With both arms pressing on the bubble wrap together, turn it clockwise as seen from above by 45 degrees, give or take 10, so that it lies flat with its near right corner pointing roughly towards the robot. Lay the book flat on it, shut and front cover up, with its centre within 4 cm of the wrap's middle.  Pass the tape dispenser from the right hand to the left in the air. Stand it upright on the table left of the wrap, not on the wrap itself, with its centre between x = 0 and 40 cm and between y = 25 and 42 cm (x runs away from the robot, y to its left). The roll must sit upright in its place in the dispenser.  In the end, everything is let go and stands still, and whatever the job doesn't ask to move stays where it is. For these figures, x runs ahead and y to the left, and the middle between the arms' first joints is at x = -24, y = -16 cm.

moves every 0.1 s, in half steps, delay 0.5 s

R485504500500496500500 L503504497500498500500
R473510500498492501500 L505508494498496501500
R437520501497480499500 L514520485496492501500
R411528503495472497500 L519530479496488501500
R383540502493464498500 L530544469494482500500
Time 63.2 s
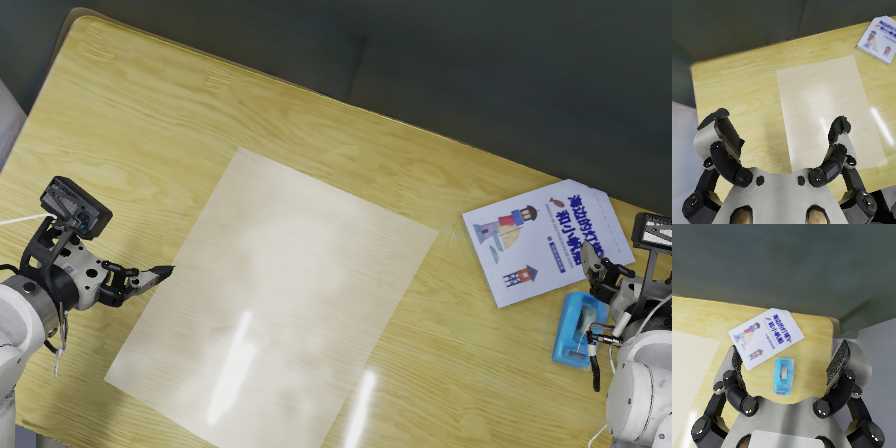C574 R592748309516559579598502479121e569738188 L441742315550558565580499440120e403730200

R368542502493458498500 L535552464492478501500
R362546502493456498500 L546560454492478501500
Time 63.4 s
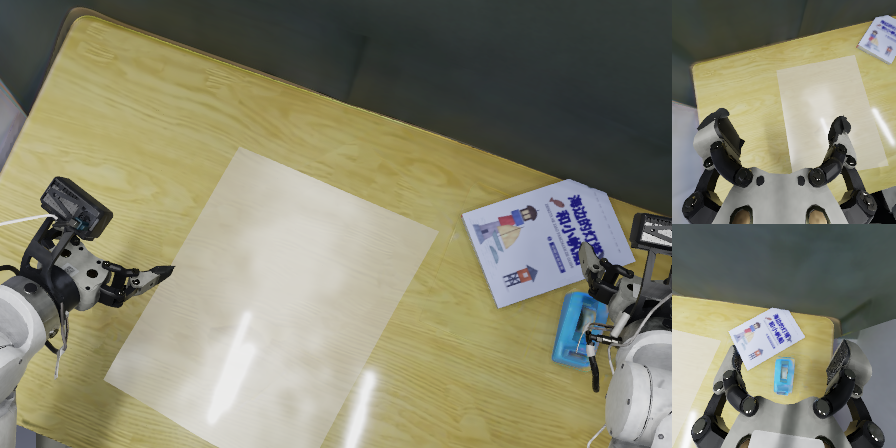C574 R591748309515560579598502480121e569738187 L441742315549558565580499441120e404730199

R365546503493458498500 L547564451490476501500
R365546503493458498500 L551568448489474499500
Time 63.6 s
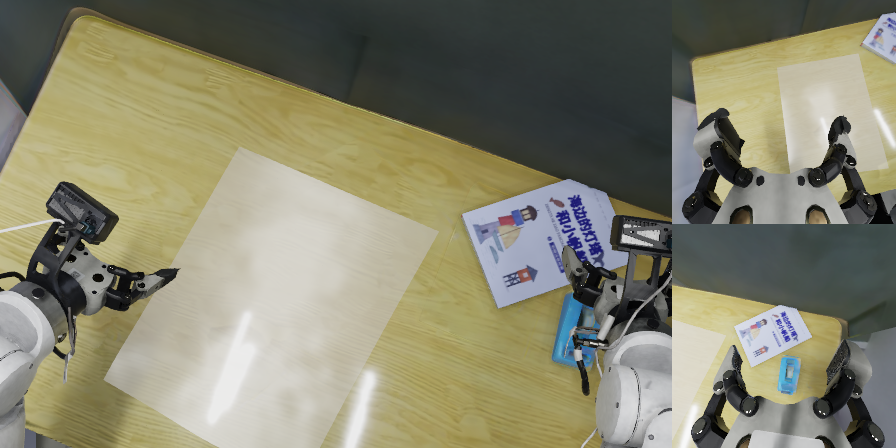C574 R584750309509560579599501488121e568738187 L442744314546559567583500444120e406730197

R363542504493458498500 L551568448489472499500
R363544504493458498500 L550572446487474500500e524476463
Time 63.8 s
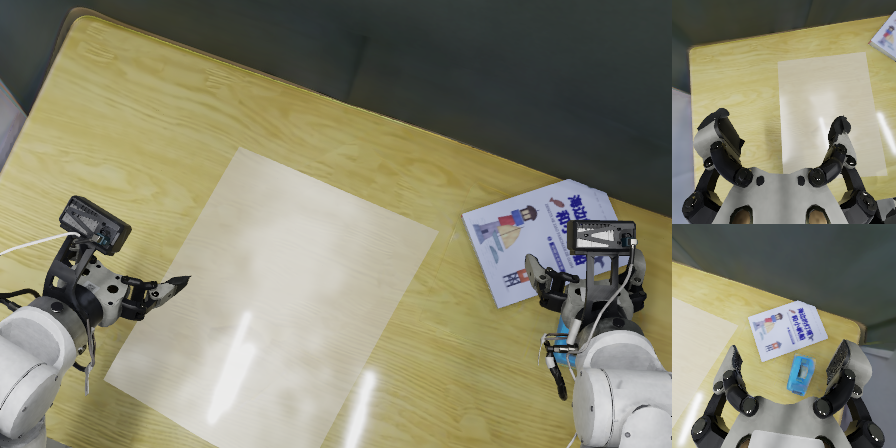C574 R572754310499562578600500501121e567738186 L444749311539561569587500450120e411729192

R363542504495458497500 L551570448489474499500e509484476
R365544503493458498500 L547570451490476503500
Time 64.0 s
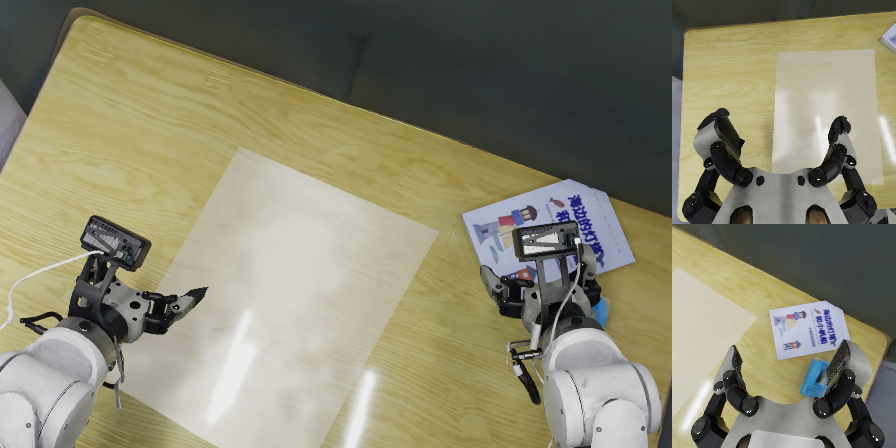C574 R559759309488564576599499517121e566739187 L448755307532563571591500458120e417728185

R419526503496476499500e483496533 L534544468492488501500e499498498
R419524503496476499500 L533542471494488500500e493504504
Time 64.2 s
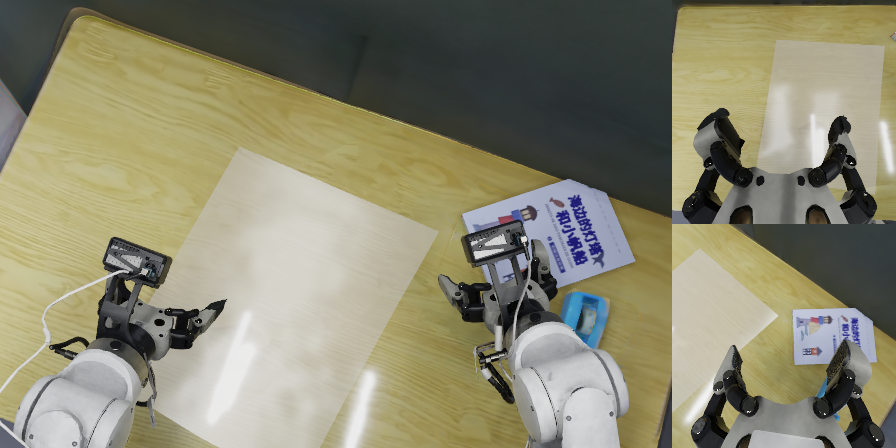C574 R545763310477566571595498532121e565739189 L452762303524565572595500468120e423725180

R396534504495466497500 L519552479497488503500
R368540502495458497500 L525564479496494499500
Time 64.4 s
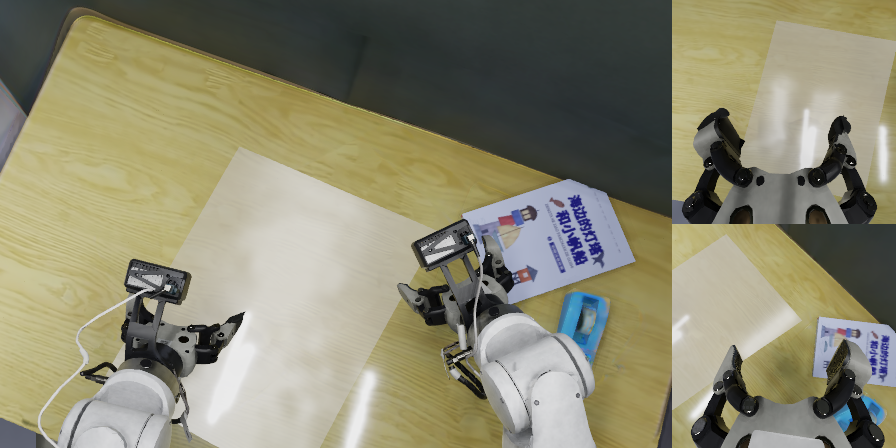C574 R532768310468568566589498546121e563738193 L456768298516568572598499479120e426723176

R403550504495470497500 L508556493e481514521
R430560503495478497500 L501548497e470516524
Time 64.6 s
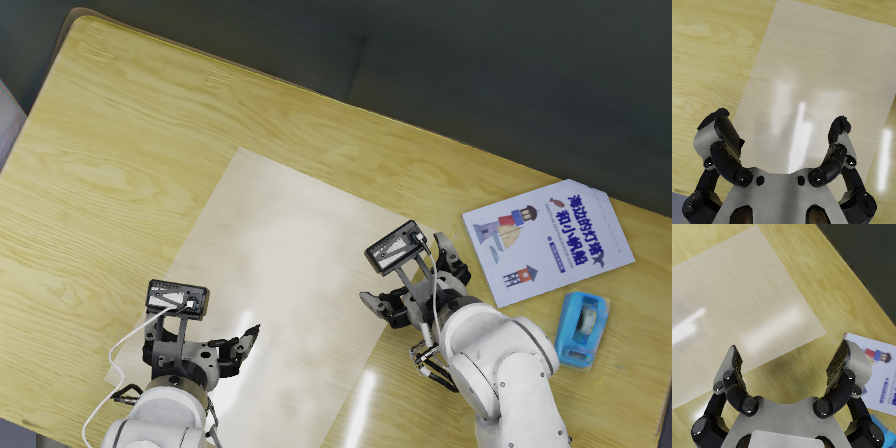C574 R520771310460569560582499557121e561738197 L460775294510570570599499486120e427722175

R466566500497490499500 L499532503
R489560499 L501524502
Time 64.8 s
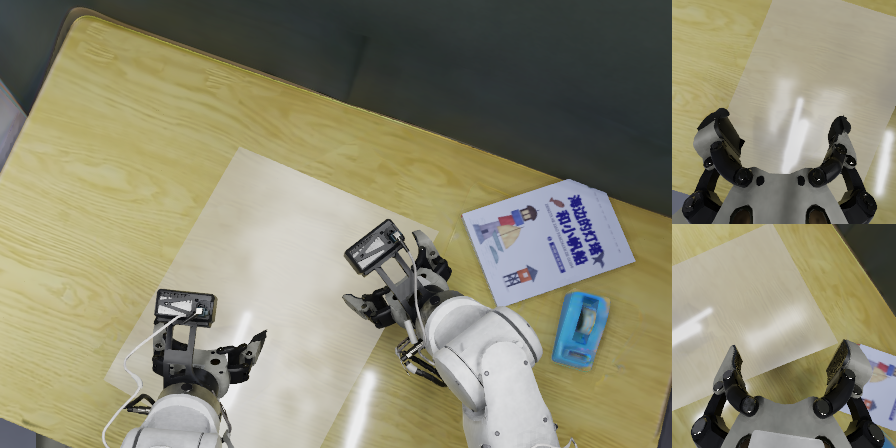C574 R512774310455571555577499564121e559737201 L462779291506571570600500491120e427722176

R501546497 L501516502
R499530496 L498514501e483508514
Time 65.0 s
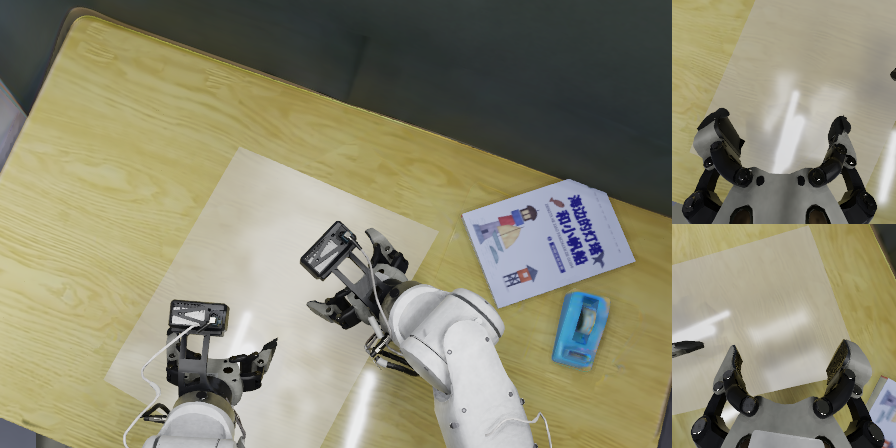C574 R500778310448572547567500574121e555736206 L464785290505572569600499493120e427723176

R498510501 L498510501e483506512
R499508498 L499508498
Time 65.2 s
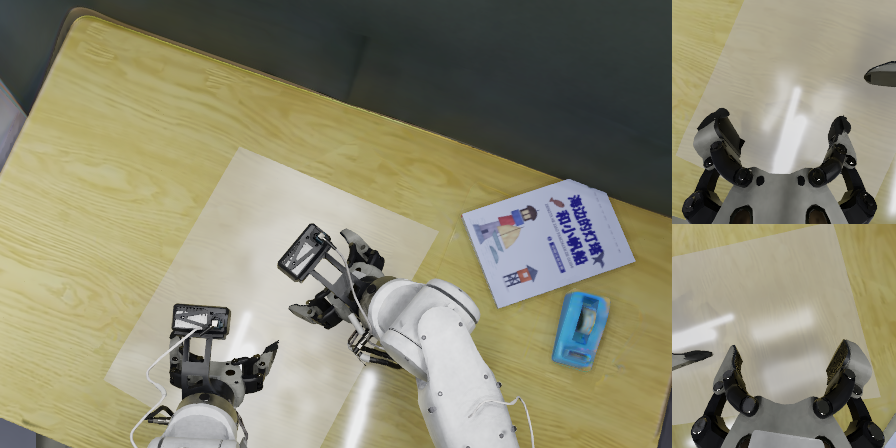C574 R494784311446572543562500578121e553734210 L464789289505572569600499493120e425724178

R499506498 L499508496
R499506496 L499508496
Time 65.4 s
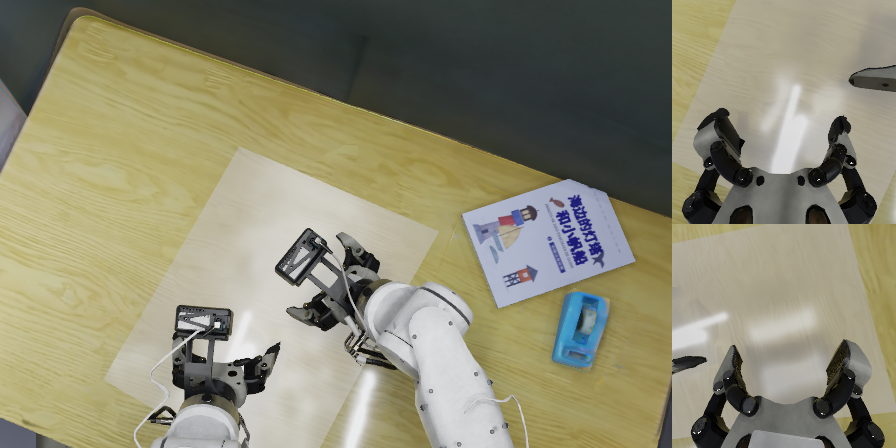C574 R494790311446572543562500578121e552734211 L464791289505572569600499493120e424725179

R499506496 L499508496
R499506496 L499508496
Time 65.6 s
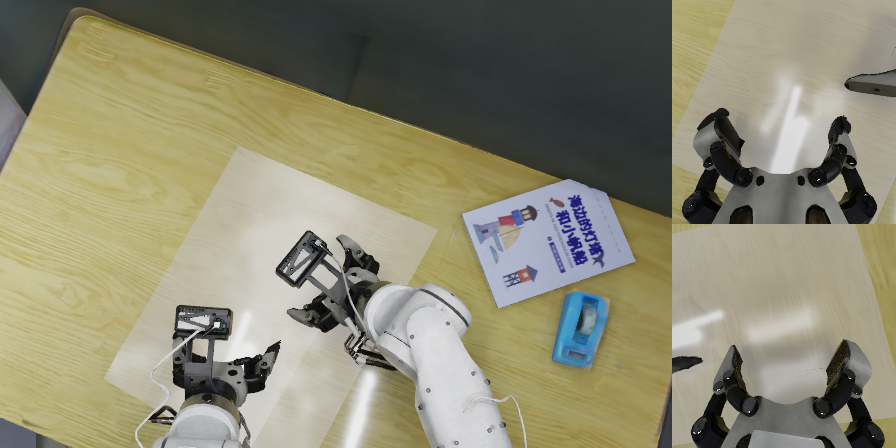C574 R493792311446572543562500578121e552734211 L464791290505571570600499493121e423725180

R499506496 L499508496
R499504496 L499508496
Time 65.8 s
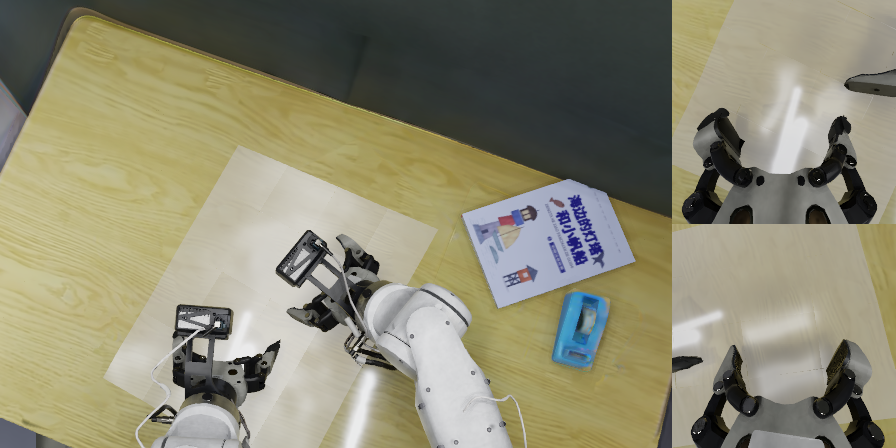C574 R493792311446572543562500578121e552734211 L464791290505571570600499493121e422725180

R500506494498504501500 L497508499498504501500
R502510493498508501500 L496508501498508501500
R505514484497518499500 L490508507498520501500
R511518475497528499500 L485508513496530501500
R511518467497536499500 L478508517497536503500
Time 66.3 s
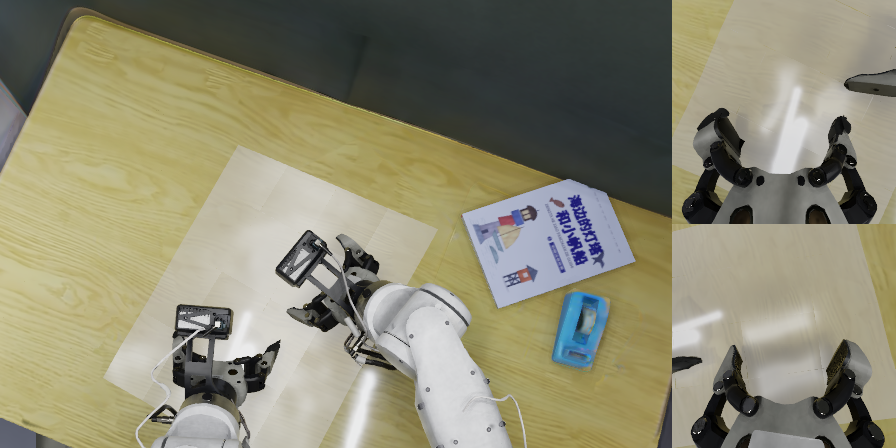C574 R493792311446572543562500578121e552734211 L464791290505571570600499493121e422725180

R511518461496540499500 L476508522499538503500
R507518456494538502500 L474510525499540503500
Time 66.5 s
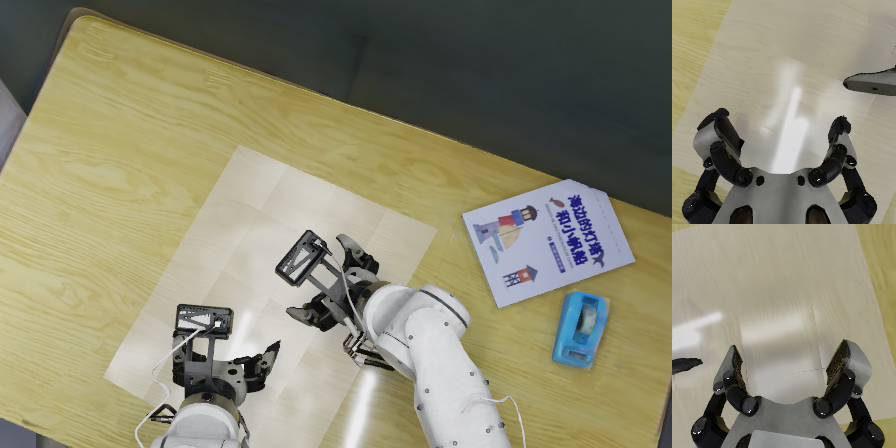C574 R493792311446572544564500577121e551734210 L464791290506571570600499492121e421726181

R505518456494538502500 L477510526499540504500
R501518458494540500500 L479510528499538504500
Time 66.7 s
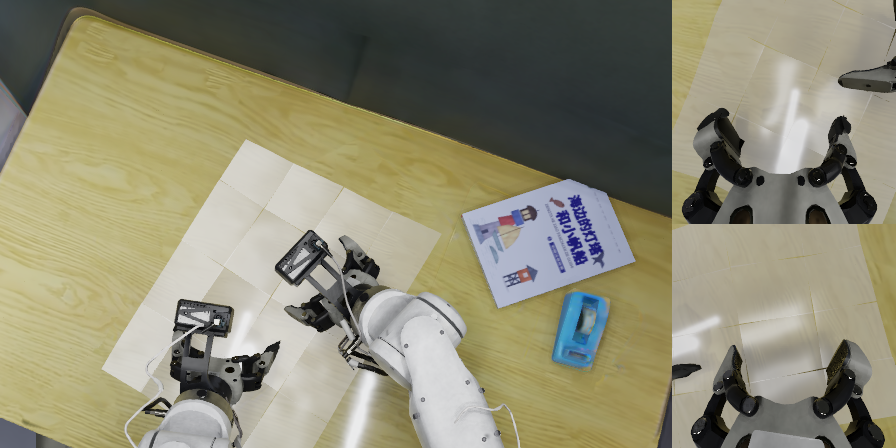C574 R494792311450572549570500572121e550736207 L464791292513571569598499483121e417726182

R496518455494540500500 L479510528499538504500
R492518454494538502500 L482510529499538504500
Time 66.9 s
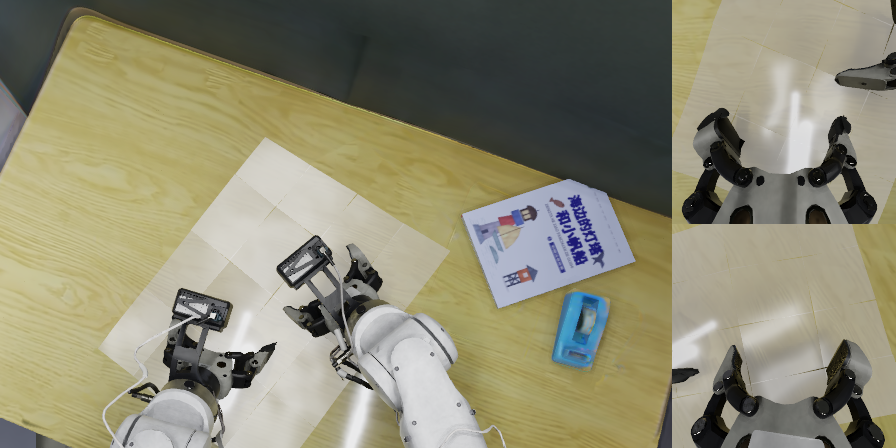C574 R495792309458571556579499561121e549738202 L463791294523571566595498469121e411726185

R488518456494538502500 L484510530499540504500
R487518458494536502500 L488510529499536504500
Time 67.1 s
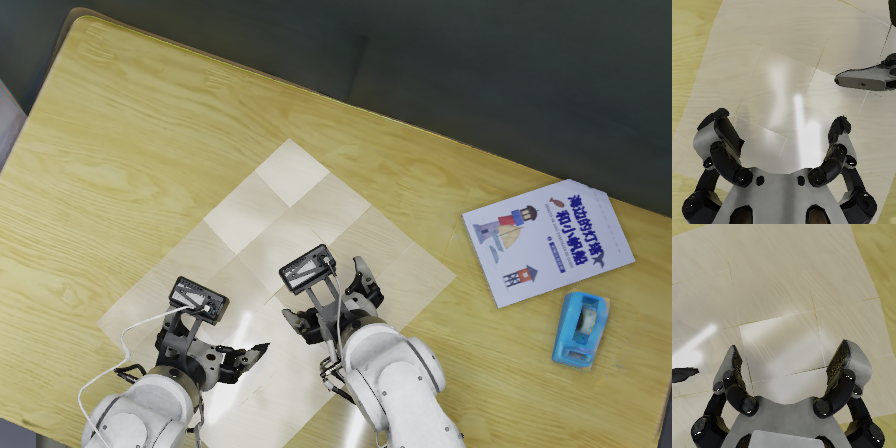C574 R496792307466571562587499549121e546740196 L462791296533571562589498455121e404726190

R483516461495532504500 L488510527499532504500
R486518469493522504500 L492508519499522503500
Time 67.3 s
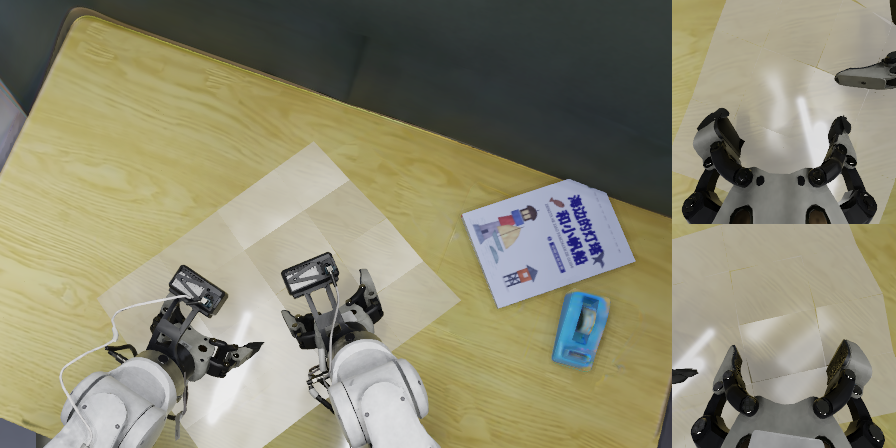C574 R497792305476571566594499535121e542742191 L462791299541571557582499442121e399726195

R488518475492512502500 L492508513499512503500
R494518481494506502500 L495508504
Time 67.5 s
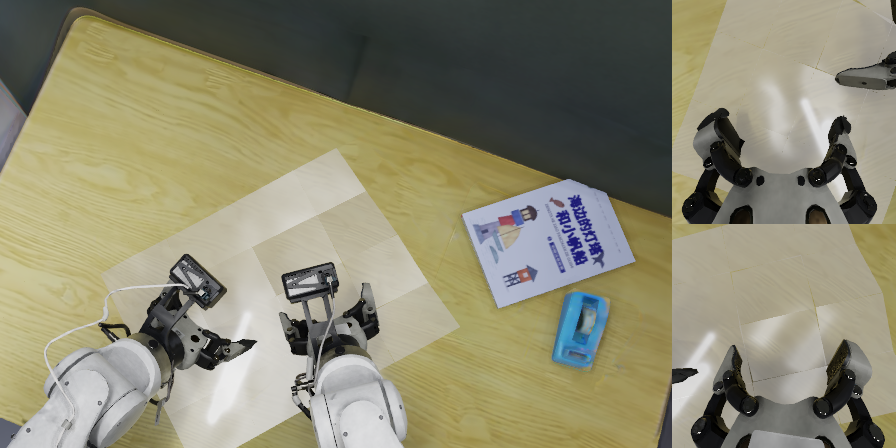C574 R497792302486571569598499521121e538742187 L461791301549571550572499431121e394726202

R495518483 L494508500
R498518486 L495508497
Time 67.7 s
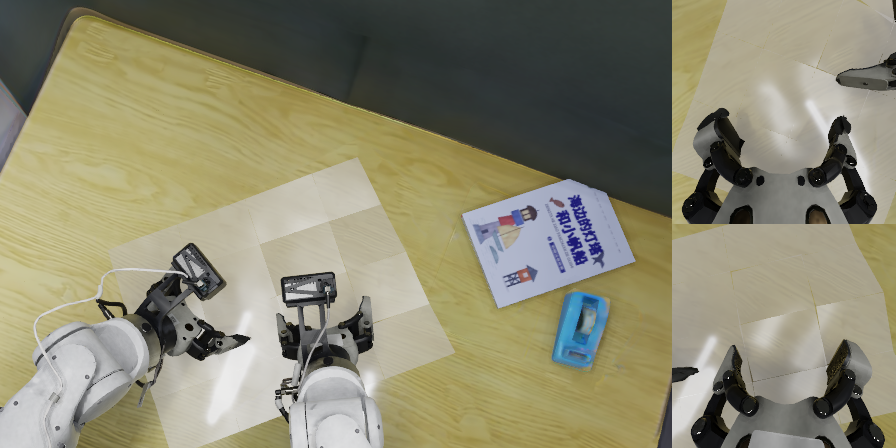C574 R496792299495570571600499507121e533742185 L461791304555571544563500422121e391726208

R498518486 L495508497
R498518486 L495508497
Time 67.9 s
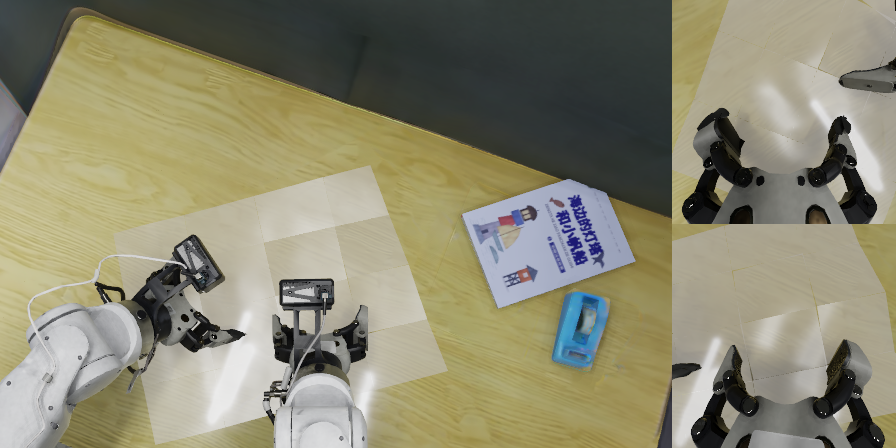C574 R495792298500571571600500501121e530742184 L460791306558571540557500418121e389725212

R498518486 L495508497
R498518486 L495508497
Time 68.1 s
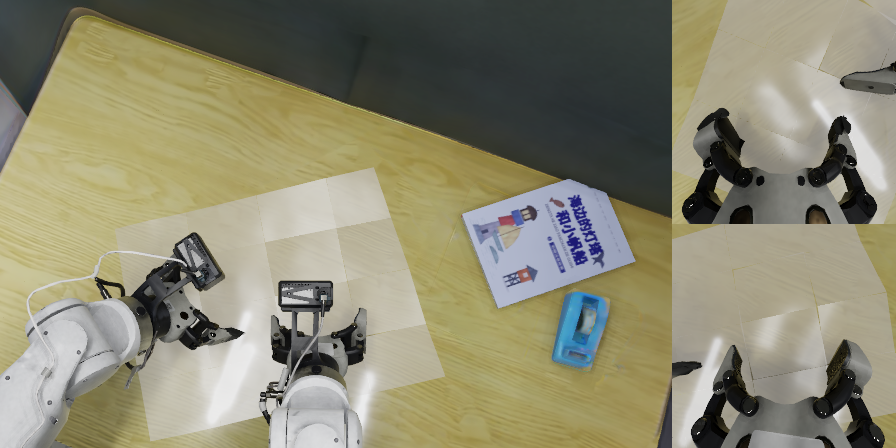C574 R495792298501571571600500499121e529741183 L460791306558571539556500417121e389725214

R498518486 L495508497
R504504486 L498494494
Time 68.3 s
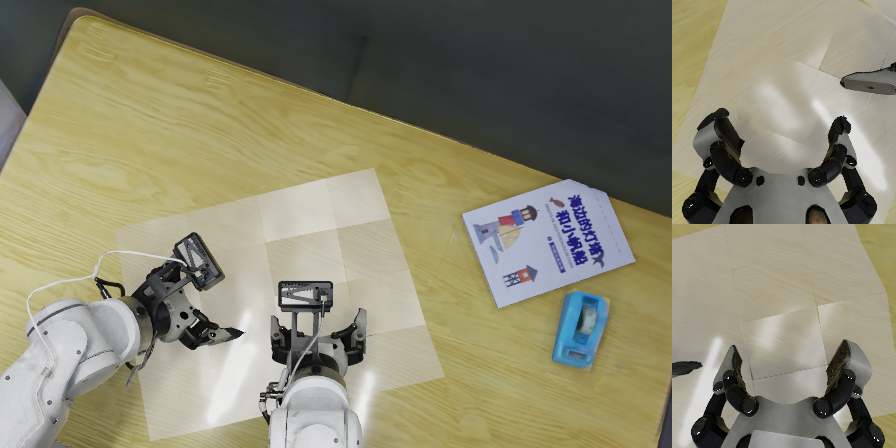C574 R495792297501571571600500499121e529741183 L460791306558571539556500417121e389725214

R508490485 L503482491
R533460485 L519450481500508500500
R556432491502502499500 L534424475501514496500
R596432492510508499494 L544432467503530491494
R625452485512512498494 L547456462503544489494
R642472478511516496491 L542474466503548491491
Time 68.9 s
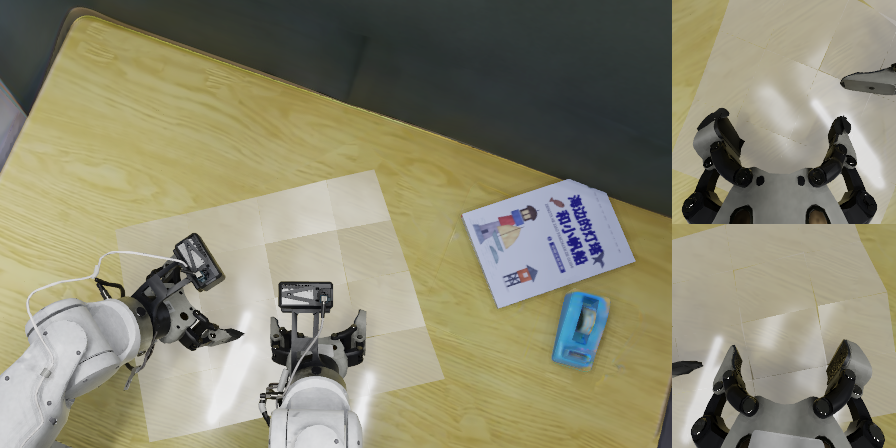C574 R495792296500572570600501499121e530742183 L460791305558572538556499417121e389725213

R643474480512516498494 L541480470503546489494
R642476478512516498492 L541482470501546489492
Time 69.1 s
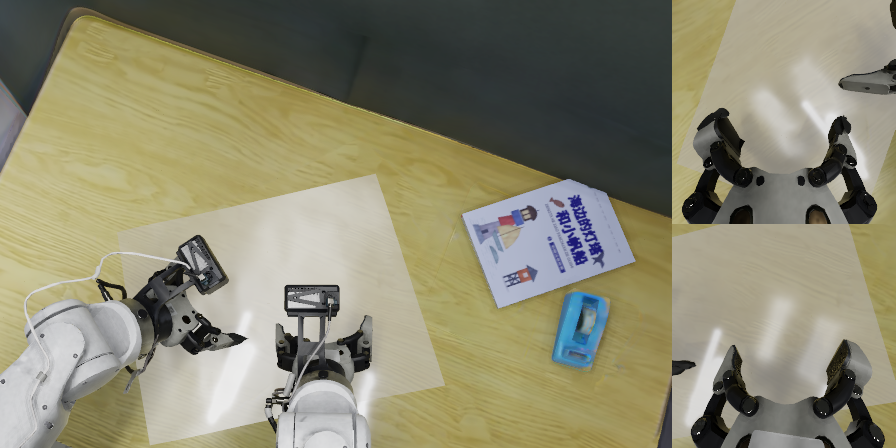C574 R498787294500573568600501499121e532742181 L463785303560572536553499415121e388724213

R644476479513516496495 L541482470503546489495e483478577
R642476478513514496492 L541480472503544489493e484476583
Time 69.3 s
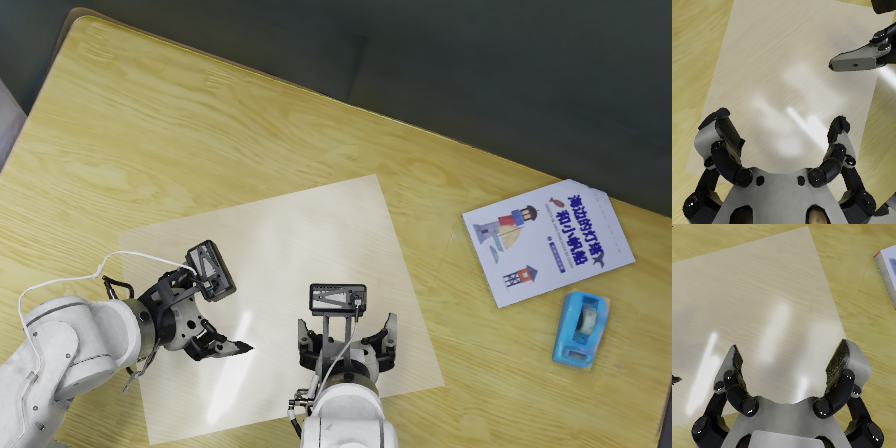C574 R508781294502570571600501496118e537743177 L468779299567569528542497409117e386723214

R644476477511516496495 L536486468501546491495
R644476479511516496492 L539484471503546489493
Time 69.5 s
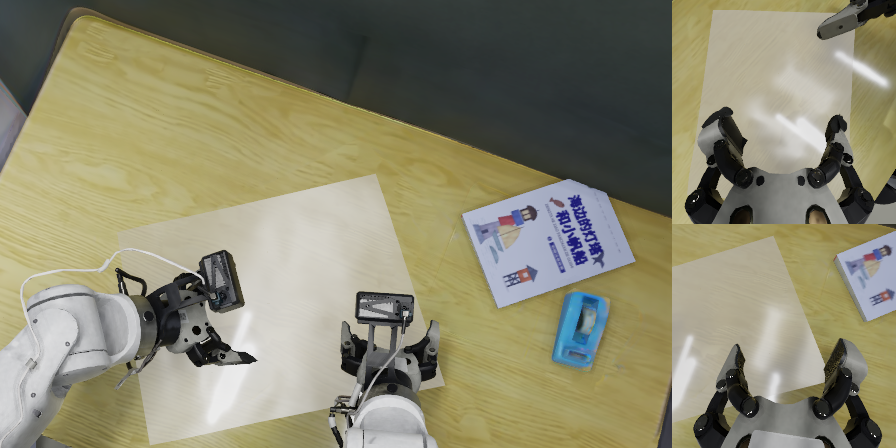C574 R521779292506568573600500491113e543743172 L472776295573566517525497403112e384722219

R643476480511516496495 L538484475503544489495e494446613
R630494480510512497495 L522492483503532495500
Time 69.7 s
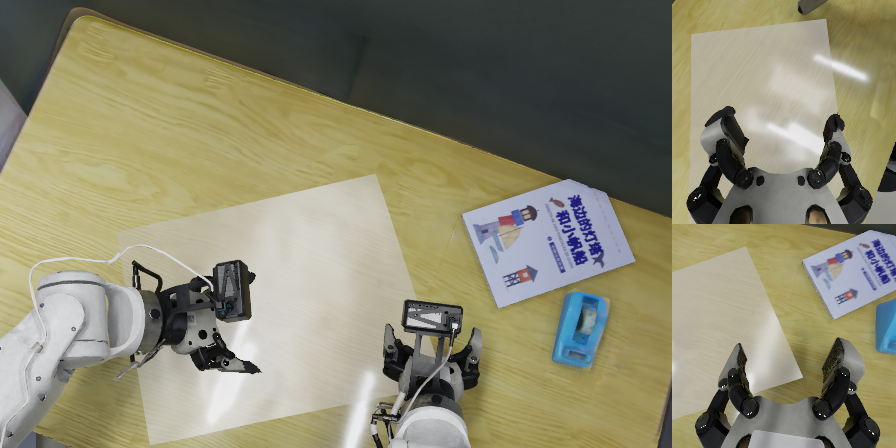C574 R535776290511564576599501486109e548742166 L477774292578562504508496400108e383721225

R614510483508508498500 L513496489502520499500
R579522485501506497500 L508498493502510499500e501476535
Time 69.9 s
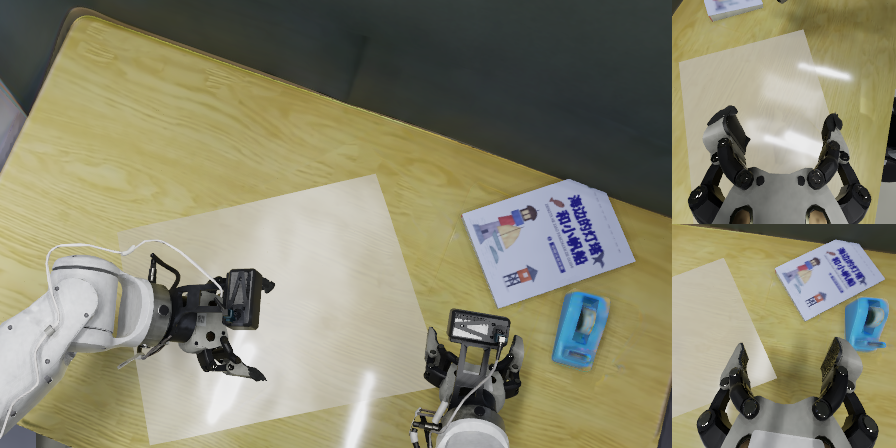C574 R549775288515561578598500481104e553741162 L481772288580559491492497400104e382718233

R551518490
R520508498 L497502503
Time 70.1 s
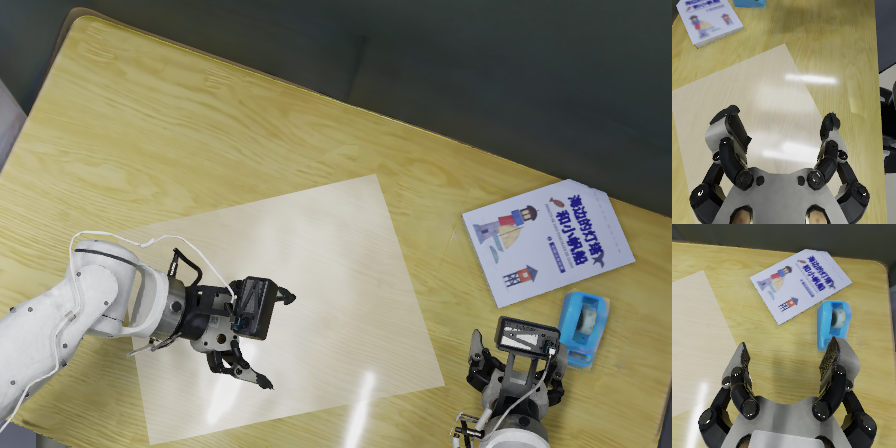C574 R563773286519558579597501476100e557739158 L486770284581554479476498403100e382716241

R512500498
R503496501
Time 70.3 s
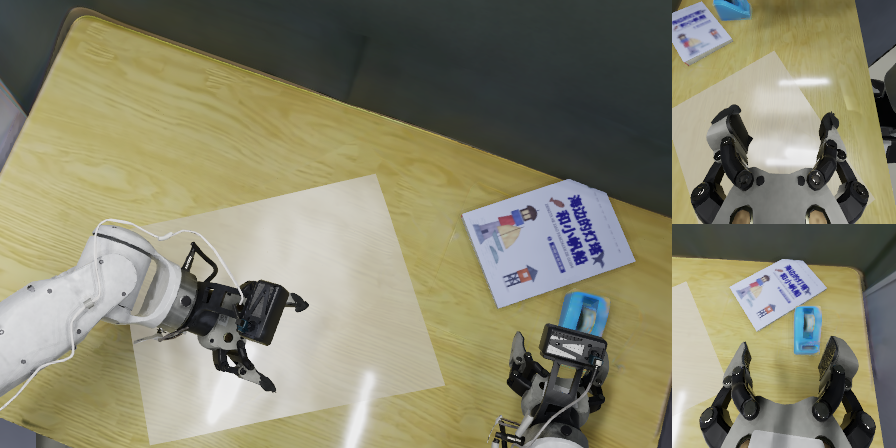C574 R574772284522554581596501473098e560738155 L488769283580553471466499406098e382712250

R503496501
R503496501
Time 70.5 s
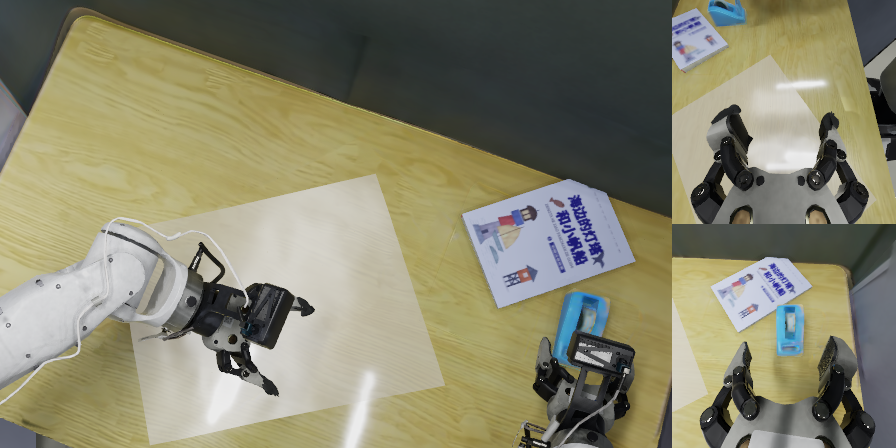C574 R581775283524554580596501471097e561737154 L489769282579553469464500407098e382710252

R503496501
R503496501
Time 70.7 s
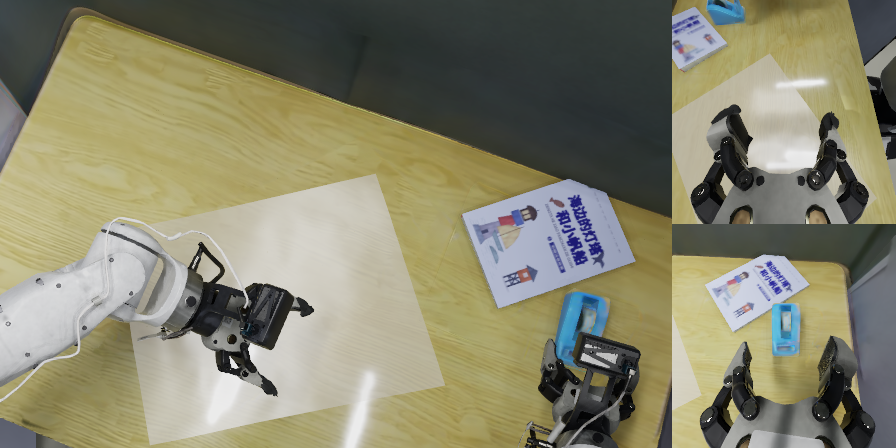C574 R583776282524555580596500471097e562737154 L488769282579553469463500407098e382709253

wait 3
R502512508
R505524515503498501500
R504550526
R505566536
R503558530498498501483
R503538522500498500483
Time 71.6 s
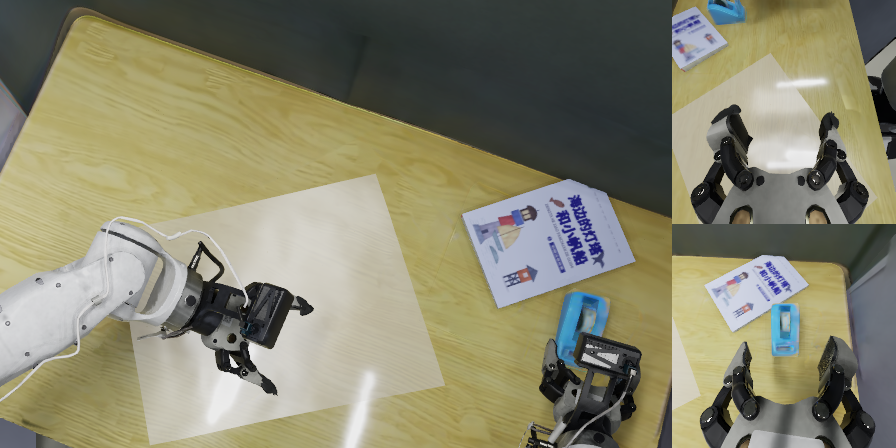C574 R583775283525554580596500471097e562737154 L488769282579553469463500407098e382709253

R502518512500500500460
R497510503498500501460
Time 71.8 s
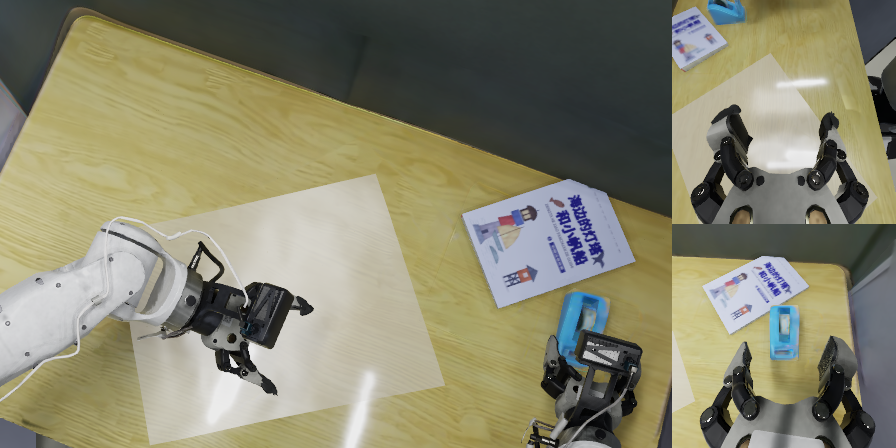C574 R584778285524553581596501471097e562738156 L488769282579553469463500407098e382709253

R496506501500500500460
R496508499500500500472
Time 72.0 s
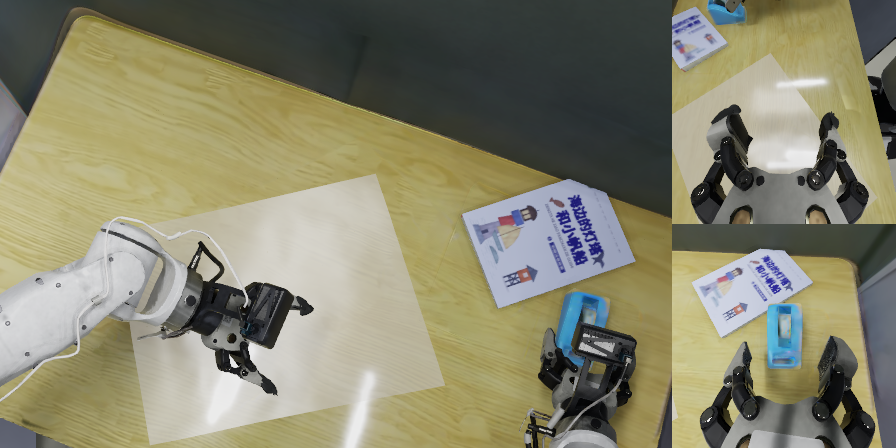C574 R585785288523553581596501472094e561739160 L488769282579553469463500407098e382709253

R496498499498500501471
R496488499498500501471
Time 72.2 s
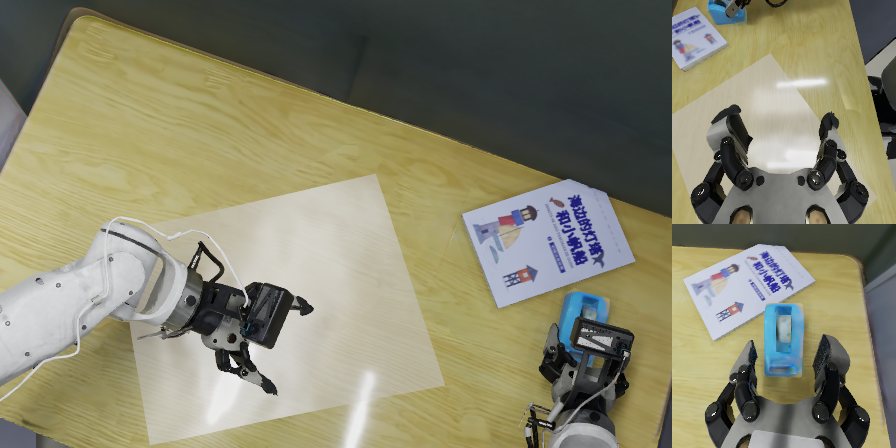C574 R586787290523553582596501472077e561739162 L488769282579553469463500407098e382709253

R497464499
R500442500
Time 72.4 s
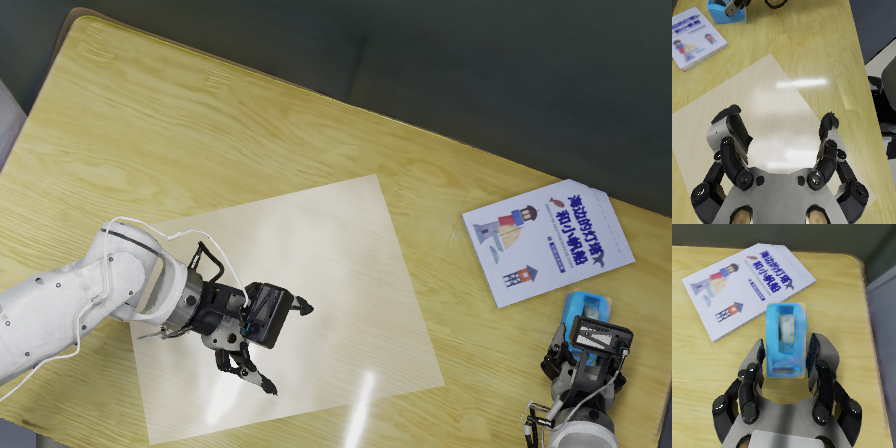C574 R586788290523553582596501472059e561739162 L488769282579553469463500407098e382709253

R503446503
R501462502
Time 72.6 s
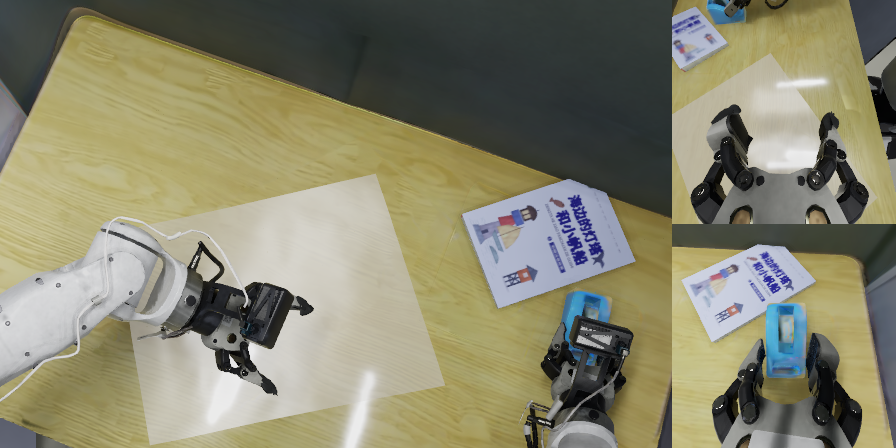C574 R586788290523553582596501472059e561739162 L488769282579553469463500407098e382709253

R502482499
R503490501
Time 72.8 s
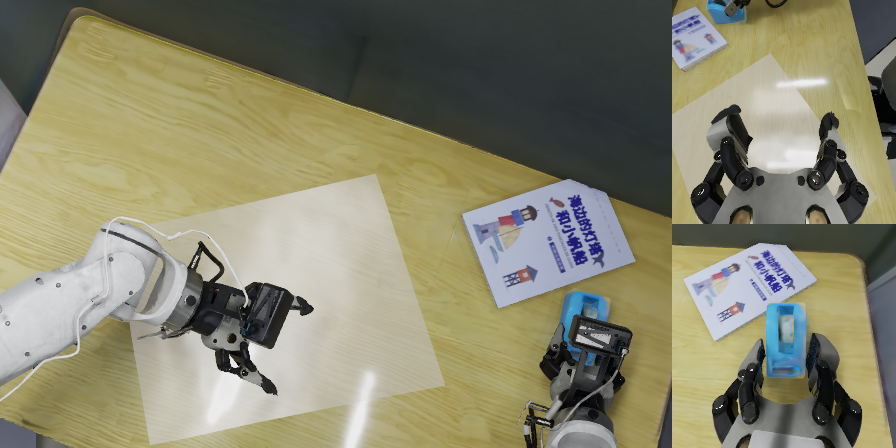C574 R585786290523554581596501472059e561739162 L488769282579553469463500407098e382709253

hold
hold
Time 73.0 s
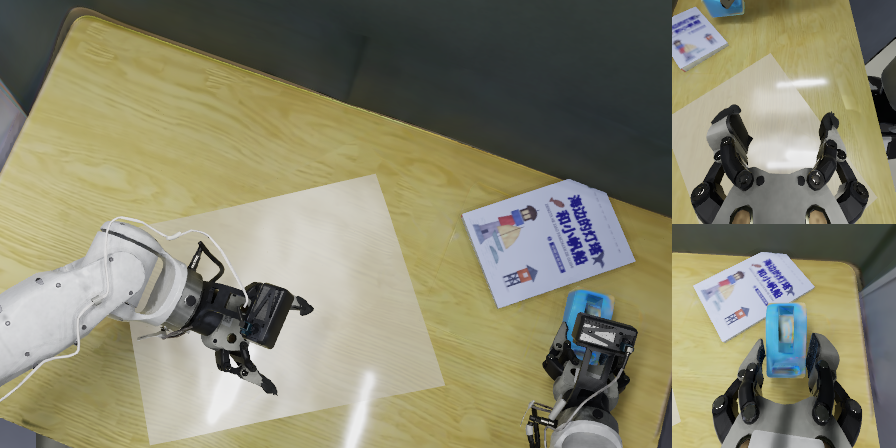C574 R585781290523554581596501472059e562739161 L488769282579553469463500407098e382709253

hold
R491496499500496500490
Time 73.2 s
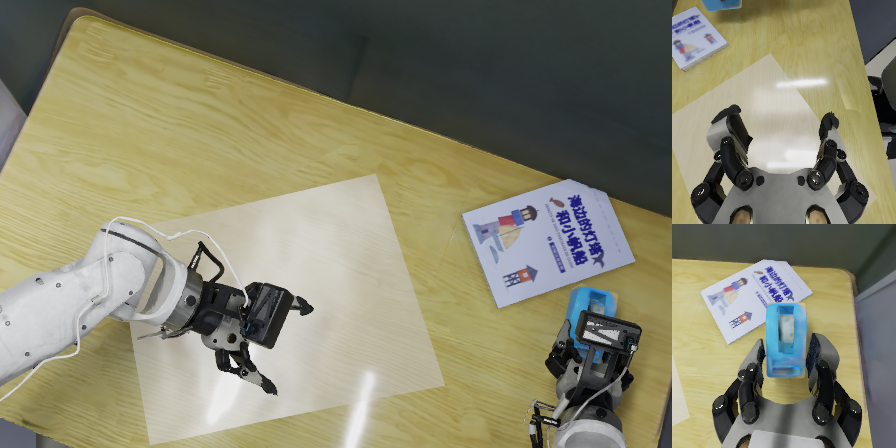C574 R585778290523554581596501473059e563739161 L488769282579553469463500407098e382709253

R482496497500490500490
R459496490500476500490
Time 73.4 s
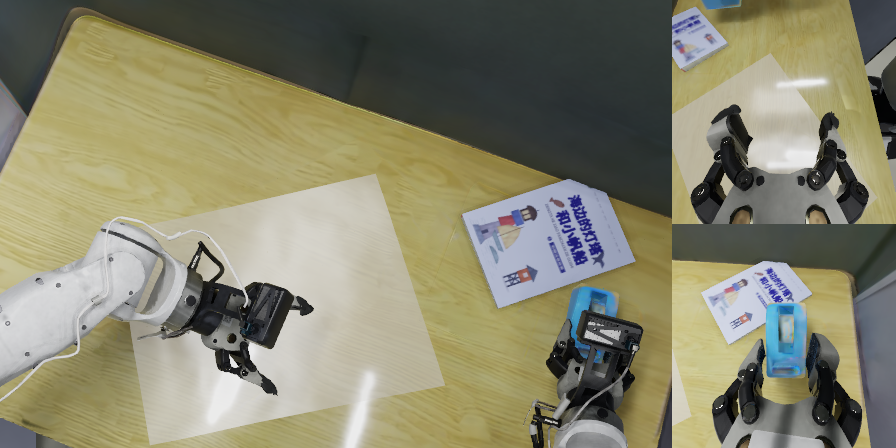C574 R585778290523554581596501473059e563739161 L488769282579553469463500407098e382709253

R441496485500466500490 Le495474523
R418492480500454500490 Le493468530
R402490475500444500490 L496502499
R395490473502440499490
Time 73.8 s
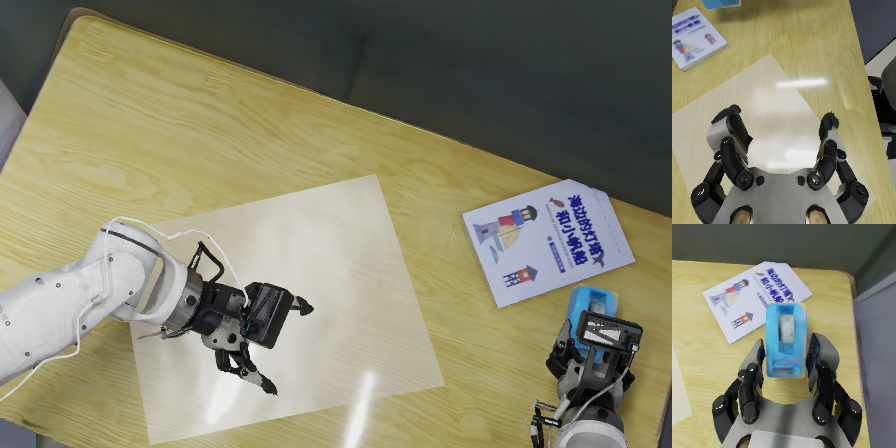C574 R584777290521553582597501474059e563738160 L488769282579553469463500407098e382709253

R394490471501438497490
R392490471499438498490 Le497472524
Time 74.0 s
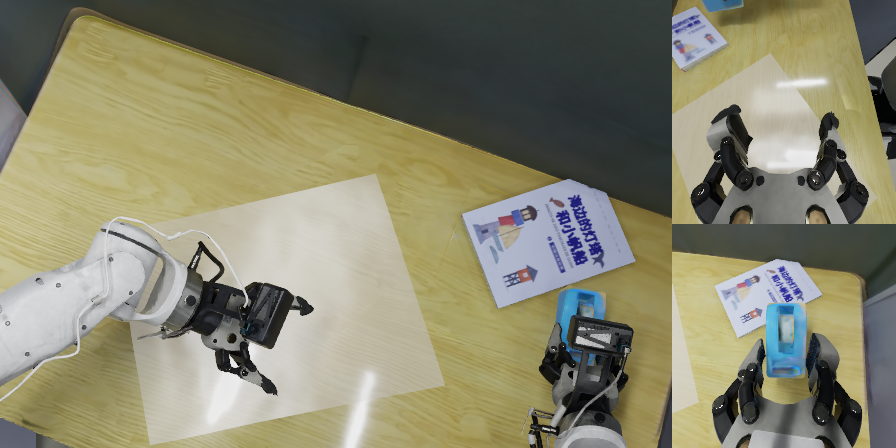C574 R580777289513554583599501484059e565737159 L489769282579553469464500407098e382708254

R393486473500438500490 Le496468528
R393486475500438500490 L497500503
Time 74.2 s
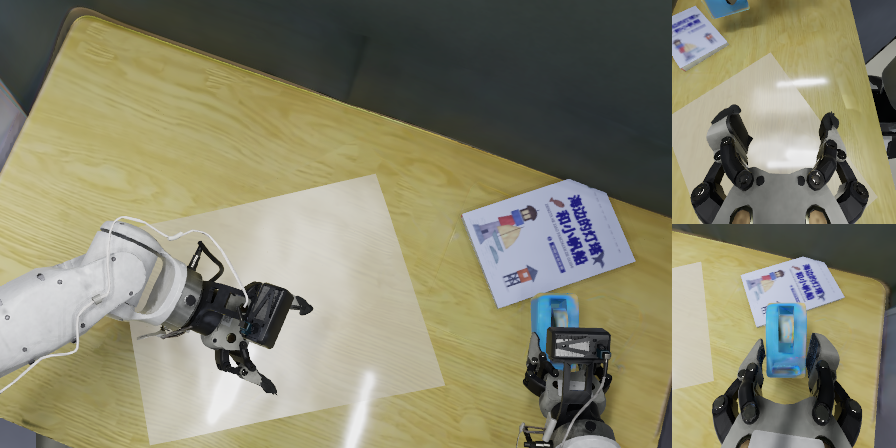C574 R571776287498554584600501502059e569735156 L488769283579554469463500407098e381706256

R397490474500438500490
R400490475502440499490 L508500498
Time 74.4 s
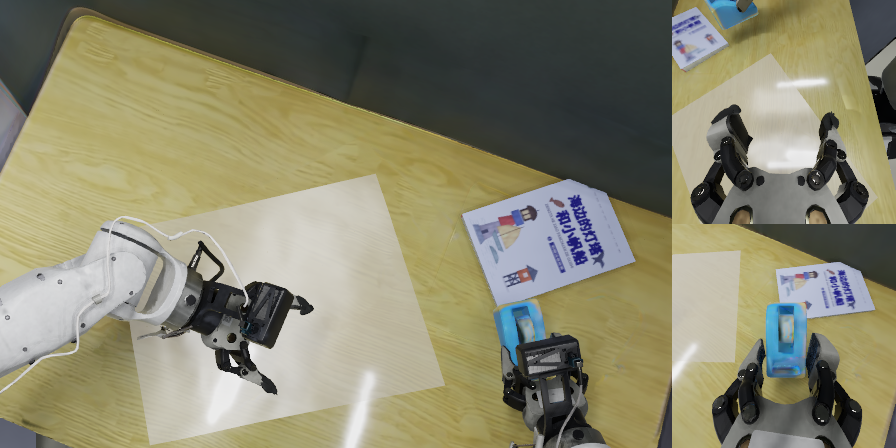C574 R560775283479553582597501524059e573733154 L488769282579553469463500407098e381705256

R402490477502442499490 L515502493
R414490481500452500490 L532504488e514494523
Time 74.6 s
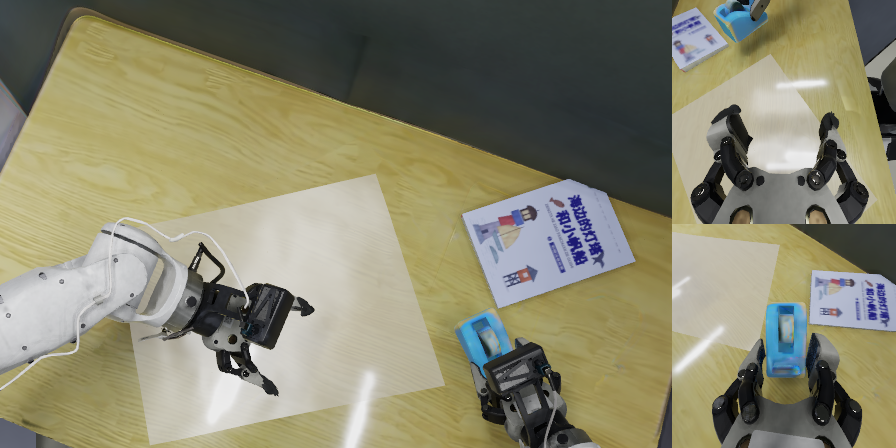C574 R549774280461554575589501546059e577731156 L488769282579553469463500407098e381704258

R427490488500460500490e525488565 L546504481e521498527
R451492492500472500490e533480552 L557504475500502500493
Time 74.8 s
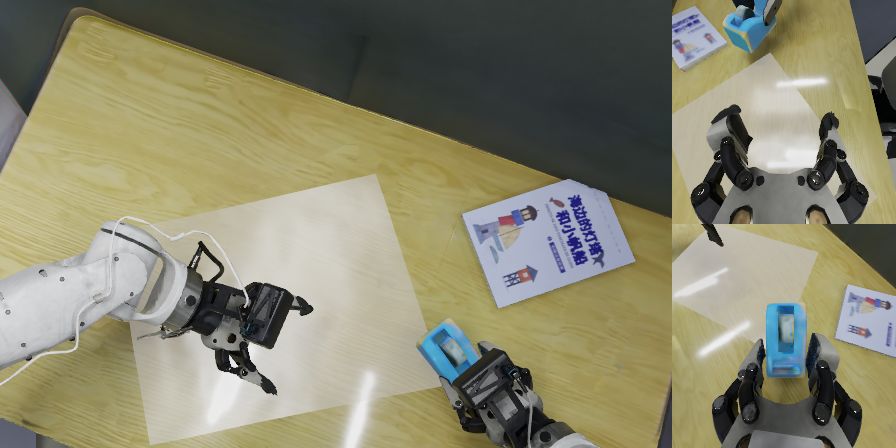C574 R538773277445553564576501565059e580730160 L488769282579554469463500407098e381702259

R473498494502482499490 L563504474500500500493
R489500497500492500490 L560502477500500500493
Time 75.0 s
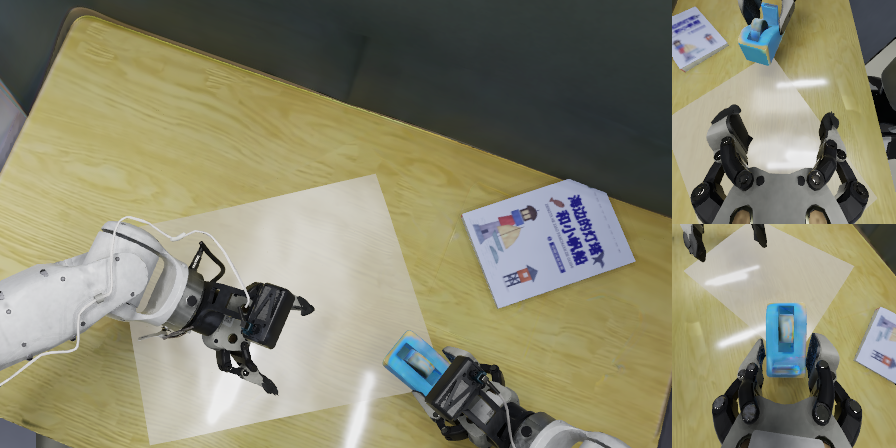C574 R528772274432554551560500580059e582731165 L489769282579553469463500407098e381703259

R493500498e523482514 L554502479
R496498501e528476514 L538502486
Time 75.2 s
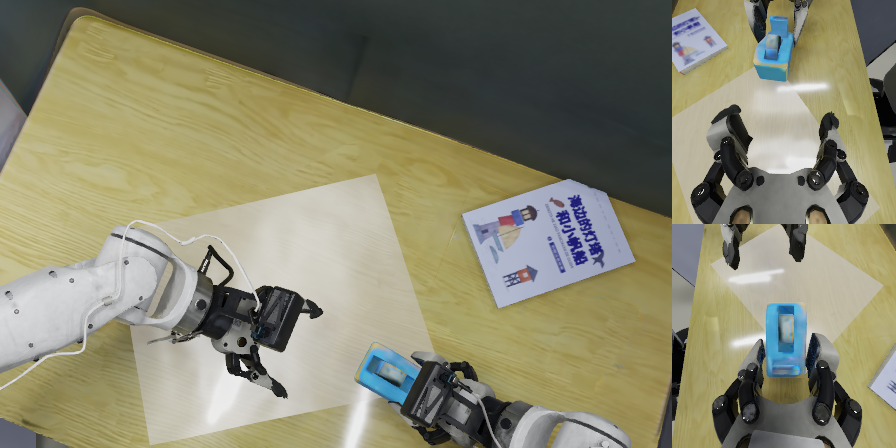C574 R520771272425554539546500589059e583731171 L493770281579553470464500407098e383703261

L524504490
L510504497
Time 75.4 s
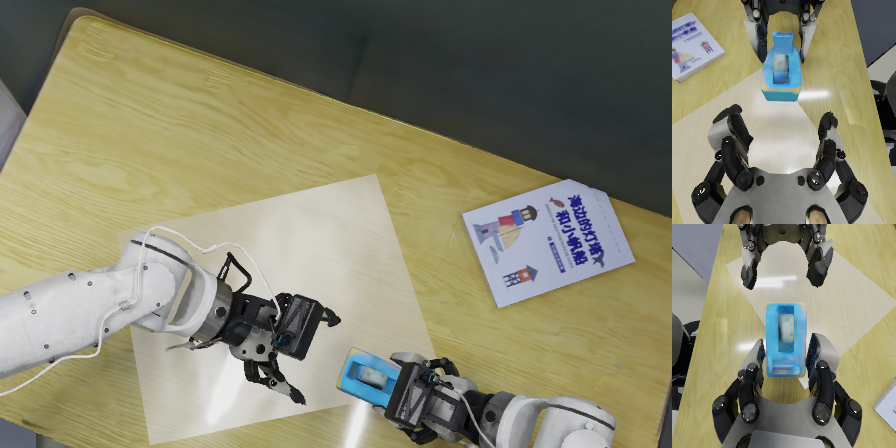C574 R516770271422554532538500592059e586729176 L499770278579554469464500407094e386705262

L502502499
L498504501
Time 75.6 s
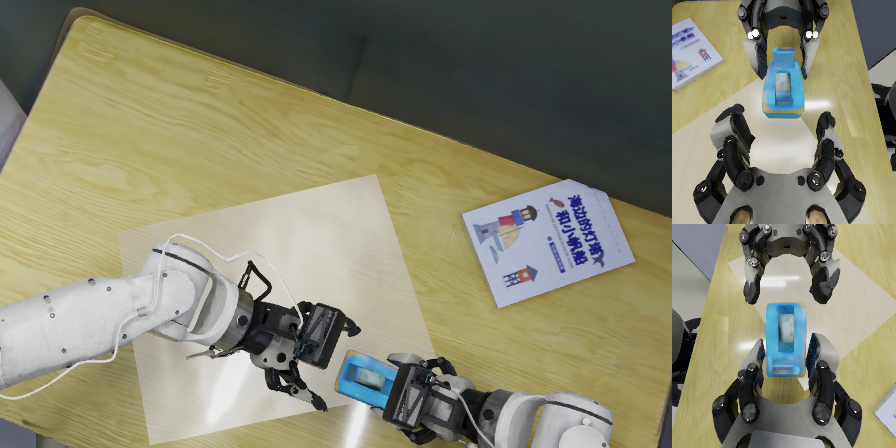C574 R515770271421554531537500593059e587728177 L505770276579553469463500407090e389708263

L498504501
L498504501
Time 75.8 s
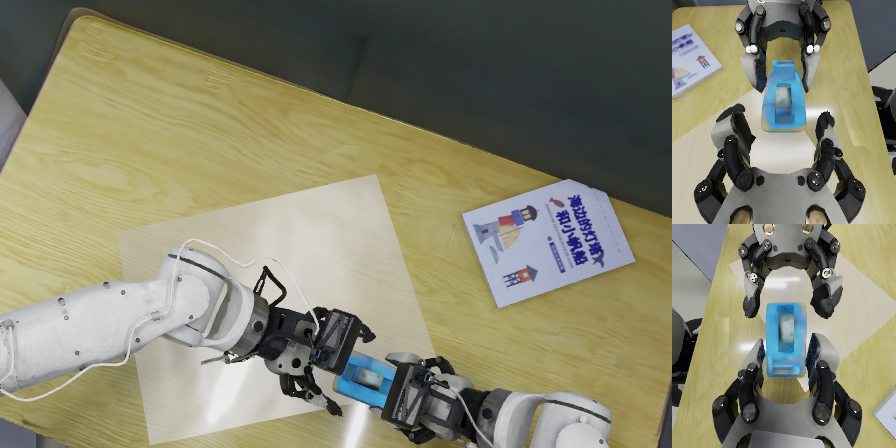C574 R515770271421554530536500593059e589726179 L508770275579553469463500407089e391709263

hold
hold
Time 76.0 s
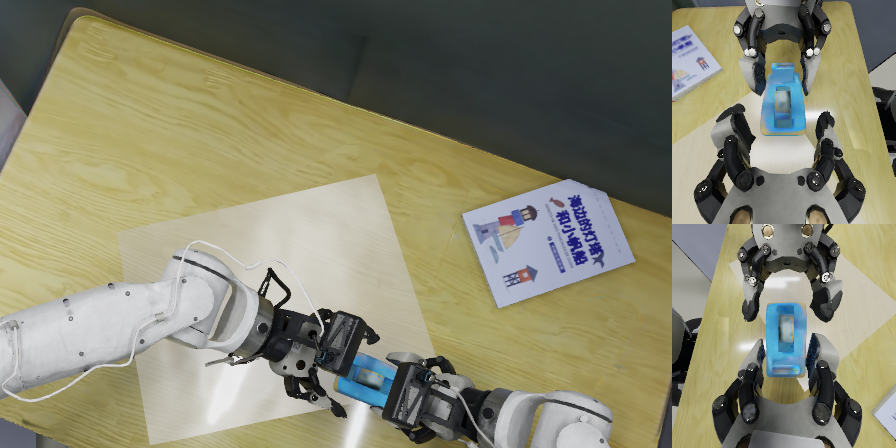C574 R515770271421554530536500593059e590726179 L509770274579553469463500407089e391710263

hold
hold
hold
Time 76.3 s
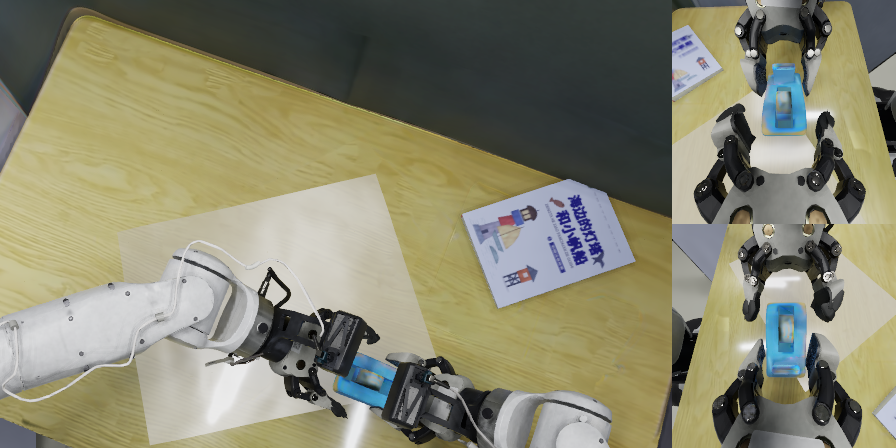C574 R515770271421554530536500593059e590726179 L509770274579553469463500407089e391710263

L500500500500500500460
L500500500500500500460
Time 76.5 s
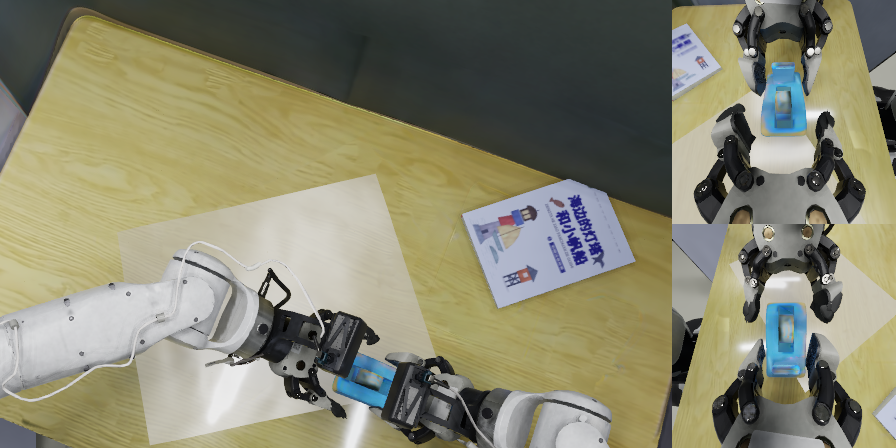C574 R515770271421554530536500593059e590726179 L509771274579553469463500407089e391709264

L500500500500500500460
Re519482508 L501500502500500500471
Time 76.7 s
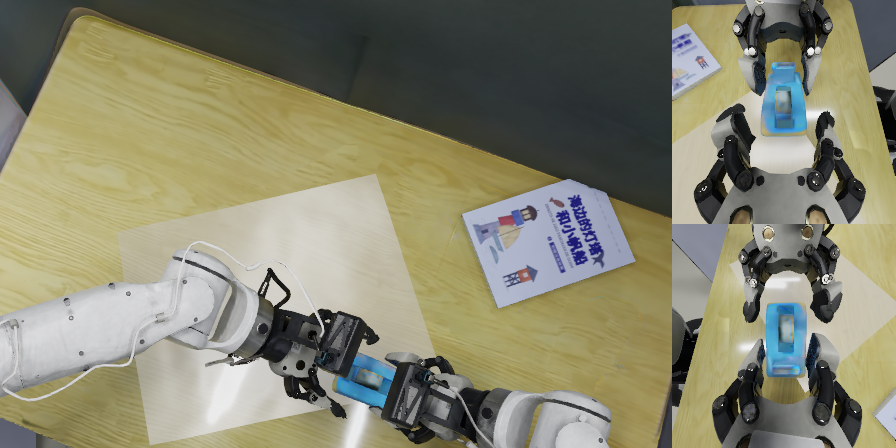C574 R515770271421554530536500593059e590726179 L509771274579554469463500407089e391709264

R499500498500500500526e525478511 L500500500500500500471
R501500497500500500526 L501498502500500500471e499490511
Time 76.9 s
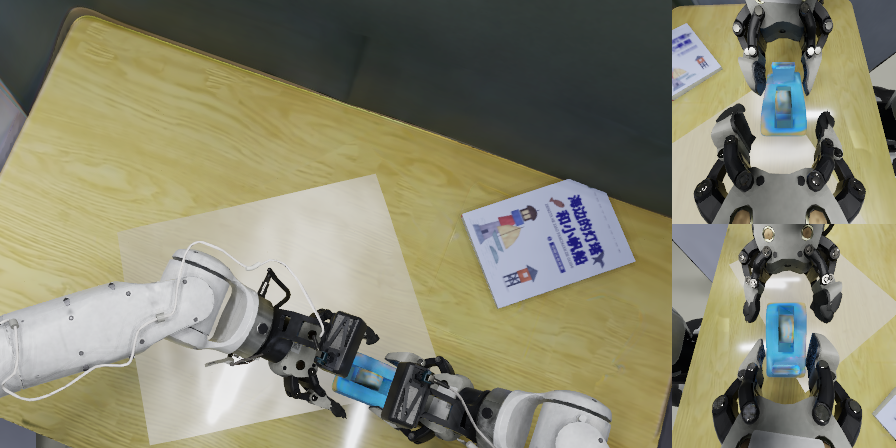C574 R515770271421554530536500593059e590726179 L509771274579554469463500407083e391709264

R501500497502500499521 Le499488511
R503502497499500498505
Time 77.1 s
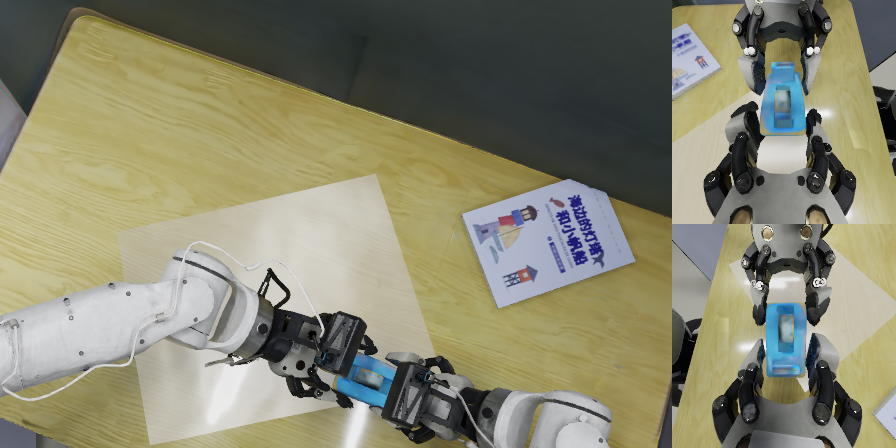C574 R515770271421554530536500593059e590726179 L509771274579554469463500407060e391709264

R513492494e528472504 L490498503
R525486492e535464499 L479498507
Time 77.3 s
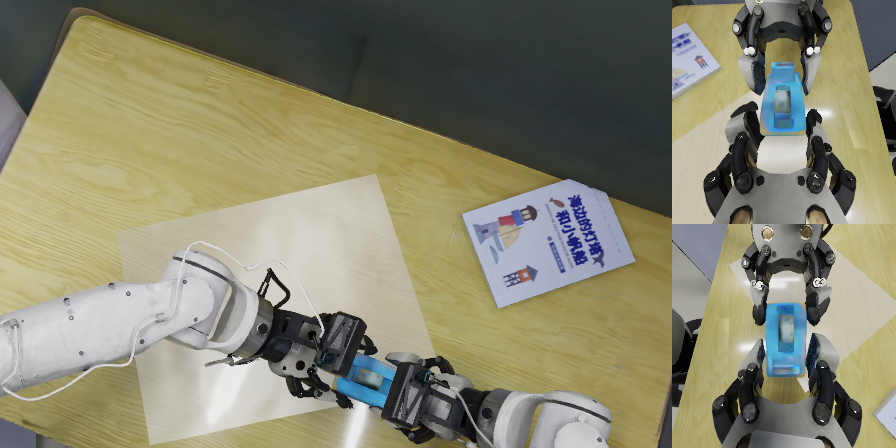C574 R515770271421553530536501593061e591725180 L509771274579554469463500407060e391709264

R551472482 L450502522500496500490
R567460474 L431500534500492500490
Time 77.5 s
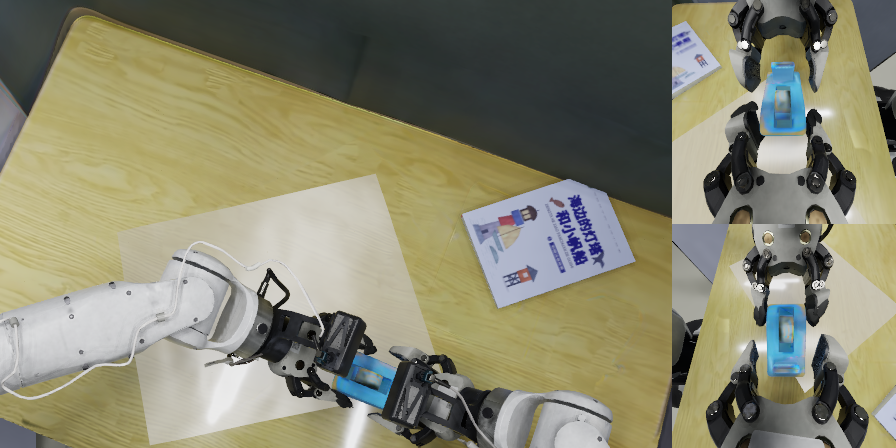C574 R515770271421553531536500593081e592724180 L509771274578554469463500407060e391708265

R591462490499518503500 L407504559501478502490
R601468508494534508500 L398504576500466500490
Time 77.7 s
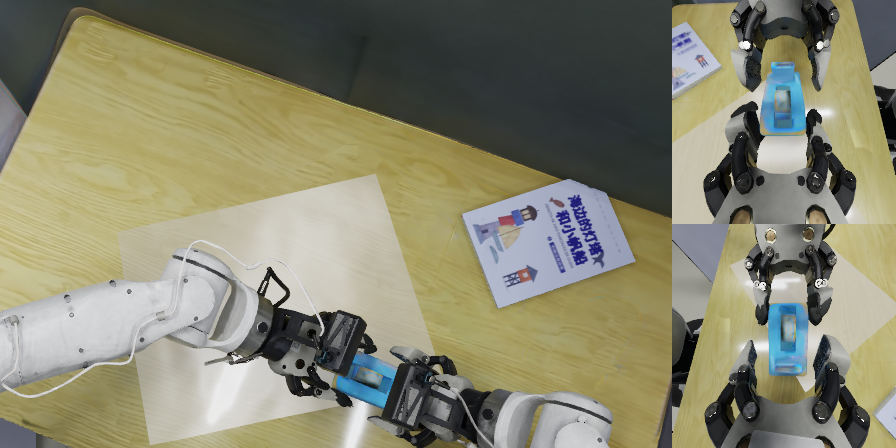C574 R515770271421553530536501593083e593723180 L509771275578554469463500407060e391708265

R599492527490548514500e528450457 L391506587498460501490
R592506544488560516500e517466467 L391508587498458501490
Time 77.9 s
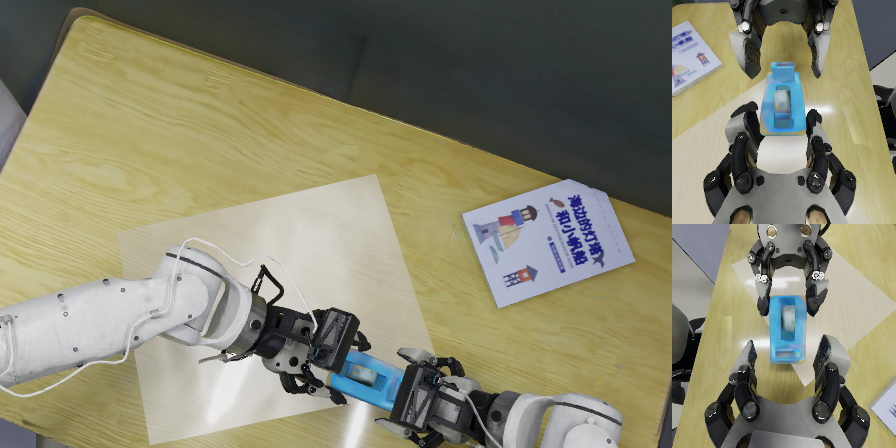C574 R518767269421553530536501593083e597719179 L506771276579553469464500407060e389706264

R589518547485564518494 L392508589501456502490
R588518545485562518494 L391508587501458502490
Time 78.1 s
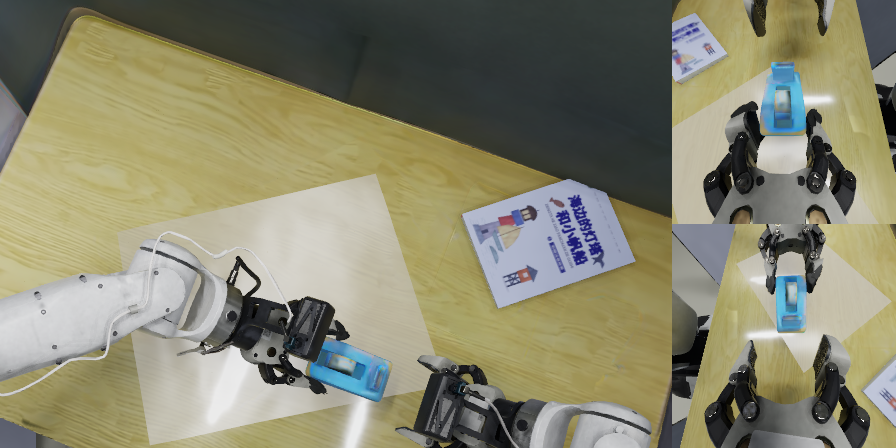C574 R525763267421553531538501593083e600715175 L498771280580553473468500405060e385703263

R590516547486564517493 L392506589501458502490
R591516549486564517500 L389506592501456502490
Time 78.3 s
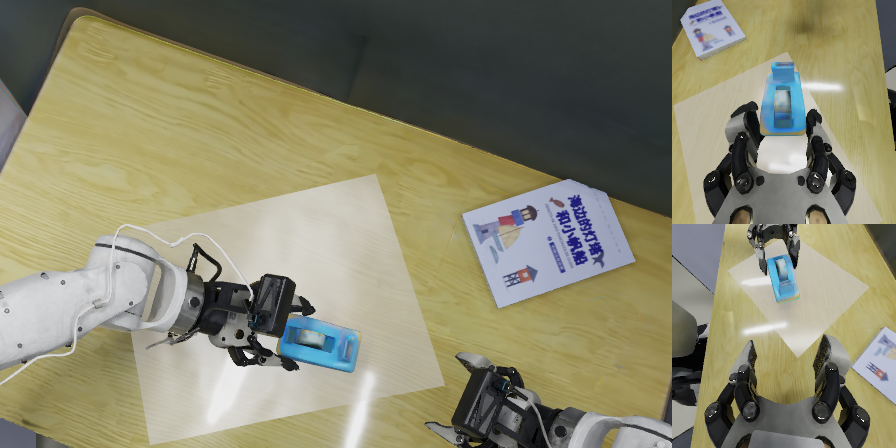C574 R535760269424550541550505586083e604710171 L488771289583553484481500402060e379698260

R589514547487562519495 L388506590501456502490
R587512550487564519500 L388506590501458502490
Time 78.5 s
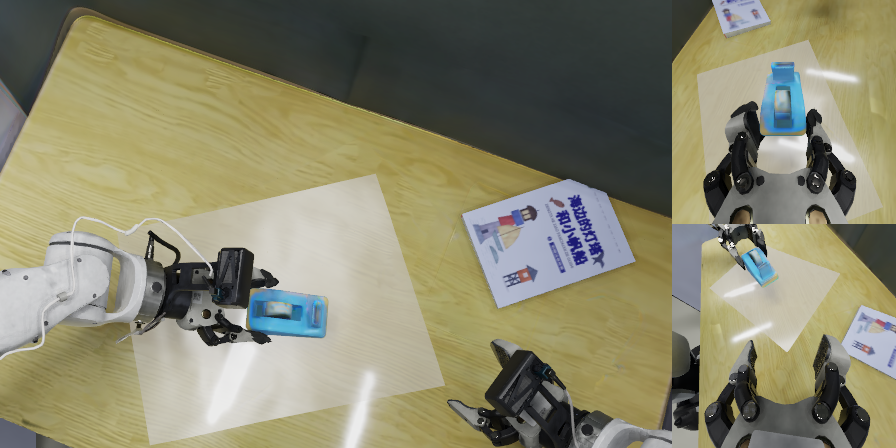C574 R543760275431547555567513573083e605707168 L477771298585553496496500400060e374693257

R585512550486564517495 L390506590500458500490e491496486
R583512549487562519500 L389504592500456500490e494502487
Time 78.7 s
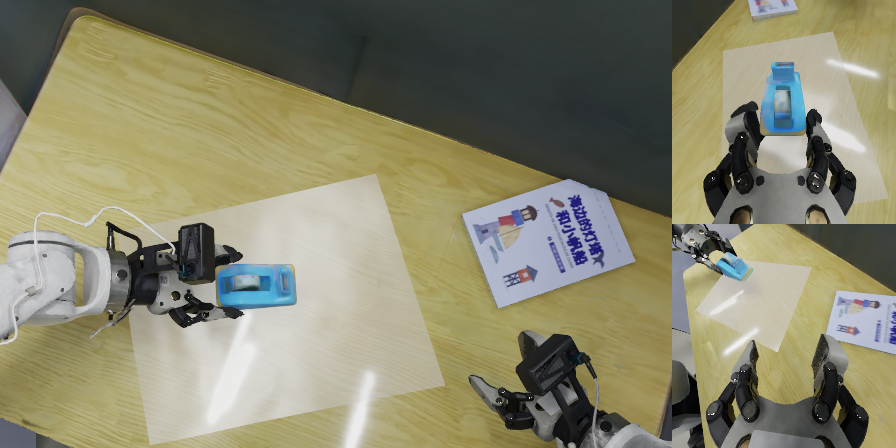C574 R552761280442546567581522555078e605707166 L467772307584553509511500401060e371689255

R585512550489562518494 L388506590501456502490
R588510552488564516500 L390506590501456502490
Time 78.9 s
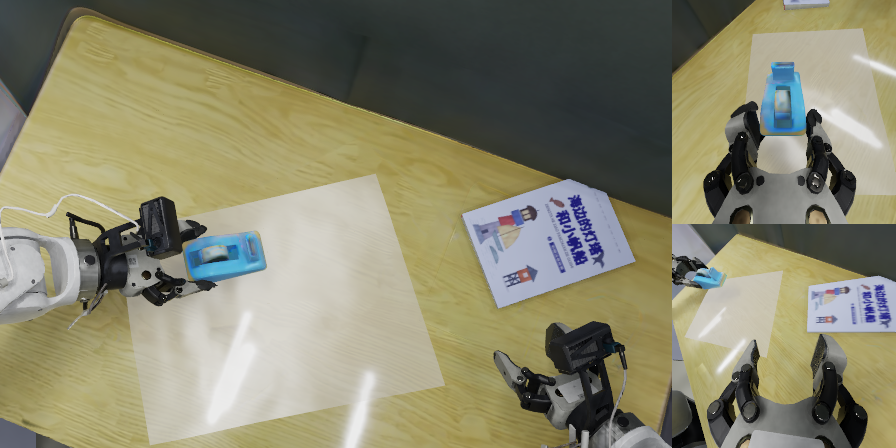C574 R561763285455546577589530534075e604707164 L456772316582553522526500404060e369686254

R586506552488564516495e458556551 L394504588501458502490
R585504555488564516500e452554566 L397504585501460502490
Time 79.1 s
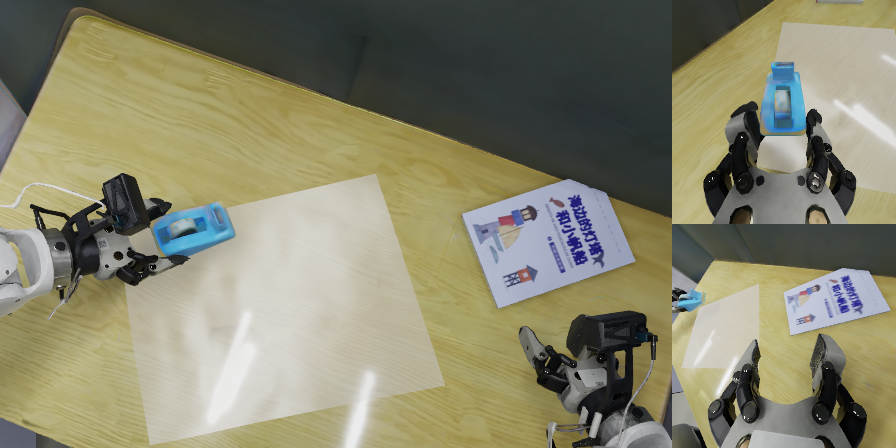C574 R569764290471548583592537511073e603710165 L445773325578553534540499408060e368685253

R585510555489564518495 L419520570503468501490
R583510557489562518500 L442538554503478501490
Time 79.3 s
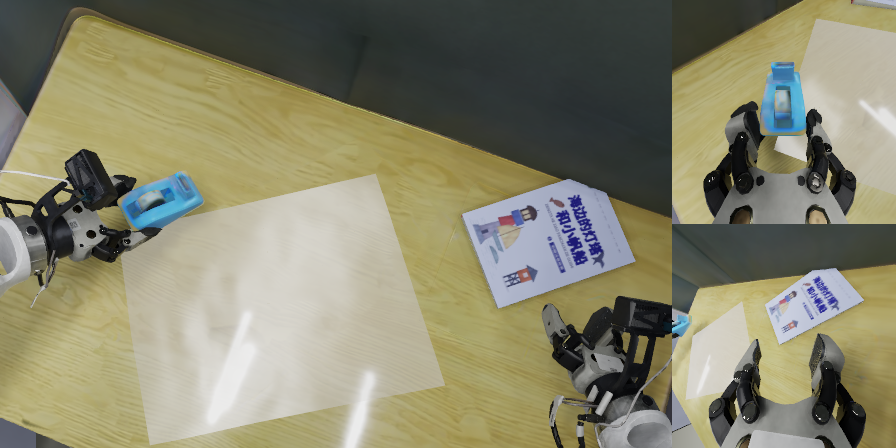C574 R577765295486551585589544488070e600714167 L434773334572553546554499416060e368685252

R559538553491546511500 L472556526500488500490
R535562552495530506500 L491556511e530558503
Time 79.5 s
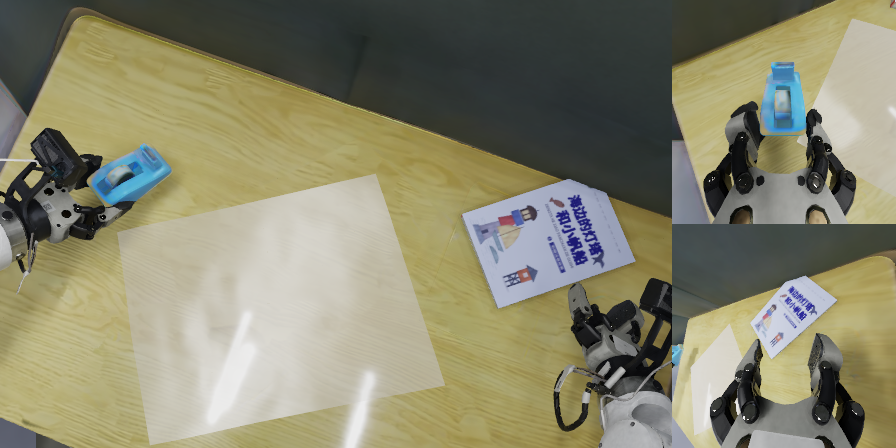C574 R586766300503555584581548466067e597719171 L423774343563553556567499425060e368686252

R514564531496514501500 L499542504e525544500
R505542517 L497526505
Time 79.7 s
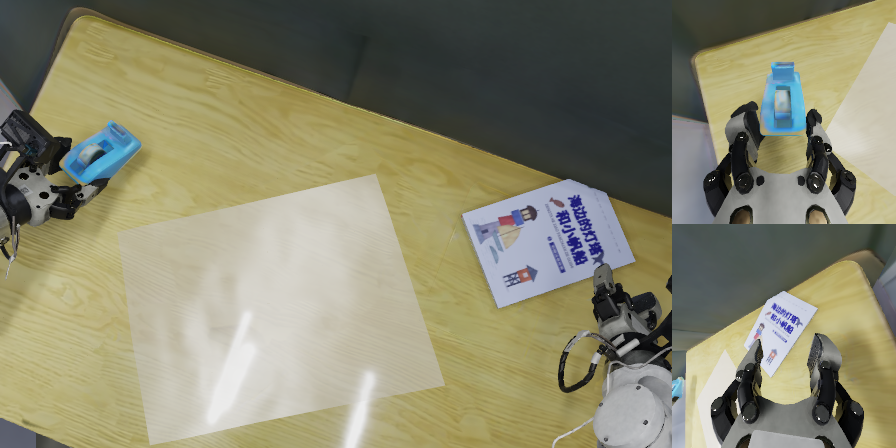C574 R594768305517559579567551446064e591725178 L414775350555554564576499435060e369688252

R506514506 L496508508
R504504501 L499504504
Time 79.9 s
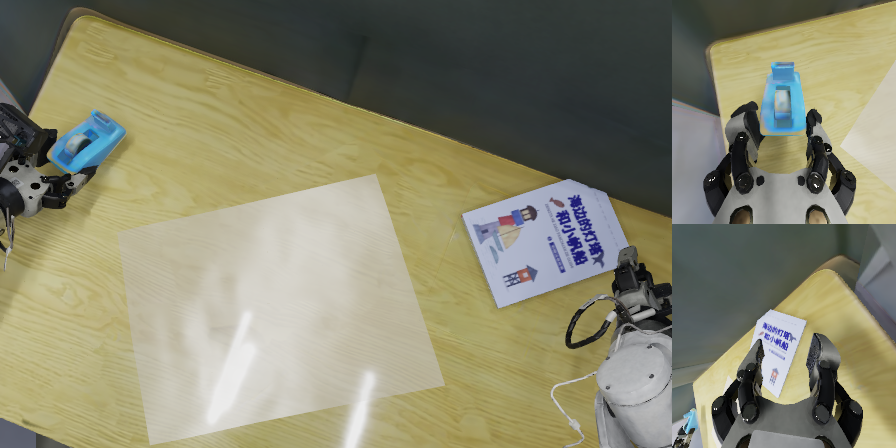C574 R602770311529564572551553432062e586728187 L409780354551554567580500440060e372693253

R507496502
R507496502
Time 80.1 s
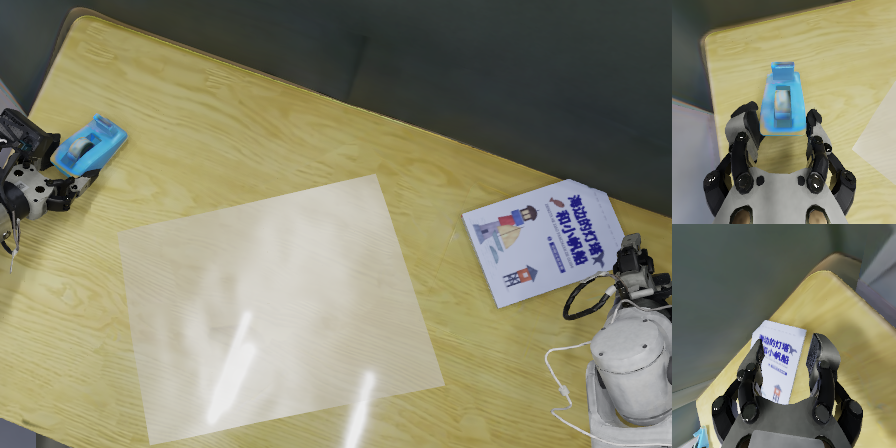C574 R604777315532565569543554428062e581730193 L409786354551554567580500440060e374698253

R507496502
R506496500
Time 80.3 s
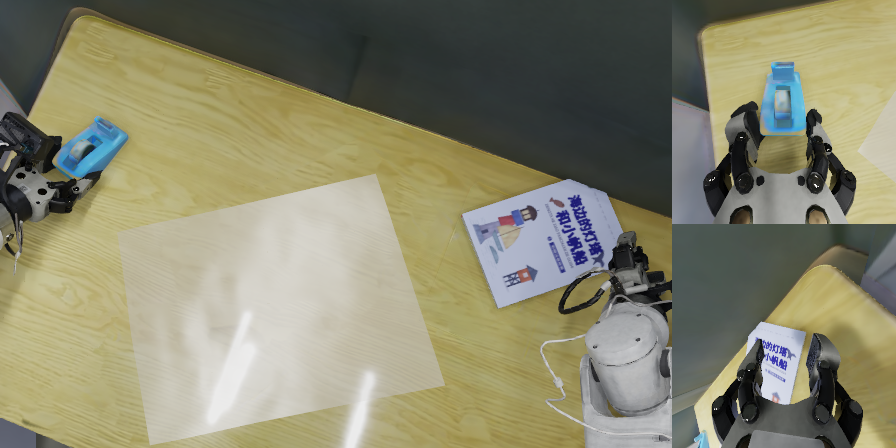C574 R604780317533566568542554427062e579730195 L409787355550553568581499441060e376701253

R506498498
R506498498
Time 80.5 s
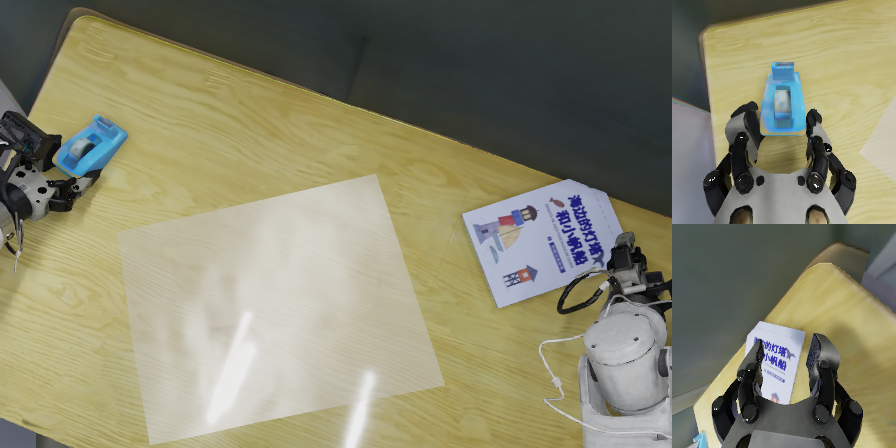C574 R604781317533566568542554427062e579731196 L408787355550553568581499441060e376701253

R504498501
hold
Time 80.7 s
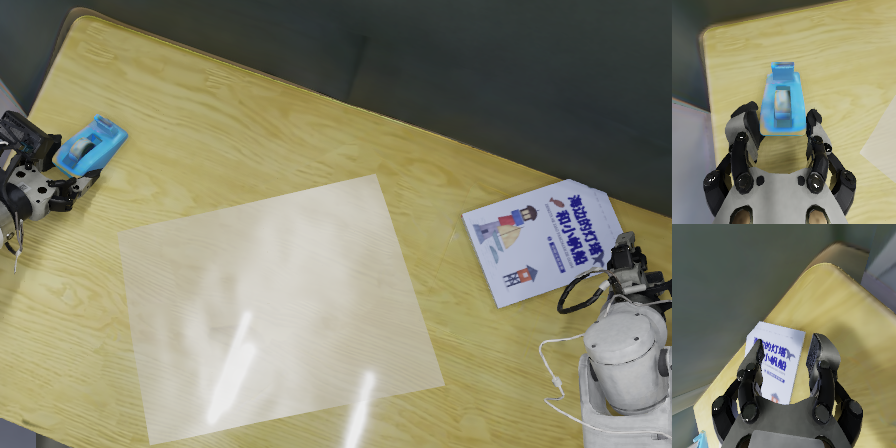C574 R604781317533566568543554427062e579730196 L408787356550553568581499441060e376701253

hold
hold
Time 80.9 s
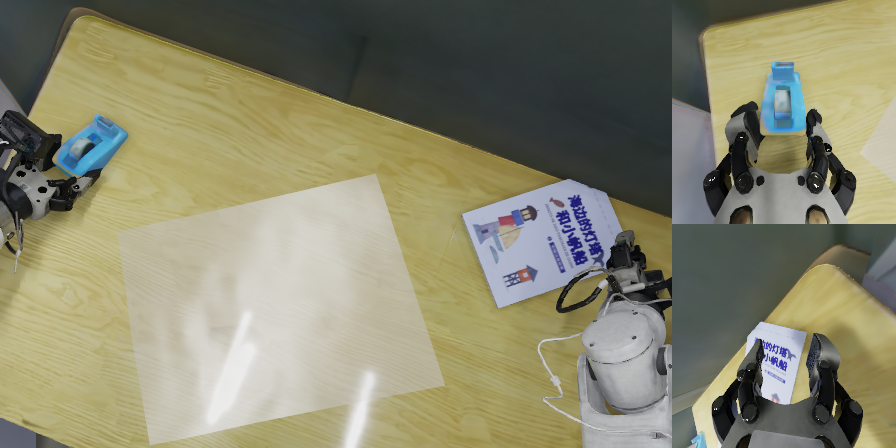C574 R604781317533565568543553427062e579730196 L409787356550553568581500441060e376701253

hold
L499500498500500500531
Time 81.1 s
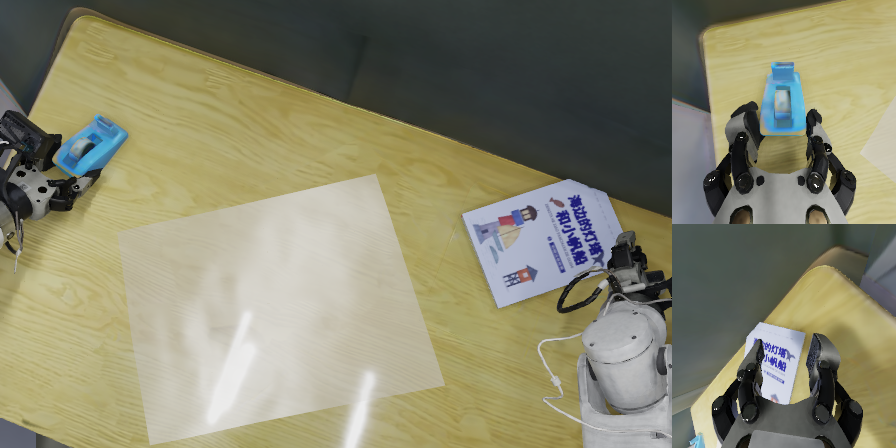C574 R604781317534565568543553427062e579730196 L409787356550553568581500441060e376701254

L499500496500500500531
L497498497500500500525
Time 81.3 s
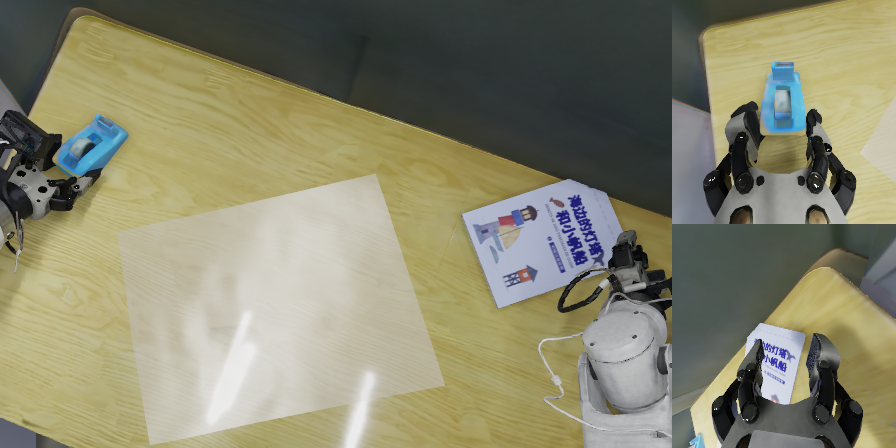C574 R604780317534565568543553427062e580730196 L409787356550553568581500441060e376701254

L496496501500500500507
R498512501 L495482497
R497526503497500499500 L492470494
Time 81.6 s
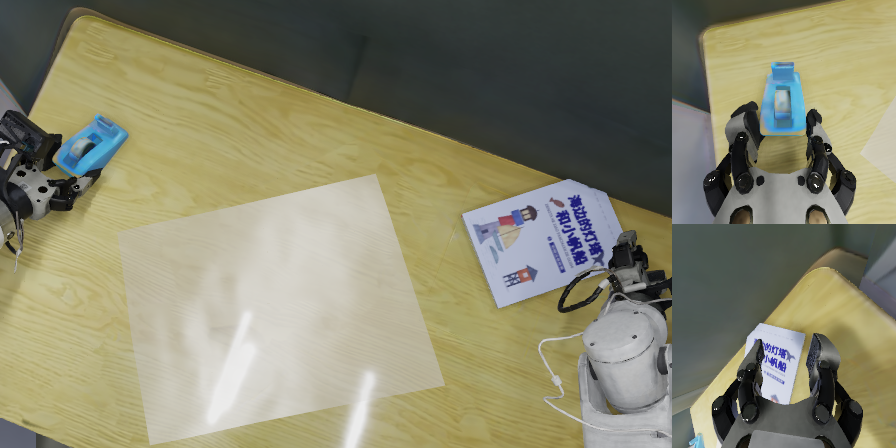C574 R604780317534565568543553427062e580730196 L409788356550553568581500441062e376701254

R488532516496496501500 L482440485
R482528529498492501500 L479418475
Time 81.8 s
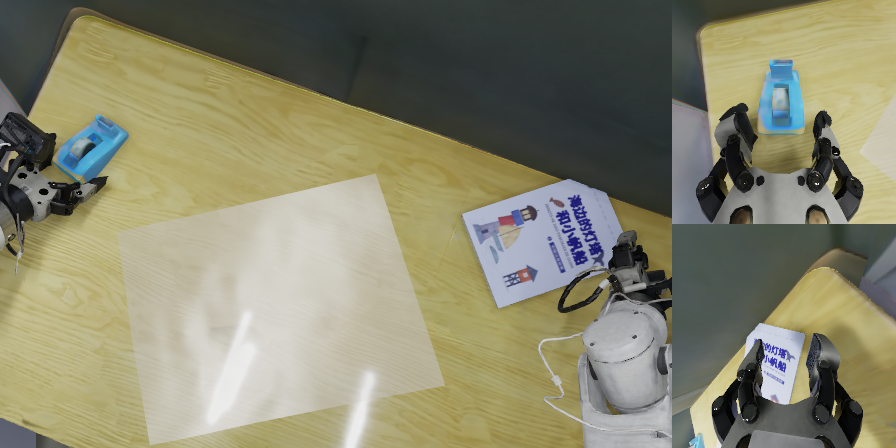C574 R605780317534565568543553427062e580730196 L409788355550554568580499441086e376701253

R480514536500490500500 L512418473
R475506540501488502500 L552430473497504499500
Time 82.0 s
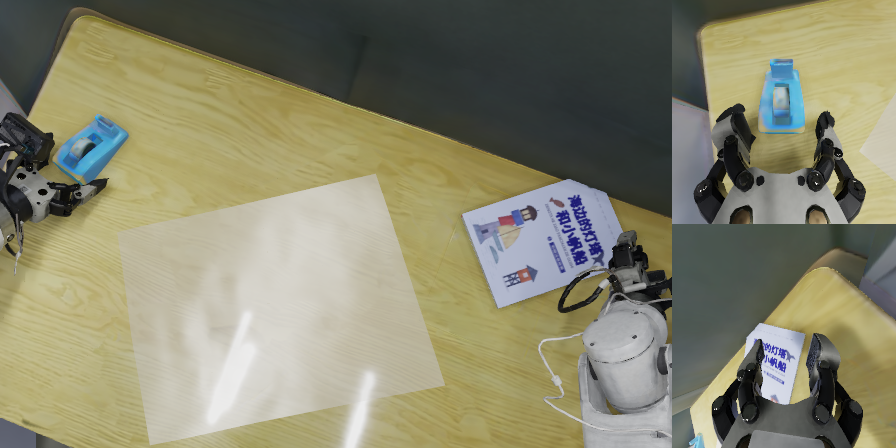C574 R605781317534565568543553427062e579730196 L409788355550554568580499441089e375700253

R474500544501486502500 L601460480494506494500
R474500544499484503500 L620484495494504494500
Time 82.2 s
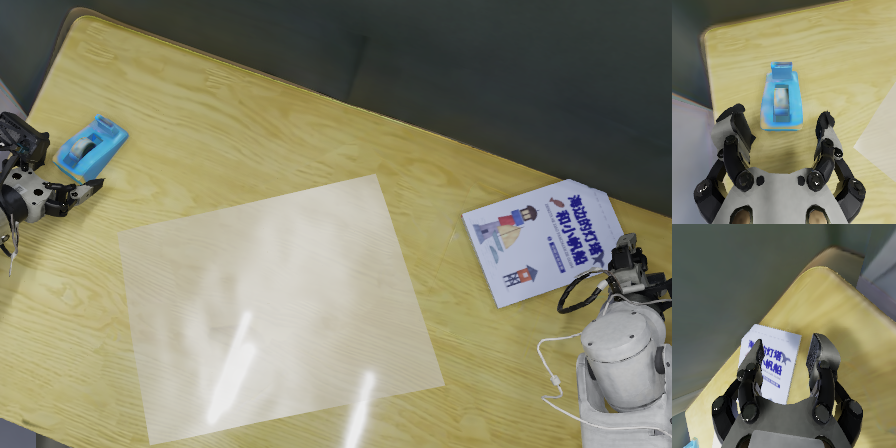C574 R605784317535566567544552426062e579730197 L408784353550554568581499441089e373696252

R470500543499484503500 L642494499493504492493
R469500541501482502500 L644490504493504492493
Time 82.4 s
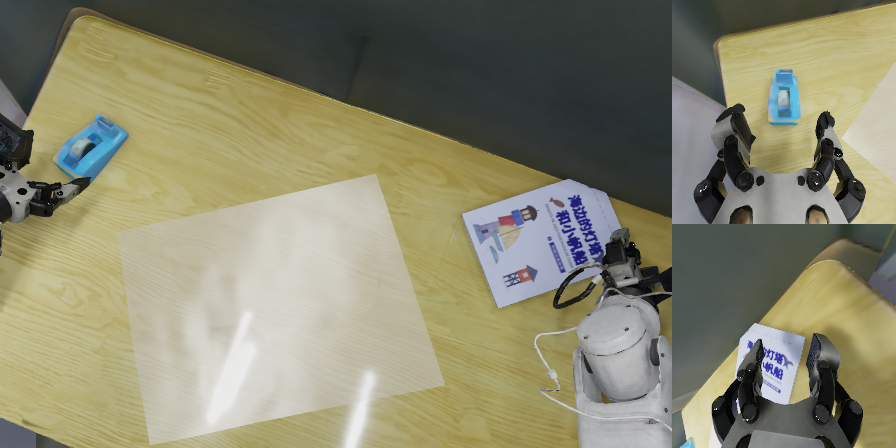C574 R604786320533566567546551427062e578729200 L406776351550554568581500442089e368688250

R467500540501480502500 L647486506495506491492e535572510
R468502538500480500500 L645486506495504491495e543578511
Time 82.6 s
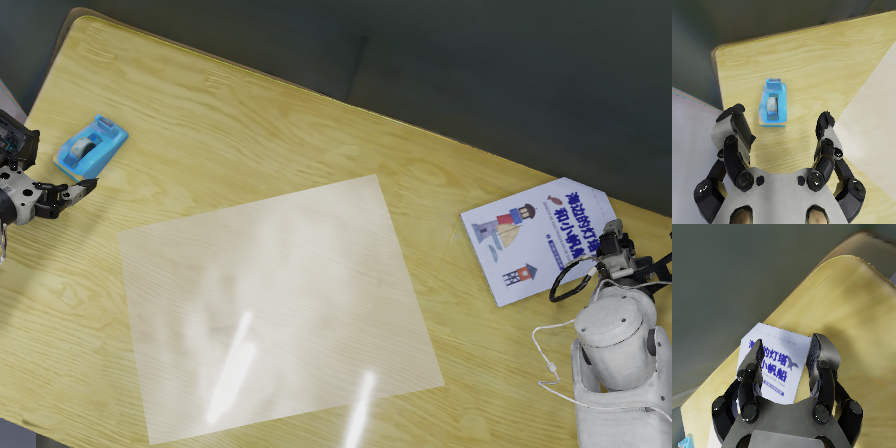C574 R602786324530566569549551430062e578728204 L412771349551555567580498441089e366683250

R463502537500480500500 L642488505494502489494
R461502536499480503500 L642490505495504491500
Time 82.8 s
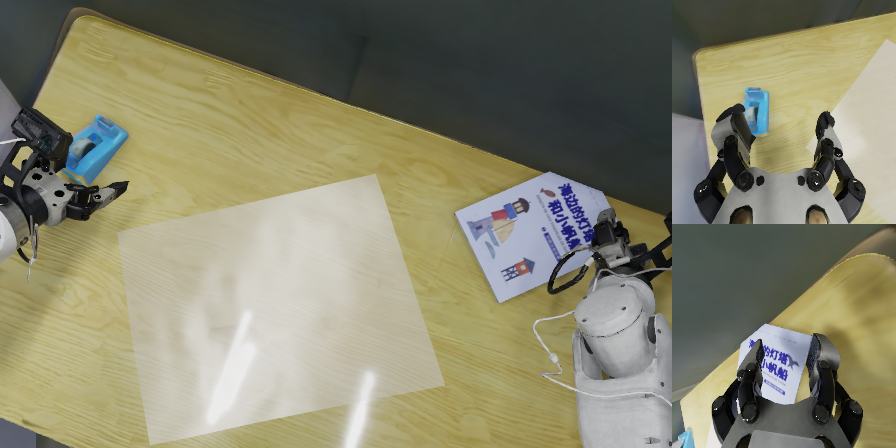C574 R600786328526566570553551432062e577726207 L424771347552556564580495440088e367685251

R465496530499480503500 L644490504493504492495
R471488526498480501500 L642490505493502492500
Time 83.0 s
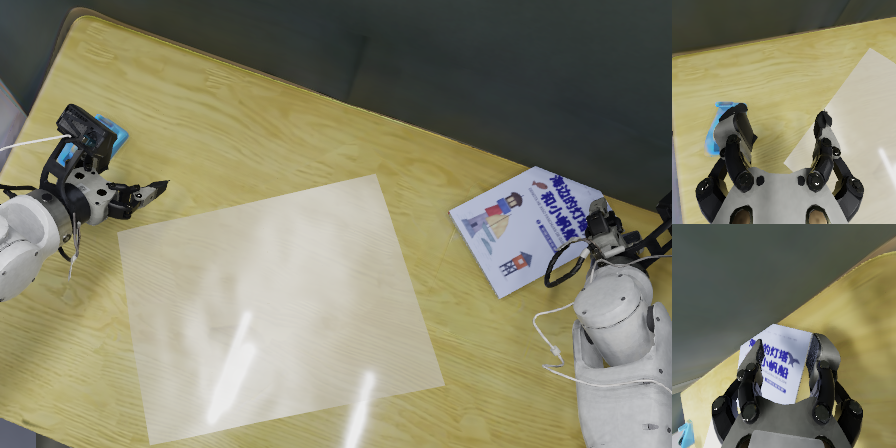C574 R598786332521566572557552436062e577725211 L438771347554558561579491439083e370691252

R482474497498490501500 L640490506494502494494
R490462470 L640492504494504494500e595554527
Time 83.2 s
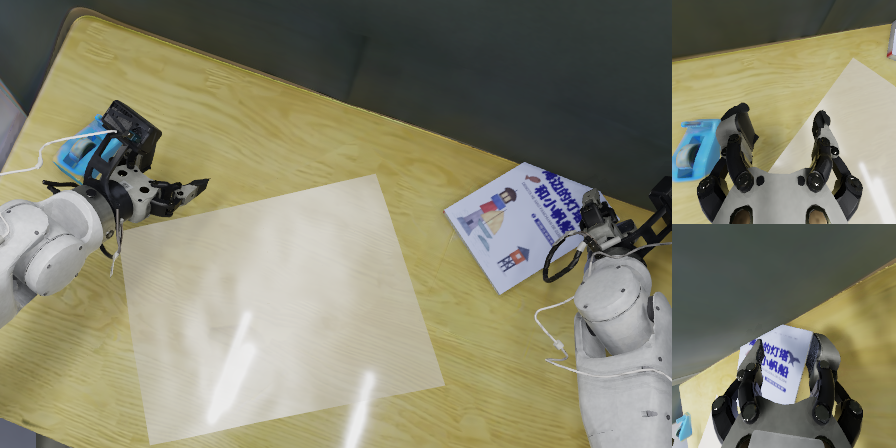C574 R595786336517566573561551440062e576723214 L452771347556558559578488438079e375699253

R467476448497500499500 L640492504493504492494e602548524
R439496440494502495500 L640494504493502490500
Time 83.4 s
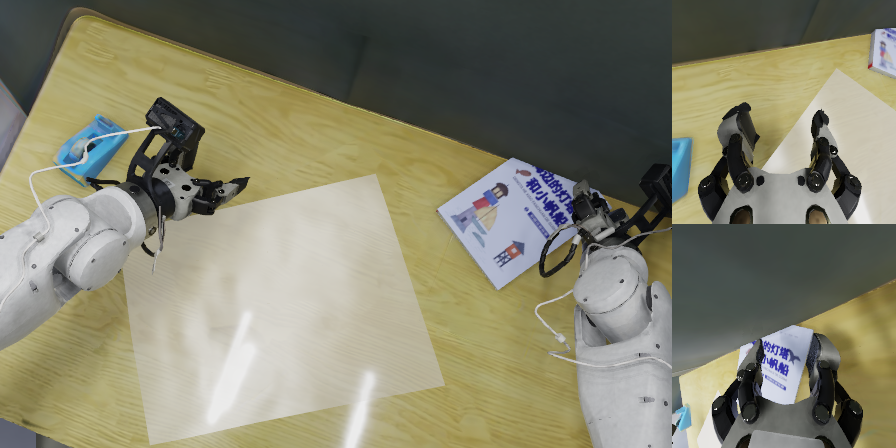C574 R592786339511566574565551444062e576720218 L467771347558558557577484438076e381705256

R412500440494500495500e488542443 L637494507494502494495
R413502437492500496500e483540447 L638496504492502494500
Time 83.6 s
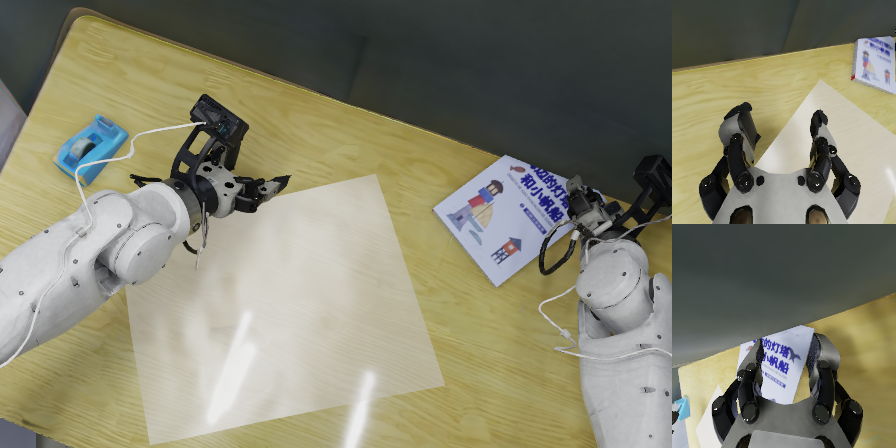C574 R590785340508567574568551447062e576719219 L481771347560559555576481438073e389711259

R419502438493500498500 L635500503494502494495
R422500441493500498500 L630506500494502495500
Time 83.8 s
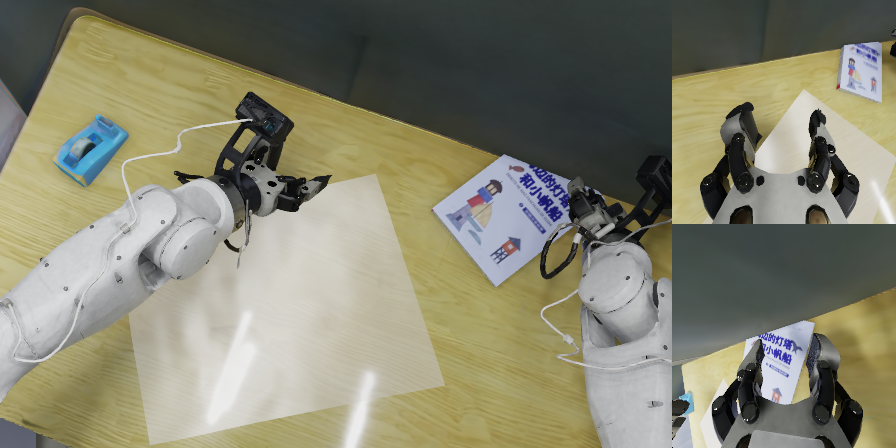C574 R590781336508567573568550446062e579721214 L495771347562559552574478437070e399716262

R442500456 L608526495
R455500472497500499500 L590540492499502498500e604496490
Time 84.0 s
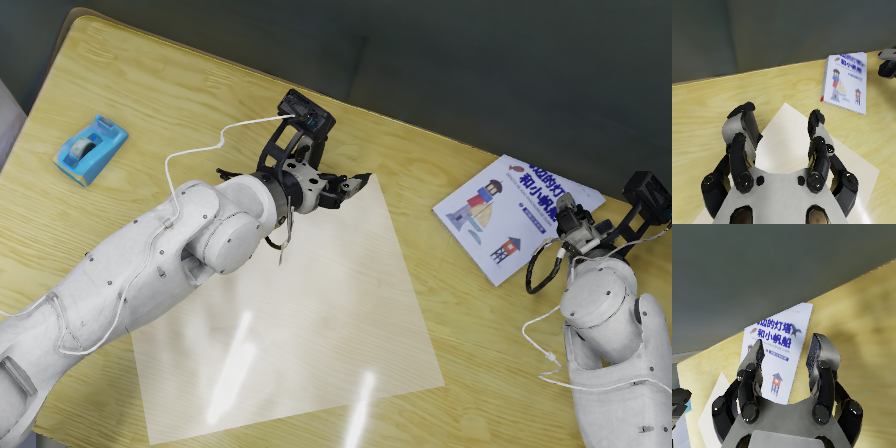C574 R583781330511569572568547444062e580725208 L509771347564559550573474437067e410719265

R481500487 L554542493e574498487
R489500497 L532528494
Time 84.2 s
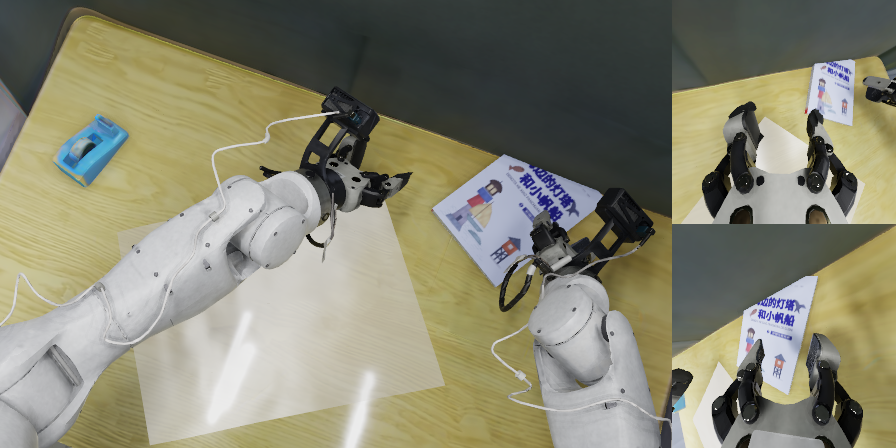C574 R576781324513571569569544442062e578728203 L523772347566559547572470437064e421720267

R492498501e486508496 L508508506
R494498500e488508495 L504500505
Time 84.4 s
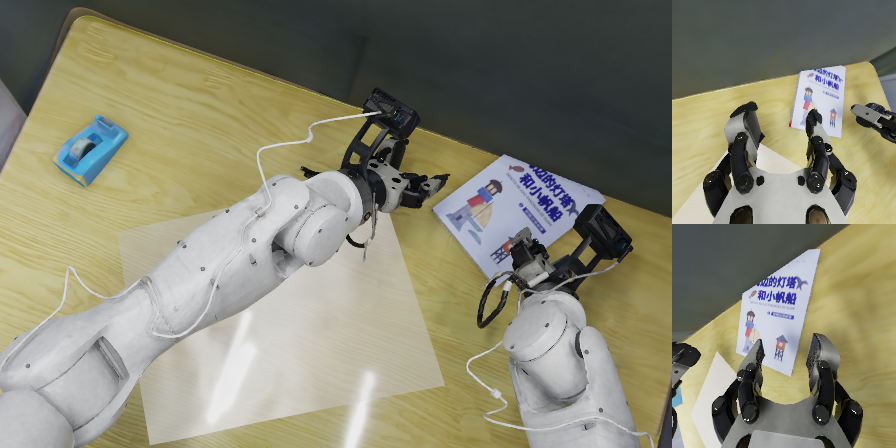C574 R569781318514572568569542441062e577730199 L535773346567559546571468437062e433720269

R490500501 L500496506
R492498502 L501494504
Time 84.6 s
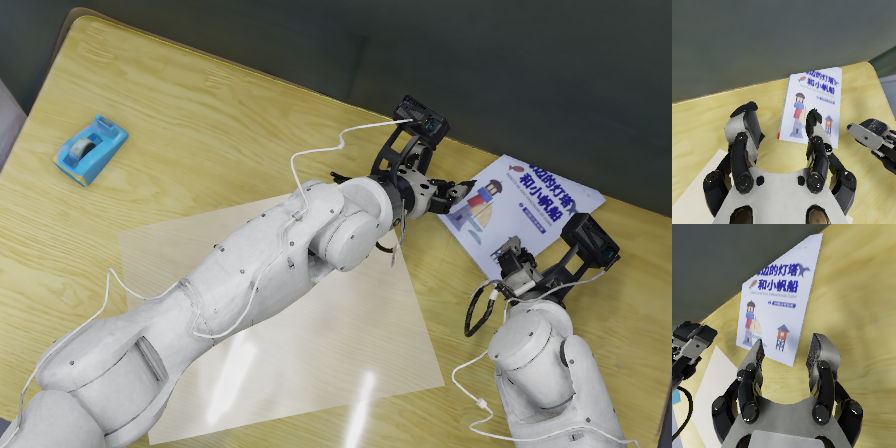C574 R567781316515573567569541440062e577731198 L544778344567559545570468436061e442719268

R496498501 L499494504
L499496504
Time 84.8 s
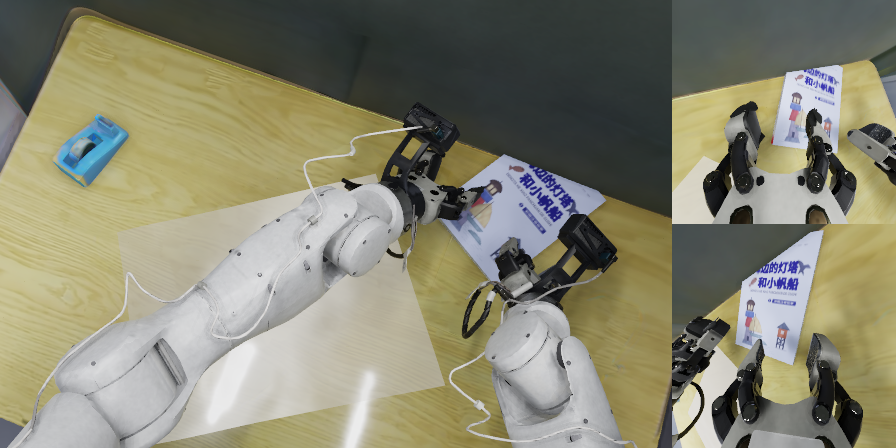C574 R566781316516573567569540440062e576731198 L546781344567559545571468437061e446719267

L499498504
hold
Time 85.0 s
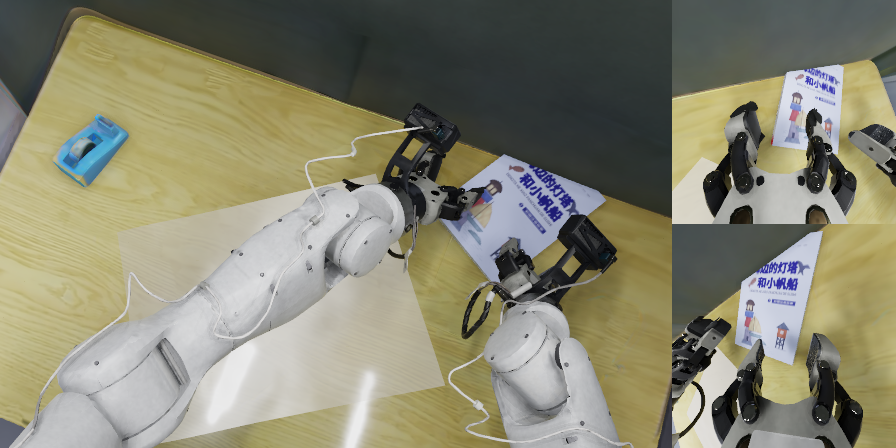C574 R566782316515573566569540440062e575732197 L546781344567559545571468437061e446719267

hold
hold
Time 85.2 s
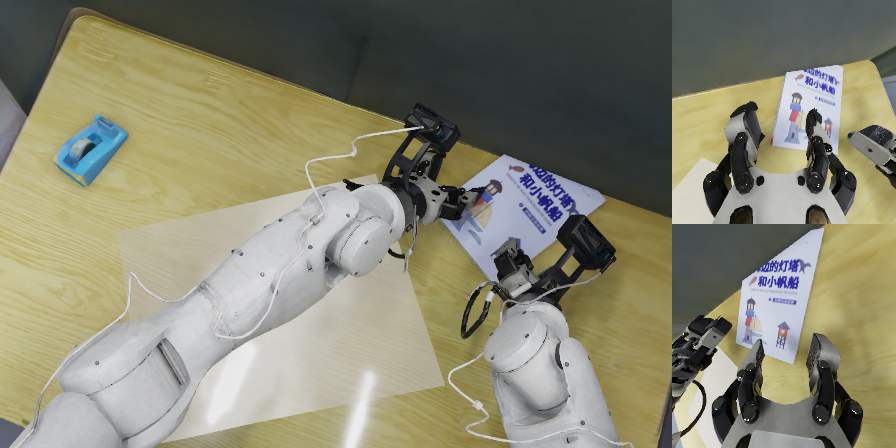C574 R566782316515573567569541440062e575732197 L546781344567559545571468437061e446719267

hold
R509502510500502500500 L503502497499502498500
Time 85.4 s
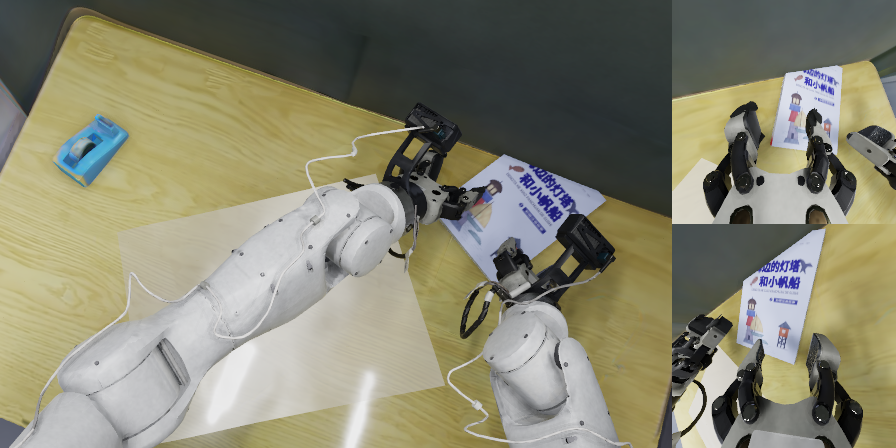C574 R565781316515573567569541440062e575732197 L546781344567559545571468437061e446719267

R518506517500504500500 L509506495499504498500
R529518526502508499500 L514520491498506501500
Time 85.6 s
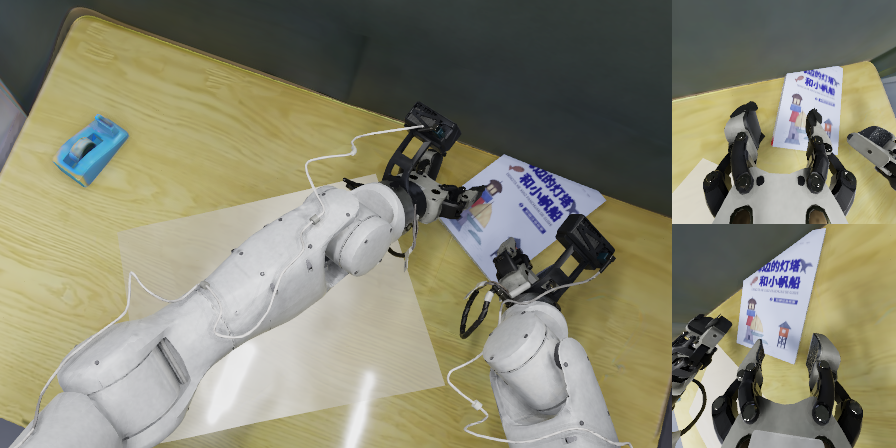C574 R565781316515573567569541440062e575732198 L546780344567559545571468437061e446719267

R535528531502510499500 L519528488498508501500
R513528527500506500500 L519528481
R493518523 L521522479
R483508512500496500500e482504508 L519512467500494500500
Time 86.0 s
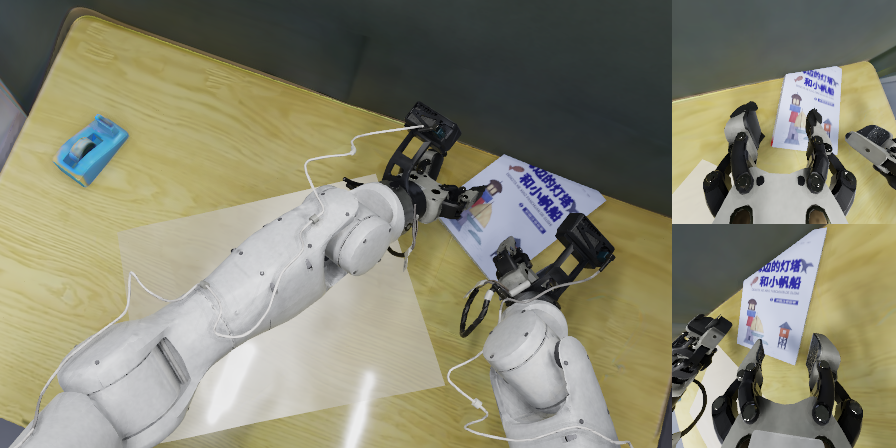C574 R566782317515573567569541440062e575732198 L547781344568558544570467436061e447719267

R487502498500490500500e496504495 L512506458500490500500
R495502477501480502500 L503504438497482499500
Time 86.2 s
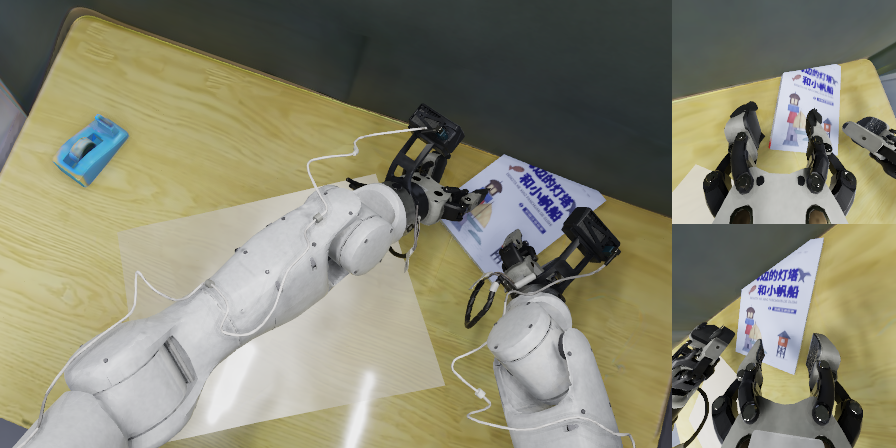C574 R569784320517572567567541439062e573732200 L548783343569558542568467435061e449718267

R494500462501470502500 L500504422497476499500
R496500455500468500500 L503504411497476497500
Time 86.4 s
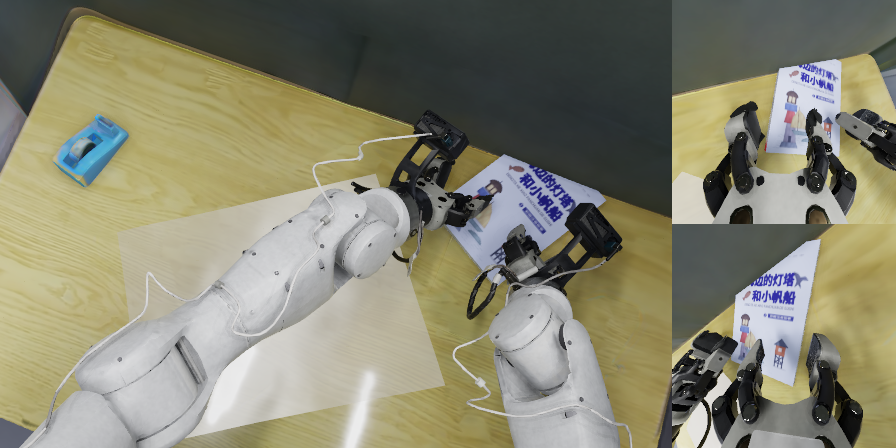C574 R569786322518572567566542437062e571732203 L550785342570558542567467434061e452717267

R494500456500468500500 L504504413497474497500
R493500458500470500500 L505502417497476499500
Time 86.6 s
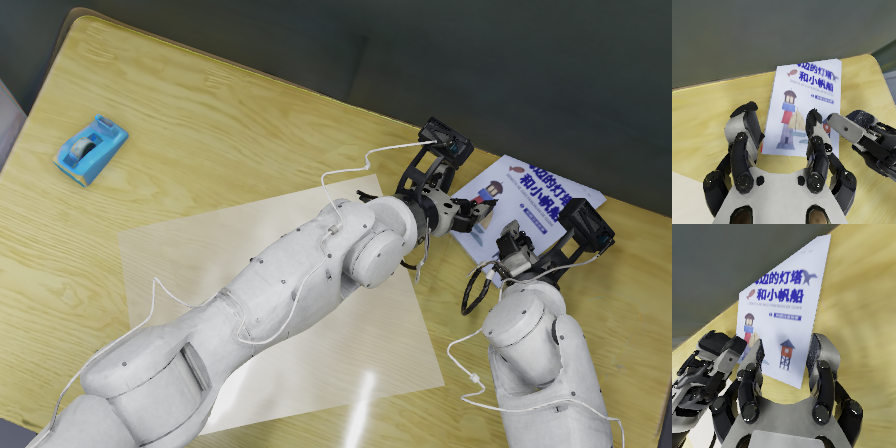C574 R568787323517572567568541439062e570732203 L551785340568558545570468436061e452719265

R495502459498472501500 L507502418495478497500
R506500467498482501500 L494500449497488497500
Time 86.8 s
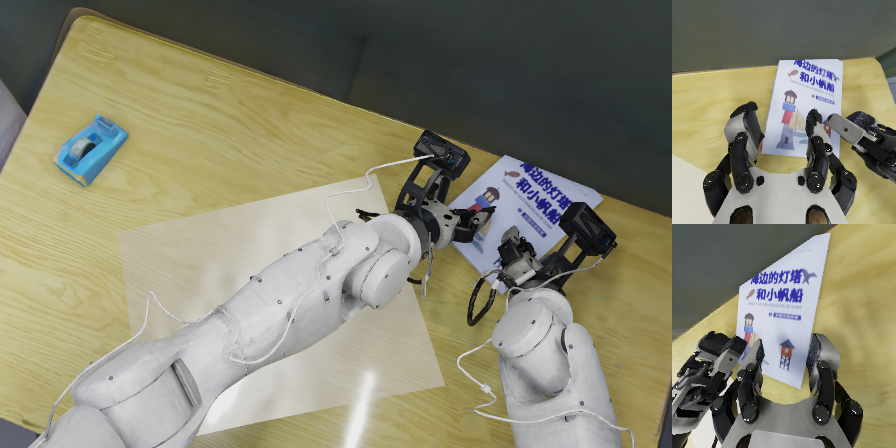C574 R568787320511572568572542444062e573732200 L549785336563558551576468443062e448723261

R521496474500492500500 L484496476e483514472
R526490496509498495500 L488492508499512496500e475504502
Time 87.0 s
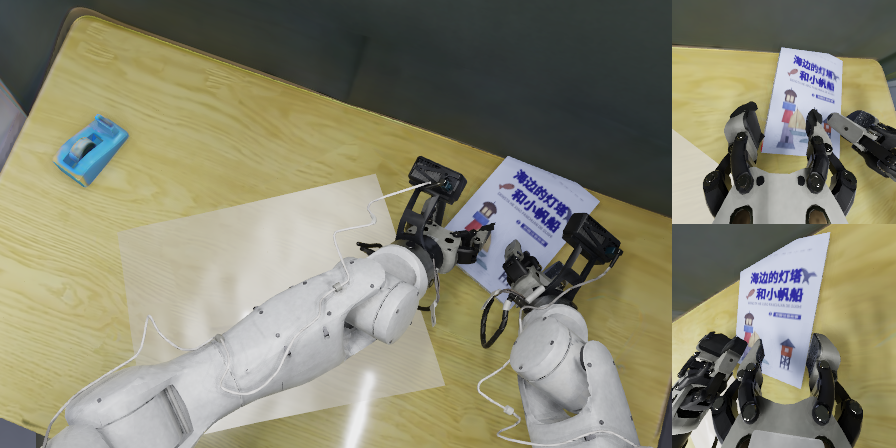C574 R568787316504572569578542453062e578731195 L548786330557558558582468452062e446727255

R537490511516504491500 L498494526496522495500
R533488523521506487500 L508490539500530494500
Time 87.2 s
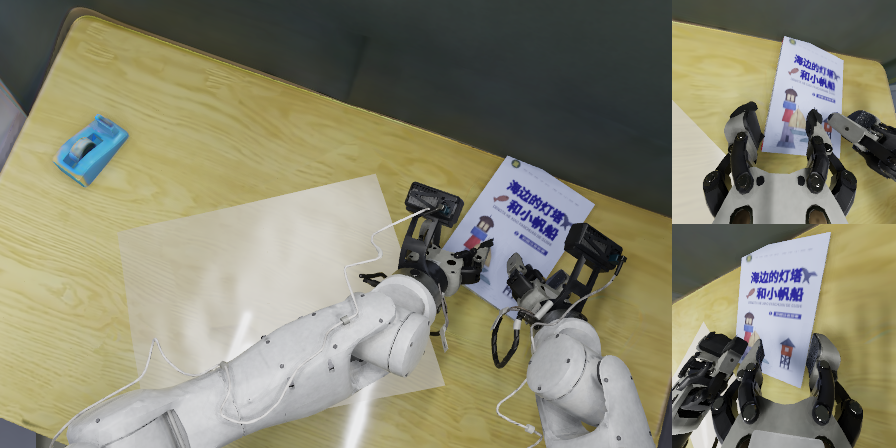C574 R569787312497572569582541461062e582730192 L547786323551558563586469460062e446730250

R532492528522508484500 L520486544502536493500
R524490530524508484500e474518498 L522490541500538494500
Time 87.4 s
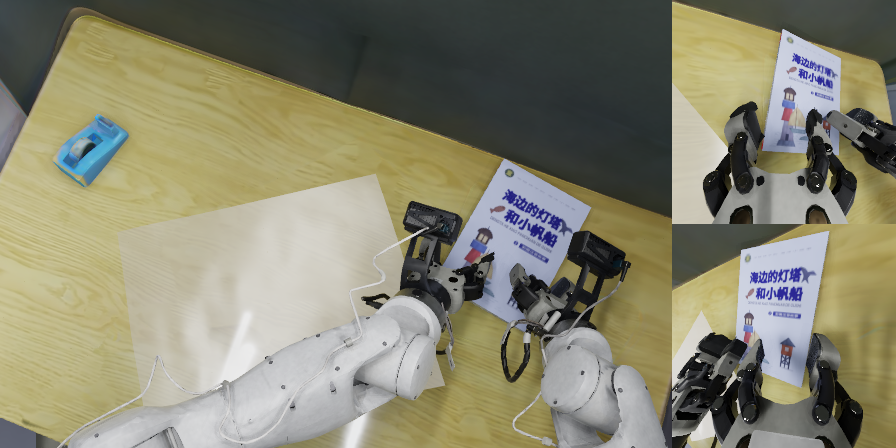C574 R569787309493572569584541465062e585728189 L547785319550558564587467463062e445732247

R524492528525506486500e473518500 L520488544500536494500
R517496520518506490500 L513492536501526496500
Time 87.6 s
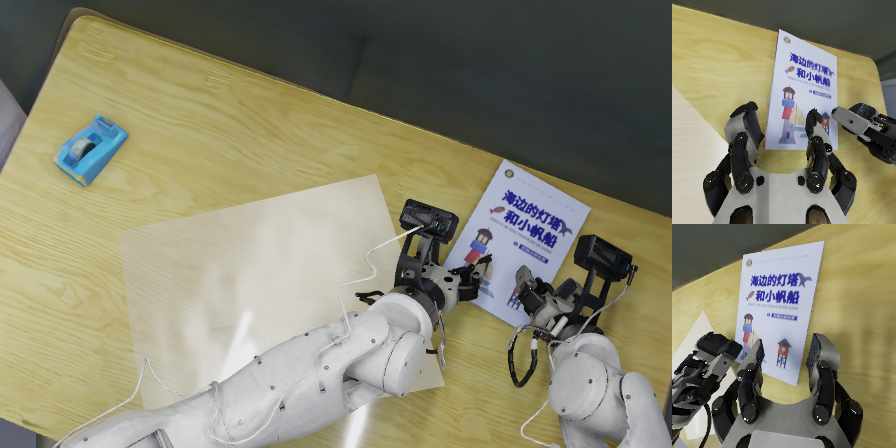C574 R572785309494569572585541468062e586728187 L546785319555558560584465458061e443732247

R516500512510506493500 L507496527501516497500
R508500506 L504500511500508500500
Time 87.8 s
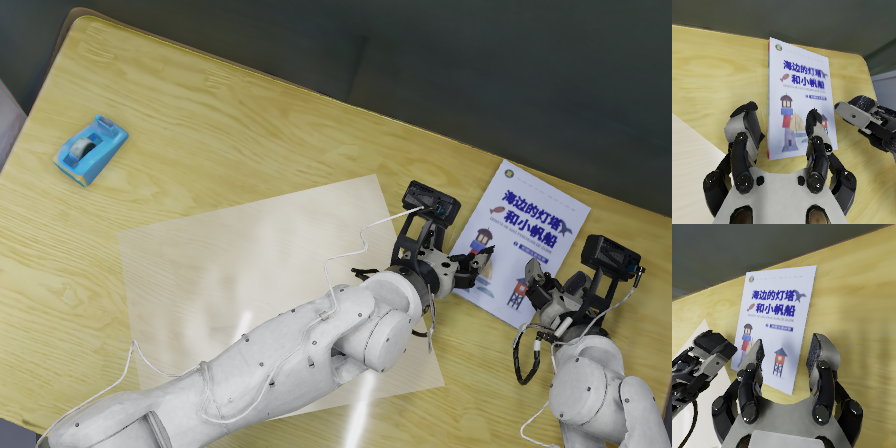C574 R575784312499563577587539469062e585729187 L549783323564556553576463447061e441730252

R504504501 L501500504
hold
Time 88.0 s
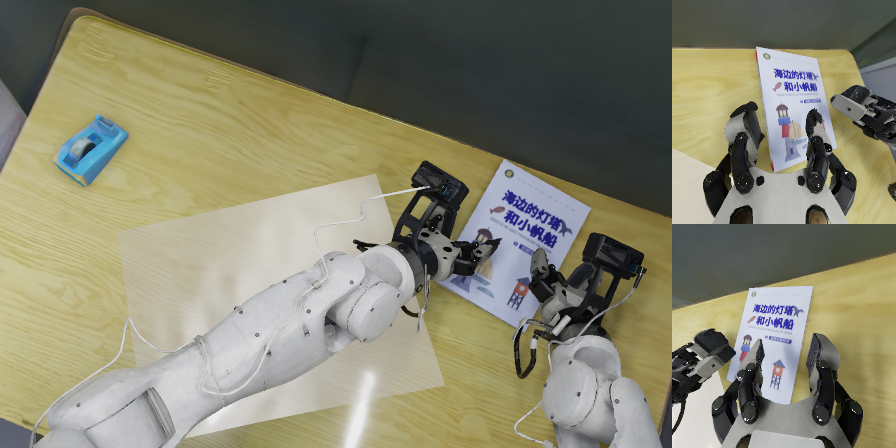C574 R577782315504555583588537471062e583730187 L551782326573554543567460437061e442727257

L503502495
L503502495
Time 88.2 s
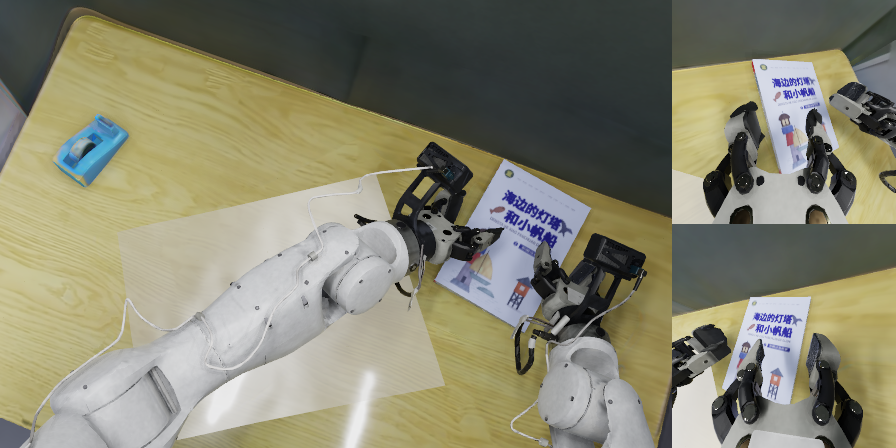C574 R579781317508550586589536471062e581732187 L552781330577552537560460431061e443724261

L501502496
hold
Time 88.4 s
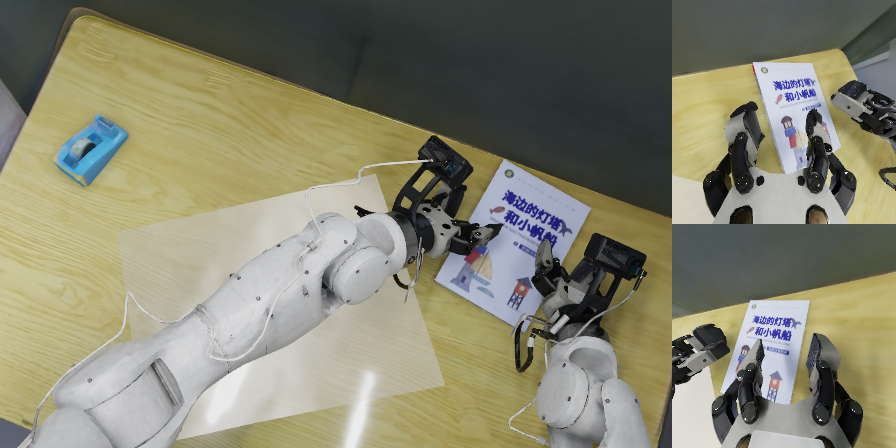C574 R580781318509549587589535471062e581732187 L552781331578552536559460430061e444723262

hold
hold
hold
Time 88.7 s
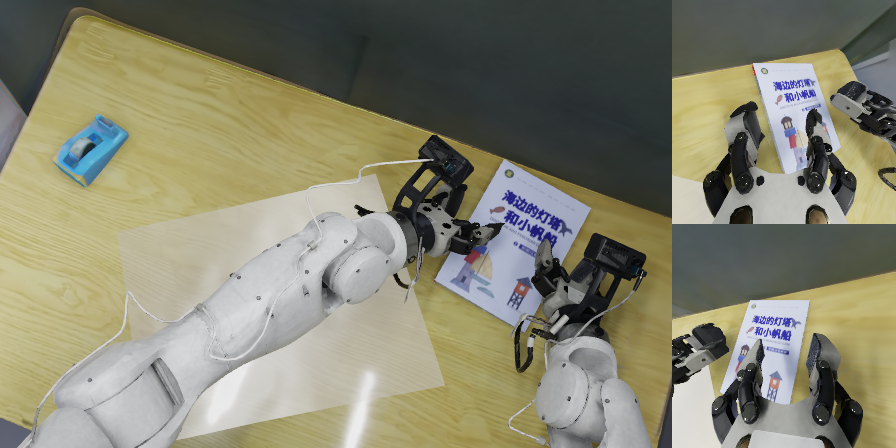C574 R580782318509549587589535471062e581732187 L553781331578552536559460430061e444723262

R503508501 L507510502
R504516505498502501500 L511518503
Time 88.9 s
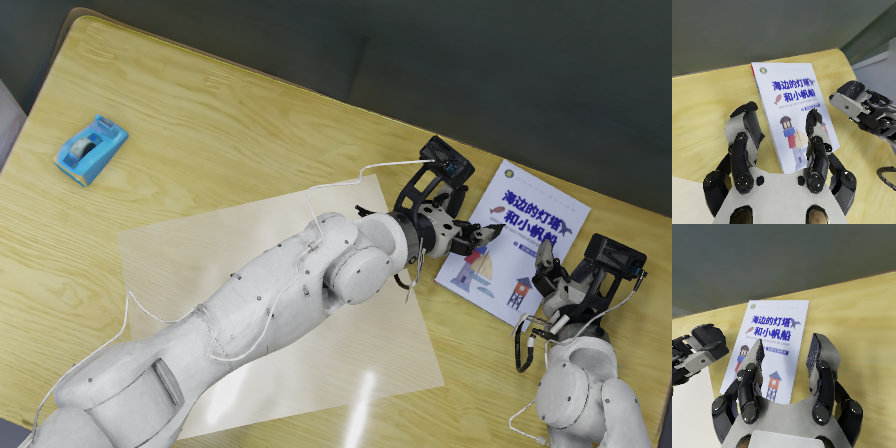C574 R580782318509549587589535471062e581732187 L553781331578552535559460430061e444723262

R501520504 L513520500
R497520505 L510518499
R493518504 L510514497
R489514506 L513506494
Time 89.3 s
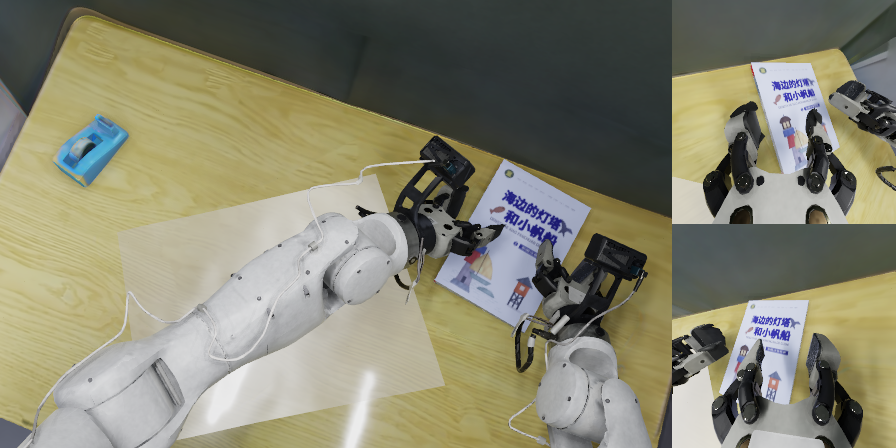C574 R580782318509549587589535471062e580732187 L553781331577552535559460430061e445723262

R484508509 L517498493
R478508511 L520496490
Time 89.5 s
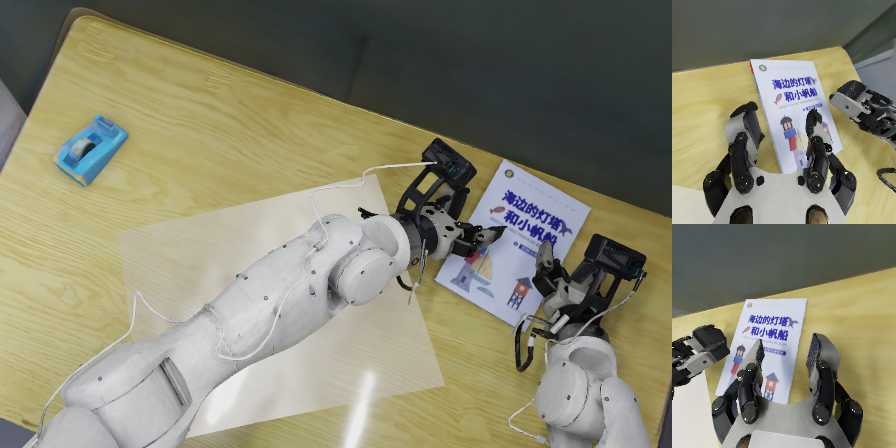C574 R580784318509550586589535470062e580732188 L554783331577552535559460430061e447722262

R478506509 L520494490
R479504507 L520492490
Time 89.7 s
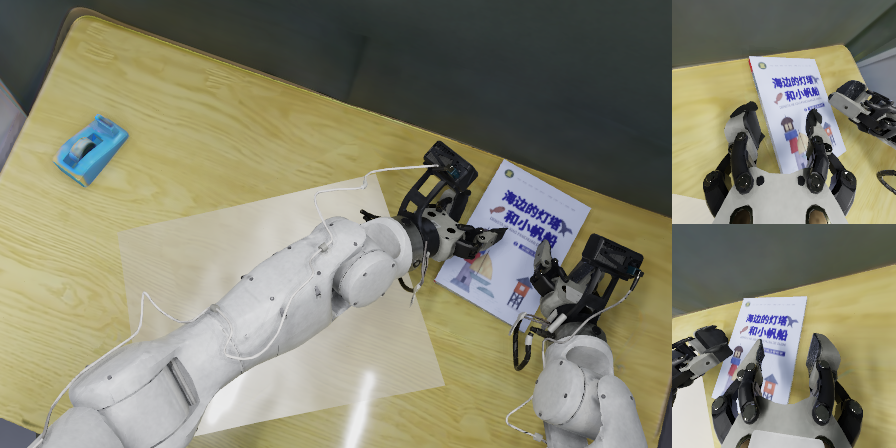C574 R580786319510550586589535470062e579732189 L555786330577553535559460430061e449722262

R477486505 L521488487
R475468506 L520482485
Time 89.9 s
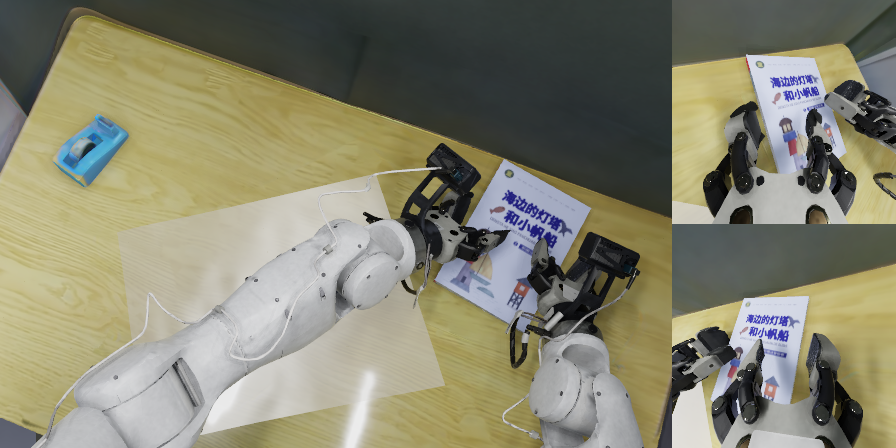C574 R579786320510549586589535470062e578733190 L556786330577553535559460430061e450722262

R475452506 L520462485499506496500
R477444507503494503500 L520444485501506496500
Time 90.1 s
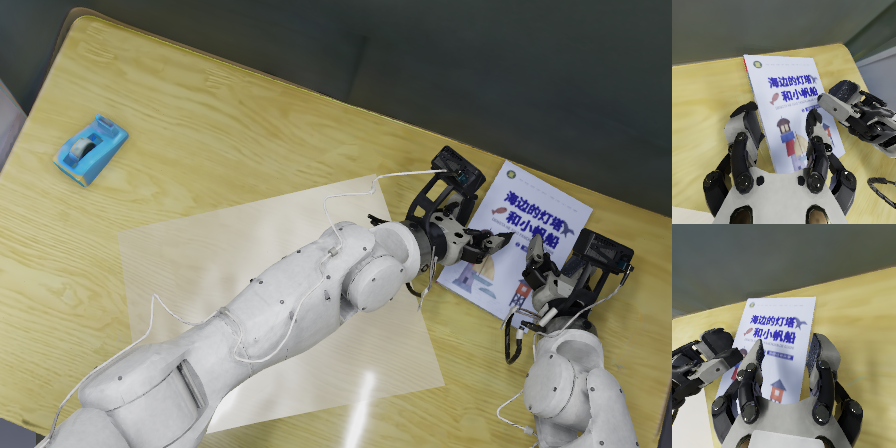C574 R578786321510549587589535470062e577733191 L557786329577553536560460431061e451721262

R480450509503494503500 L521442487501504496500
R482462508 L522450484500504494500
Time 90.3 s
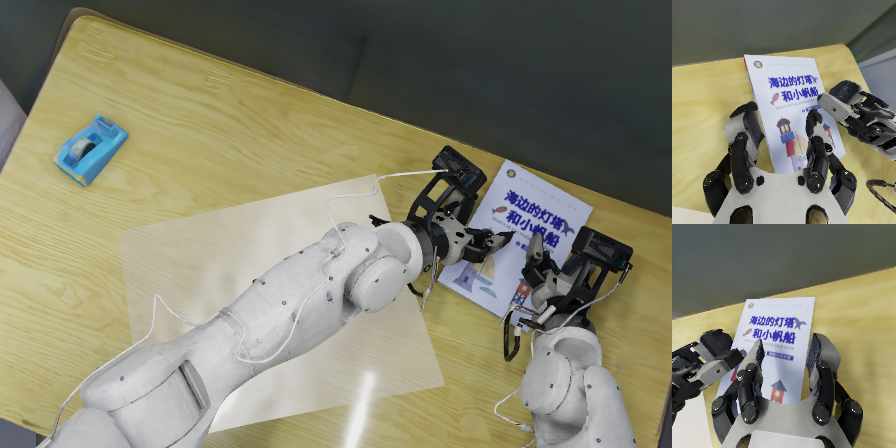C574 R578786321512550586588534468062e577733192 L557786330576553537561461431062e451721262

R479478507 L520468485500504494500
R478486505 L520480485500504494500
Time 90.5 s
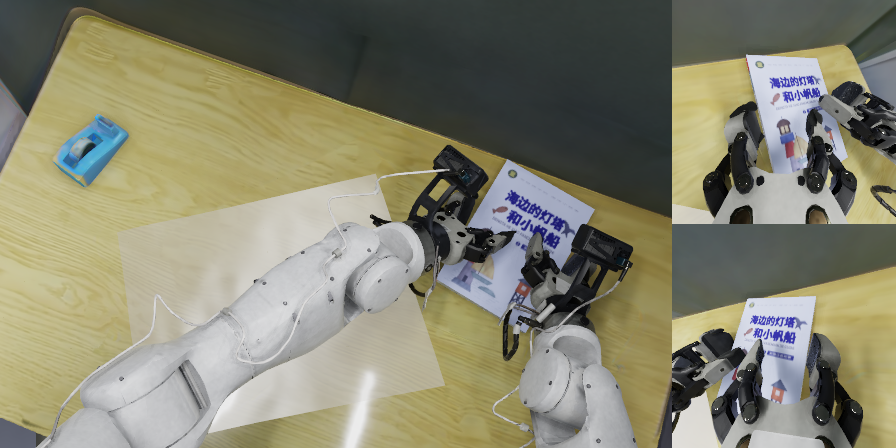C574 R578784321512551585588534467062e577733191 L557785330576554537561461431062e451721262

R478492503 L520484483499504496500
R478492505 L520484483499504496500
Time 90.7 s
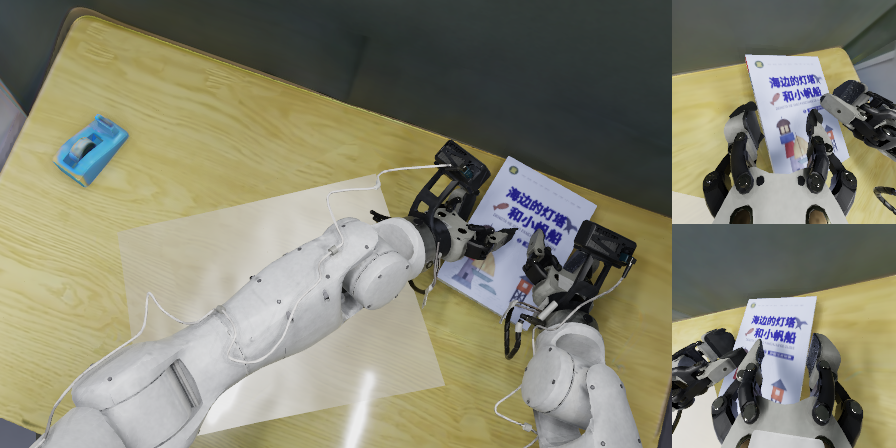C574 R577780321512551585588534468062e579732191 L557781330575554537561461431063e449722262

R478492505 L520486485500506494500
R478492505 L520486485500506494500
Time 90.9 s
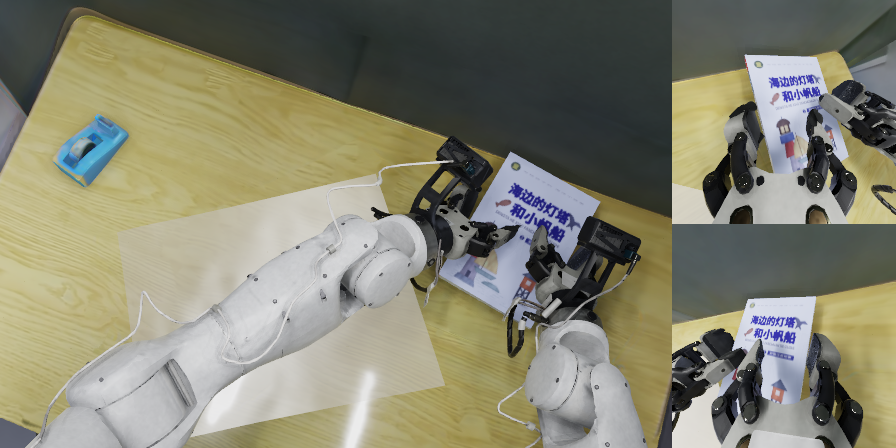C574 R578777321512551585589533468062e580732191 L557778330576554537561461431063e448722262

R478492505 L520486485499504496500
R478492505 L520486485499504496500
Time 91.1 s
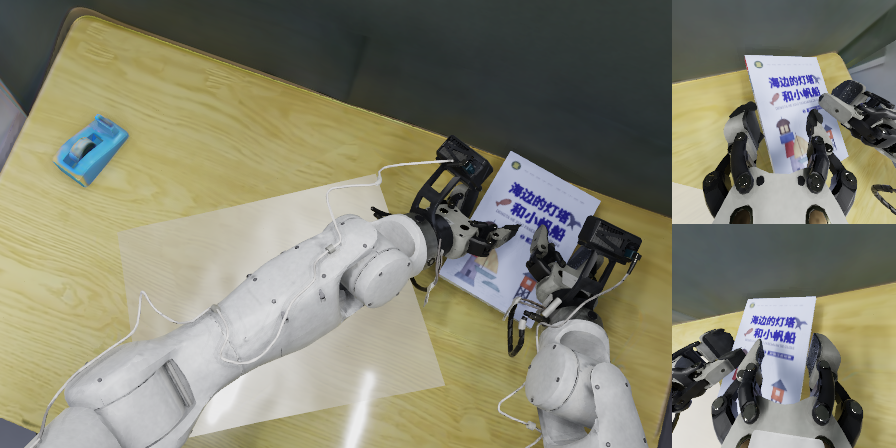C574 R578777321512551585589533468062e580732191 L557778330576554537561461431063e447722262

R478492505 L520484485501504496500
R478492505 L520484485500504494500
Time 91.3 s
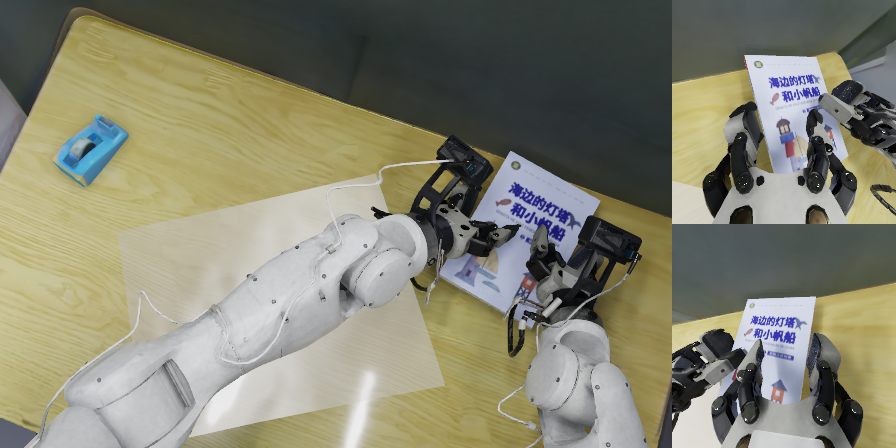C574 R578777321512551585589533468062e580732191 L557778330576554537561461431063e447722262

R469492501503496503500 L511484482500504494500
R458490501503494503500 L500484479
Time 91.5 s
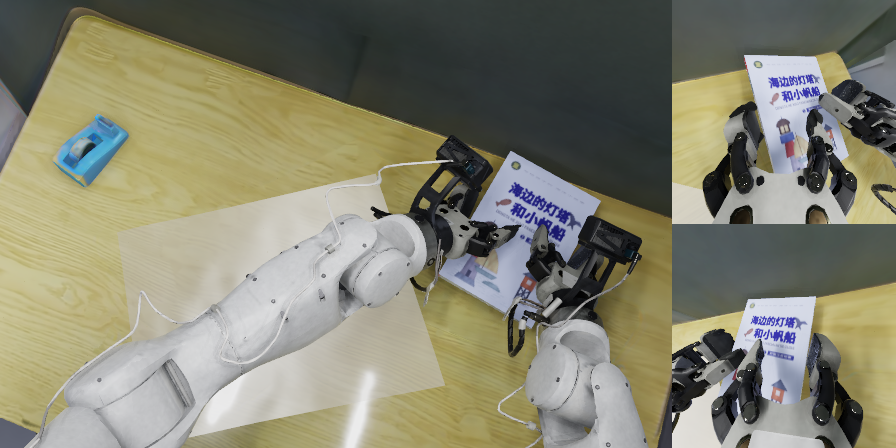C574 R578777321512551585589534468062e580732191 L557778330576554537561461431063e447722262

R429490495501490504500 L471484474499500496500
R405488490501488504500 L448482468499496496500
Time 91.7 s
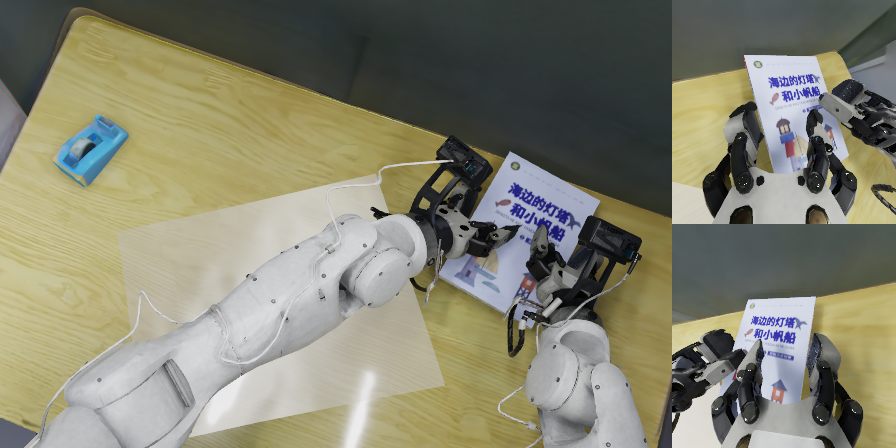C574 R578777321512551585589534468062e580732191 L557778330576554537561461431063e447722262

R378486484501486504500 L421482462501494496500
R362486481501484504500 L404482457501492496500
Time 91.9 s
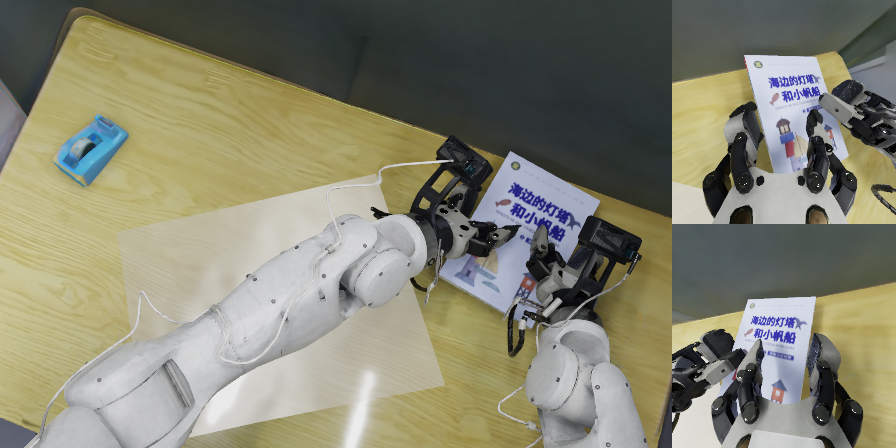C574 R577777321512551585588534468062e580732191 L557778330576554537561461431063e447723262

R350486478501482504500 L393482454499492496500
R348486477501480504500 L392482452499492496500
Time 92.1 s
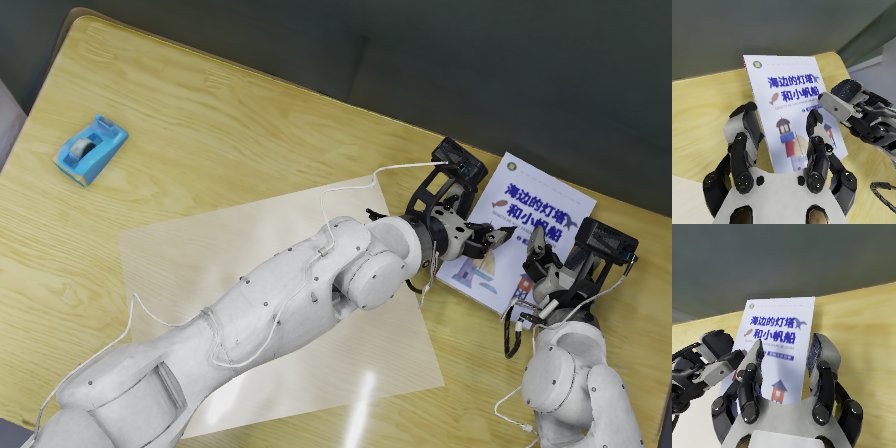C574 R575776321511550586589534468062e579732190 L555777329576554537561461431063e443724262

R347486475502480506500 L391484453499492496500e398506432
R349488475500482506500e452520501 L392484452499492496500e403498426
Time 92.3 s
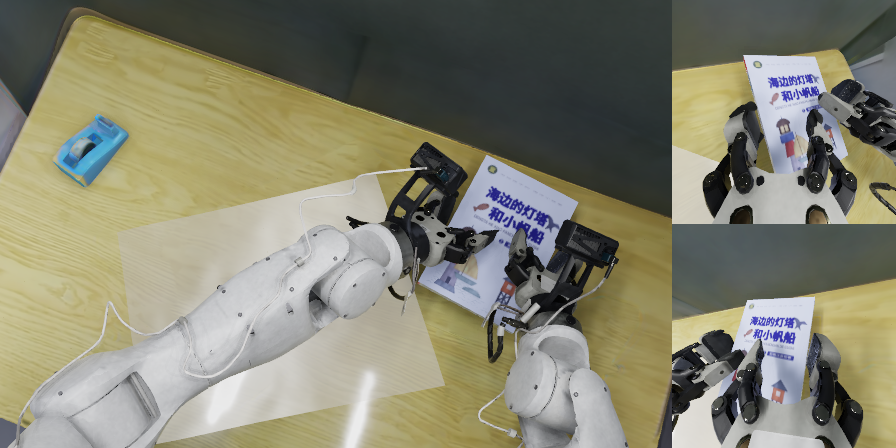C574 R568775320509550586590533471062e578733189 L547776327575554540563461433063e435727259

R347490473499482504500e446520502 L391486453499490496500
R347490473500482506500 L391488455501490496500
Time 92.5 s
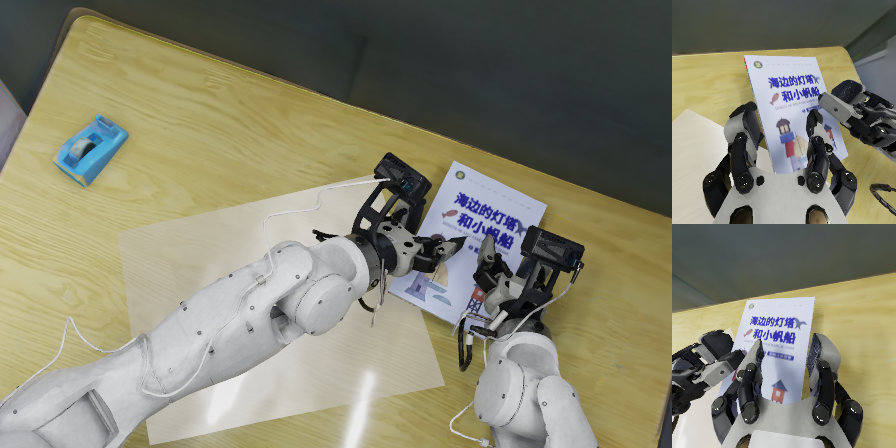C574 R556775318506550586591533474062e576734189 L535775324573553543566461436063e423729255

R346490471500482506500 L391492455501492496500
R345492469500482506500 L391492455499492496500
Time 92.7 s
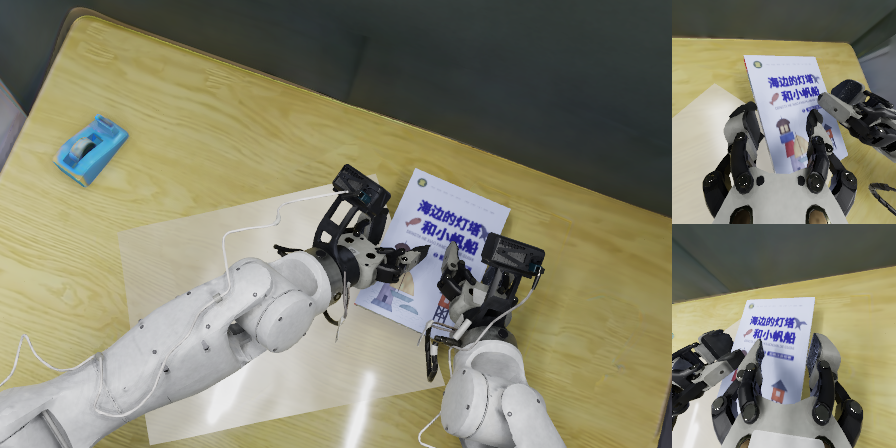C574 R544774315502550587592533479062e573736189 L522774321571554546569462439063e412730250

R350492470501480504500 L396492456499492496500
R357494472501482504500 L402492456499492496500
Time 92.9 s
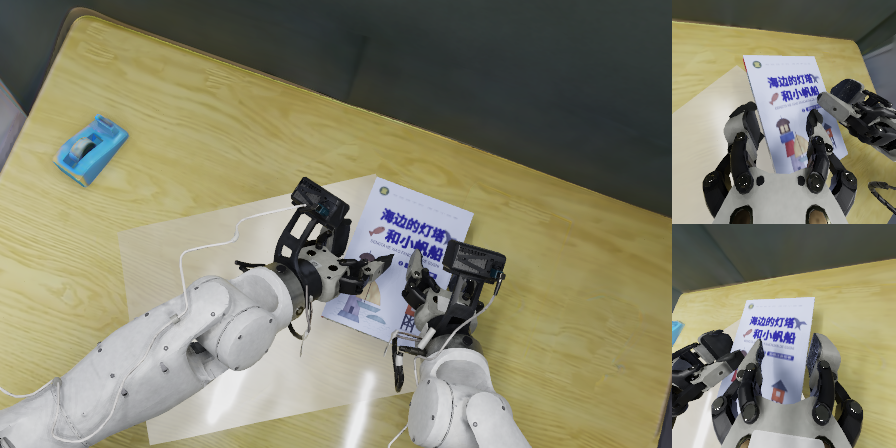C574 R532773313498550587593533483062e569737189 L510774317569554549572462442063e402729242

R388514477499486504500e437510495 L434512464e463466449
R417532482499488504500e443510487 L462532472499500496500e489490459
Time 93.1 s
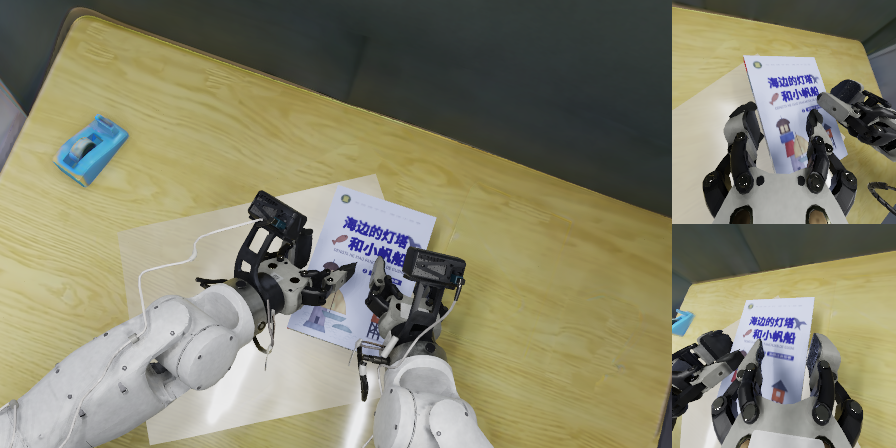C574 R519773311495550586593533487062e564739189 L497773314566553553574462445063e392725236

R450544487498492507500 L491540480498500494500
R466542492499494504500 L510536486500502494500
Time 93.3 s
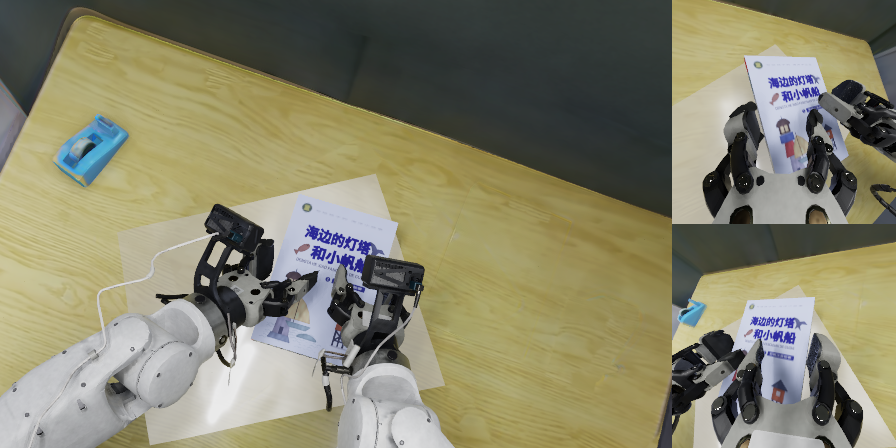C574 R507773308490550586594534491063e559740191 L485773311564554556577462449063e383720231

R475530493499496504500 L520524490500504494500
R477520493499496504500 L520514491500504494500
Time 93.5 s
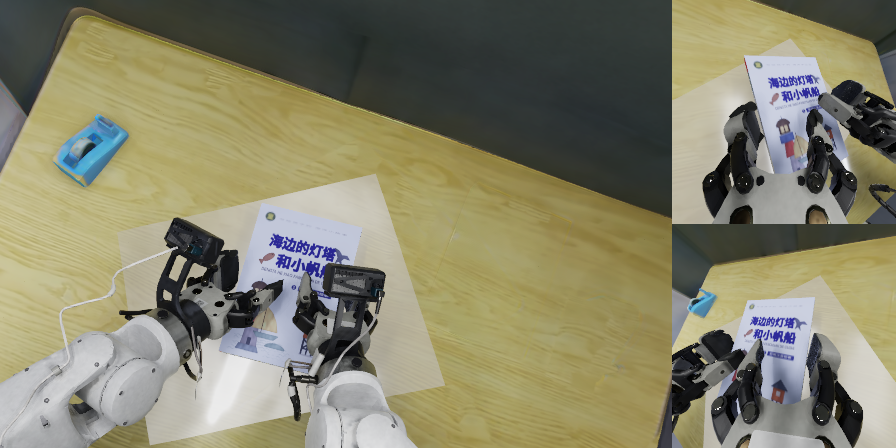C574 R496773307487549586594533495063e554741191 L474774308561554558579462452063e377715226

R475506495499496504500 L521500493500504494500
R475498495499496504500 L521492493501504496500
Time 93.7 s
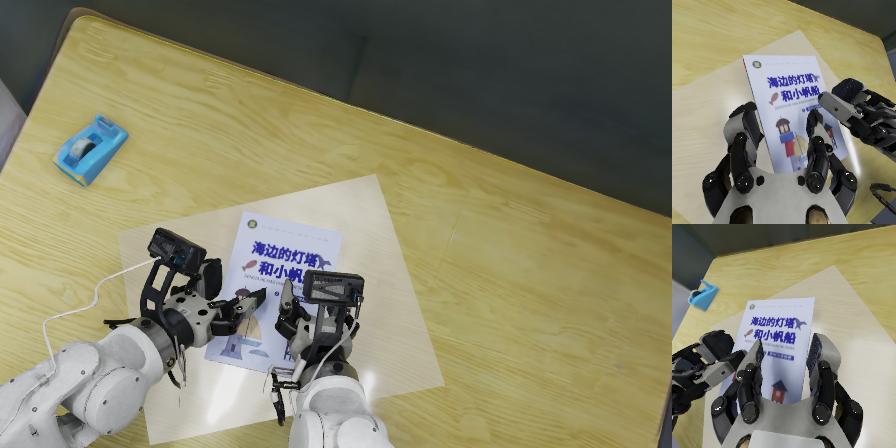C574 R491778306485550586594533497063e550742190 L470779307560554558580462453064e376714222

R476492497500496506500 L521490493501504496500
R476490497500496506500 L520490491501504496500
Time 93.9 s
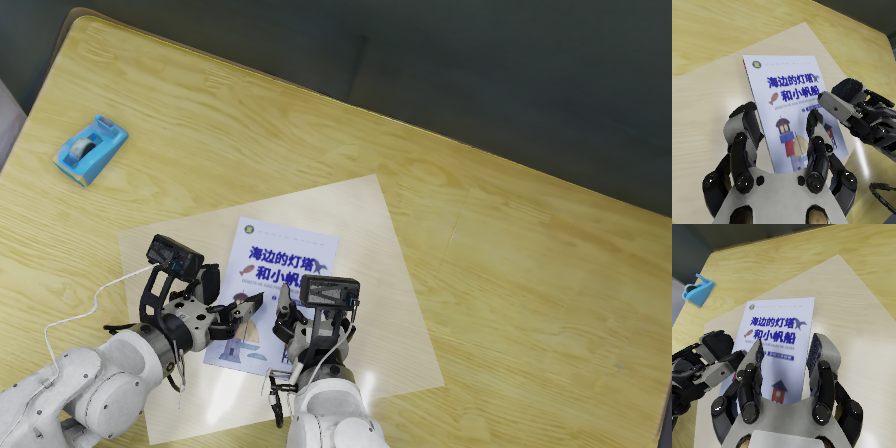C574 R491782305485550585594533497063e548742190 L469783306560554559580462453064e377715221

R476490497499494504500 L520490491500504494500
R475490495501494504500 L518490492500504494500
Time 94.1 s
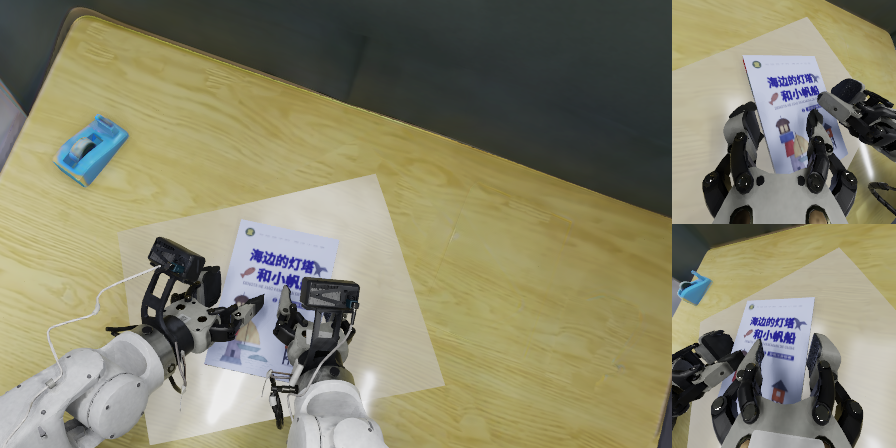C574 R491784305485550585594533497063e548742189 L469785306560554558580462453064e378716221

R475490495501496504500 L520490491500504494500
R475490495502496506500 L520490491501504496500
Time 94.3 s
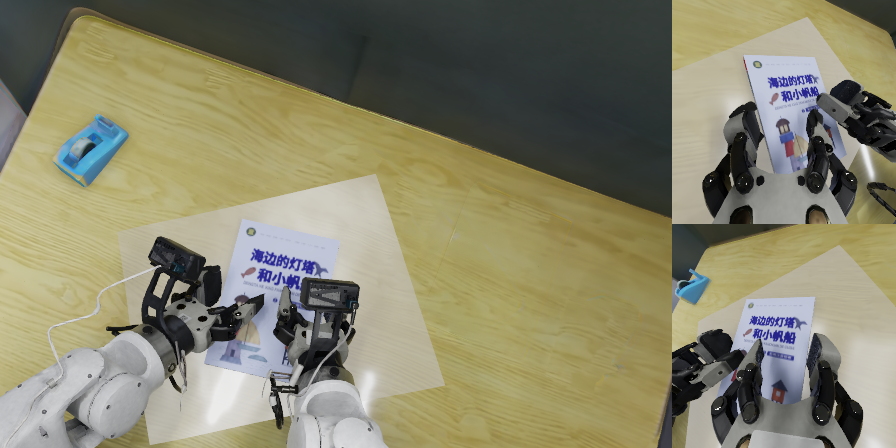C574 R491785305486550585594533497063e547742189 L469785306560554559580462453064e378716221

R473490496502494506500 L518490492501504496500
R474490498501494504500 L518490492500504494500
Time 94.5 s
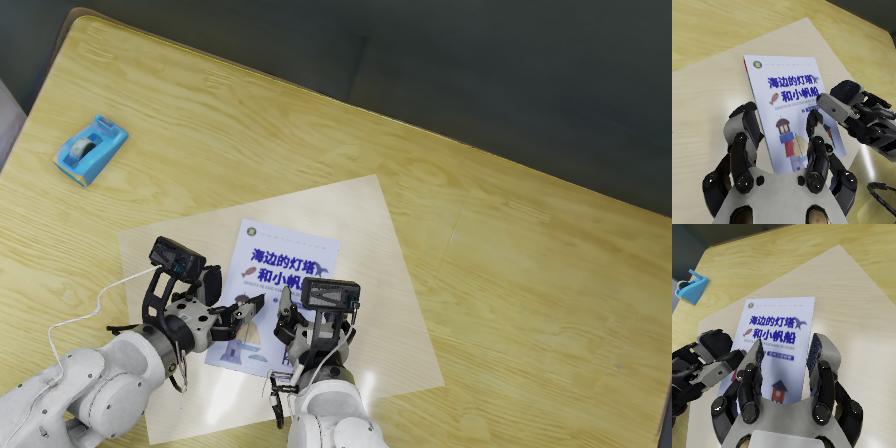C574 R491785305485550585594533496063e547742189 L469785306560554559580462453064e378716221

R476490497499494504500 L520490491500504494500
R487490494499494504500 L509490495500504494500
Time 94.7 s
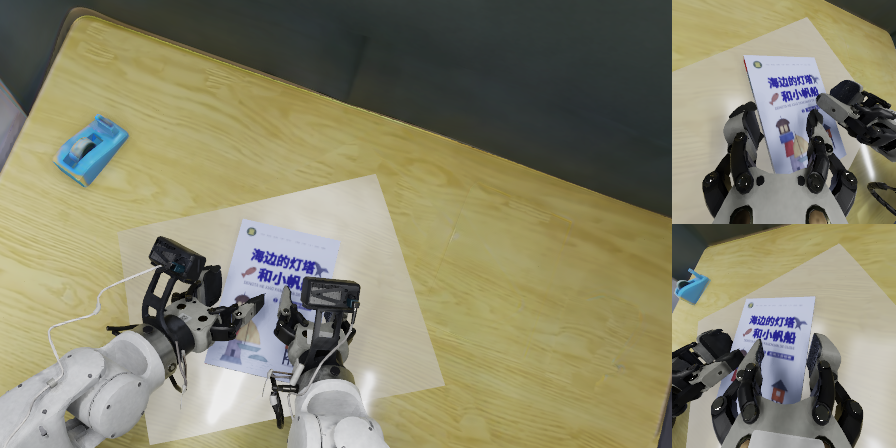C574 R491785305485551585594533496063e547742189 L469785306561554559580462453064e378716221

R499490490501496504500 L499492496499504496500
R513482488 L484484501
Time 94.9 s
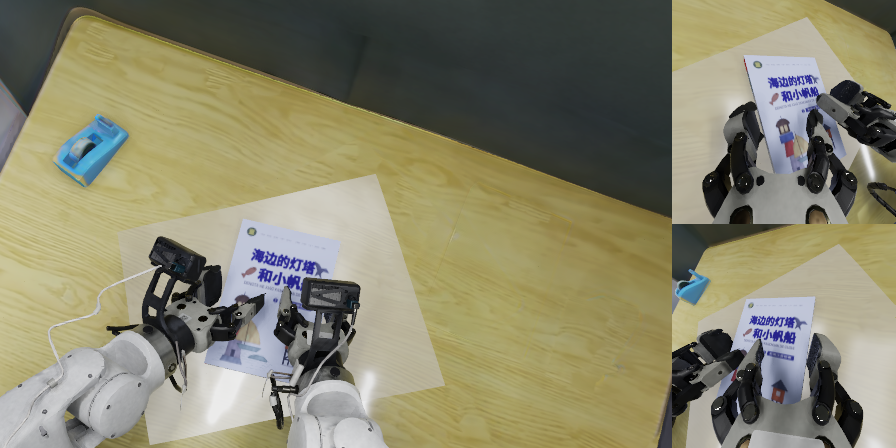C574 R491785305485550585594533496063e547742189 L469785306561554559580462453064e378716221

R530478488 L471476507
R535448491 L466446511
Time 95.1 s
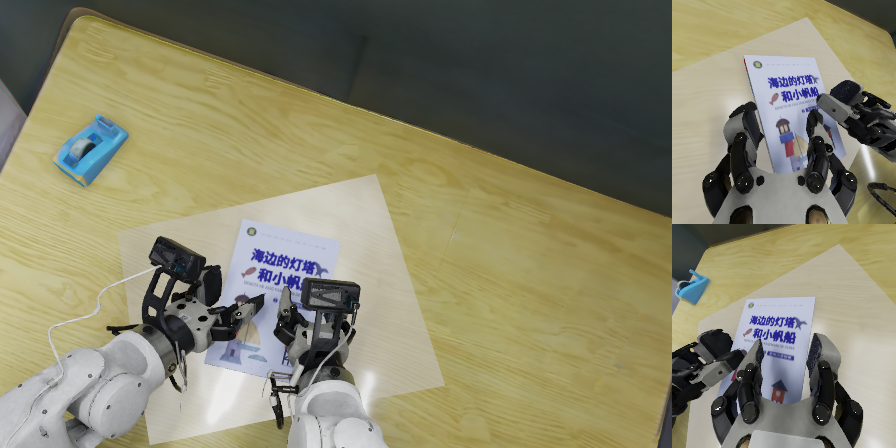C574 R491785305485550585594533496063e547742189 L469785306561554559580462453064e378716221

R531422492 L471420507
R534406495 L466410511
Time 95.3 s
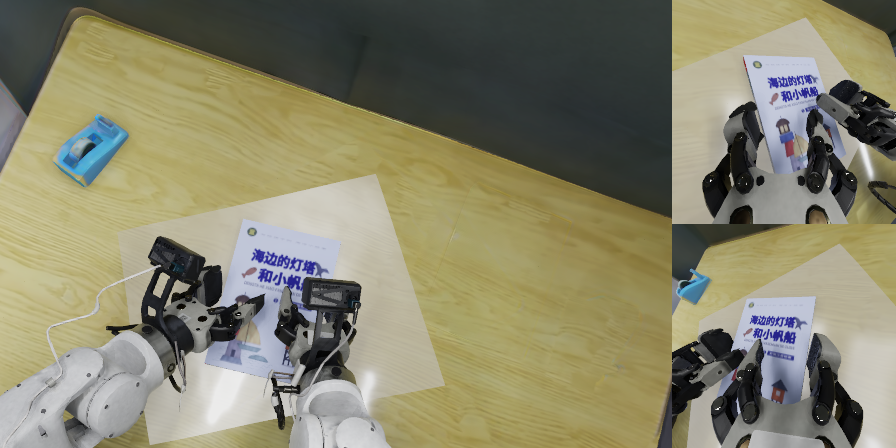C574 R491785305484550585594534497063e548742189 L469785306562553558579461452063e378716221

R544412494 L456416512e463440489
R542438495e525496486 L461442510e474458485
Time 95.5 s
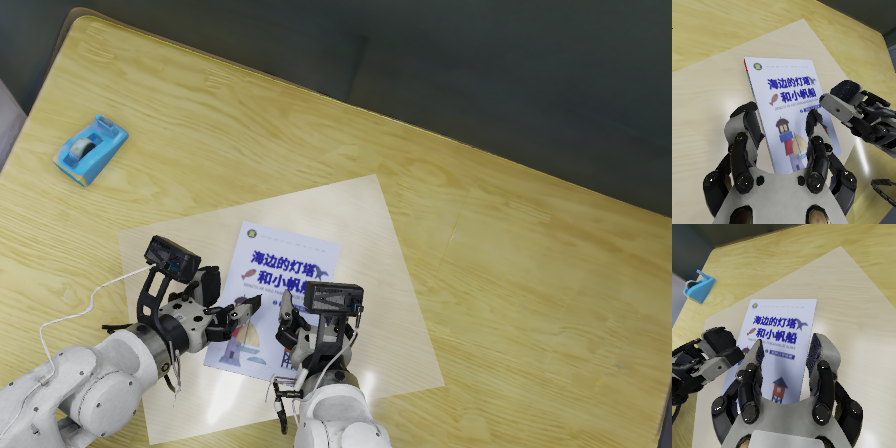C574 R492782303482549585594535499062e550742187 L468783306563553557578460452062e376714222

R530458497e510500484 L475462506
R513486494 L487484500
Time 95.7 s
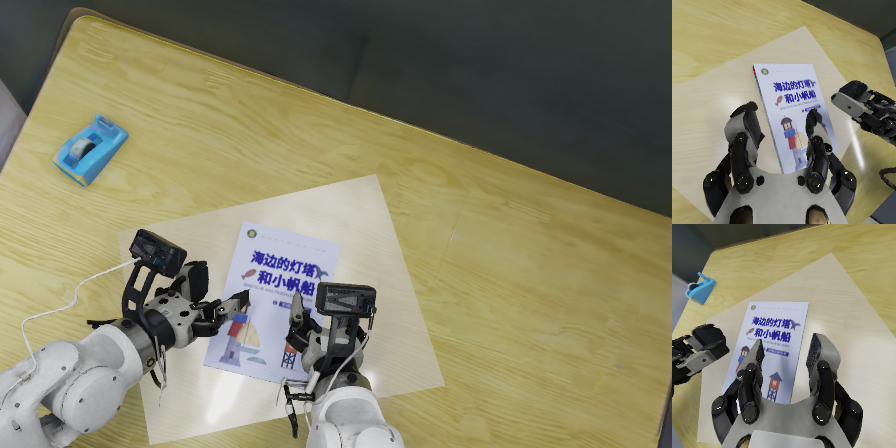C574 R495777302483551585594535498062e554742186 L464777307563553557578459452061e372709222

R505496496 L496494501
hold
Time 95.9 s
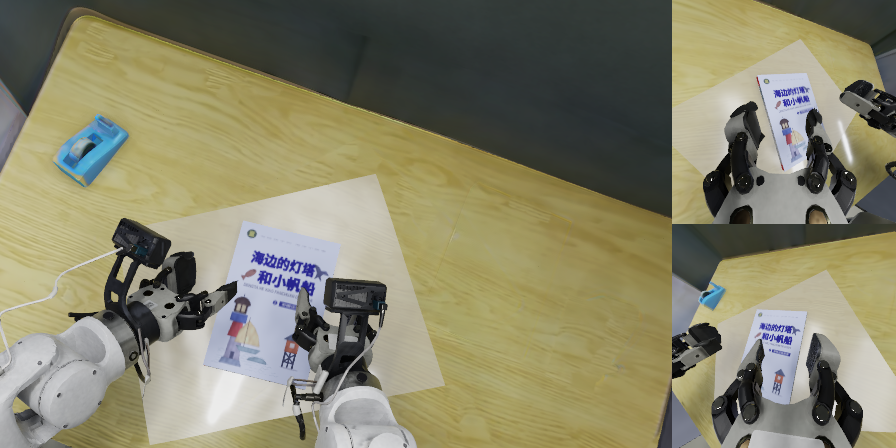C574 R498768301482550585593536499062e558741186 L461768308563553557578459452061e369704222

hold
hold
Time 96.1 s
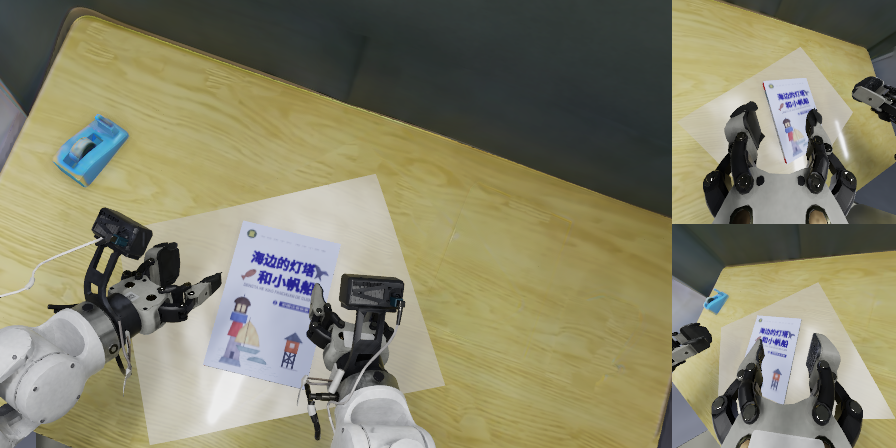C574 R502762301482549585594535499062e561740186 L457763309563553557578460452061e366700220

hold
hold
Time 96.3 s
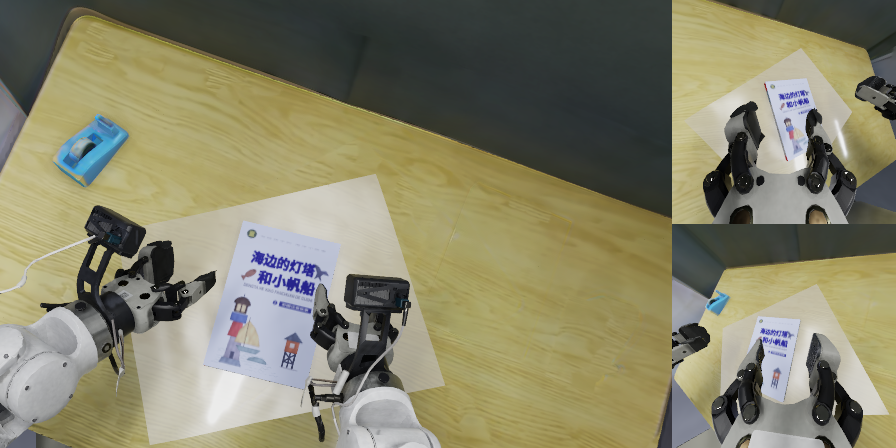C574 R503761301482549585594535499062e561740185 L456762309563553557578460452061e366699220

hold
hold
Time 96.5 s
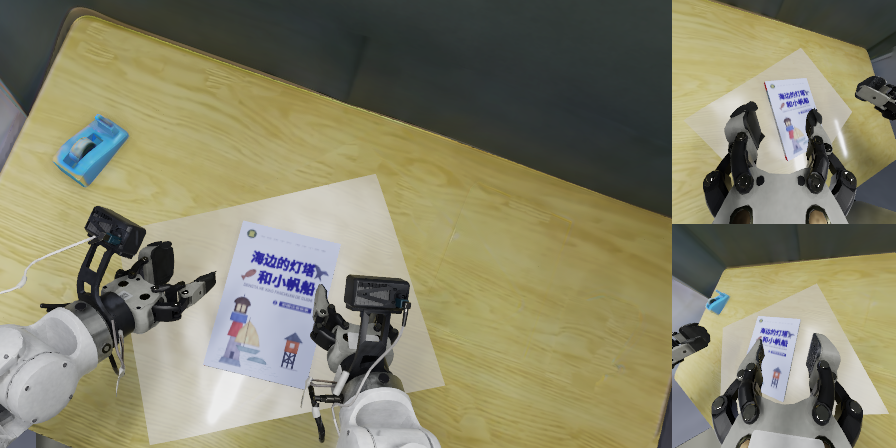C574 R503761301482549585594535499062e561740185 L456762309563553557578460452061e366698220

hold
hold
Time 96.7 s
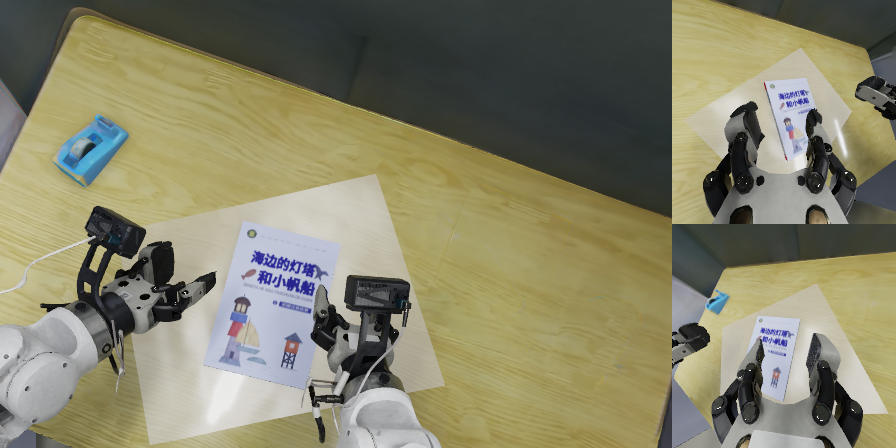C574 R503761301482549585594535499062e561740185 L456762309563553557578460452061e366698220

hold
hold
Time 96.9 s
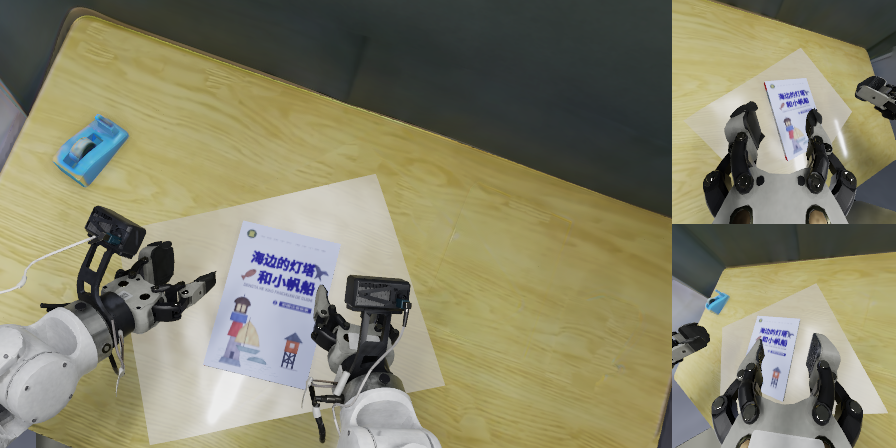C574 R503761301482550585594535499062e561740185 L456762309563553557578460452061e366698220

hold
hold
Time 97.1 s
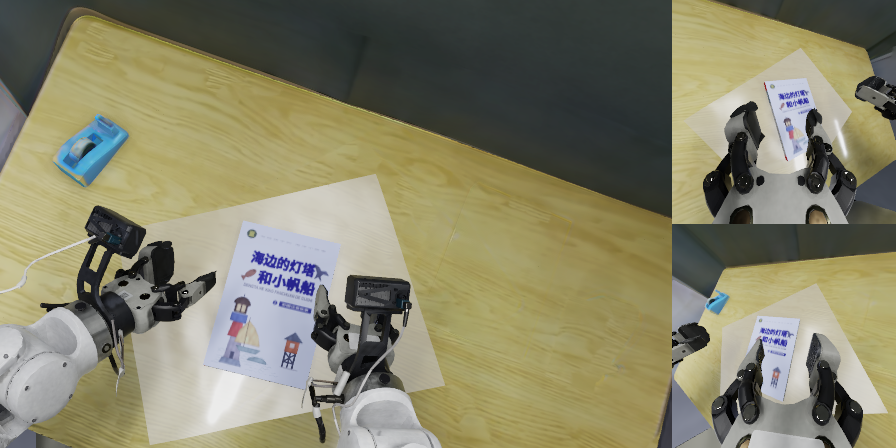C574 R503761301482550585594535499062e561740185 L456762309563553557578460452061e366698220

hold
hold
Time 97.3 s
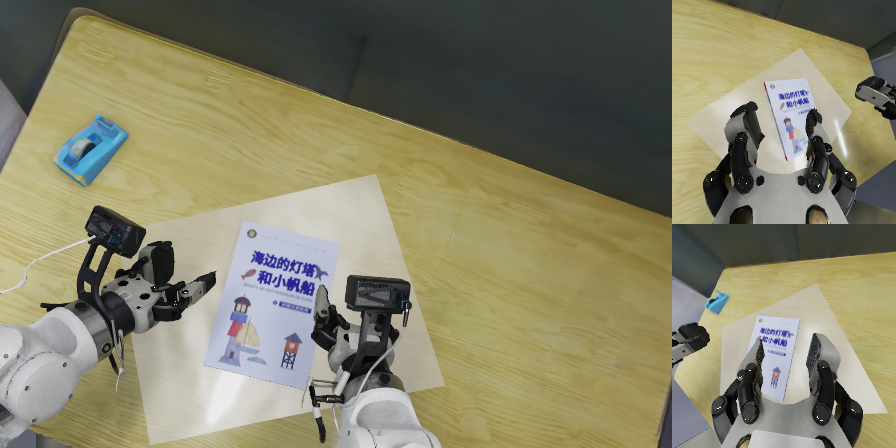C574 R503761301482550585594535499062e561740185 L456762309563553557578460452061e366699220

done
